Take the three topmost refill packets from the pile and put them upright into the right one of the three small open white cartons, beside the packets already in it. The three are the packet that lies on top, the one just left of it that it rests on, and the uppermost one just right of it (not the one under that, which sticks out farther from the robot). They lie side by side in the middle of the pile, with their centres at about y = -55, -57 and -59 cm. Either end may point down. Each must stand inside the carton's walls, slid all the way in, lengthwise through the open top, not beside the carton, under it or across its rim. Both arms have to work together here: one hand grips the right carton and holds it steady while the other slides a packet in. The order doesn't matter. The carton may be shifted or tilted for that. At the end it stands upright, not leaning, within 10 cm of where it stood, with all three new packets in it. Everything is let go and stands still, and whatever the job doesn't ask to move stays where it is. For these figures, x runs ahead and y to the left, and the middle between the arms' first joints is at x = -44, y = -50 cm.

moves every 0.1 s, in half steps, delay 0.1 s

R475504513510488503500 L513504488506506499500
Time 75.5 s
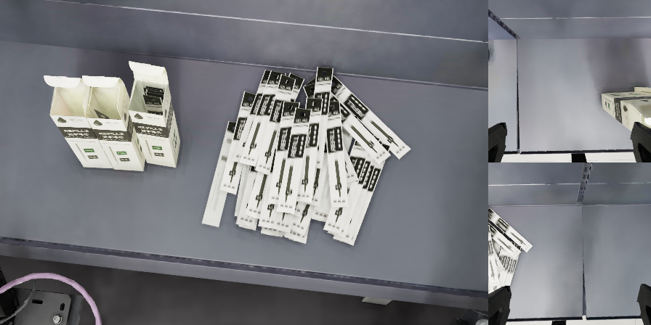C568 R589652333507588547599499487090 L414653354508589544599498487090

R451508526519476504500 L524508477512510499500
R403524531529456509500 L545522440520518496494
R363528534536440512500 L562524412528524495494
R345534532540432514495 L571530399532524494492
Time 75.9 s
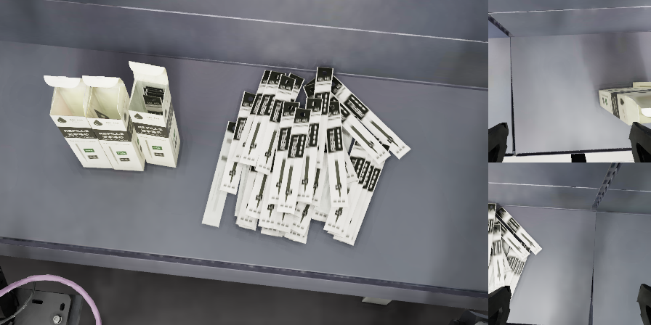C568 R581657335499586552600501500090 L418658348510588547598498482086

R341532535542430515495 L572532405533520492495
R341532536544430517495 L561536433529510493495
R339528539544430517500 L549540456527498491500
R337524537546430519500 L540534477525490491500
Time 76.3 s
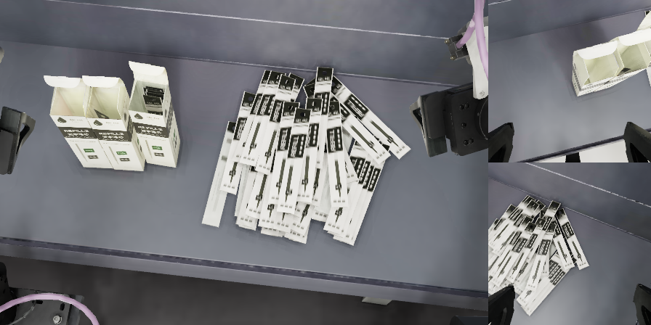C568 R556668337473577558593506536084 L431664330522578558594500465079

R337520535546428519500 L533534490525484489500
R336520531547428521500 L530526503526478485500
R334522531547428521500 L531522508528474483500
R334526527545430525494 L542524515531472476500
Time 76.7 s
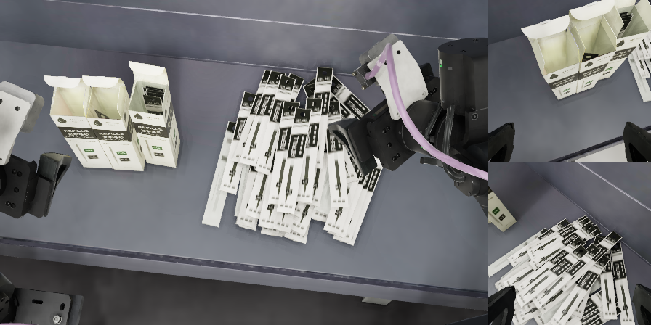C568 R531678340446566553573505568083 L440673324528572563591500459078

R336526527544432529494 L550526518535470470500
R340528527538436532500 L566542516536470464495
R344530526534440534500 L580552513538472459495
R353538521528444535500 L576560509535478468500
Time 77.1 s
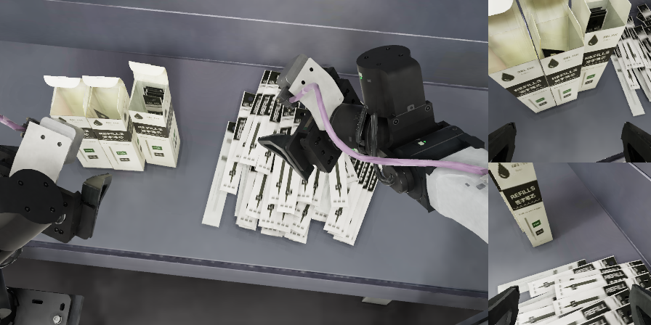C568 R507691343425555538547503588078 L451684322533562571591499459075

R361542520522448534500 L565558507529482476500
R394526520517462526500 L541536507522486483500
R422510519512472519500 L523522505515490492500
R455486511512484515500 L509502507511492491500
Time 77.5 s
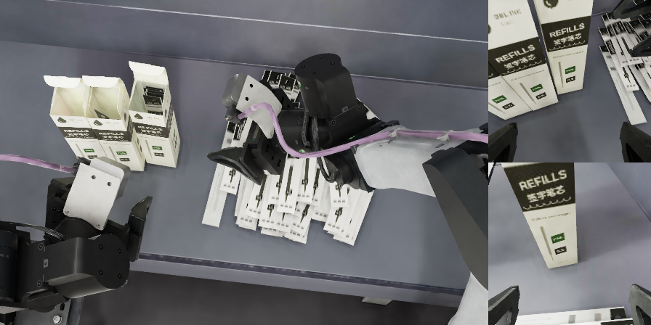C568 R489706345414547522527505596078 L460698320532555577592503460074

R473478507509488511500 L501492508509492491500
R484482500507492509500 L497490508507492493500
R488488497505492506500 L495492507506494497500
R488490497503492506500 L493494507506494499500
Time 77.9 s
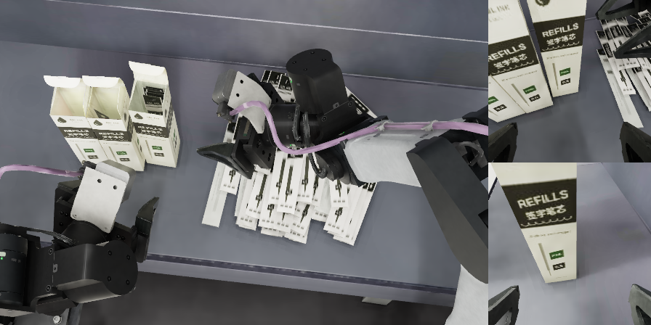C568 R486705347412543520524502597078 L461699320532553578592501461074

R489492495502494504500 L493494507506494499500
R490494497502494504500 L493496505504496500500
R494496499 L494498503
L496500500
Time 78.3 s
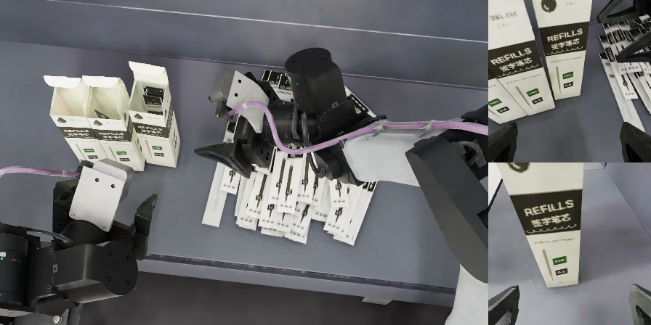C568 R485704346411541519521502598078 L461698321531551580593501463074

hold
hold
hold
hold
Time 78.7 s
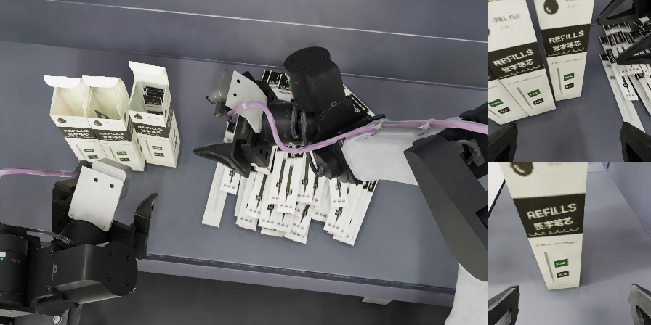C568 R484703346410540518520501598078 L461698321531551580593500464074

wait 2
R488496503503500508500
R478490505508498513500
R460500499506494519495
R447510492505490524495
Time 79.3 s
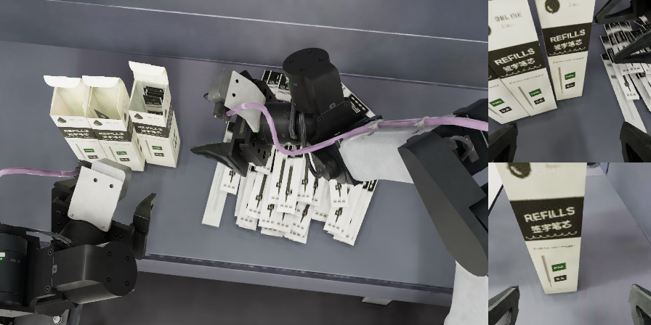C568 R483704347409537518520500598076 L460698321531551580593501464074

R443520491503490522493
R447522492500492518500
R454512499499496512500
R460502503499498510500
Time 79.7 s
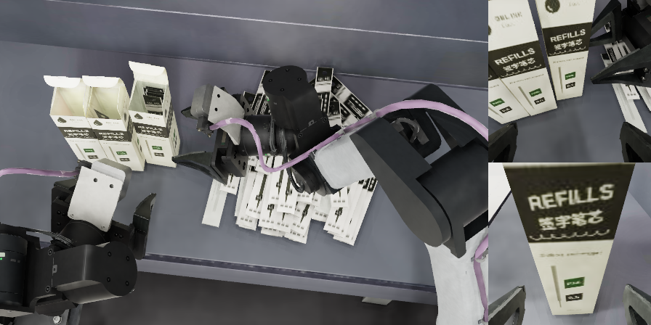C568 R475710345406531513514501599069 L460698321531551580593501464074

R470498503499500506500
R480502502
R492504501
R496504502
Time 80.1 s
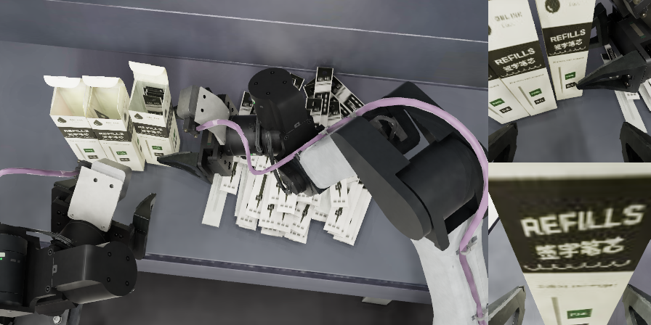C568 R470710345405528511512500599069 L460698321531551580593501464074

R500504502498502500495
R500504502498502500495
R500504502498502500490
R500504502498502500490
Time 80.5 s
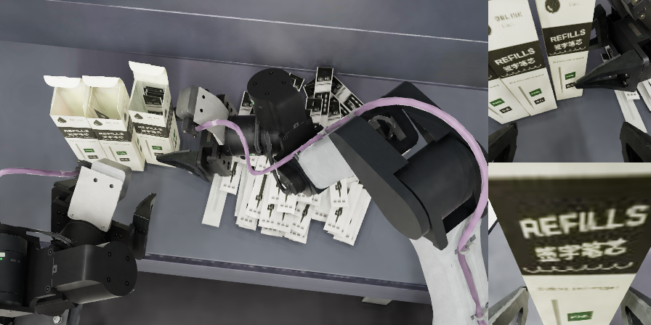C568 R469711345404527511511500599062 L460698321531551580593501464074

R500502502498502500490
R500502502498502500490
R500500502498502498490
R500502502498502498490
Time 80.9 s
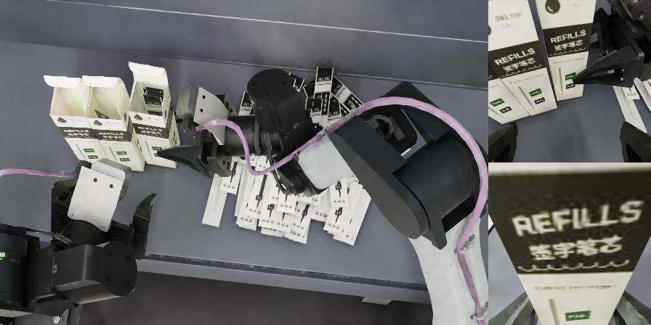C568 R469711345404527511512501599048 L460698321531551580593501464074

R500502502498502498490
R500502502500502498495
R500502500500502498495
R500502500500502498495
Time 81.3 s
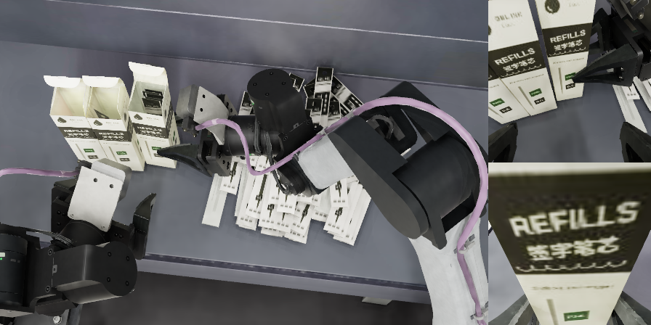C568 R469711345404527511512501599046 L460698321531551580593501464074

R500502500500500498505
hold
hold
hold
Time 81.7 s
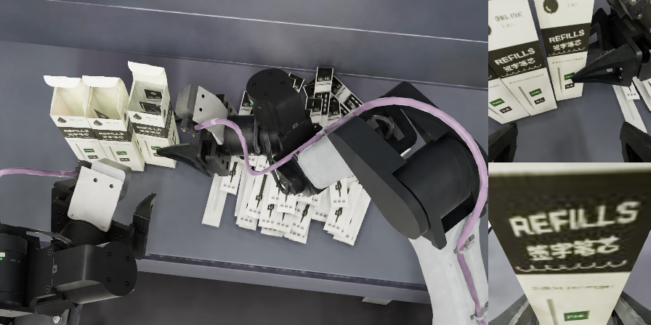C568 R469711345404527512512501599046 L460698321531551580593501464074

hold
hold
hold
hold
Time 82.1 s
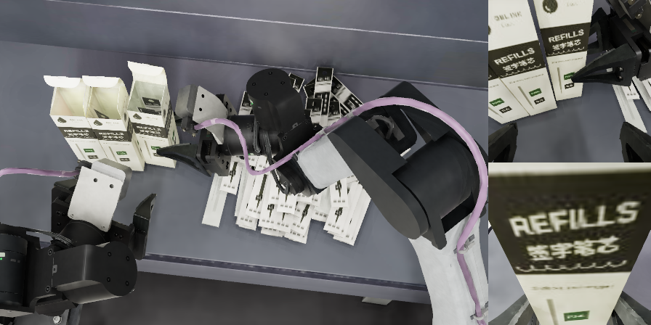C568 R469711345405527512512501599046 L460698321531551580593501464074

R506496497
R509490495
R525486489500498500500
R541484485
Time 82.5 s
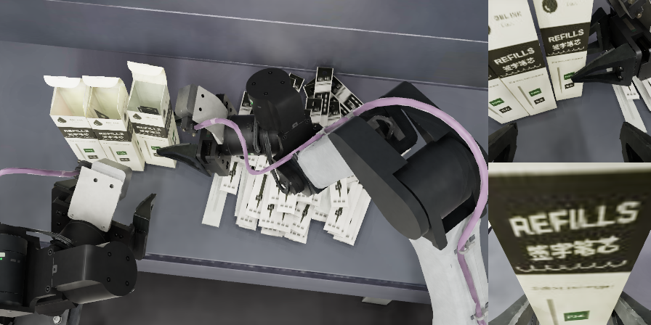C568 R469711345405528511512502599046 L460698321531551580593501464074

R548486478
R554486484
R543492487503498506500
R533496488505498506500
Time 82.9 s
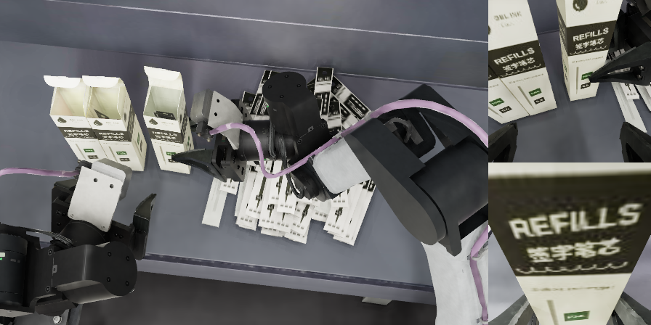C568 R476711343405530512513503599046 L460698321531551580593501464074

R519498490503498506500
R515500490
R513500492
R511500495
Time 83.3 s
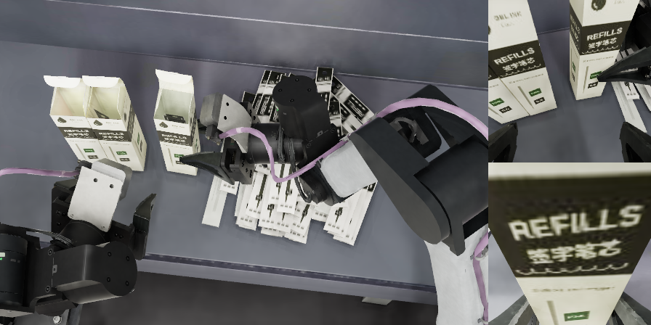C568 R478711342405528512513501599046 L460698321531551580593501464074

R509500495
R509500495
R509500495
R509500495
R507500495
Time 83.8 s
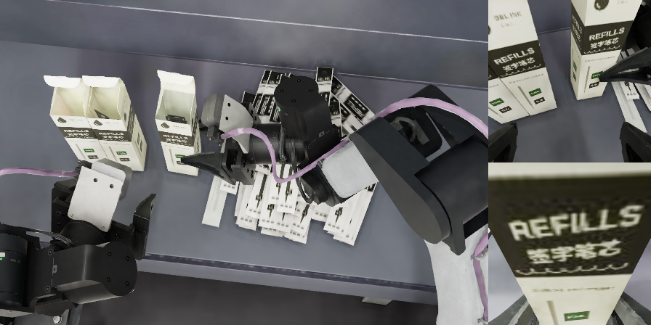C568 R478711342405528512513501599046 L460698321531551580593501464074

R506500495
hold
hold
hold
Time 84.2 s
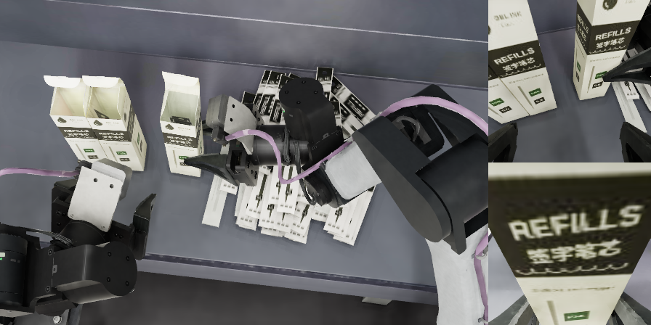C568 R479711342404527512512501599046 L460698321531551580593501464074

hold
R498500500500498500521
R498500500500498500521
R498500500500500498513
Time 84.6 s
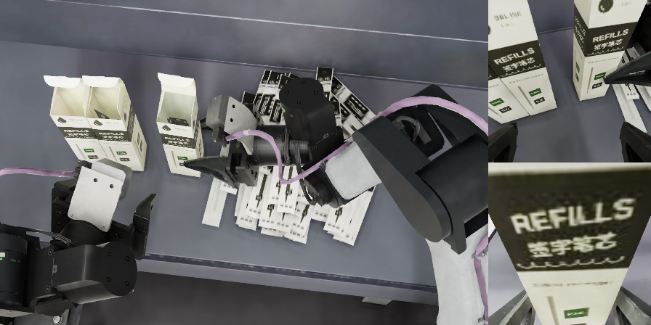C568 R479711341404527511512502599059 L460698321531551580593501464074

hold
hold
hold
R516502500497504490500
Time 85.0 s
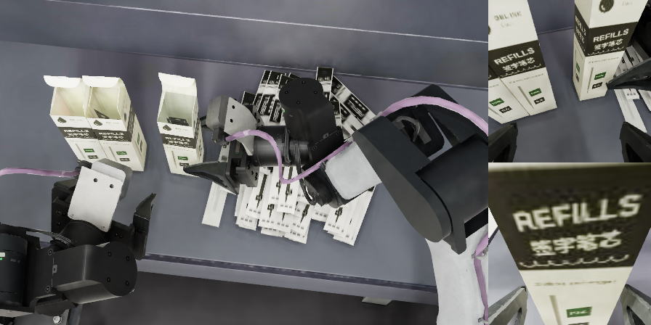C568 R479711341404528510512503599066 L460698321531551580593501464074

R534506494494506483500
R564492495491516475500
R586470494493524473500
R596460493491540473500
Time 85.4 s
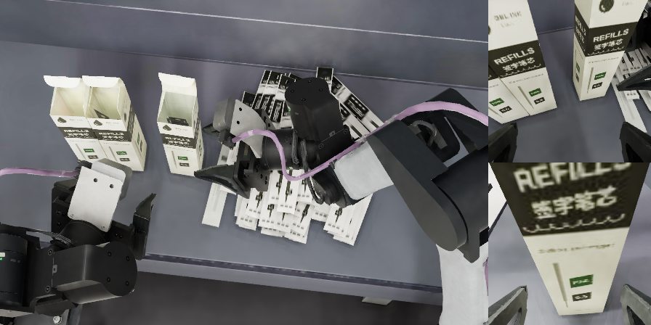C568 R485712340408536513516507598066 L460698321531551580593501464074

R600464490487554471500
R602484474476566471500
R607496467470576469500
R610500461468582469495
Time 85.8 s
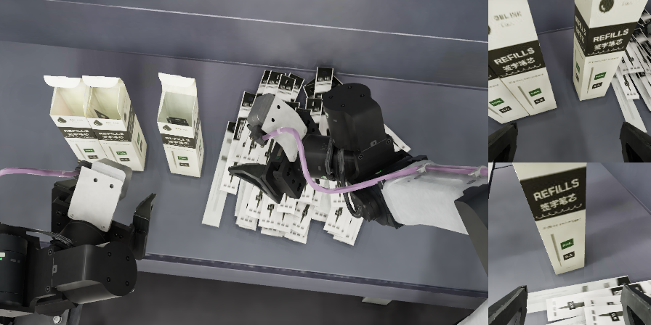C568 R500704337418548532540507591066 L460698321531551580593501464074

R614502455470584469495
R615500452470584469500 L523496509505494489500
R621502452470584469500 L544492517508490481500
R625500449472586469500 L566502529514484478500
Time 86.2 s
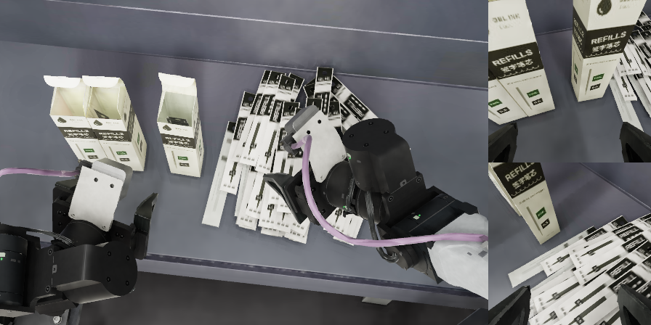C568 R514699330440560553571510570061 L462698321532550580593499464074

R627496447474586469500 L575510538516476480500
R621482450478584470495 L573514542518474482500
R620466456483584474495 L576508544518474480500
R608460459487578477495 L564492535516480480500
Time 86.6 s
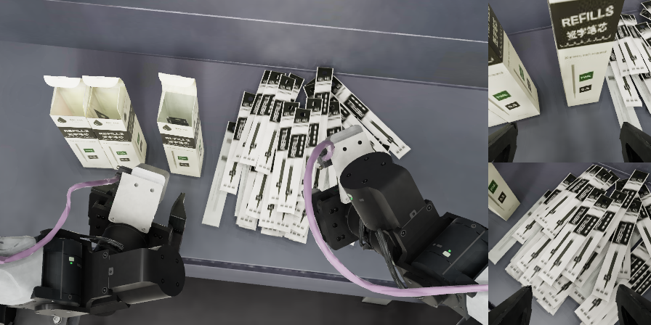C568 R528696321469573561592506540058 L470707325523548584595506470074

R598458462490572479500 L546492529513484486500
R567462474494552487500 L524488519511488489500
R543464487499534492500 L510486517509490491500
R528478495504522496500 L504486514507490493500
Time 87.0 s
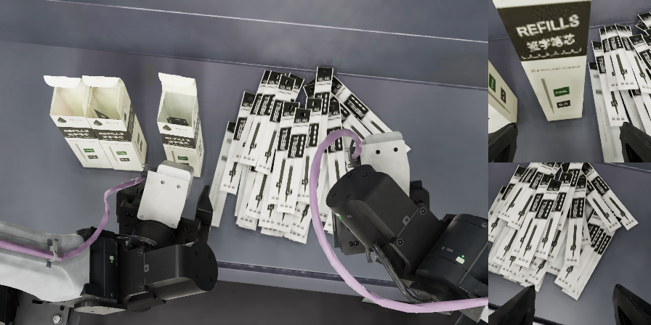C568 R537690315491578561599501513055 L477709327521545587597504474074

R518482500504514498500 L503486512505492493500
R512486503506508497500 L501486512506492495500
R511484505506506497500 L501488512506492497500
R507482507508506499500 L501490510506494497500
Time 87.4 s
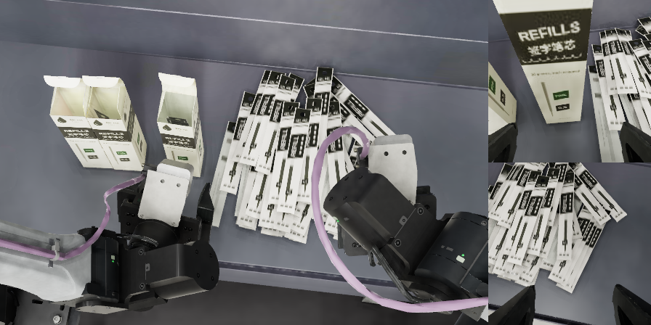C568 R539690314495580560600500508055 L477708328521543588597502476074

R507482507508506499500 L501494506
R505484507508504499500
R504488504
R502494502
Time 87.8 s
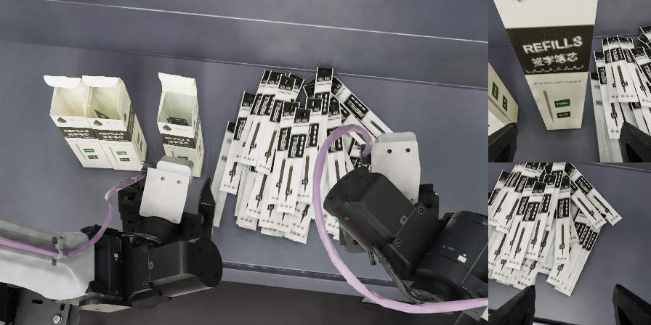C568 R540688315497578562600499505055 L477707329519541589598502478074

R500496500
hold
hold
hold
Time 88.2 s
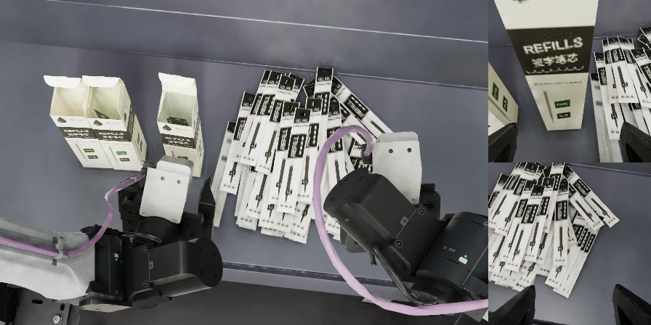C568 R540687315498577563600499505055 L477706329519541589598501478074

L505498506504498496500
L512494515511496489500
L513500525517492488500
L509506529521492490500
L503512530519492494495
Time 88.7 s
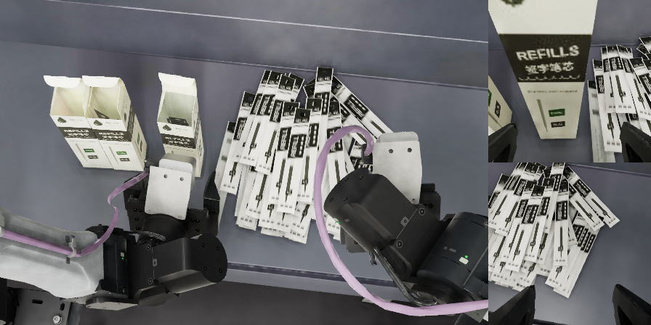C568 R540687315498577563600499505055 L479707331518536591598498481074

L501512530518494496495
L506506532515498494500
L508504531514502496500
L506506532510506499500
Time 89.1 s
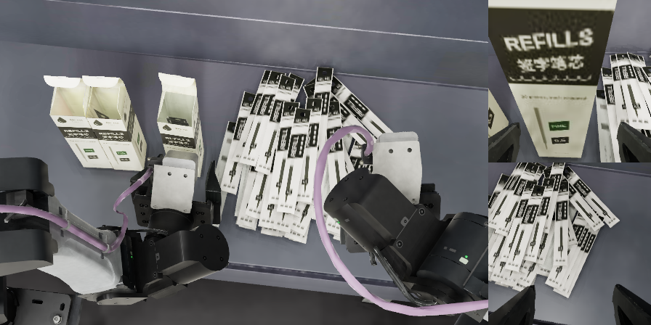C568 R540687315498577563600499505055 L479711337514529595599499486070

L508506531506510501500
L505510524502510502500
L504512514498510504500
L506510503498510504500
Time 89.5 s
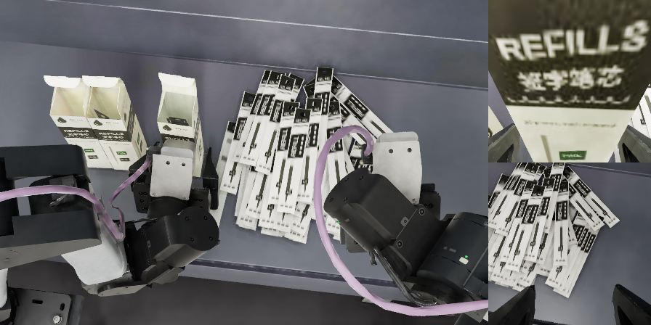C568 R540687315498577563600499505055 L477713342512526596599500487070

L506508497498510504500
L506508495496510504493
L505508493496508504493
L505508493496508502486
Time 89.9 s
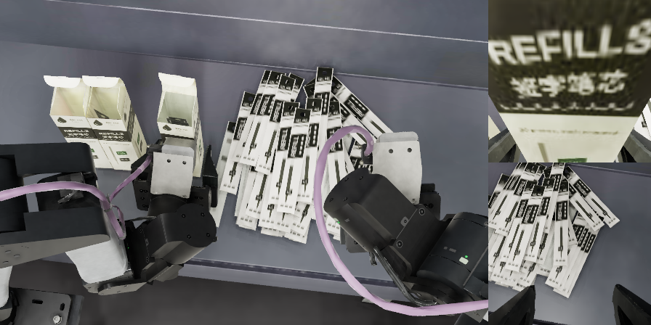C568 R540687315498577563600499505055 L478713343513525596599500487065

L503508494496508502486
L503506494496508502486
L504504496498506502486
L504500498498504500486
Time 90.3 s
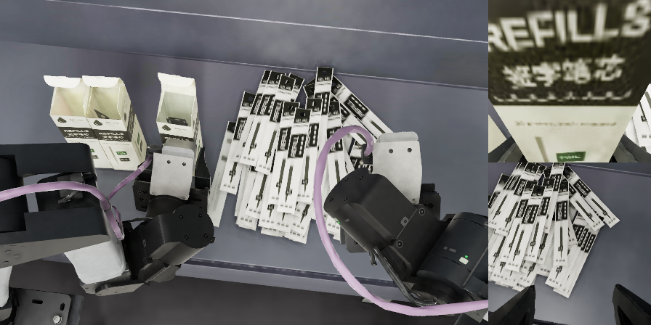C568 R540687315498577563600499505055 L478714342515526595599501484047

L504500500500502500487
L502500500500502500493
L502500500500500500493
L500500500500500500493
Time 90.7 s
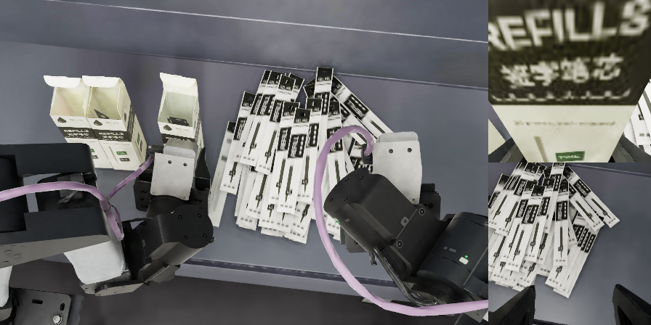C568 R540687315498577563600499505055 L478714342516527595599502483046

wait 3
L493508495495498507490
L484514488487498514490
L480508480480500518490
L477504472474502521490
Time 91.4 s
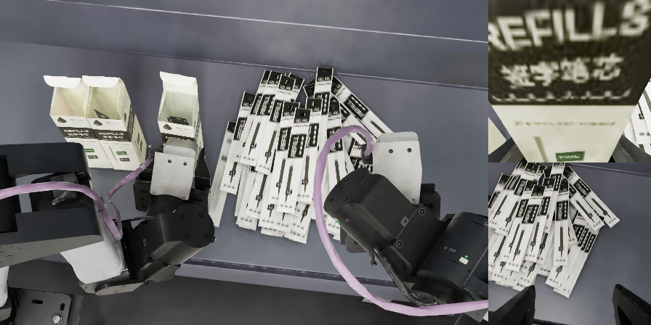C568 R540687315498577563600499505055 L478714342515529595599502483046

L480500462468510522490
L485498455464516522490
L484500446456524523490
L484502435451530526490
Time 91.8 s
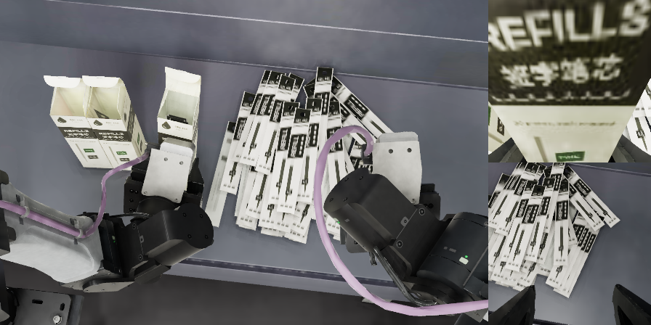C568 R540687315497577563600499505055 L476712337519543588597507476046

L482498428445538529490
L481494422443544529490
L477492422445554531490
L473492425449560532490
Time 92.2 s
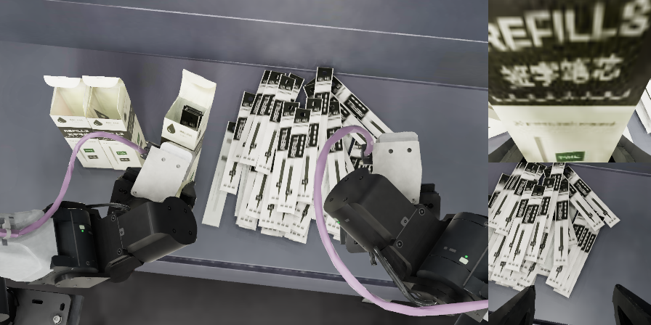C568 R540687315497577563600499505055 L475708327531564570590505456046

L464494434458568533490
L463494438463574530490
L457494445471578528490
L456492449476582523490
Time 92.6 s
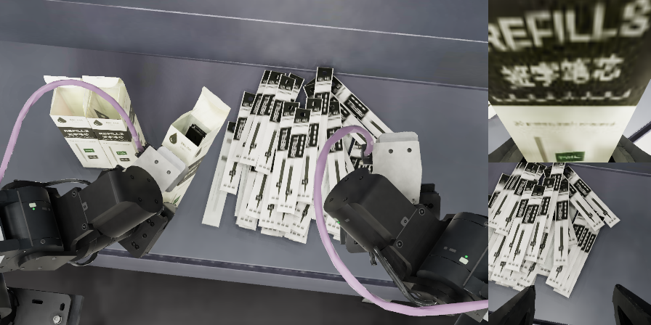C568 R540687315497577563600499505055 L470707319538581545573504431046

L455492457480580520490
L455490463484580516490
R485502512509512507500 L458488469487576514490
R468506522518526514500 L459488473491574509490
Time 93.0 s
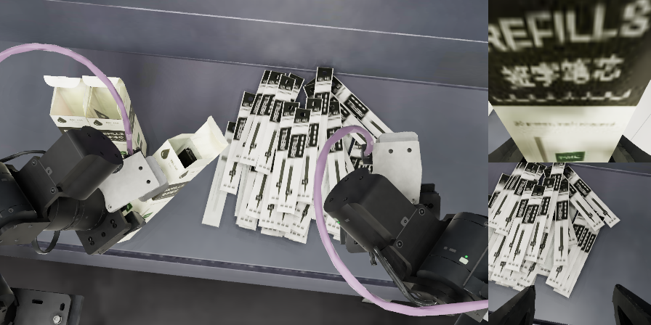C568 R540687315497577563600499505055 L460708316539589523548502412046

R439528529524536513495 L459486479495572507490
R423546531528544513495 L460488484497570506490
R413564528527544507490 L460490488499568506490
R413562528529542507490 L459492491500566504490
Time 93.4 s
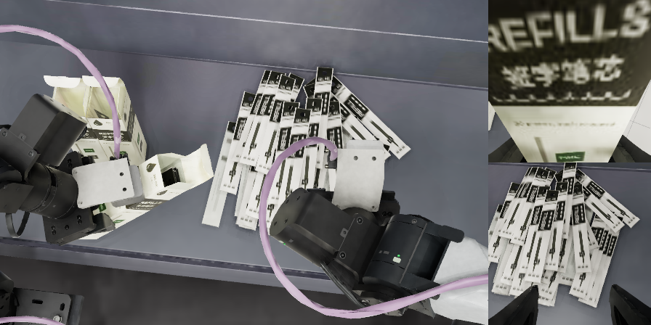C568 R528695316503574568600500495048 L452708316537592509522501402046

R419550532529534511490 L457494493500564502490
R429552532525526509494 L455494495500564502490
R461556527519516504500 L457494497500558502490
R482558522512510501500 L458494499500554500490
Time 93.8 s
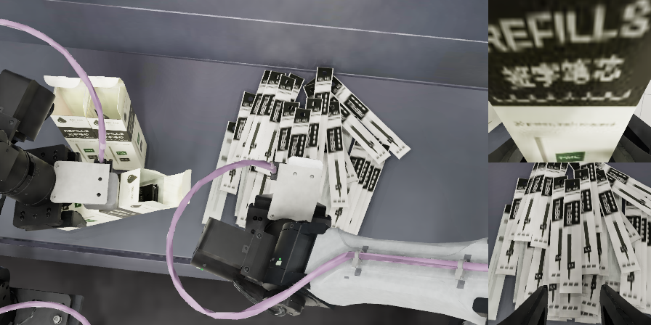C568 R514707319512568572599501483036 L443710318533594500497501400046

R504544516509506495500 L470492497498538498490
R519538510507504491500 L482490498496522496490
R527526507505504487500 L495488494496514496490
R531518504505504487500 L501486492496508496490
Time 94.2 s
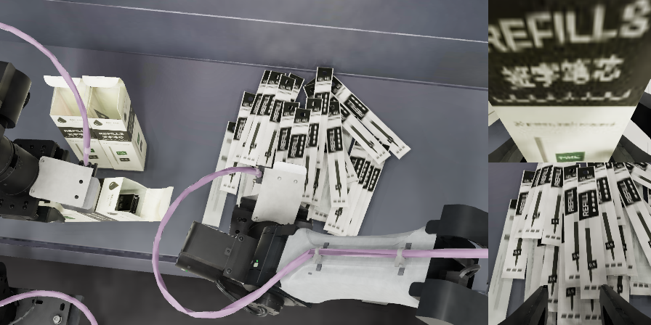C568 R510713321511567573598504482036 L437711319531595495481501402046

R529512503505504487500 L505486491495504494490
R530512503505504487500 L505486491493502495490
R530512503502504486500 L505486491494500497490
R530512501502502486500 L505486489494500497490
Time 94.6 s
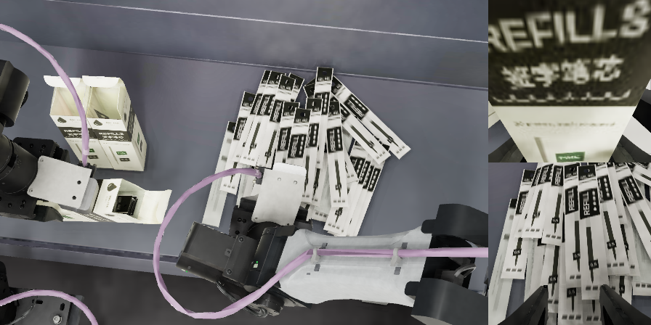C568 R510713321511567574598505481036 L437711319531595495479501402046

R528512501503502488500 L505488491495500494490
R524508499501502490500 L505494489496500496490
R514502502501502494500 L503496494
R506500501 L502496498
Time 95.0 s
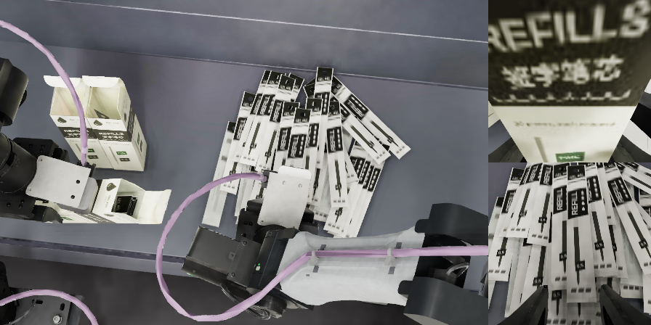C568 R513715321514565574598500481036 L437709318532594492479499402046

hold
hold
hold
hold
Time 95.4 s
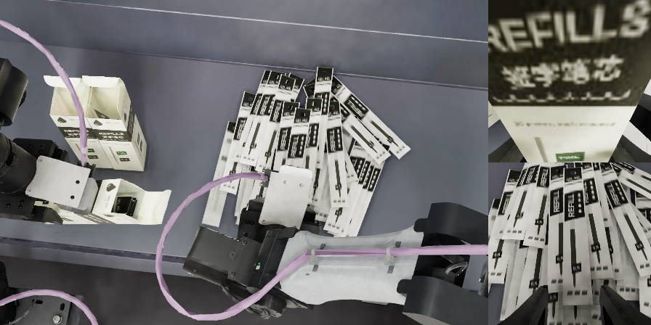C568 R514715321516565575598499480036 L437709318533594492479499402046

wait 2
R495508507500496502500
R493514511500494504500
R501520512
R505522509498496500500
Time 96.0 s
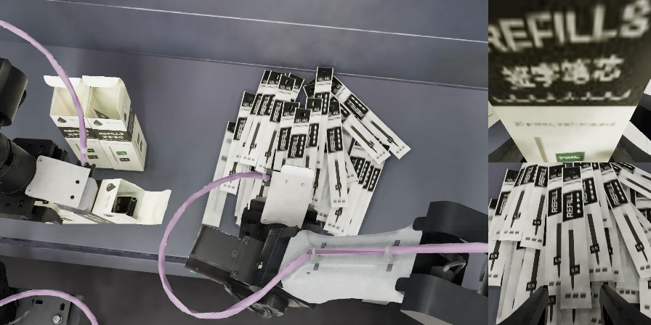C568 R515716322516564575598499480036 L437709318533594492479499402046

R498514504
R490508503
R490504501498496504500
R490502499
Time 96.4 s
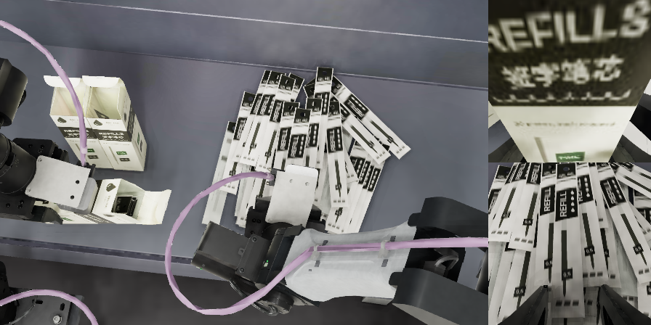C568 R516718323516564575598498480036 L437709318533594492479499402046

R492502499
R492502499
R494502499
R494502499
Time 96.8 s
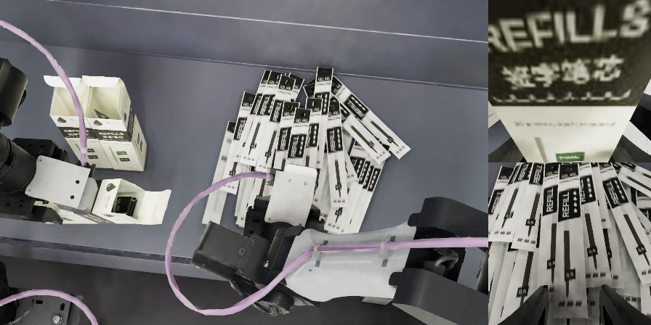C568 R516718323515564575598499481036 L437709318533594492479499402046

R496502498
hold
hold
hold
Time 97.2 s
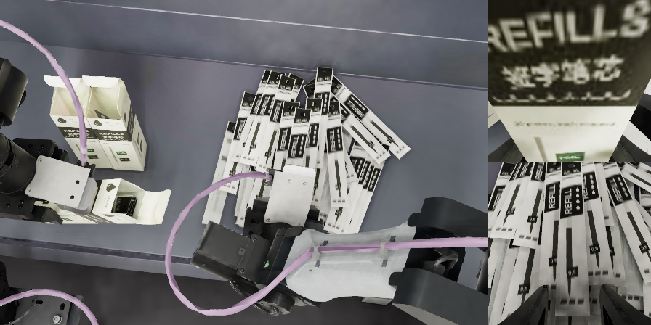C568 R515718323514565574598499482036 L437709318533594492479499402046

hold
R498504500
R496508502
R496512500
R500518500
R502514500
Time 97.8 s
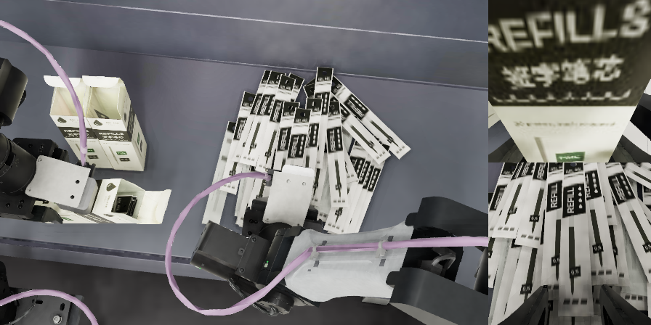C568 R515719323514565575598500482036 L437709318533594492479499402046

R502510500
R500506500
R500506500
R502506500
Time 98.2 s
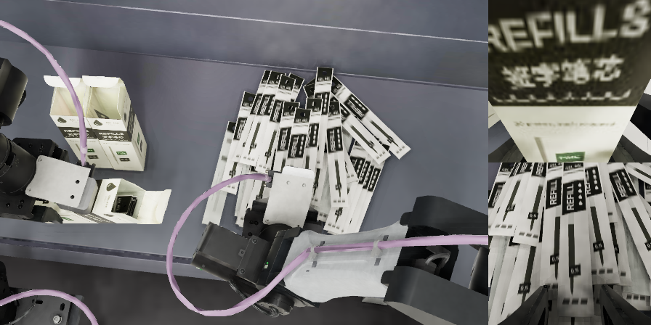C568 R515720323514565575598500482036 L437709318533594492479500402046

R502504500
hold
hold
hold
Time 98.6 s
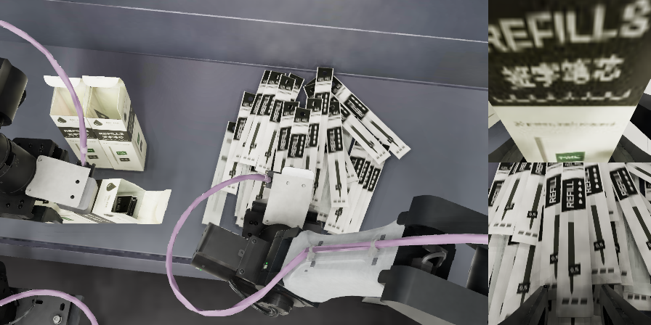C568 R515720323514565574598499482036 L437709318533594492479500402046

hold
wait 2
R500502500
hold
R500502500500500500495
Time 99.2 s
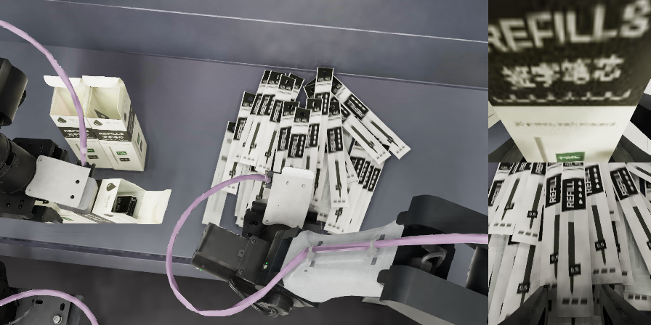C568 R515721323514565575598500482036 L437709318533594492479500402046

R500502500500500500495
R502502500500500498494
R500502500500500498494
R502500500500500498494
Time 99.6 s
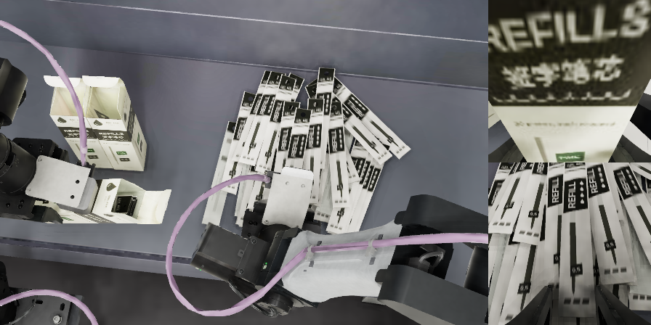C568 R514721323514565575598500482028 L437709318533594492479500402046

R502500500500500500494
R502500500500500498494
R502500500500500498495
R502500500500500500495
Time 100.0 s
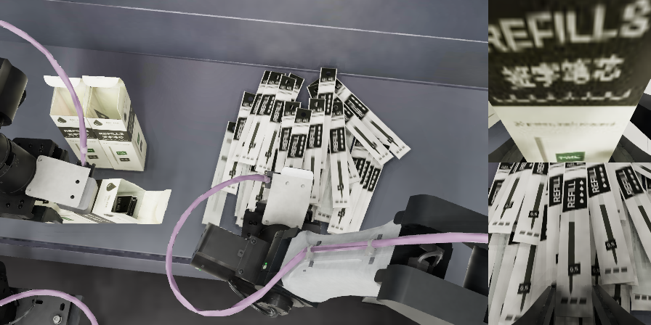C568 R514721323514565575598500482025 L437709318533594492479500402046

R502500500500500500507
hold
hold
hold
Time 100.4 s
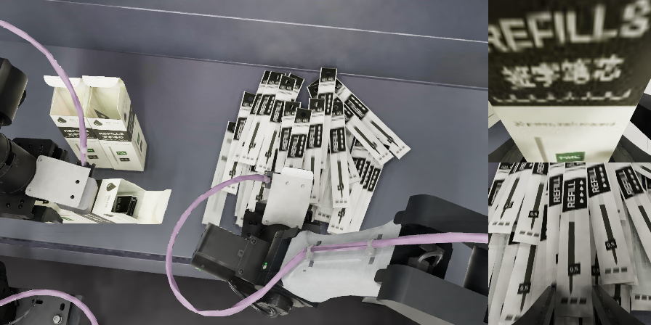C568 R514721323514565575598500482025 L437709318533594492479500402046

R506486495497496492500
R511474491492492487500
R504446483486474482500
R491422477480456482500
R476404471476438485500
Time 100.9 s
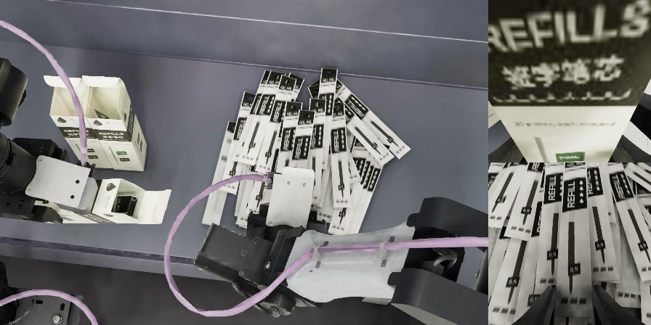C568 R517718322514567573599492488025 L437709318533594492479500402046

R472406465472426483500
R475414459468422482500
R475416457467418480500
R471410455468418484500
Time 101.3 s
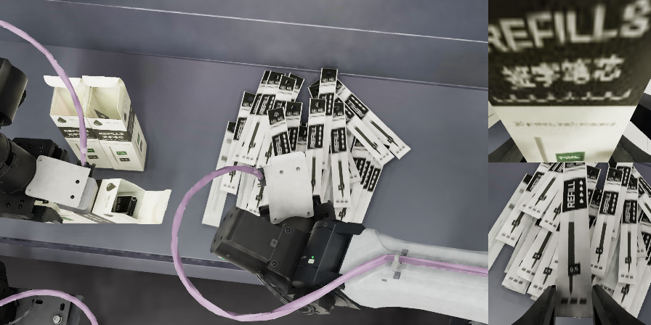C568 R515704317498576565597485520025 L437709318533594492479500402046

R468406453468416486500
R472404451468416488500
R476404446468416488500
R479402444467416490500
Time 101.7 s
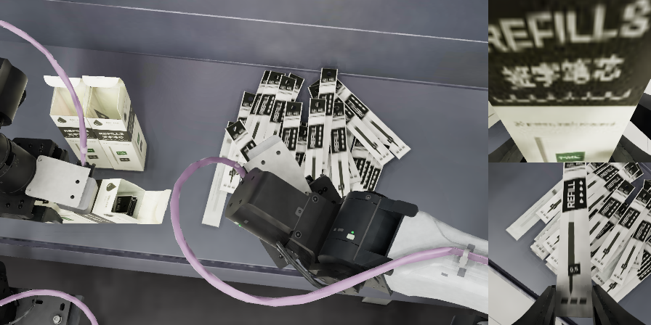C568 R512690313483585549582484556025 L437709318533594492479500402046

R481400442467416490500
R483400440467416492500
R487404437467414490500
R485408443469420490500
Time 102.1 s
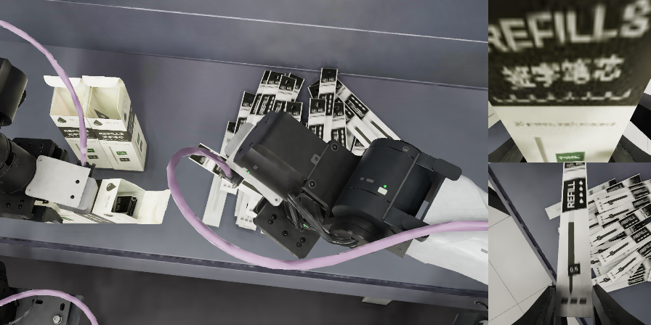C568 R509674308474592529556490583025 L437709318533594492479500402046

R482404452471426491500
R466432468479444492500
R452460483485462492500
R454492487489478493500
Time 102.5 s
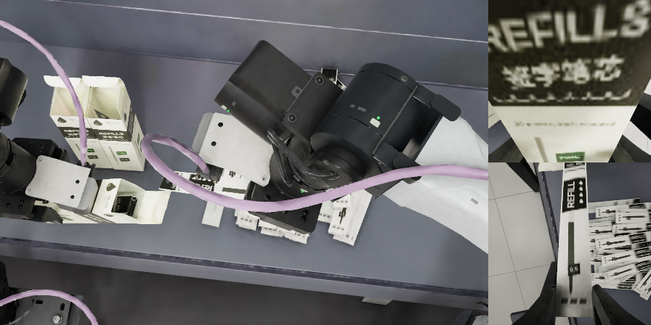C568 R504661306474596511529497596025 L437709318533594492479500402046

R455502491492486497500
R468494488494490505500
R477482489499494508500
R483476490499494512500
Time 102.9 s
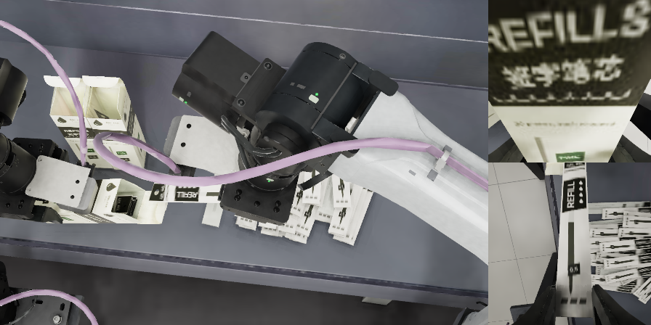C568 R500664307480598506524499597025 L437709318533594492479500402046

R482478488499494512500
R483478490499494512500
R483478490499494512500
R485480490499496510500
R489486491499496508500
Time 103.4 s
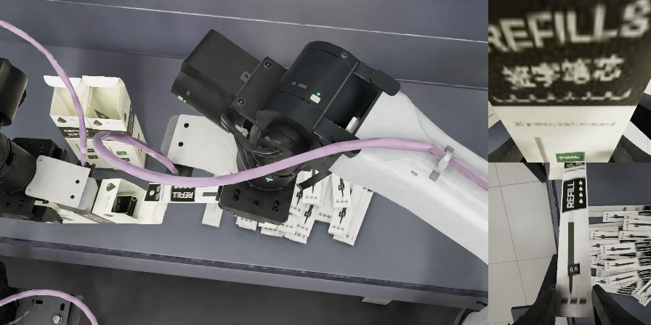C568 R498663307478597505523500597025 L437709318533594492479500402046

R495492494
R500496498
R502496500
R502496500
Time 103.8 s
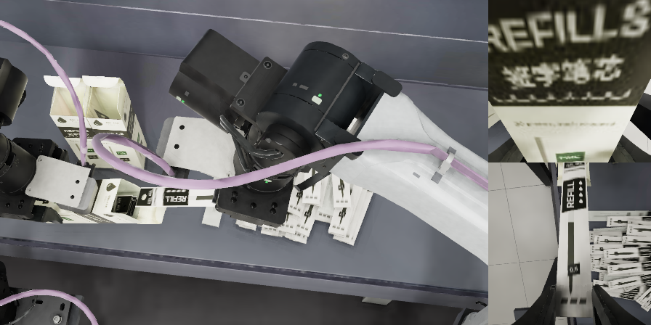C568 R497662306476597504521501598025 L437709318533594492479500402046

R502496502
R502496502
hold
hold
hold
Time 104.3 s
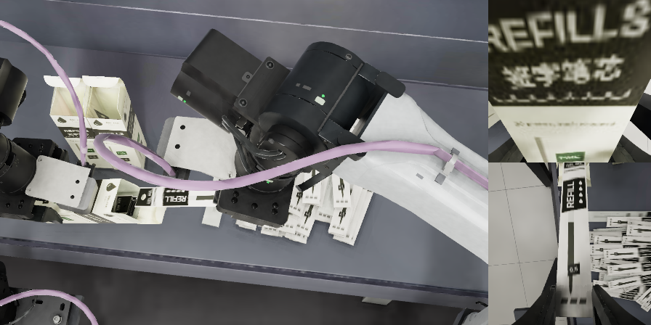C568 R497661306475597504521501598025 L437709318533594492479500402046

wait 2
R488506501502502504500
R476512503503502508500
R468520506503502508500
R464530504
R457534509
R451540512
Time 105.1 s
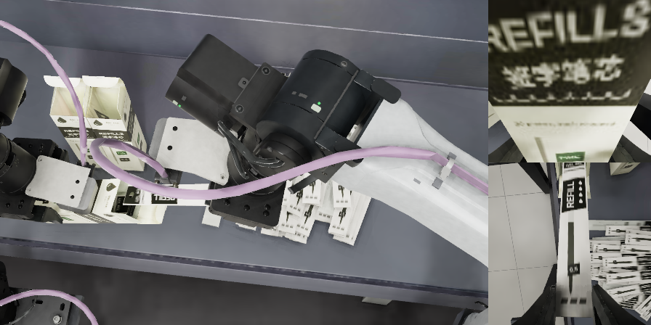C568 R494662306472596506520500598025 L437709318533594492479500402046

R440554517
R428564520500506498500
R416572524
R408578527
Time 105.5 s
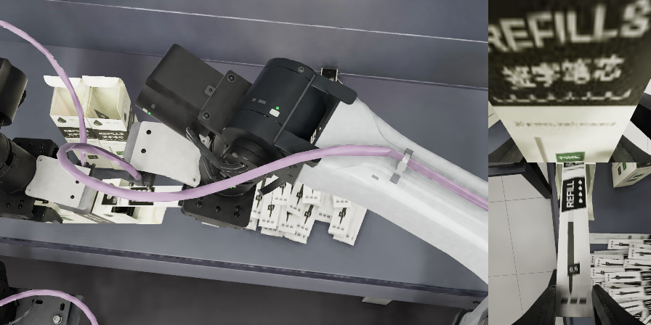C568 R486667307471595506519500598025 L437709318532594492479500402046

R406582527500506498500
R408584527500504496500
R430570520499504494500
R451558514499504494500
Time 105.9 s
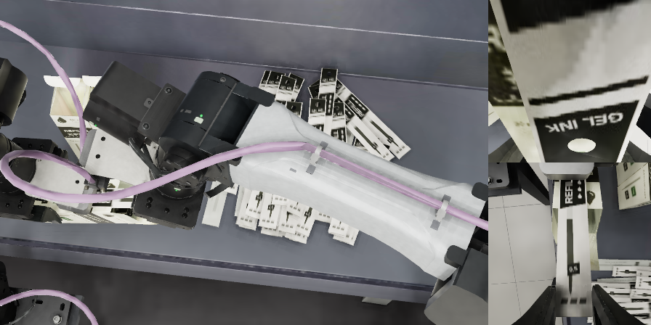C568 R473678310471596505519501598025 L437709318532595493479500402046

R477540509499504494500
R491532505499504492500 L504500500
R494528505499504492500 L504500500
R496528504499504492500 L504500500
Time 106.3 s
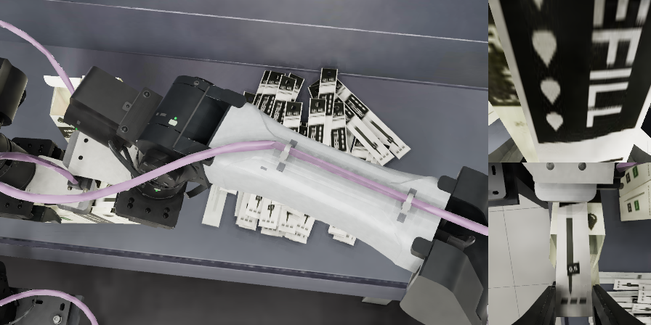C568 R469681311470595505519500598025 L437709318532595493479500402046

R498528502499504492500
R498528502499504492500
R498526502499504492500
R502524500497502492500
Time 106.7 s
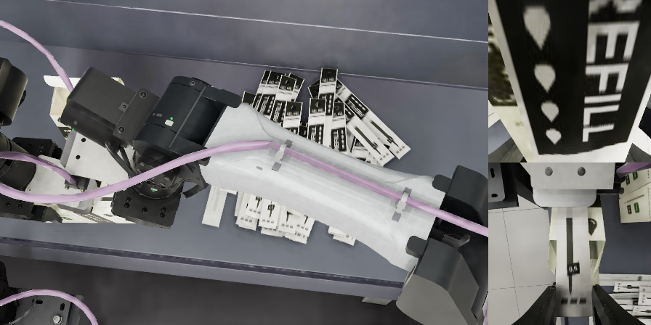C568 R468681311470595506520501598025 L437709318532594493479500402046

R506520499497502492500
R508516499497500494500 L504500498
R508514499497500494500 L504498498
R508514497497500494500 L504498498
R508514497497500494500 L504498498
R508512497 L504498498
R508512497 L504498498
R508510499 L504496498
R508510499 L504496498
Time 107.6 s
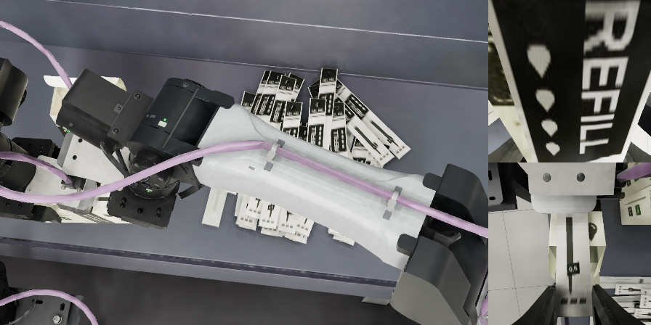C568 R467682312471595506521501598025 L437709318531595493479500402046

R508510497 L504496498
R508508497 L504496498
R508508497 L504496498
R508508497 L504496498
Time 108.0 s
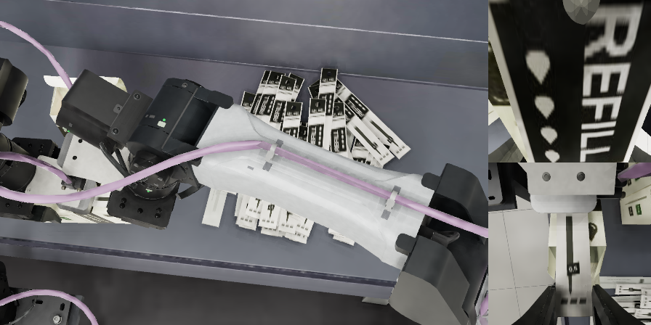C568 R467683312471596505521501598025 L437709318531595493479500402046

R508506497 L504496500
R506504497 L504496500
R506502497 L504496500
R504502498 L504498500
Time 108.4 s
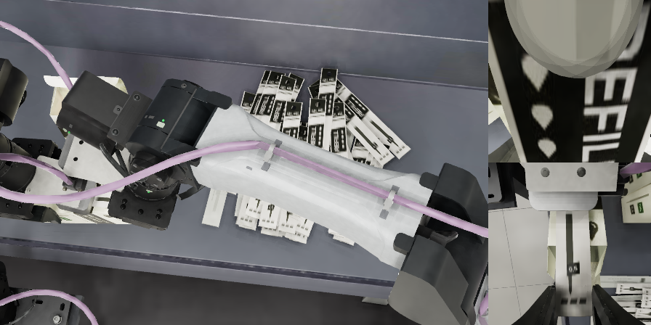C568 R467684312472596505521501598025 L437709318531595492479499402046

R504500498 L504498500
L504498500
L502498502
hold
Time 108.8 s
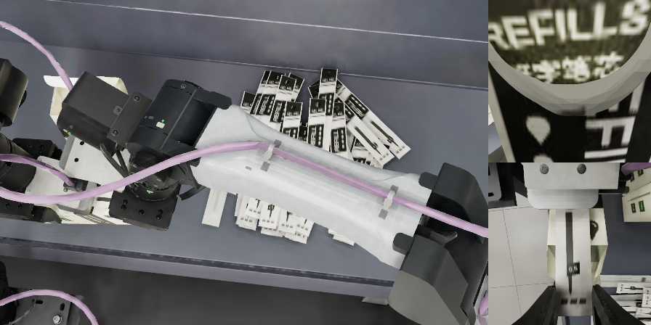C568 R467684311472596505521501598025 L437709318531595492479499402046

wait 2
R518488496500500498500
R533476490500500496500
R551458486
R566440480497498494500
R580424477497498494500 L494500505
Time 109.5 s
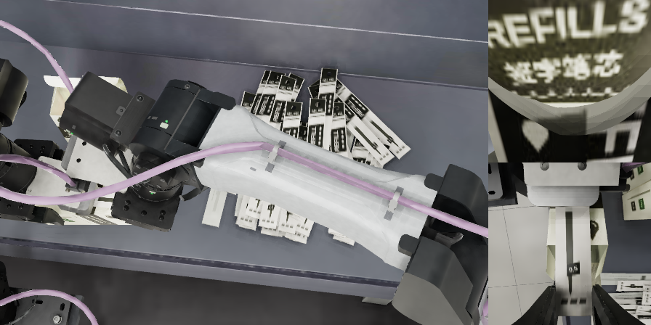C568 R468683311472596505521501598025 L438709317535593491478499402046

R590412476497498494500 L487504508503500510490
R582402478 L485506508503500510490
R569394484503498510500 L483508506503500512490
R555390490508498517500 L482510502501500512490
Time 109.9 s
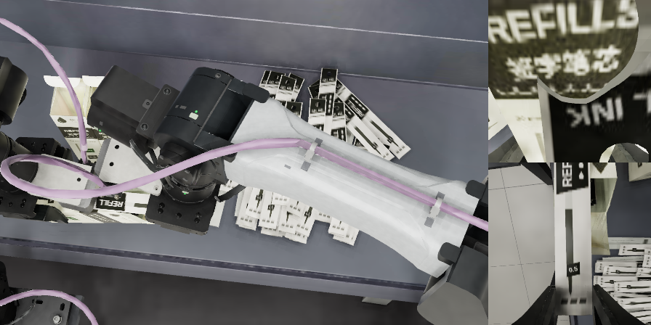C568 R482677307483599500521503598025 L440708318537592491478500402046

R546386495511498525500 L484510502501500512490
R532392500514498531500 L486510502501500510490
R525400503516496536500 L490508499501500506490
R515424506516496536500 L494506499
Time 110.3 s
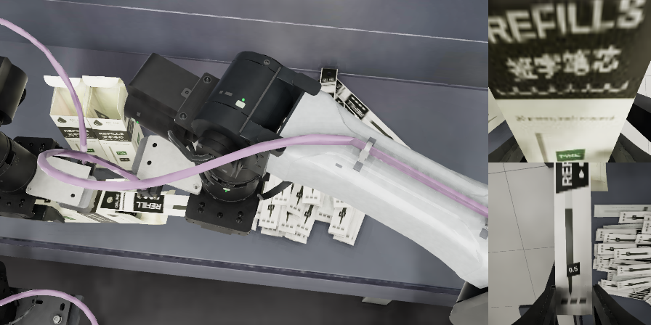C568 R493670304487599499522504598025 L438708318534594492478500402046

R511446505516496534500 L498506498
R501456506514498533500 L500504498
R487456510514498535500 L500504498
R472448515516498536500 L500504496
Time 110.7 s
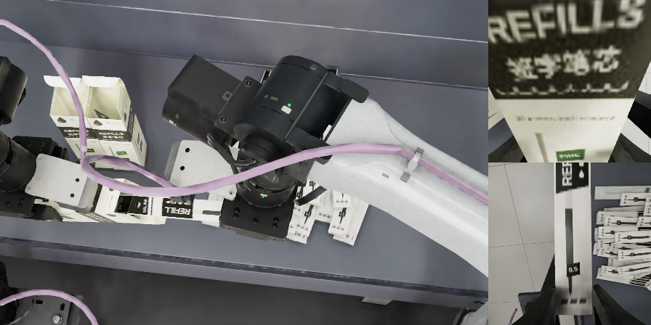C568 R502670302489599498522504598025 L437708319533594493479500402046

R464442518517498538500 L500504496
R460440519517498538500 L502504496
R460440517517498538500
R460440517517498538500
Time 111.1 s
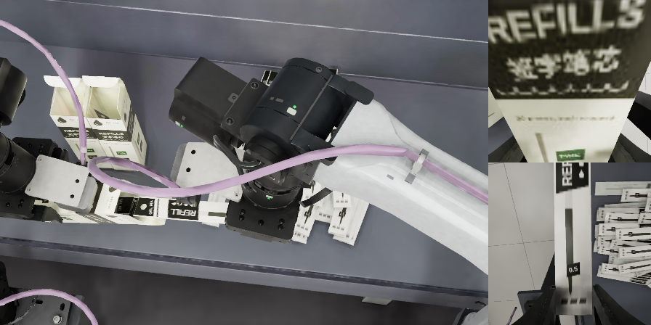C568 R503670302489599498522504597025 L437709318533594492479499402046

R460440517517498538500
R462444517516498536500
R466456516513498529500
R472474515510498519500
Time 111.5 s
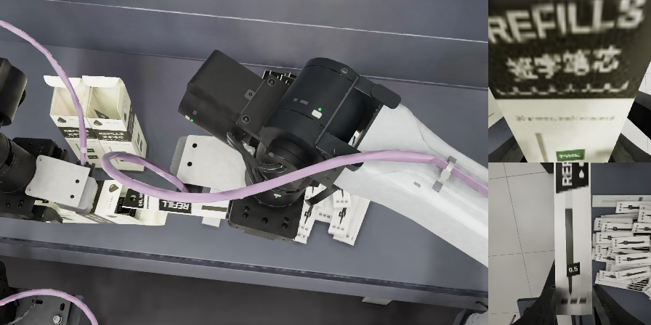C568 R501665303480598502521503598025 L437709318533594492479500402046

R479490512505500509500
R489500507
R494502503
R498504502
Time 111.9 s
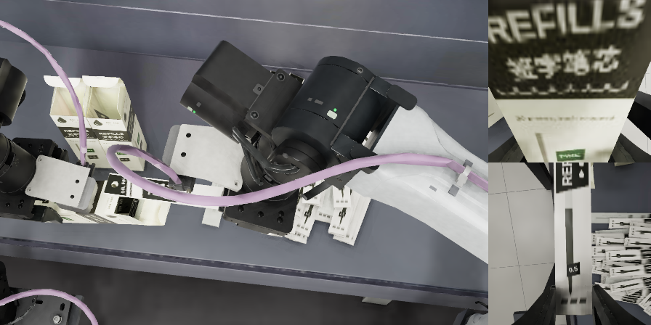C568 R498662304473596505520501598025 L437709318533594492479500402046

hold
R500504500
hold
R500504500
R502504500
R502504500
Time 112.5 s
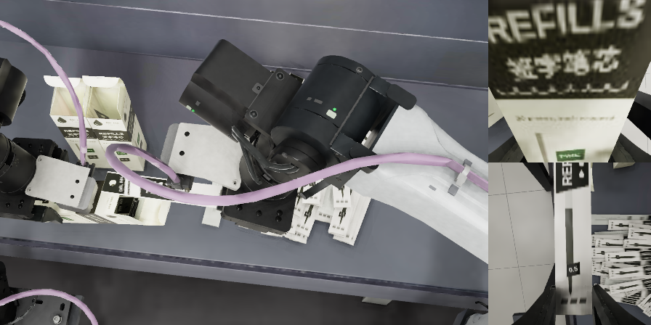C568 R498662304473596505520501598025 L437709318533594492479500402046

hold
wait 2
R512510497499500492500 L496500500500498504490
R520518498498500484500 L494502501501496508490
R528532497497502476500 L492502503502496514490
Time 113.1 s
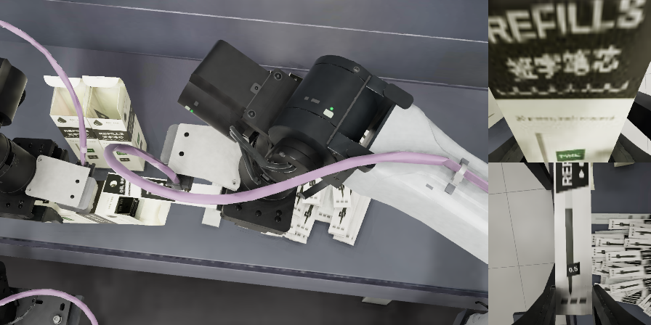C568 R498663304474596505520501598025 L437709318533594492479500402046

R532542494496500468500 L490502503502494520490
R532546494494500466500 L491500505505494522490
R533550492494500466500 L489498507507494521490
R525540491495500472500 L491496509508496517490
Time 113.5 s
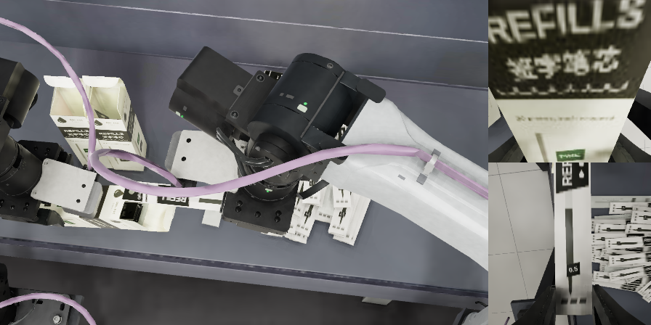C568 R501668305486599503521500598025 L438710317528596491477498403046

R521532490495500478500 L493494511508496513490
R517522490496500484500 L493492513507496509490
R515516490499500488500 L493492513507494507490
R515512490499498492500 L494492515507494505490
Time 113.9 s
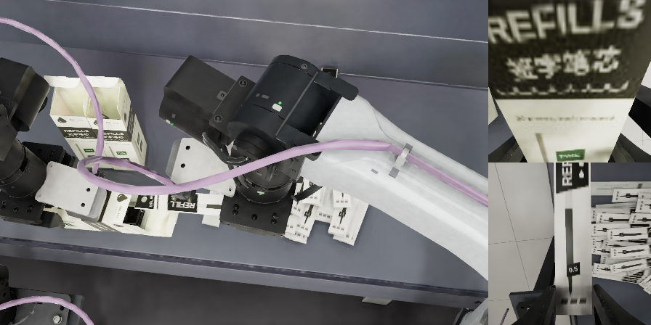C568 R502672305493600501522500598025 L438710317524597492477497403046

R513512490499498492500 L494492515507496505490
R513512490497498492500 L494492515507496505490
R513510490497498492500 L495492513507496505490
R511508491497498494500 L497492510504498504490
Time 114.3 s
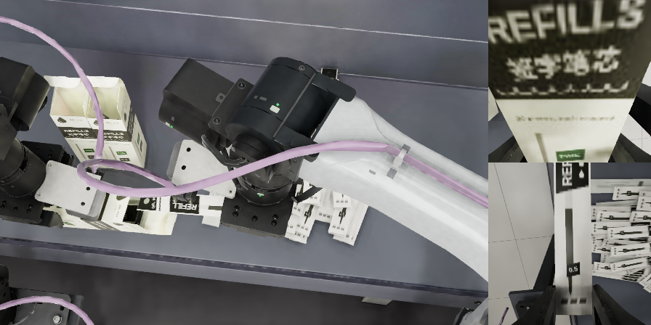C568 R502672305494600501521500598025 L437710317522597493478498402046

R507504493 L499494506
R506502497
R502498500
L500502496
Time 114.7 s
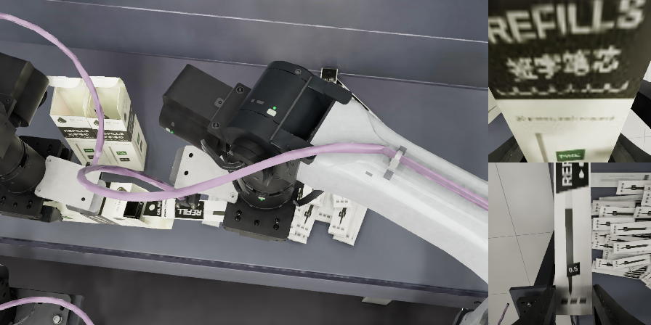C568 R504673304497600500521501598025 L437709319521598495479500402046

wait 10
R494502503
R490508503502500502500
R485512506
R477518509
R469524510
R463528510
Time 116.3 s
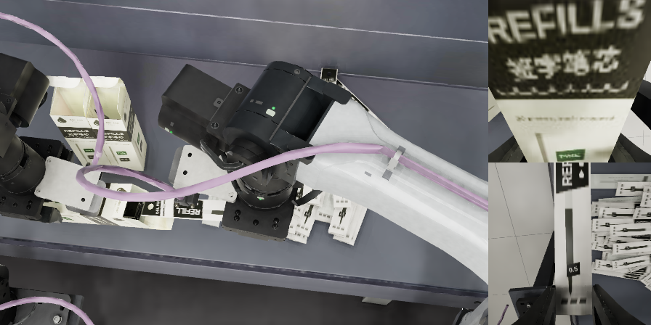C568 R503674304496600500521500598025 L437709318521598495479499402046

R461526511
R459520511
R463512510502504504500
R467510510502504504500
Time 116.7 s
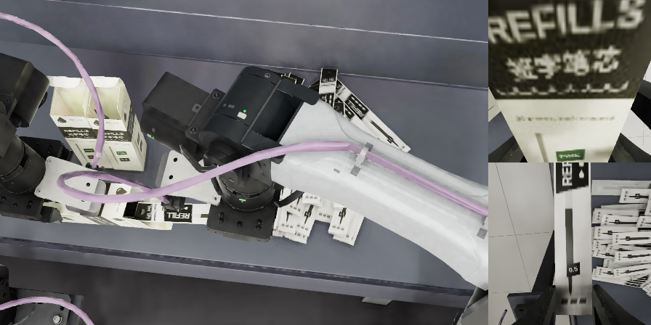C568 R499678305498600499519501598025 L437709318521598495479499402046

R475506509502504504500
R481506506
R485504506
R485502506
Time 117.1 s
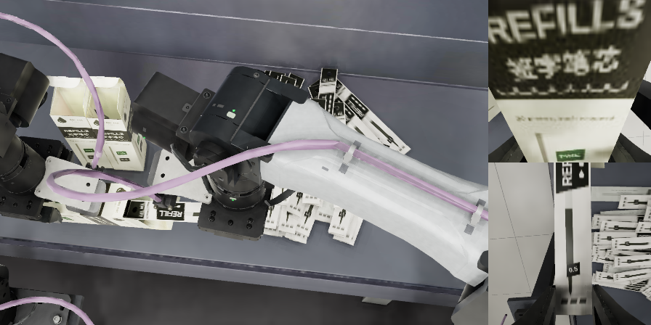C568 R497678305498600500520501598025 L437709318521598495479499402046

R486502504
R486504504
R488504503
R492504503
R496502502
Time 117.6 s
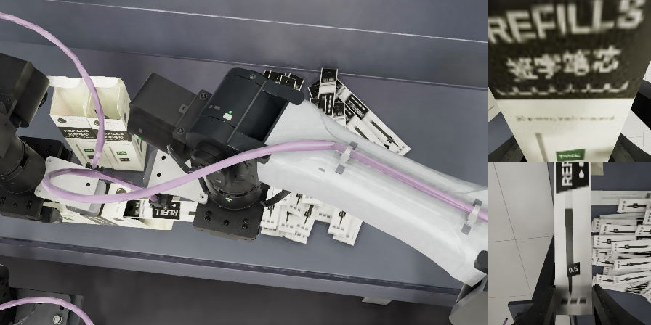C568 R496679306497600500521500598025 L437709318521598495479499402046

hold
hold
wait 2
R480508504500500502500
R459516511500500504500
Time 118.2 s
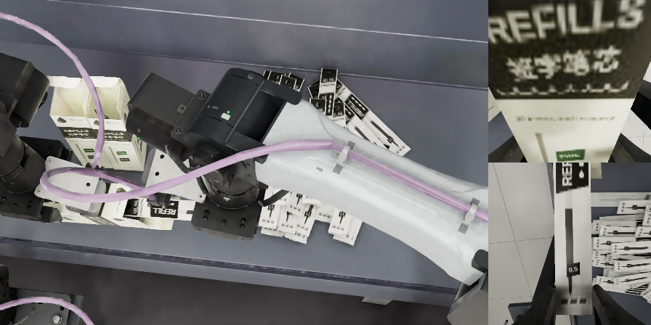C568 R495679306496600500521500598025 L437709318521598495479499402046

R433530516501500506500
R417540518501502506500
R414544518501502506500
R414540518501502506500
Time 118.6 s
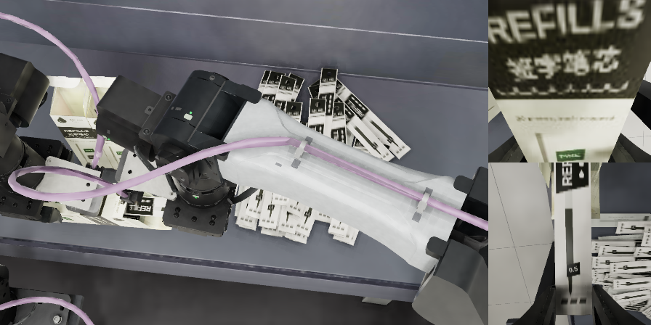C568 R485684308495600501521500598025 L437709318521598495479499402046

R435530514
R455520509
R478510503
R490504501
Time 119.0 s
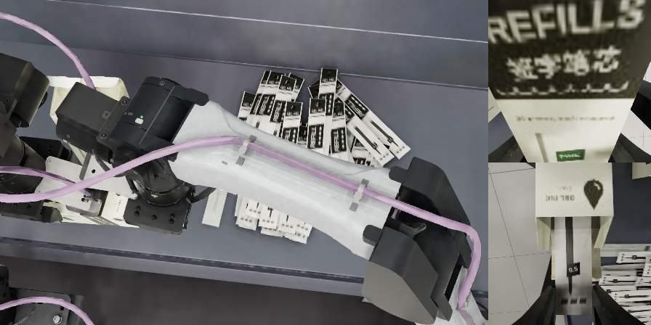C568 R475689311493600502521500598025 L437709318521598495479499402046

R496502500
hold
hold
R500504498
R500504498
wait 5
R500500500498498500514
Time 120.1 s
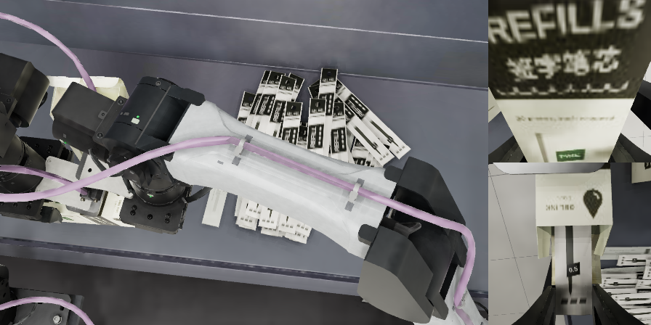C568 R474689311493600502522500598025 L437709318521598495479499402046

R500500500498498500510
R500502500500498500505
hold
hold
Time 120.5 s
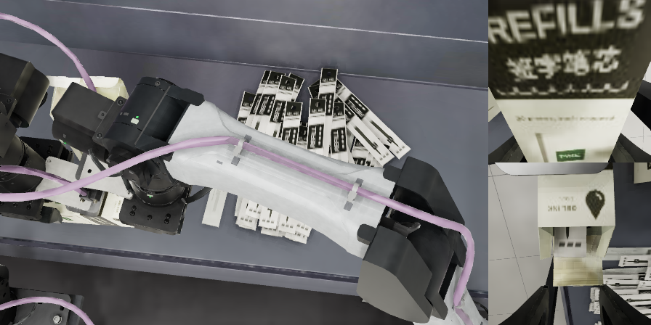C568 R474689311493600501522501598035 L437709318521598495479499402046

hold
hold
R512486501503508506500
R520472502503516512500
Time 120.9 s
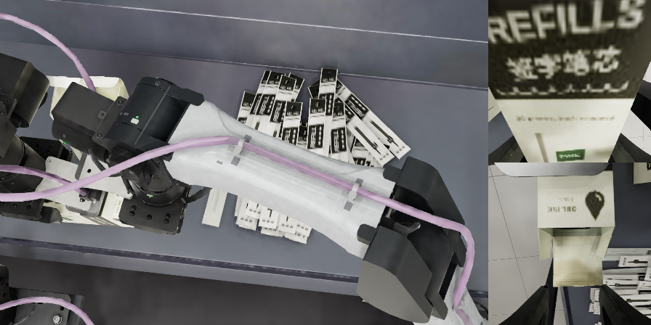C568 R474689311492600501522501598035 L437709318521598495479499402046

R541454505510530521500
R552426512518542532500
R562434529529558541500
R564454545535570544500
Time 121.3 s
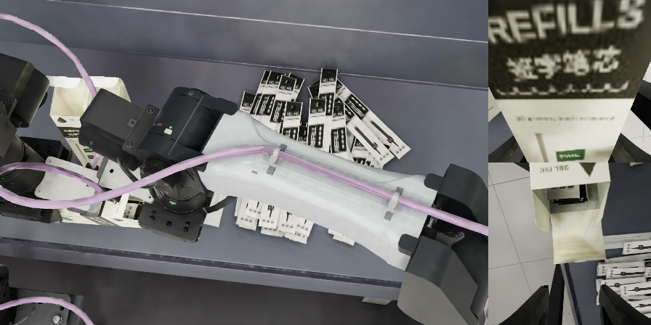C568 R481687309487599505533500595035 L437709318521598495479499402046

R566488551537576542500 L502500500500502496490
R565504555537578540500 L506498499499502490490
R565504559539578540500 L506498499498504486490
R565498559541580542500 L506498499498504482490
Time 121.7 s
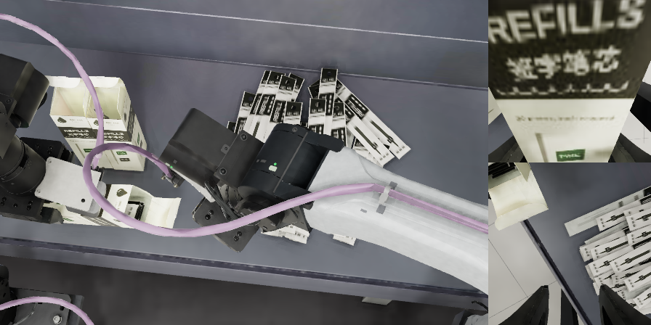C568 R496688311479595524562494579035 L437709318523597494478499402046

R567492561543580545500 L506498499498504480490
R569492560543582545500 L506498499498504480490
R569496560543584545500 L504498502498504482490
R567498561545584545500 L504498502498502482490
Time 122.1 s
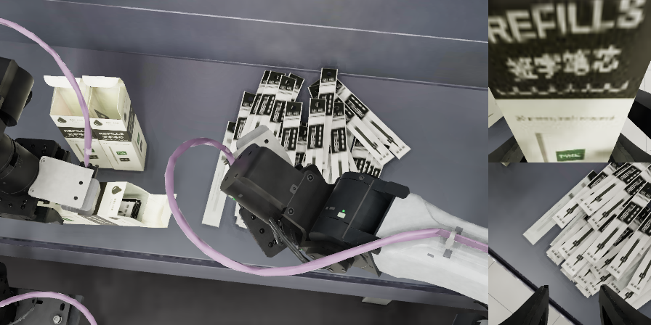C568 R509693316478586547586494551035 L438709318531595492478499402046

R559510558545586543500 L502498500498500486490
R553520554545588541500 L500500500499500490490
R534534548543582537500
R519550542540576532500
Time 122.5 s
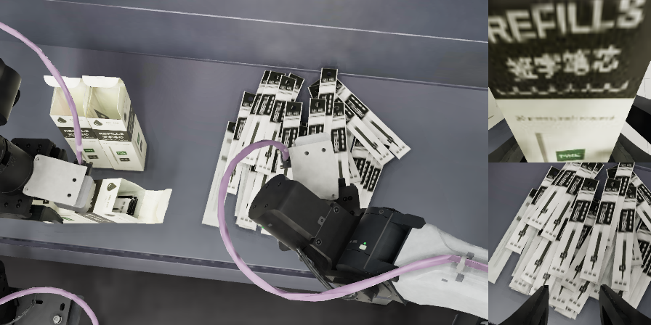C568 R519700321490574566599500515035 L437709318536593491479499402046

R510560535531556521500
R506560532524538515500
R511538525517522510500
R514524518513514505500
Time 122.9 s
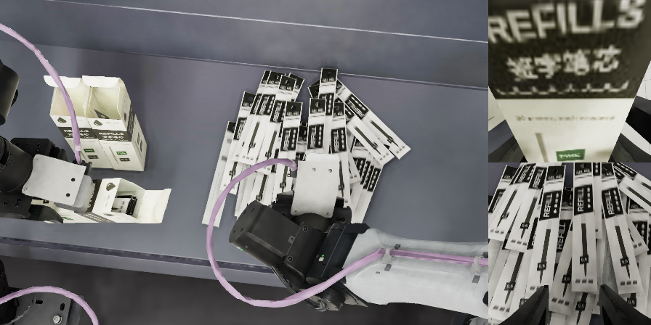C568 R521715323505569572600501492035 L438709318538592491479499402046

R510502517513510505500
R510494515512508503500
R512490513512508503500
R515490510510508501500
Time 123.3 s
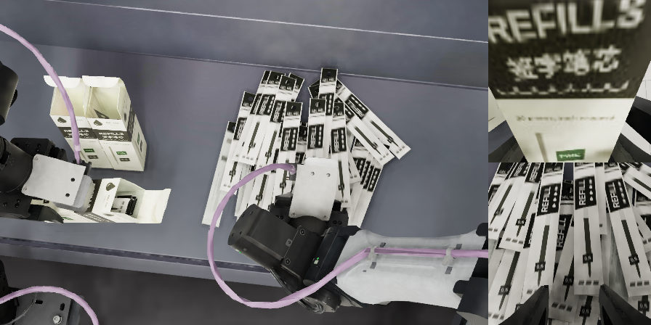C568 R521717324504568573600503491035 L438709318538592491478500402046

R515492510510508501500
R515492510510508499500
R513492509508508499500
R509492505506506501500
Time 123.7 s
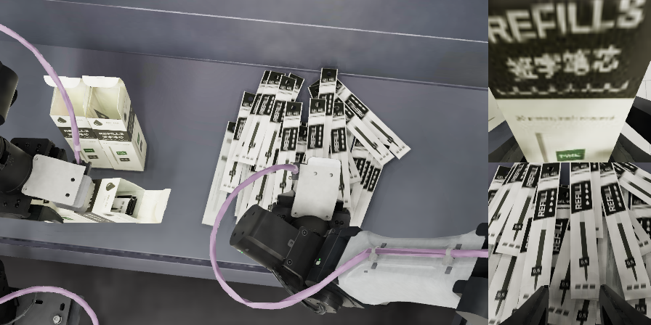C568 R522717325505567574599503490035 L438709318538592491478500402046

R504496504
hold
hold
hold
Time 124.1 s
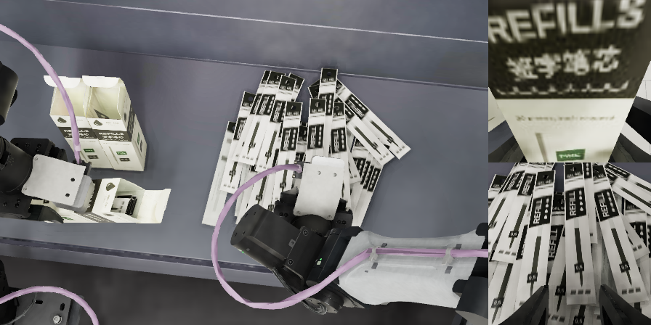C568 R523716325507565576599504488035 L438709318538592491478500402046

hold
R494502505500496502500
R491506509500492504500
R495514513500492502500
R497522512498490500500
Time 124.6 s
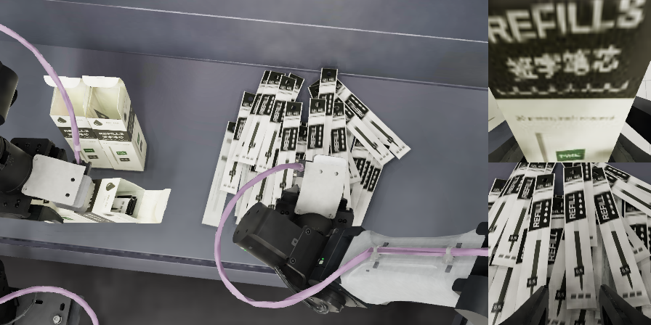C568 R523716326506564577599506487035 L438709318538592491478500402046

R499526508496490498500
R500526502494492497500
R496518498494492499500
R492512497496492498500
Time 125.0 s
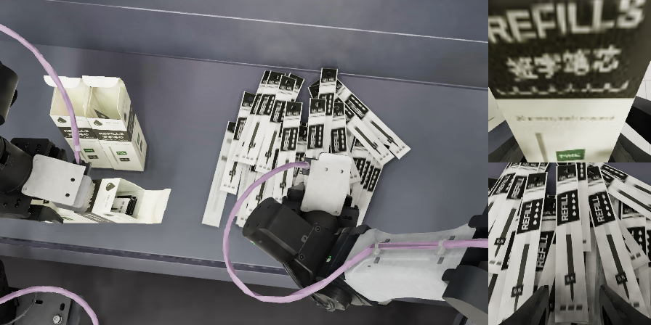C568 R525719328507564577599505488035 L438709318538592491478500402046

R491510495496494498500
R491510495494494499500
R491510495494494499500
R491510495494494499500
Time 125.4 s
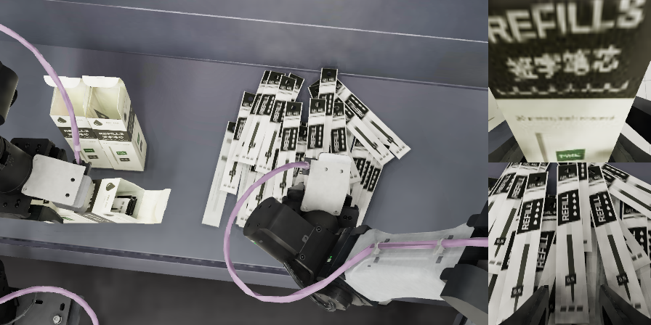C568 R525719328506564577599505488035 L438709318538592491478499402046

R492508497496494498500
R494504497
R494502499
R496500500
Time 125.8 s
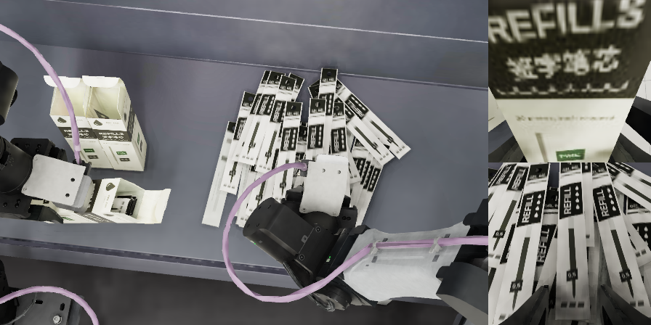C568 R525720328505565576599504490035 L438709318538592491478499402046

hold
hold
hold
hold
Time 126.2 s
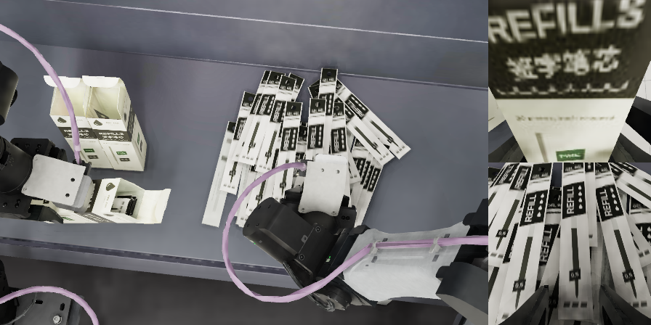C568 R524720328504565576599504491035 L438709318538592491478499402046

hold
R498504500
R496508502500500502500
R500512500
R502512500500500500500
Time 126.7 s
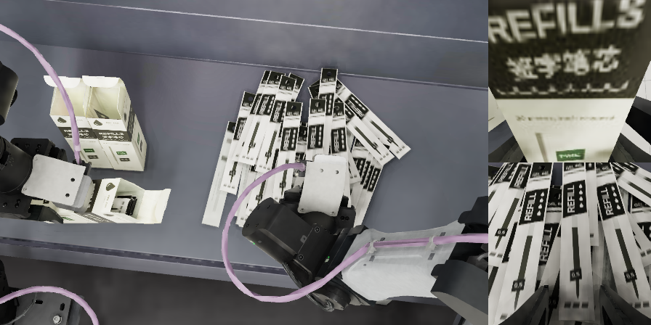C568 R524721328504565576599504491035 L438709318538592491478499402046

R504510498
R506510497
R506508495
R507510495
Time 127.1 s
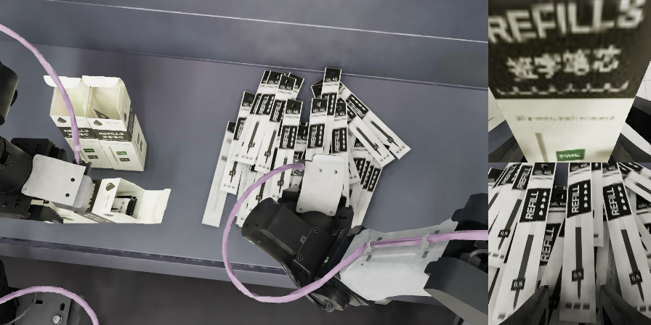C568 R523721328503564576599506491035 L438709318538592491478499402046

R507510495
R509510495
R509508493
R509508493
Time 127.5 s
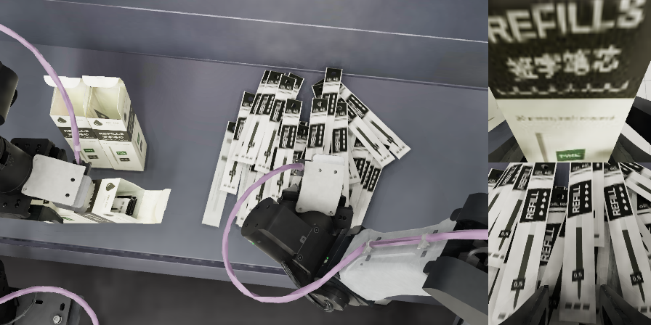C568 R523721329503564577599506491035 L438709318538592491478499402046

R509508493
R507508493
R506508495
R506506495
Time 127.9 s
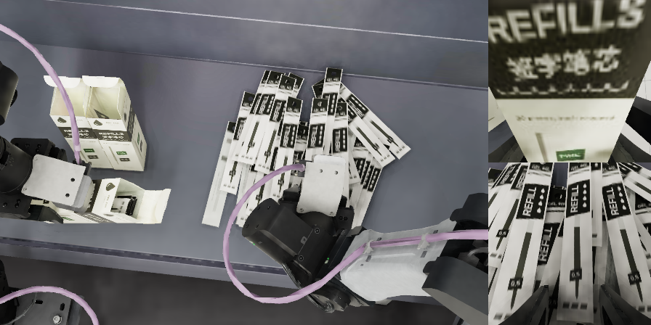C568 R523722328504564577599506491035 L438709318538592491478499402046

R504506496
R504506496
R502504498
R502504498
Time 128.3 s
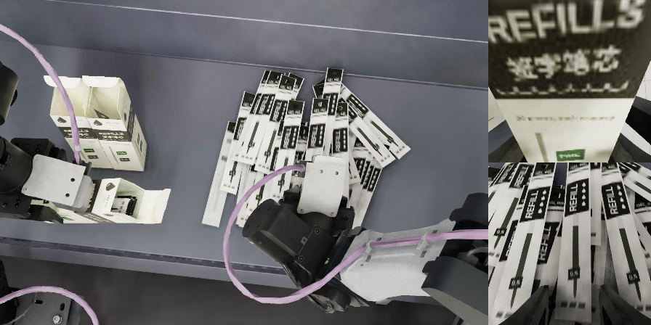C568 R524722328504564577599505491035 L438709318538592491478499402046

R502504498
R502502498
hold
hold
R502502498
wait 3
R506504497497502492500
R509504495496504484500
R509506495495506478500
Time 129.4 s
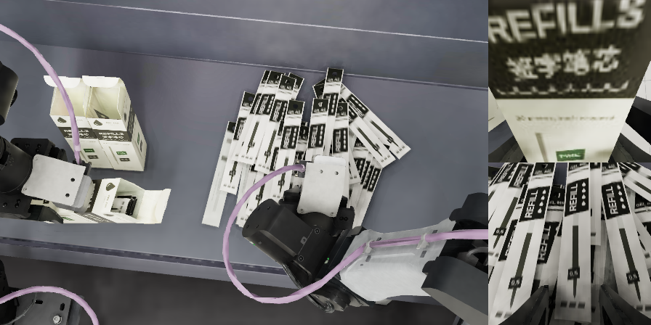C568 R524722328505565576599504490035 L438709318538592491478499402046

R512506497497508474500
R510508497497508472500
R508508497497508474500
R504508498496506480500
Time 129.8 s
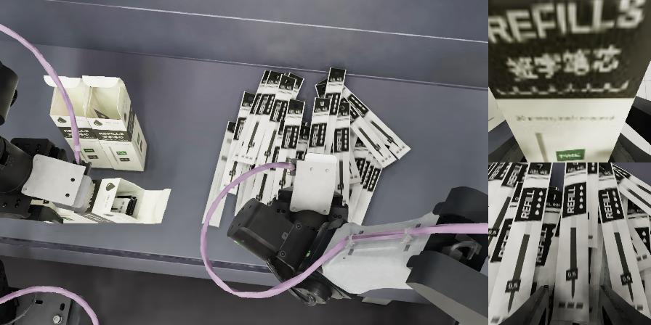C568 R524721329515563576599492488035 L438709318538592491478499402046

R498510498495504489500
R498512496495502494500
R495512494
R495512494
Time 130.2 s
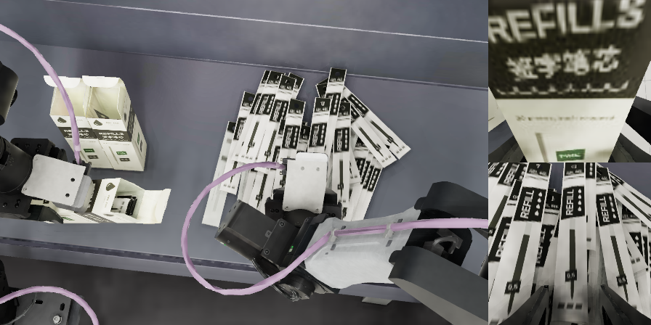C568 R524721329521562576598484487035 L438709318538592491478499402046

R495512494
R496512496
R498512496
R498512496
R495512494
R495512494
R495512494
R498512496
R496512496
R496512496
R490512497497500512500
R486510500499500522500
R486510500499500528500
R488508499500500534500
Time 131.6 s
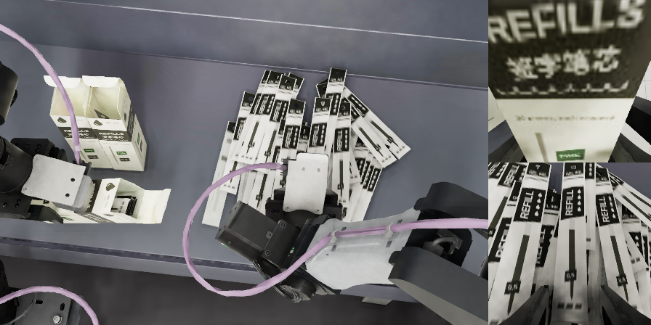C568 R524721329519562576598486486035 L438709318538592491478499402046

R494508499497500529500
R498508496497500523500
R496508498496500517500
R494506499497500512500
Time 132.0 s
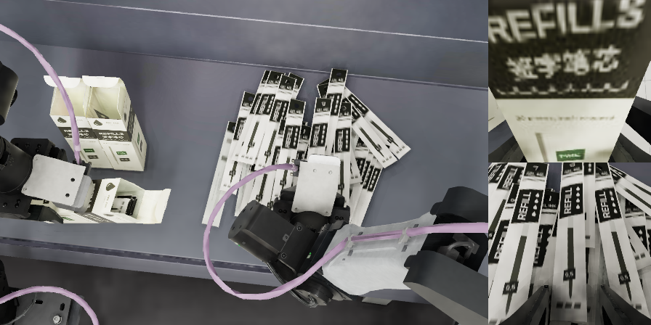C568 R525722329514563577599496486035 L438709318538592491478499402046

R494506499497500508500
R494506499497500508500
R494504499497500508500
R494506499497500508500
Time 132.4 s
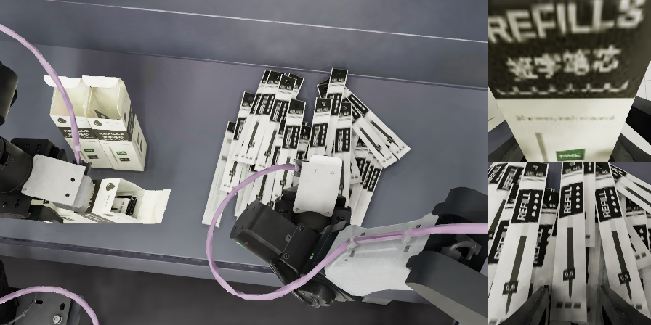C568 R525722329513563577599497486035 L438709318538592491478499402046

R494504499497500506500
R494504499497500506500
R494504499497500506500
R494504499497500506500
R494504499497500506500
R494504499497500506500
R494504499497500506500
R494504499497500506495
R494504499497500506495
R496504498497500506494
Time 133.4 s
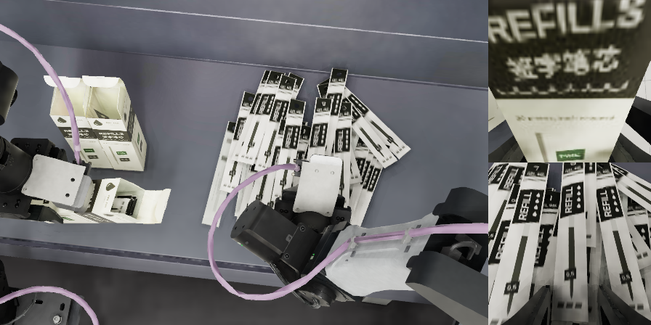C568 R525722329512563577599498486032 L438709318538592491478499402046

R498504498496500504494
R498504498496500502494
R502504498498500500494
R502504498498500500494
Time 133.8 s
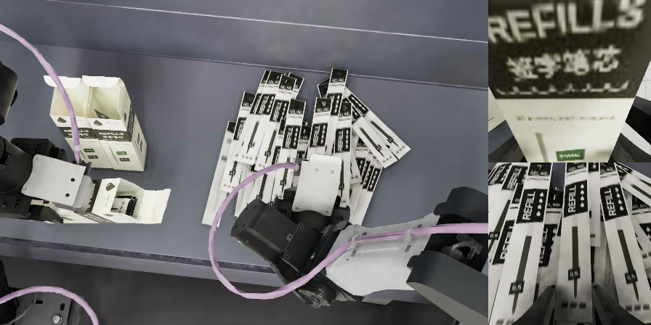C568 R524722329511564576599500486025 L438709318538592491478499402046

R502504498498500500495
R502504498498500500495
R502504498498500500507
R502504498
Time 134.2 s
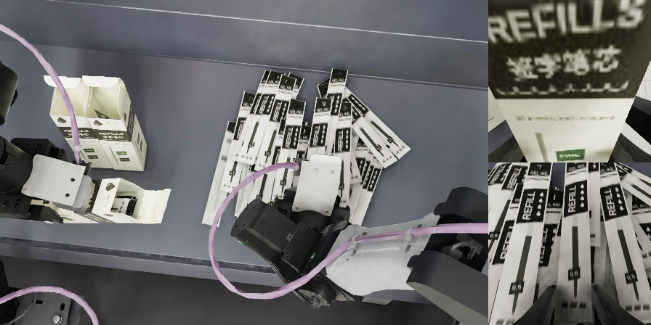C568 R524722329511564576599500486025 L438709318538592491478499402046

R502504498
R502504498
R502504498
R502502498
R502504498
R502504498
R502504498
R502502498
R502504498
R502504498
R502504498
R509494491493498493500
R514484484488494485500
R507458473482476480500
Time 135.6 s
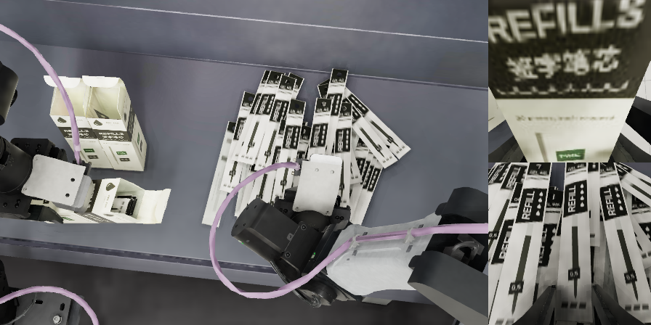C568 R525722328511565575599499486025 L438709318538592491478499402046

R490430469477460478500
R468404469478442482500
R453388473480432486500
R447380476485426490500
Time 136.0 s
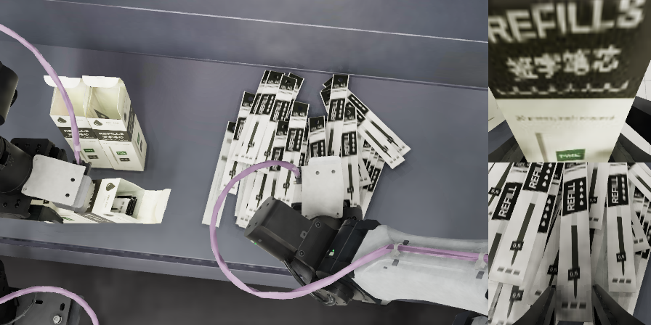C568 R526716320505577563599487508025 L438709318538592491478499402046

R447378476485426490500
R453378475487426491500
R455376475487426491500
R457374475487426493500
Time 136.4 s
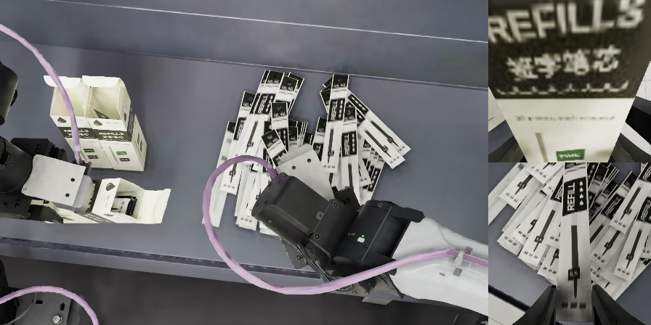C568 R520702314488587548589488545025 L438709318538592491478499402046

R459370473489426493500
R461370472489426495500
R465374472489426493500
R469380471487426491500
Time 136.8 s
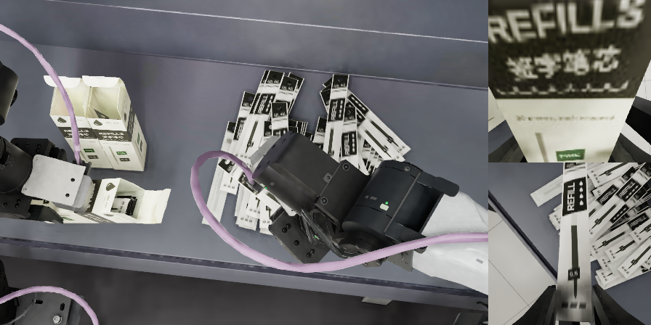C568 R514685308477593528567494574025 L438709318538592491478499402046

R470384471487426489500
R469382475489430493500
R468382482491434495500
R454416499499452494500
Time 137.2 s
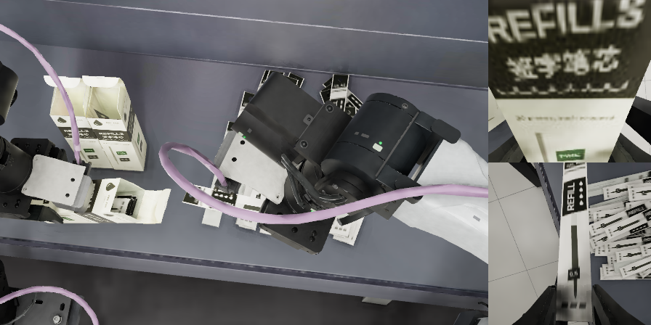C568 R509668303476597507537503593025 L438709318538592491478499402046

R441448515505468493500
R446482522511482495500
R448492524514490498500
R464484522517496506500
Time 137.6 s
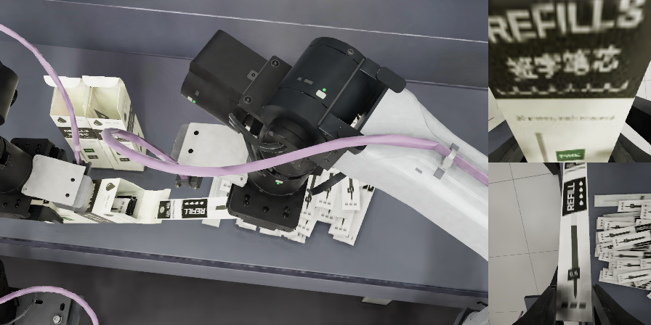C568 R501664303482598496523508597025 L438709318538592491478499402046

R473474525521498510500
R479470525521498512500
R479470525521498512500
R479470527522498514500
R477470527522498514500
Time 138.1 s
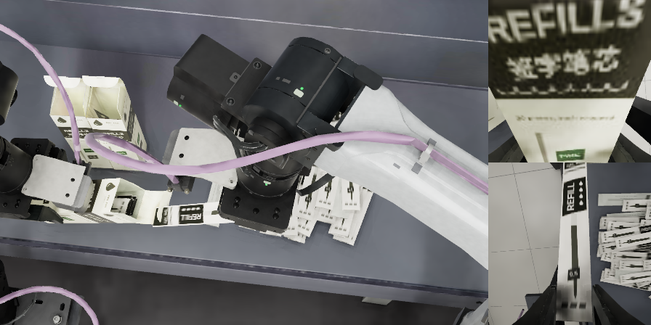C568 R500665303483599495522508597025 L438709318538592491478499402046

R479474525519500512500
R484480520515500510500
R491486513511500507500
R497492506506500503500
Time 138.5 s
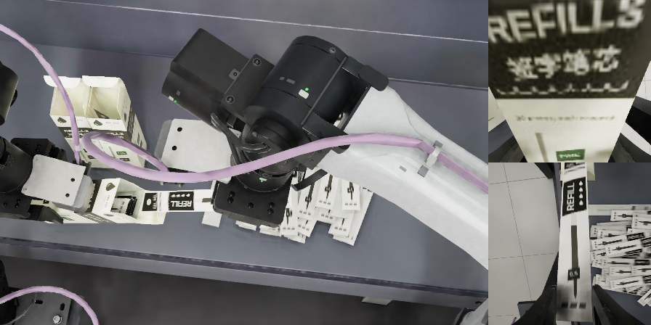C568 R498662305480598502521503598025 L438709318538592491478499402046

R500494502
R502494498
R502494498
R502498498
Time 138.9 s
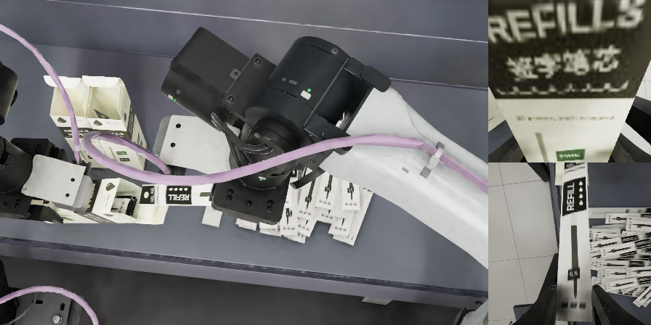C568 R497662306479598504521500598025 L438709318538592491478499402046

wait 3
R494504499
R488506499
R480512500498500498500
R472518503
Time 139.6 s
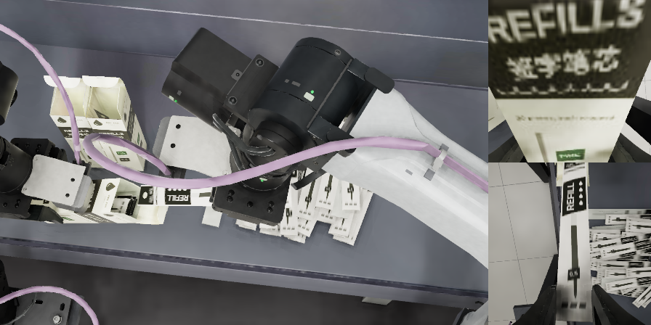C568 R497661306478598505521500598025 L438709318538592491478499402046

R465528508
R461538511497504494500
R459540513497504494500
R459538513498504496500
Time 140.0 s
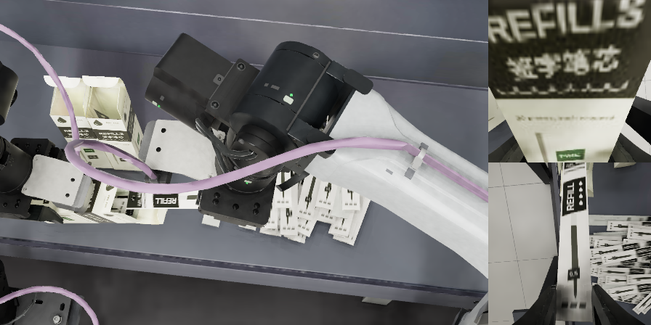C568 R493663306479598504519500598025 L438709318538592491478499402046

R465532512
R473528511500506498500
R481522508500506498500
R487520508500506496500
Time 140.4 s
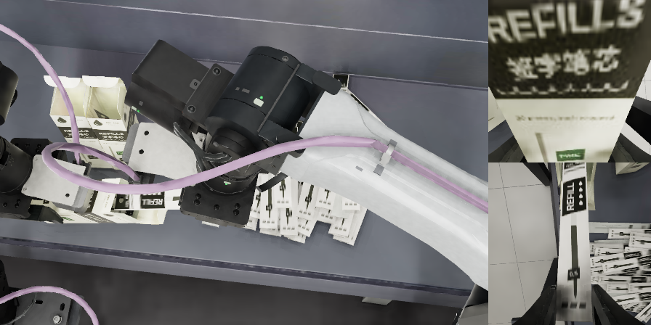C568 R489666307478598504519500598025 L438709318538592491478499402046

R491520505497504494500
R493520505497504494500
R494520505497504494500
R494520505497504494500
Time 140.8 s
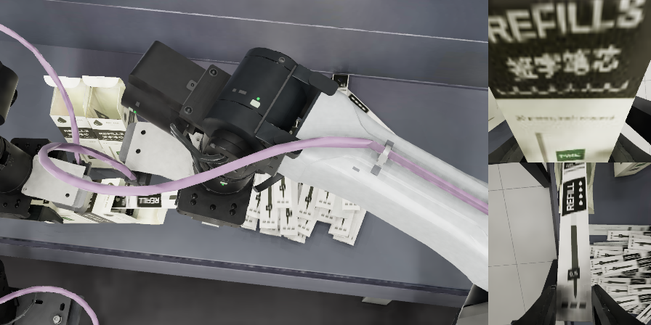C568 R488666307478597505519500598025 L438709318538592491478499402046

R494516505498504496500
R496512502
hold
hold
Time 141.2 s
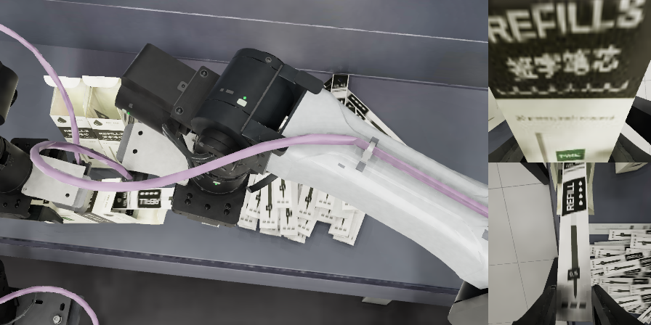C568 R487668307480598504521500598025 L438709318538592491478499402046

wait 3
R482512504
R463524510500500502500
R435546516
R416556522
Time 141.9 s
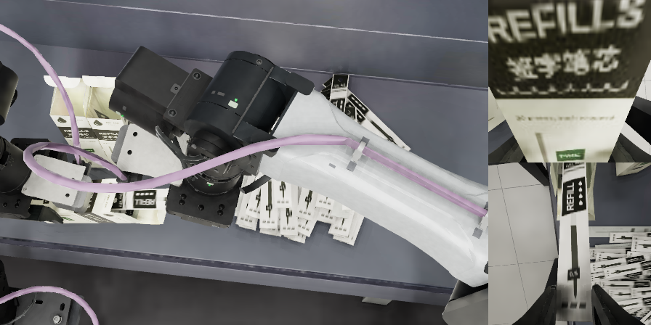C568 R485671308481598504521501598025 L438709318538592491478499402046

R408558523
R410554522
R432538518502502504500
R451526514
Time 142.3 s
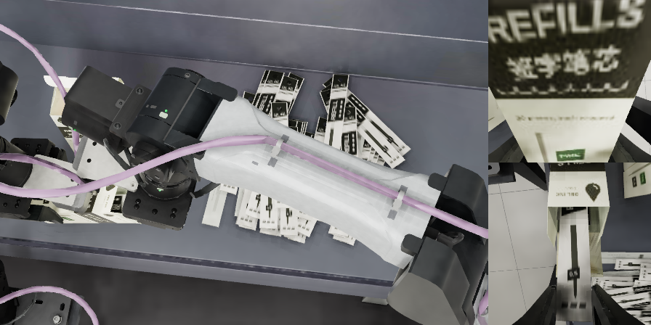C568 R472682310481598503521501598024 L438709318538592491478499402046

R473508511
R487498508
R493494507
R494496505
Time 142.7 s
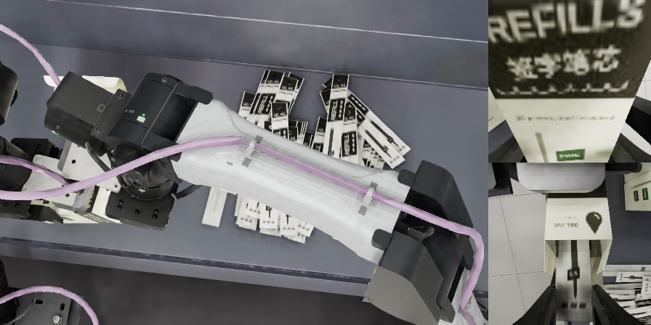C568 R468684311481598503521501598024 L438709318538592491478499402046

R494498505
R494498505
R496500502
hold
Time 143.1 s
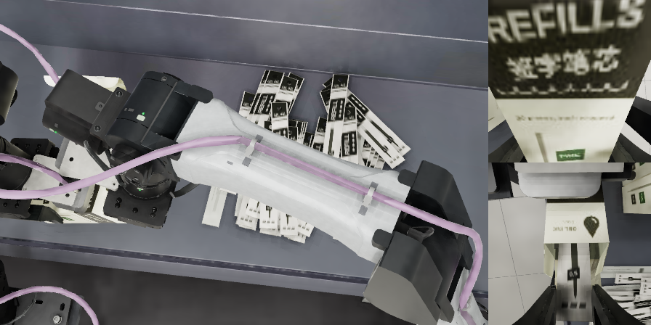C568 R468683312480598504521500598024 L438709318538592491478499402046

hold
hold
hold
R502502500500498498514
R502502500500498498511
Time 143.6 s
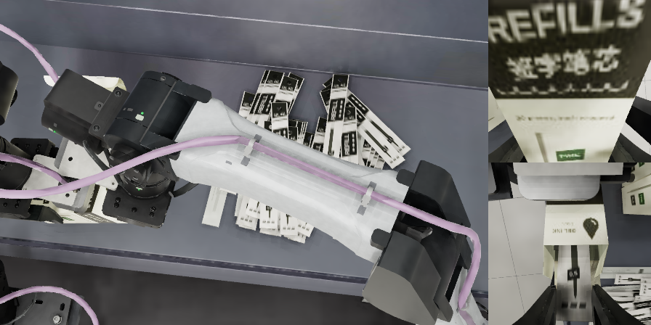C568 R467684312480598504521500598027 L438709318538592491478499402046

R502502500500498498506
hold
hold
hold
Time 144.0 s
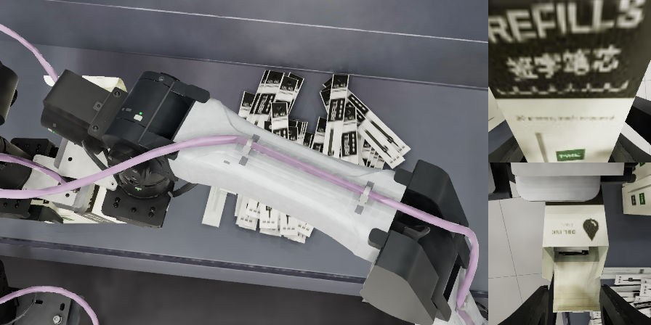C568 R467684312480598504521500598036 L438709318538592491478499402046

R514484500500508500500
R528472499500518502500
R543458505507534509500
R553444510512548519500
R561452521522562532500
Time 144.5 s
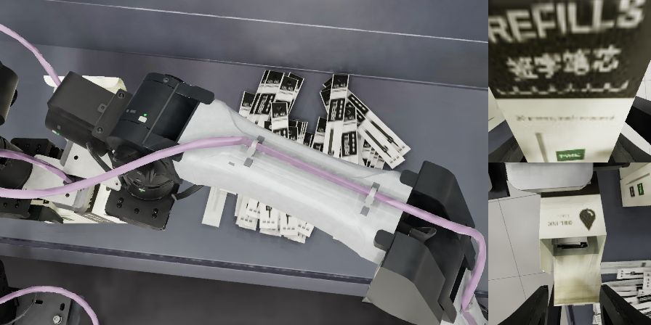C568 R471684311482598505529500596036 L438709318538592491478499402046

R553468538531570541500
R558496546533578542500
R554512552533580542500
R556516552535582542500
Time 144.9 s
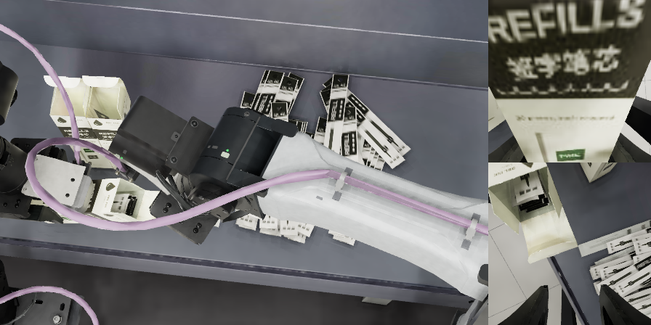C568 R484683312476594523556494583036 L438709318538592491478499402046

R557512554537582544500
R559506554538582546500
R558504550540582548500
R554506552542580551500
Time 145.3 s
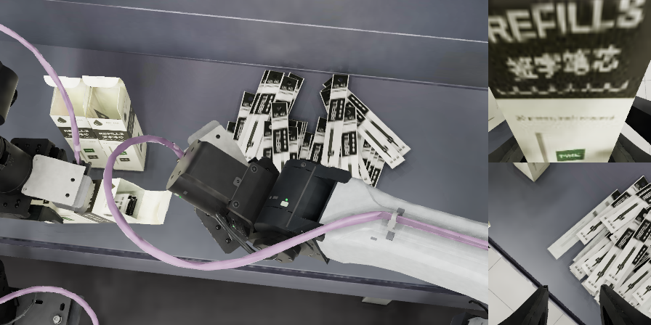C568 R496691316478587545583492556036 L438709318538592491478499402046

R551508555544580553500
R538538552548572549500
R526564549549566545500
R519582540538548530500
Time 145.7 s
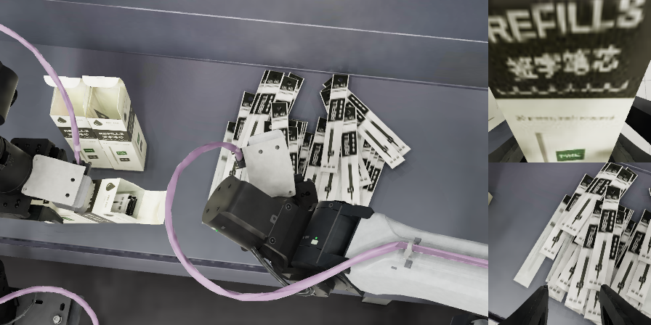C568 R506700321485574566597499523036 L438709318538592491478499402046

R514588533526532517500
R509556525518518512500
R510532519511510509500
R508506515509508509500
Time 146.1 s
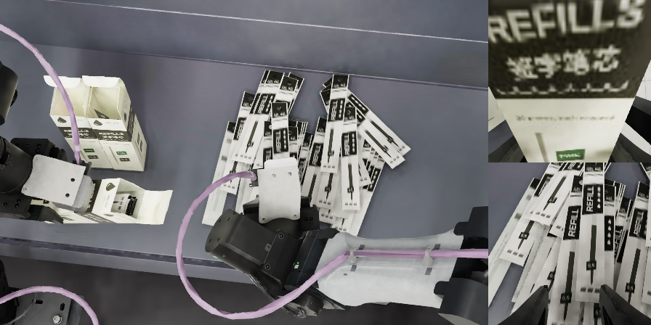C568 R510717323494569572599498511036 L438709318538592491478499402046

R507496511509506507500
R509496509509506505500
R513498507506506503500
R515498506506506501500
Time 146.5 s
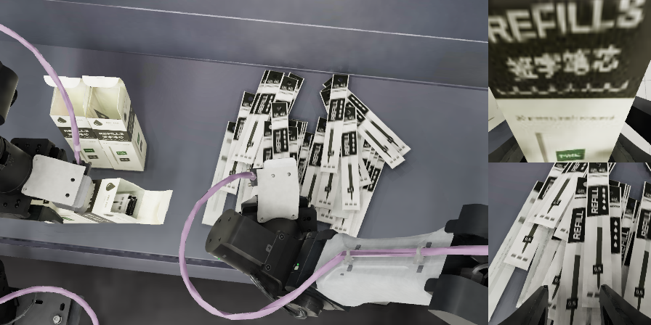C568 R509717324492567573599501510036 L438709318538592491478499402046

R515498506506506499500
R513498505504506500500
R509496505
R504498504
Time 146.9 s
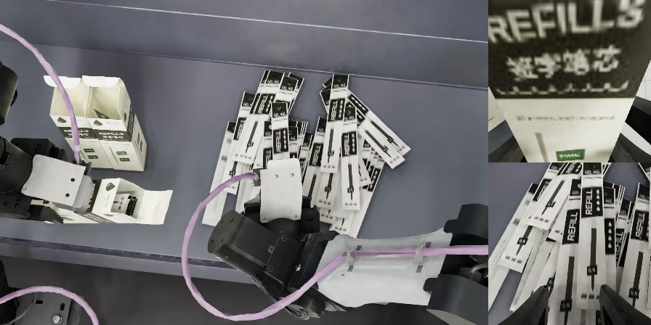C568 R510717324494566575600500509036 L438709318538592491478499402046

hold
hold
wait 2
R498502504502502514500
R499504510501506528500
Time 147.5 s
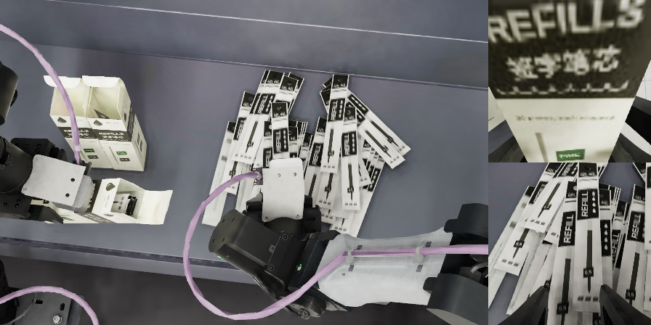C568 R511717325494565575600501507036 L438709318538592491478499402046

R511512509499508526500
R513514507499506522500
R500504502498502516500
R490498499497498512500
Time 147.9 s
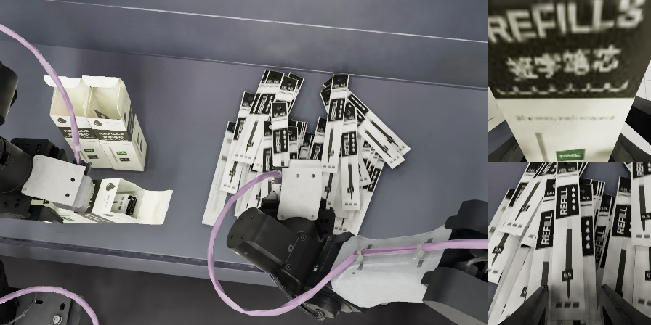C568 R515720326494565576600507501036 L438709318538592491478499402046

R484494500497496510500
R484494500499496510500
R486494500499496508500
R488496497499496506500
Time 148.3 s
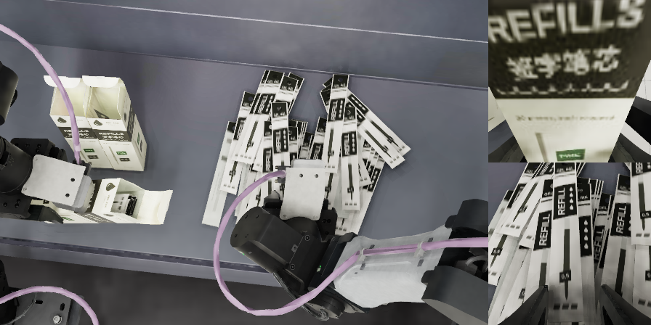C568 R515721326493564576599510501036 L438709318538592491478499402046

R490496497498496504500
R494498497
R496498498
hold
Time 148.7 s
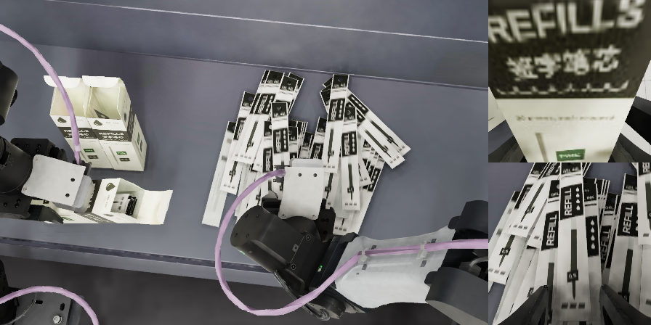C568 R514720326490565576599513502036 L438709318538592491478499402046

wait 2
R498504500
R496508500500500502500
R500512500
R502518498500500498500
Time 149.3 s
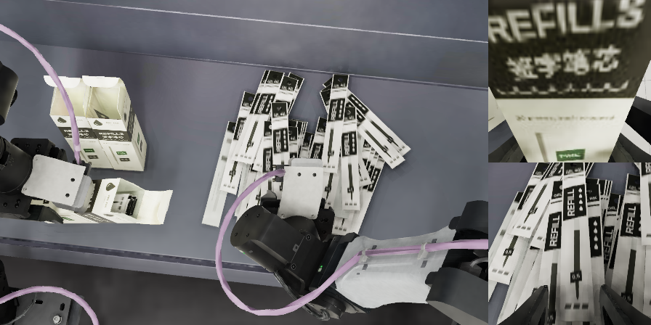C568 R513720326489564576599514502036 L438709318538592491478499402046

R504520498
R504518498
R504512500
R504510500
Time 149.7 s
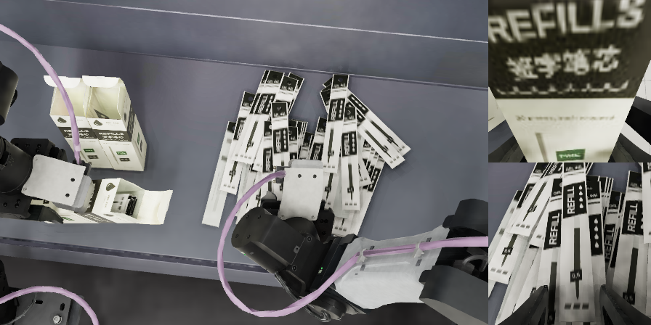C568 R513721326489564576599515503036 L438709318538592491478499402046

R504512500
R504512498
R504510498
R504506500
hold
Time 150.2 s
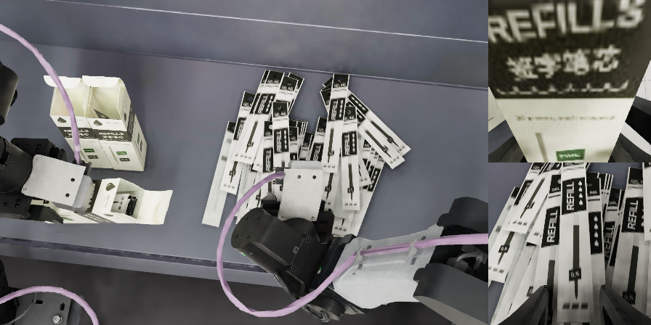C568 R513722326489564576599514502036 L438709318538592491478499402046

hold
hold
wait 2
R502502500498500498495
R502502498498500498495
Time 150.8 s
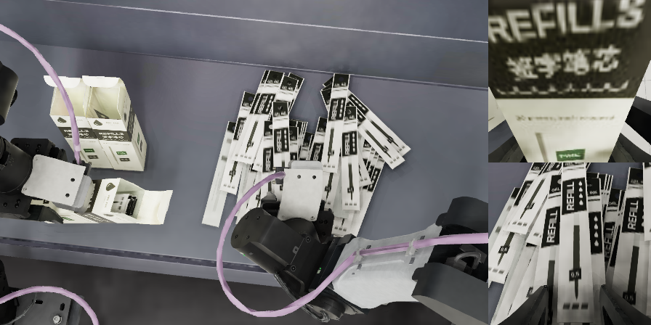C568 R513722326489564576599514502035 L438709318538592491478499402046

R502502498498500498494
R502502498498500498494
R502502498498500498494
R500502498498498498494
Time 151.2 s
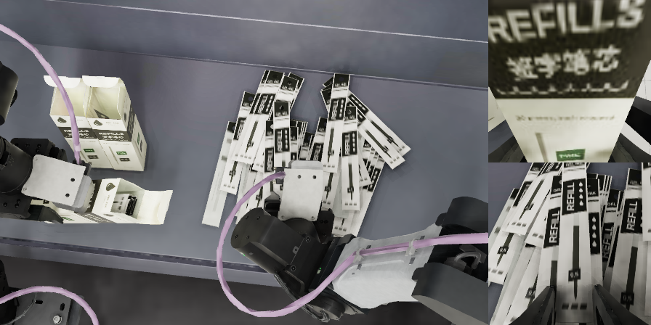C568 R514722326490564576599513502026 L438709318538592491478499402046

R500502498498498498494
R500502498498498498495
R500502498498500500495
R500502498498500500507
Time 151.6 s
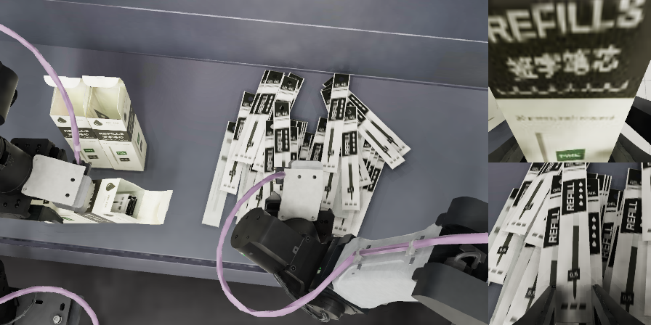C568 R514722326490564576599513502025 L438709318538592491478499402046

hold
hold
hold
R507494491495494491500
R516486482488490483500
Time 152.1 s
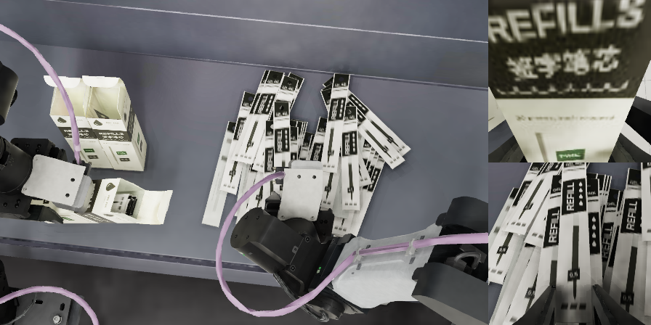C568 R514722326490564576599513502024 L438709318538592491478499402046

R512460468481472474500
R503434459476454471500
R489410457477438472500
R483400456477428472500
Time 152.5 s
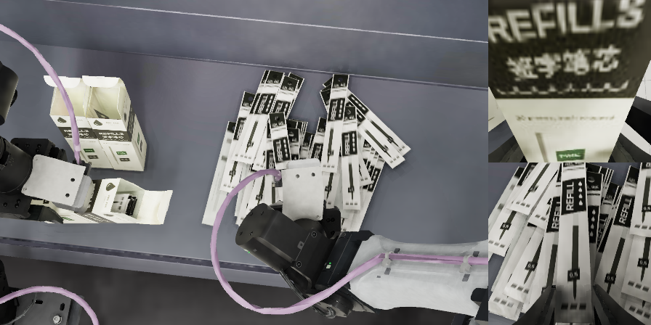C568 R515716321487573567599503515025 L438709318538592491478499402046

R486402451474422471500
R488406449474420469500
R490404447474420471500
R492400447477420472500
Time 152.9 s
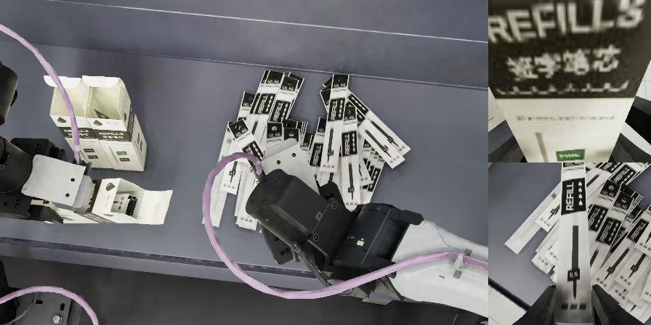C568 R512699315475583550587497549025 L438709318538592491478499402046

R494398444477420472500
R496396446477420474500
R498398446475420473500
R502404445474420471500
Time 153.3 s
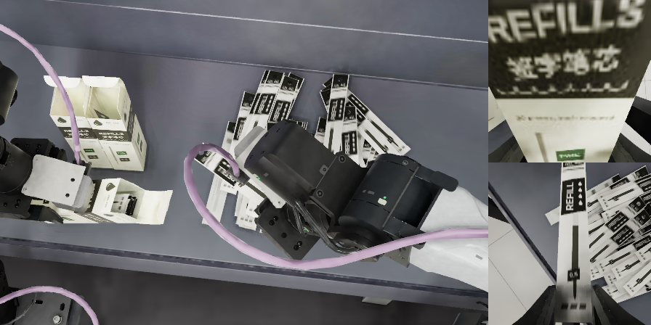C568 R509680309470591529563496578025 L438709318538592491478499402046

R498406450477424472500
R497404456479430476500
R477432476484448480500
R459460491490462481500
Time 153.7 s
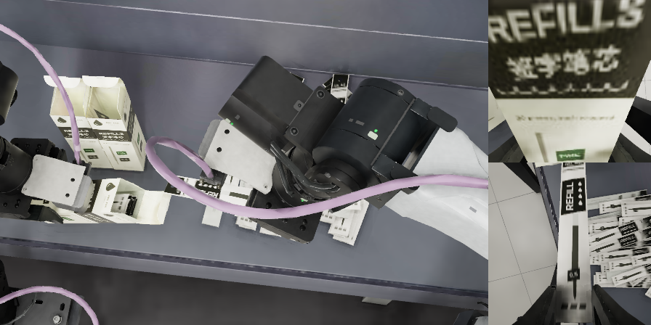C568 R505664305474596510533499594024 L438709318538592491478499402046

R456496499494478485500
R456512503497486490500
R474506503502494498500
R484494504504496504500
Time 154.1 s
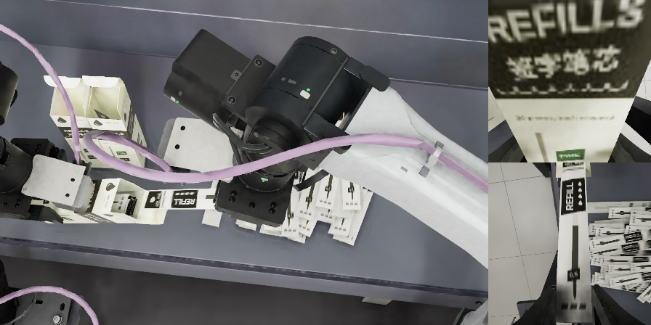C568 R498663305482598502523502597024 L438709318538592491478499402046

R488488503507496505500
R489488505507498507500
R487488506507498507500
R487488506507498507500
R489488505507498507500
R491490507507498505500
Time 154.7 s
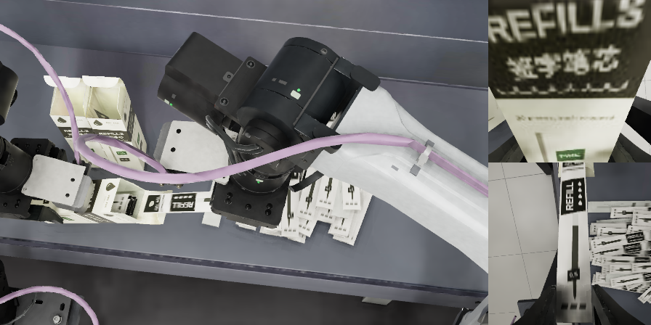C568 R498663305482598501522503598024 L438709318538592491478499402046

R495492507
R496494504
R498496502
hold
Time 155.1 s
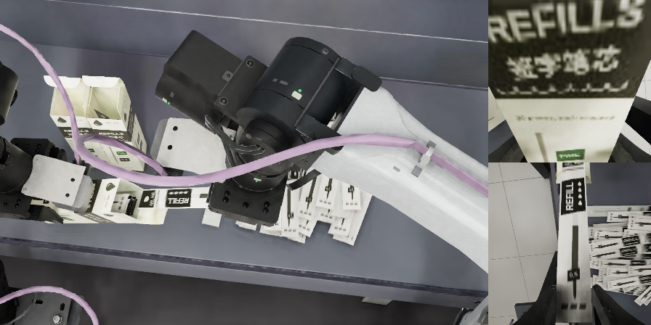C568 R497662306481598503522501598024 L438709318538592491478499402046

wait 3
R494502501
R488506501500500504500
R478512505
R474518505
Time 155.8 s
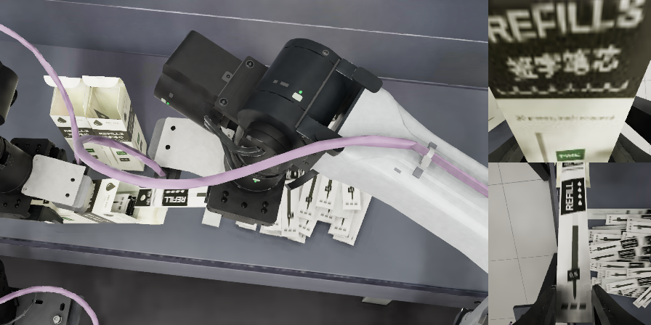C568 R496662306479598505521500598024 L438709318538592491478499402046

R472526505
R469534508
R467542508496504496500
R465548510495504494500
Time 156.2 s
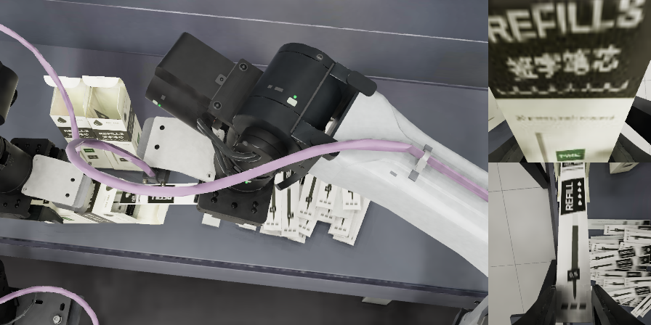C568 R492662307476597506519499598024 L438709318538592491478499402046

R471544507495504494500
R479542507495504493500
R487536506493506493500
R492532503493506493500
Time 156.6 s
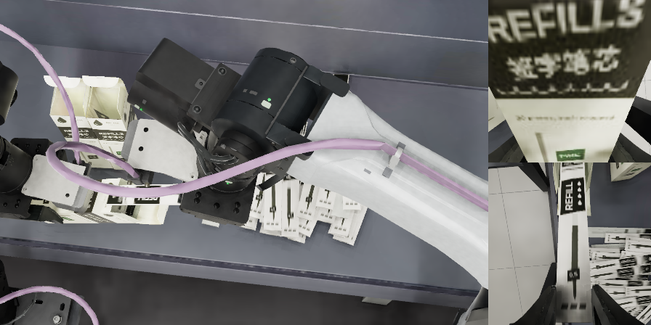C568 R488665307476597506519499598024 L438709318538592491478499402046

R496530502493506493500
R496528502495504493500
R496528502495504493500
R496528502495504493500
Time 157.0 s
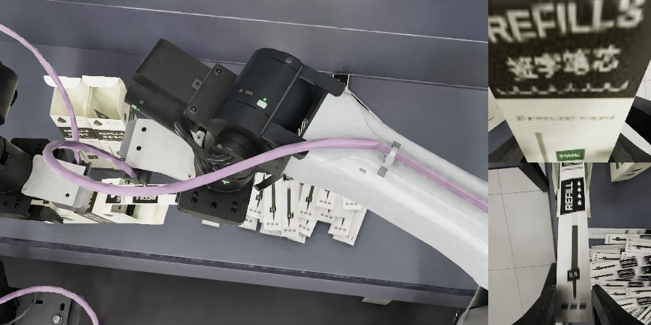C568 R488665308476597506519499598024 L438709318538592491478499402046

R498526500495504493500
R502520498495502493500
R506514497495502494500
R508508497
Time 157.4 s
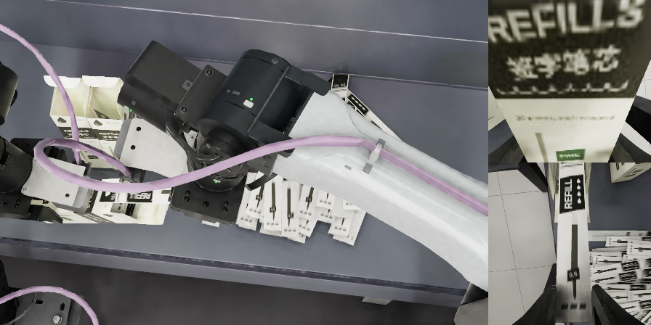C568 R486668308476597506521499598024 L437709318537592491478499402046

R509508495
R510506497
R508506497
R508504497
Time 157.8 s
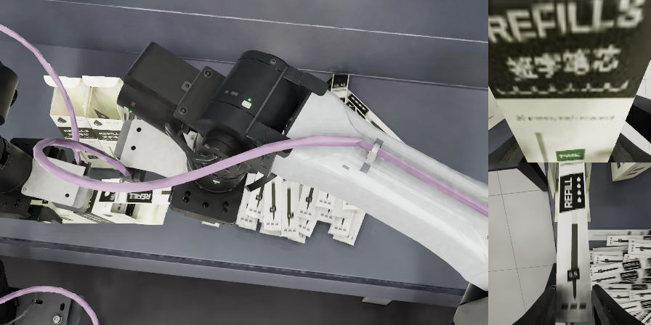C568 R486668308477597505521500598025 L437709318537592491478499402046

R507504495
R506502495
R506502497
R504498498
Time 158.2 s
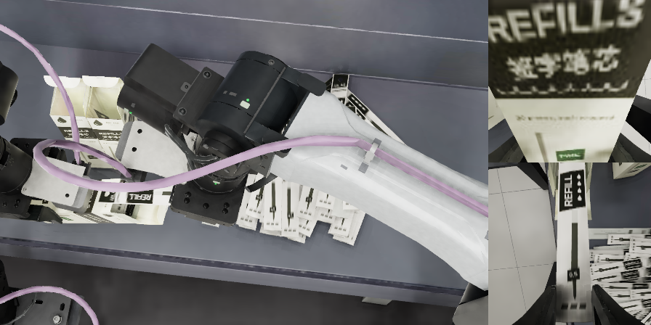C568 R487669308478597505521500598024 L437709318537592491478499402046

R504498498
R502496498
R502496498
R502496498
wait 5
R508490497
R517484494
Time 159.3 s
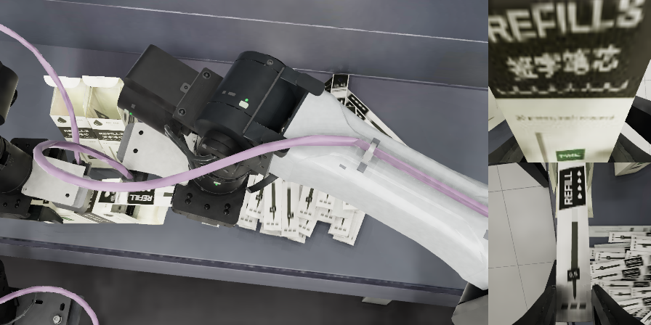C568 R487669308479598504521501598024 L438709318538592491478499402046

R531472490
R543462485
R543460489502498498500
R536464494502498498500
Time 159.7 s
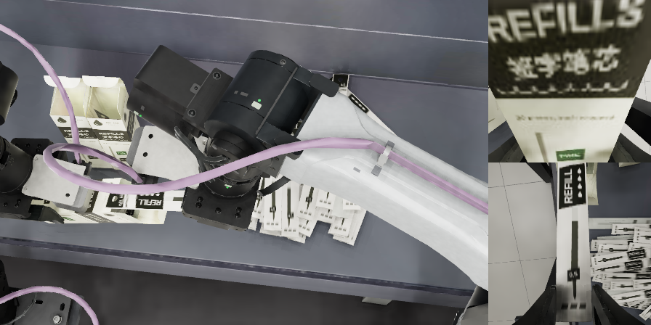C568 R491667305481598502521502598025 L438709318539592491478499402046

R518472502504500496500
R503474508506498495500
R488478516508498497500
R478490521507500495500
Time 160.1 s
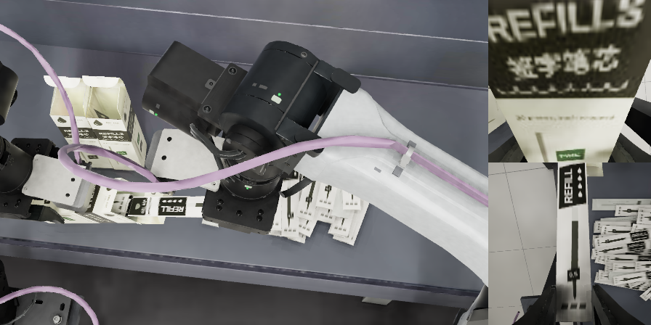C568 R496663304486599500521503598024 L438709318539592491478500402046

R490498515503500490500
R503500508500500486500
R514496498501500488500
R516494496499500488500
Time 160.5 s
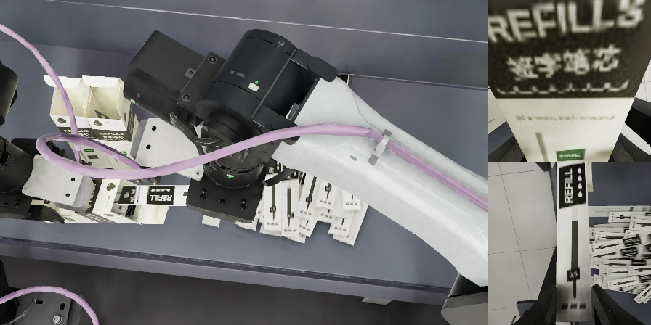C568 R493663306487599502522501598024 L438709318539592491478500402046

R515494494499500488500
R516494496499500490500
R516494496499500490500
R513494494497500490500
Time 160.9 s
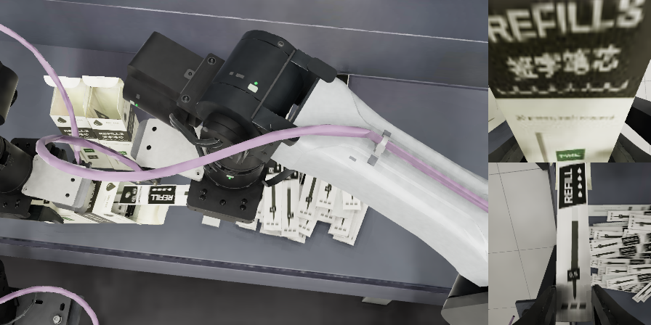C568 R493664306488599503521500598024 L438709318538592491478499402046

R513494494497500490500
R515496494495500491500
R515498492495500491500
R515500492493500489500
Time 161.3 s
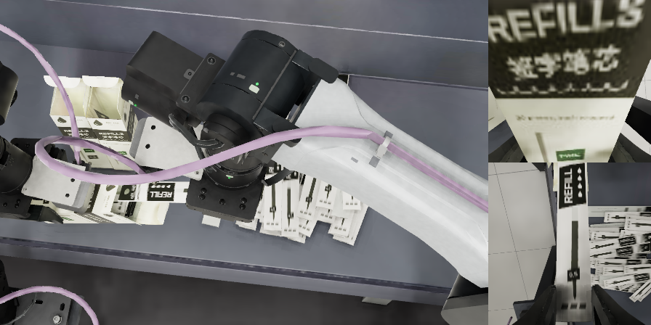C568 R493663307487599504521498598024 L438709318538592491478499402046

R515500490493500489500
R515500490493500489500
R515500490493500489500
R523502487496500498500 L500500500500500502490
R529500487498500502500 L500500500500500504490
R533504486498500500500 L500500500503500508490
R525502491498500502500 L500500500503500512490
R516518496501500506500 L500498502504500514490
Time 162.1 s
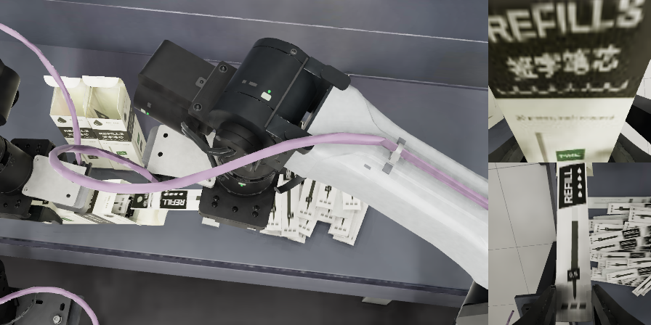C568 R497663305489599503521499598024 L437709318536593491478499402046

R514536496501498510500 L498498504506498513490
R504538504504498516500 L497496506505496511490
R478526519509500527500 L497494508507496509490
R451508532514498535500 L499494510505498506490
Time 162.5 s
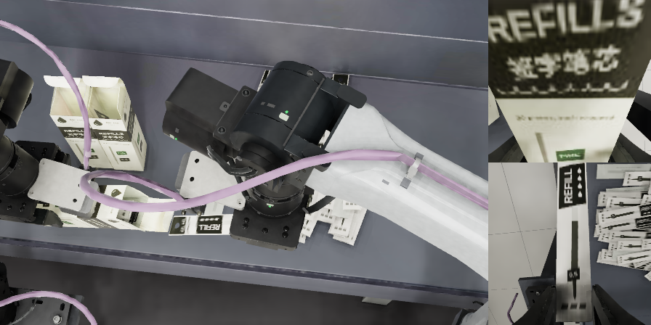C568 R507669300498600498522502598024 L437710317530595491478498402046

R436502540516498536500 L499494510504498504490
R432496542516498534500 L501494510
R434496540516498534500 L501494510
R436496540516498532500 L503494508
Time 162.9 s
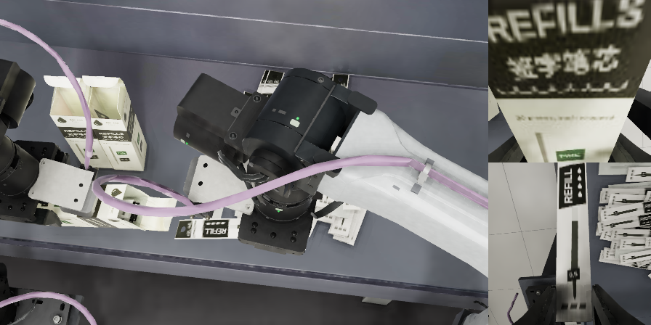C568 R507670299497600498522503598024 L437710317528596492479498402046

R436496540516498532500 L503496506
R440494537516498530500 L502498504
R443492533515498528500
R449492530513500527500
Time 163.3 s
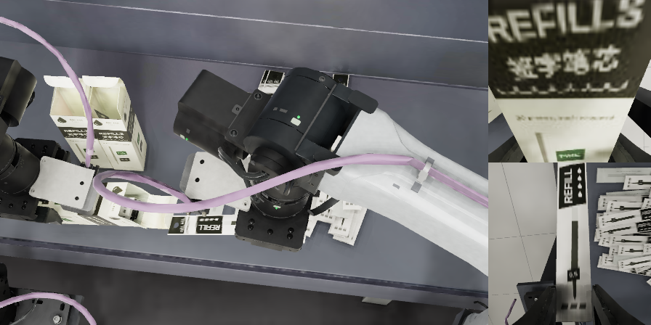C568 R506671300494600499521503598024 L437709318528596493479498402046

R453492528513500523500
R455494525510500521500
R466496520508500515500
R476496515507500509500
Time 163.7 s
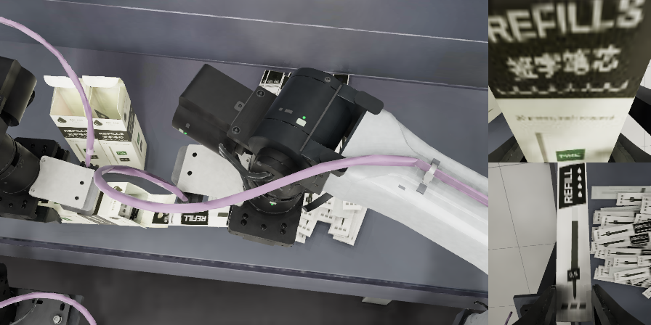C568 R502670302487599502521501598024 L437709318527596493479499402046

R485498510505500506500
R493500507
R496500502
hold
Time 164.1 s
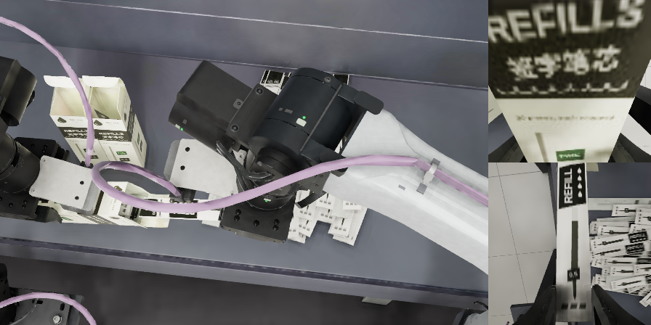C568 R500669304483598504521500598024 L437709318527596493479499402046

hold
hold
hold
hold
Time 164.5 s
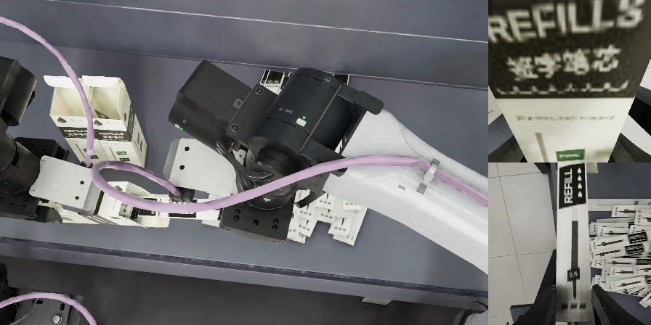C568 R500670304483598504521499598024 L437709318528596493479499402046

hold
R500504502
R496504502
R490508503
R486512504
R482514504
R479514507
R477512507
R474510505
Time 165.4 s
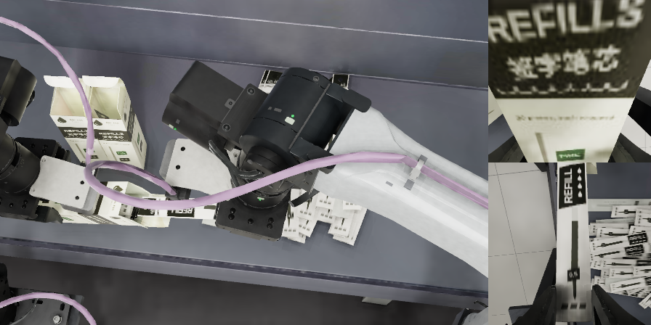C568 R498671305484599504521500598024 L437709318528596493479499402046

R474508505
R474508505
R476506505
R477504507
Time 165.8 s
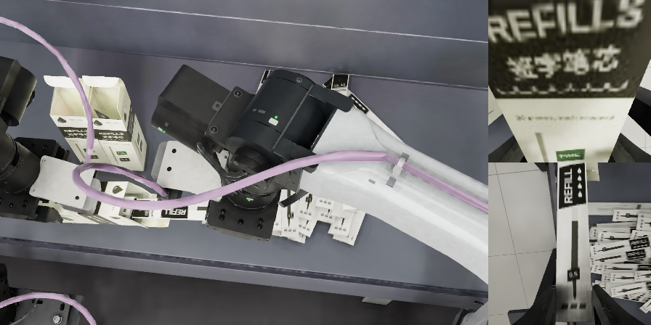C568 R496673305485599504520500598024 L437709318528596493479499402046

R480502504
R484500504
R488498501
R490498501
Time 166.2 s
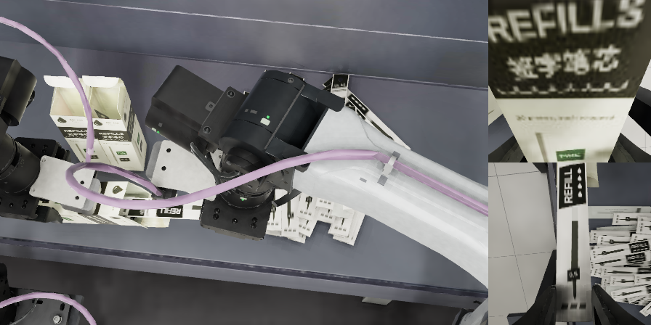C568 R495674306484599504521500598024 L437709318528596493479499402046

R490498501
R490498501
R490498501
R494500503
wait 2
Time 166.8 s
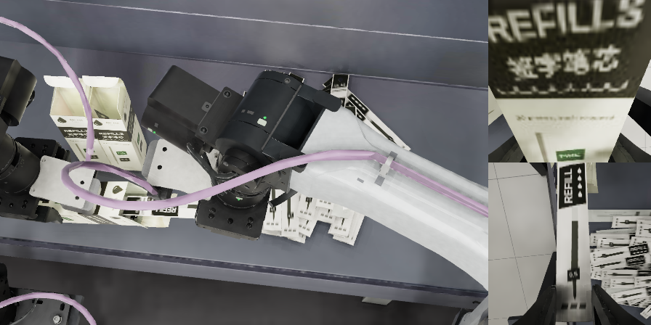C568 R494674306483599504521499598024 L437709318528596493479499402046

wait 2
R494504503
R486508504
R473514507
R463518510
R449524512
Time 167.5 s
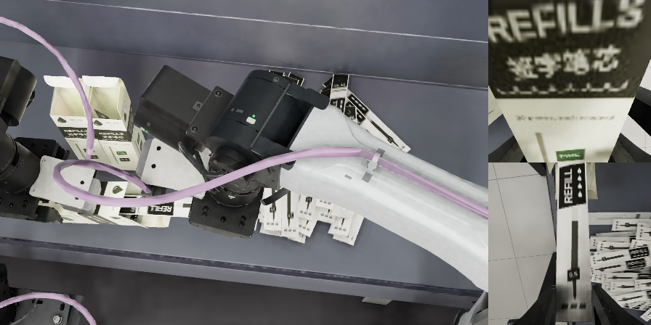C568 R491675307484599504521500598024 L437709318528596493479499402046

R441528513
R435532514
R431534516
R435534516
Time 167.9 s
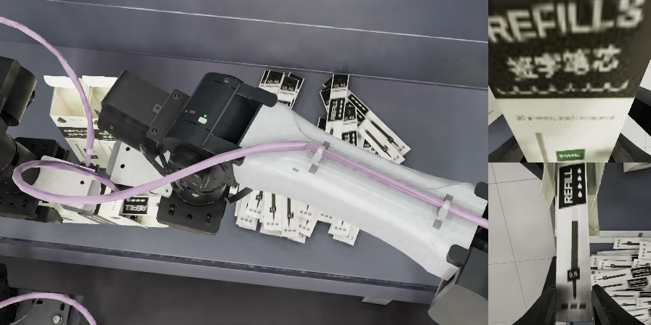C568 R482681309484599504521500598024 L437709318528596493479499402046

R437532515
R453522509
R466514506
R484506502
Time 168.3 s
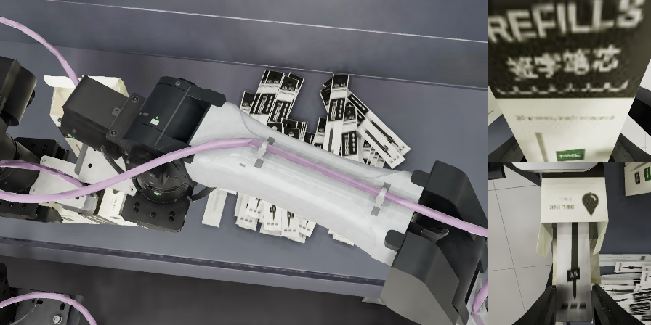C568 R473686311484599504521500598024 L437709318528596493479499402046

R494500501
hold
hold
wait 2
R500502500500500500514
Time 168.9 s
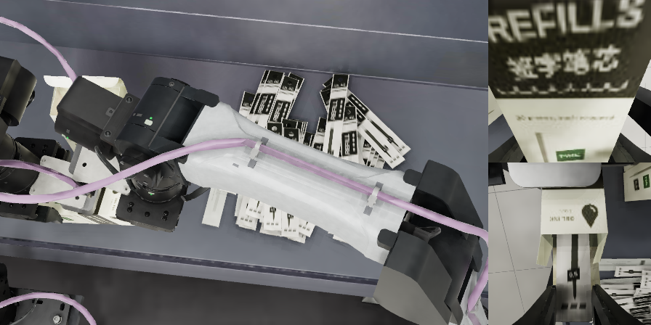C568 R471686311483599504521499598024 L437709318528596493479499402046

R500502498500500498511
R500502498500500498505
hold
hold
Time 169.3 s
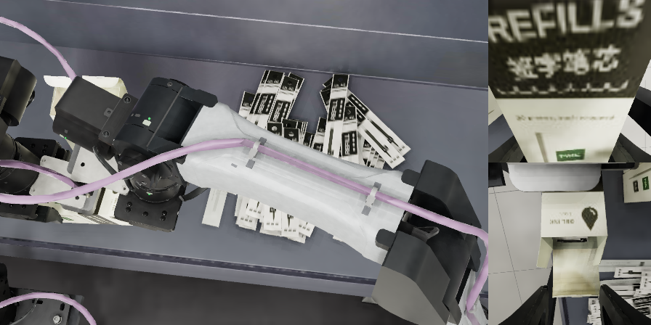C568 R471686311483598505521499598035 L437709318528596493479499402046

hold
hold
R512486499500508504500
R524474497501514510500
R560454495504522516500
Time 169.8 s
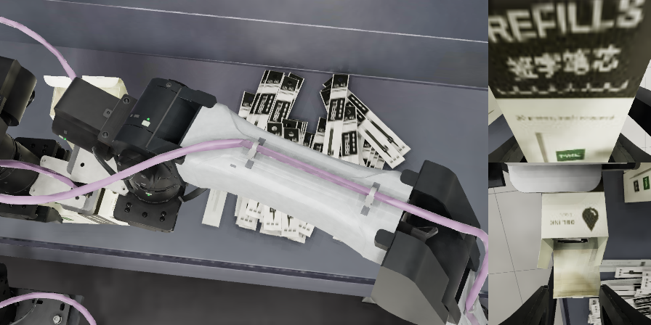C568 R471687311484599504523499597035 L437709318528596493479499402046

R590428494507528521500
R623416504511530525508
R645424515511532525508
R659450518508532521511 L512496501500484498490
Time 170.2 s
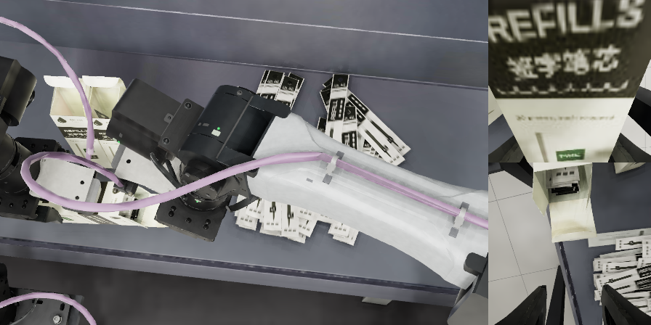C568 R486679309478597508534500594040 L437709318528596493479499402046

R663466513508530517507 L525492503497466494490
R658472510506524515510 L543486503497450490490
R654470504506520517506 L556482500496438486490
R647472503506518517509 L562482499496436484490
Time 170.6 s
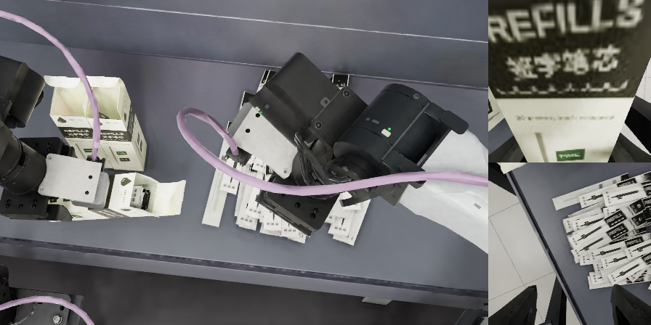C568 R514672313473594518553499585054 L441707319530595498491501400046

R643476500506518515506 L562486497496432484490
R608484498503514512505 L556490500496432484490
R574492497503512508500 L555492508500430484490
R531502492 L551490520504426483490
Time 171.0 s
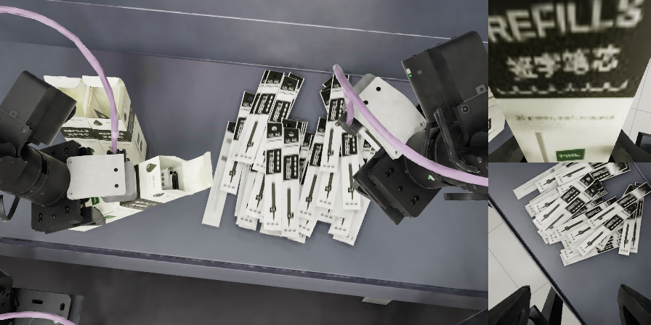C568 R538667316470591529568499573062 L452703316538592506515500401046

R509506489498494504500 L548488529508424483490
R501506488498494504500 L547486539514420480490
R501506488498494504500 L548484547518416478490
R501506490 L547482555523412471490
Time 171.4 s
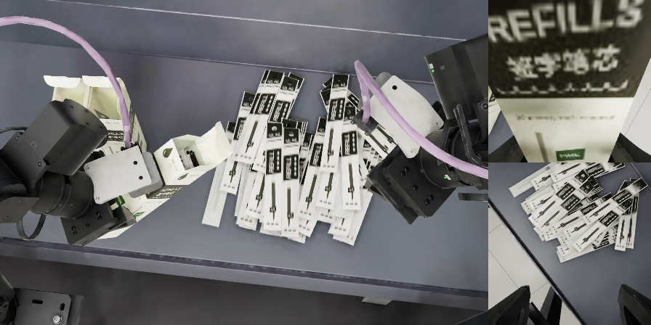C568 R540667316470591529568500573062 L461700315541589519541500409046

R501506490 L547478561527408469490
R499502492 L548476565532410464490
R499498494 L548472569536412462490
L543470576544418459490
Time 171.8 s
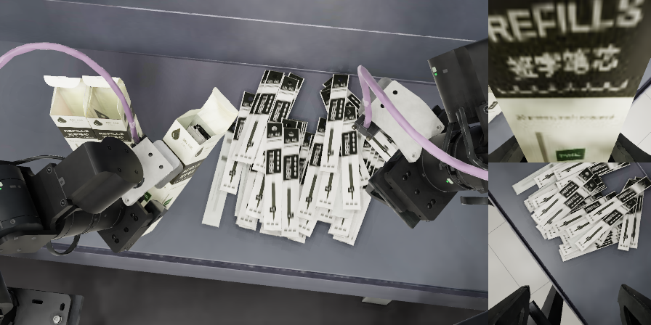C568 R540668315468591527567501574062 L470699318541582539568501427046

L539468580551422456490
L530470583559430455490
L524470582563434454490
L513472579563442456490
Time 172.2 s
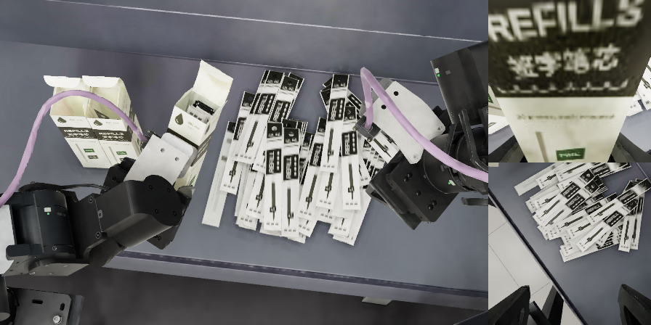C568 R540667315468591528567501574062 L477699325537567564586503449046

L509470574562448459490
L502468568558454461490
L499468561554458464490
L496468553550462466490
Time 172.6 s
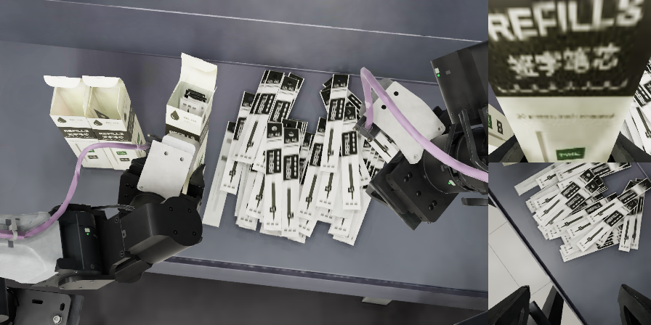C568 R540667314468591527567501574062 L479702333530546584594503465046

L493472547547466470490
L489482542539470475490
L486490538536472478490
L484508532526478483490
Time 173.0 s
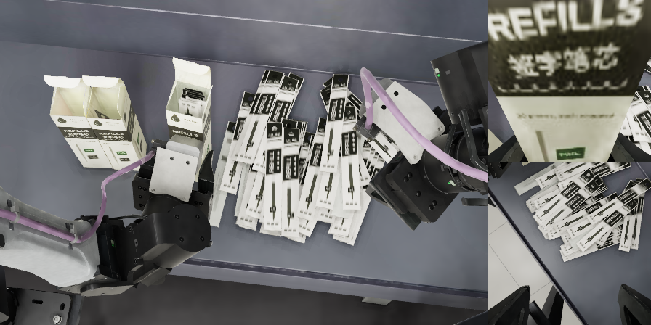C568 R540667314468591527567501574062 L482704338525530592597500474046

L477526531519480488490
L472528523513484492490
L470526518509484495490
L471514511510486497490
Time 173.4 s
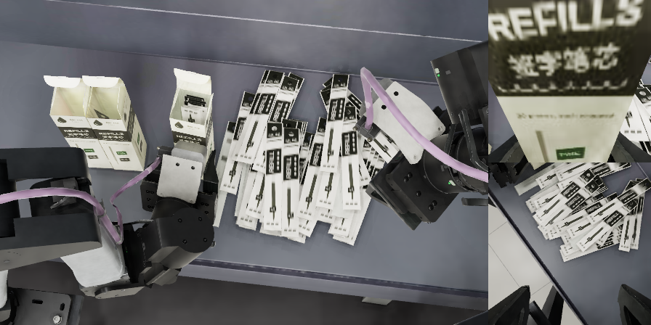C568 R540667314468591527567501574062 L482712341522525594597501477046

L471508509508486499490
L471502509506488501490
L471502507506488503490
L471502507504488504490
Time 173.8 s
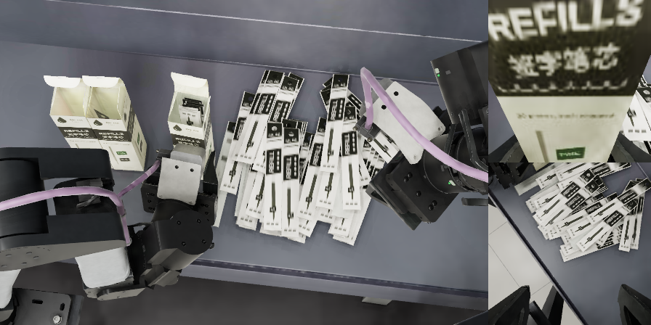C568 R540667314468591527567501574062 L482714341521524595598500478046

L471502507504488504490
L471502507504488504490
L471502507504490504490
L473502507504490504490
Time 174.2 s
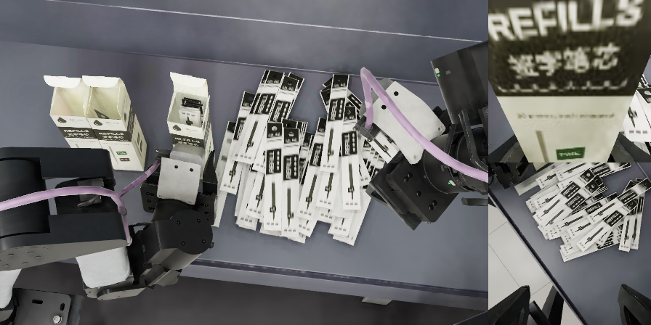C568 R540667314468591527567501574062 L481714341520523595598499479046

L478502505504492504490
L486502502502494504490
L492502501
hold
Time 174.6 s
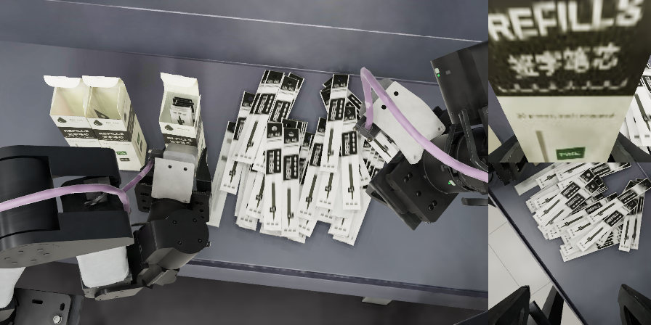C568 R540667314468591527567501574062 L478714342516521596599501483046

hold
hold
hold
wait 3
L502500500500502502519
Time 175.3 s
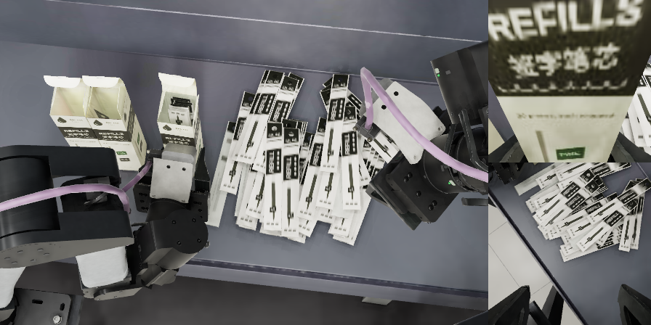C568 R540667314468591527567501574062 L478714342516521596599501484046

L502500500500502500519
L502500500500502500514
hold
hold
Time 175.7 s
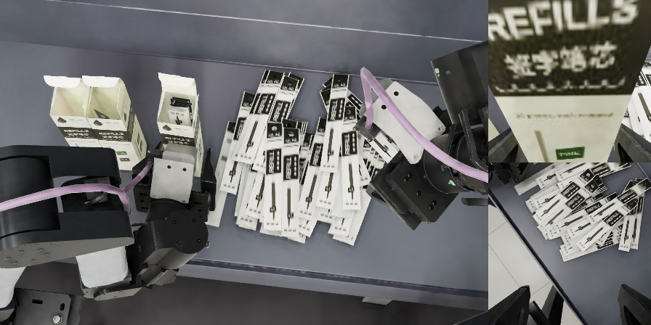C568 R540667315468591527567501574062 L478714342515521596599502484064

hold
L495508493494500505500
L486518485489498509500
L483514474483498512500
L480502468481496508500
L483492462479498507500
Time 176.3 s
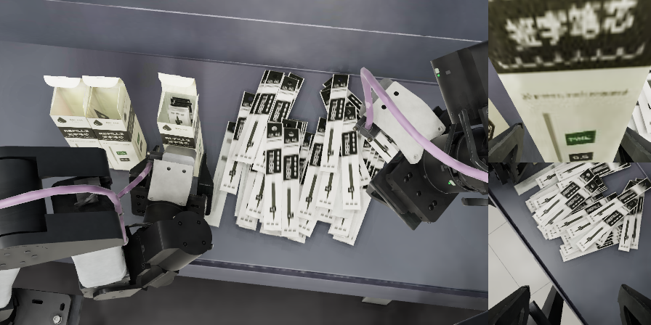C568 R540667315468591527567501574062 L476716341514527595599507484064

L481492460479498507500
L481492460477500509500
L481492458475502511500
L479486456471504513500
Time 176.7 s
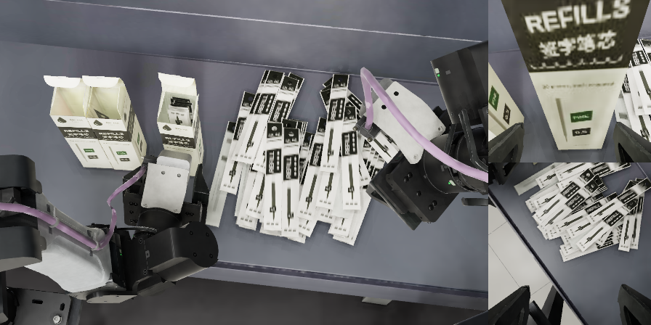C568 R540667315468591527567501574062 L475713335514535593598506483064

L474482453468508516500
L470472449464512516500
L464468446462514519500
L468458445461516515500
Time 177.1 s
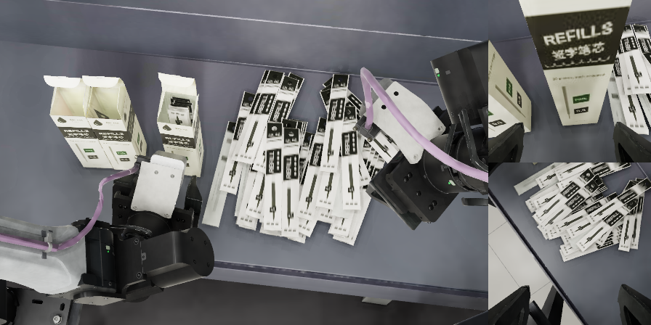C568 R540667315468591527567501574062 L473707329517548586597507477064

L469452445463518512500
L481452458472514503500
L493456471481510496500
L496476482490504499500
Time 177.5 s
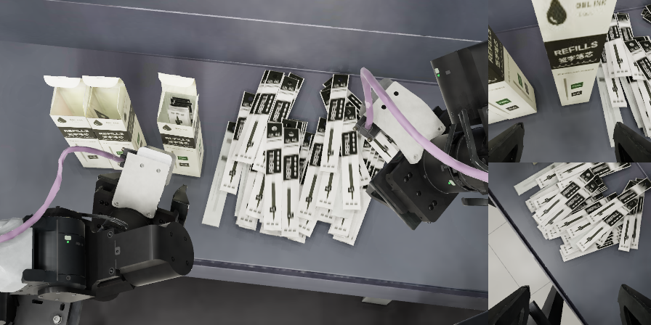C568 R540667315468591527567501574062 L471699323524559577595503469064

L499486488494502499500
L499490490
L501488492
L503486494
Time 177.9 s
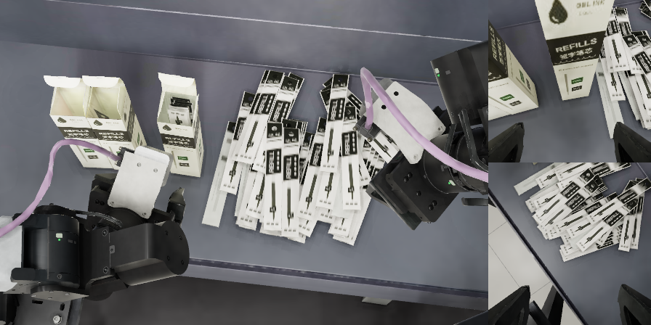C568 R540667315468591527567501574062 L470698322524562575594504467064

L503486494
L504486496
L504488498
L502494500
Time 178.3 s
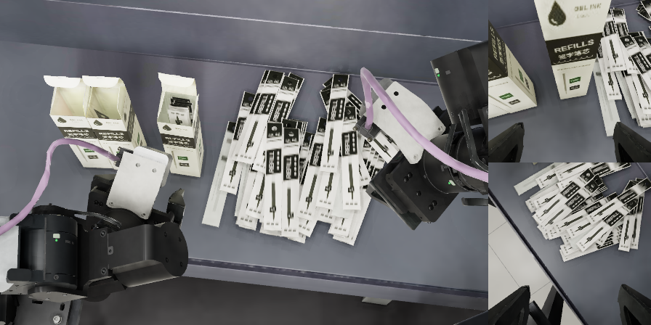C568 R540667315468591527567501574062 L471697321525562574594502467064

hold
hold
hold
hold
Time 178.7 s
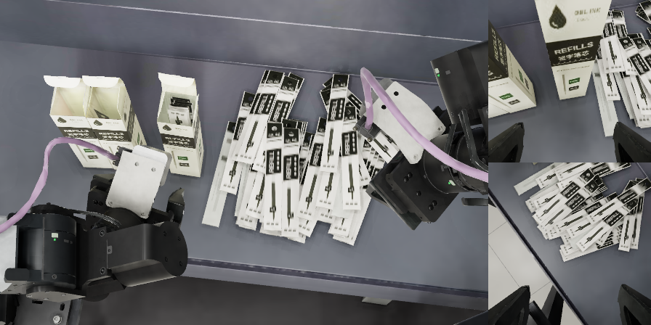C568 R540667315468591527567501574062 L471696321525562574595501467064

hold
hold
hold
hold
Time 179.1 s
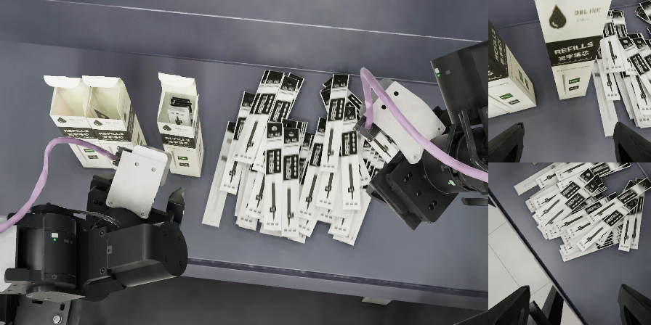C568 R540667315468591527567501574062 L471696321525562574595501467064

hold
hold
hold
hold
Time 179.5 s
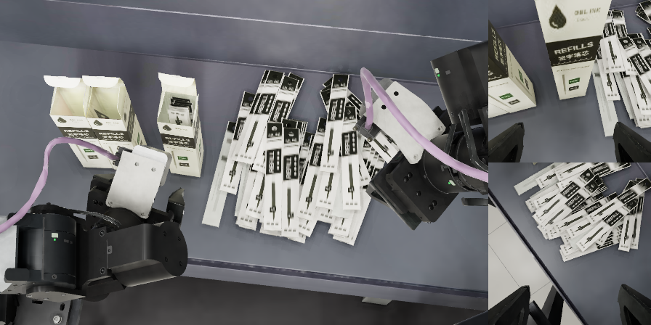C568 R540667315468591527567501574062 L471696321525562574595501467064

hold
hold
hold
hold
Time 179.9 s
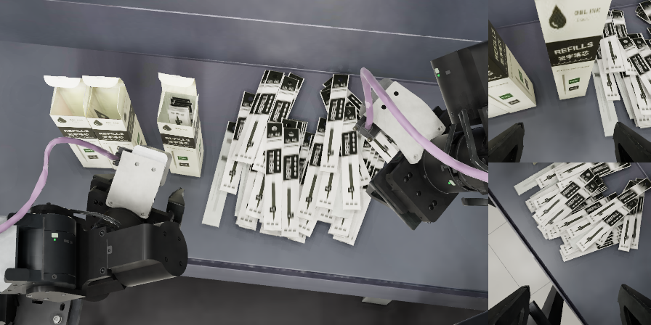C568 R540667315468591527567501574062 L471696321525562574595501467064

done
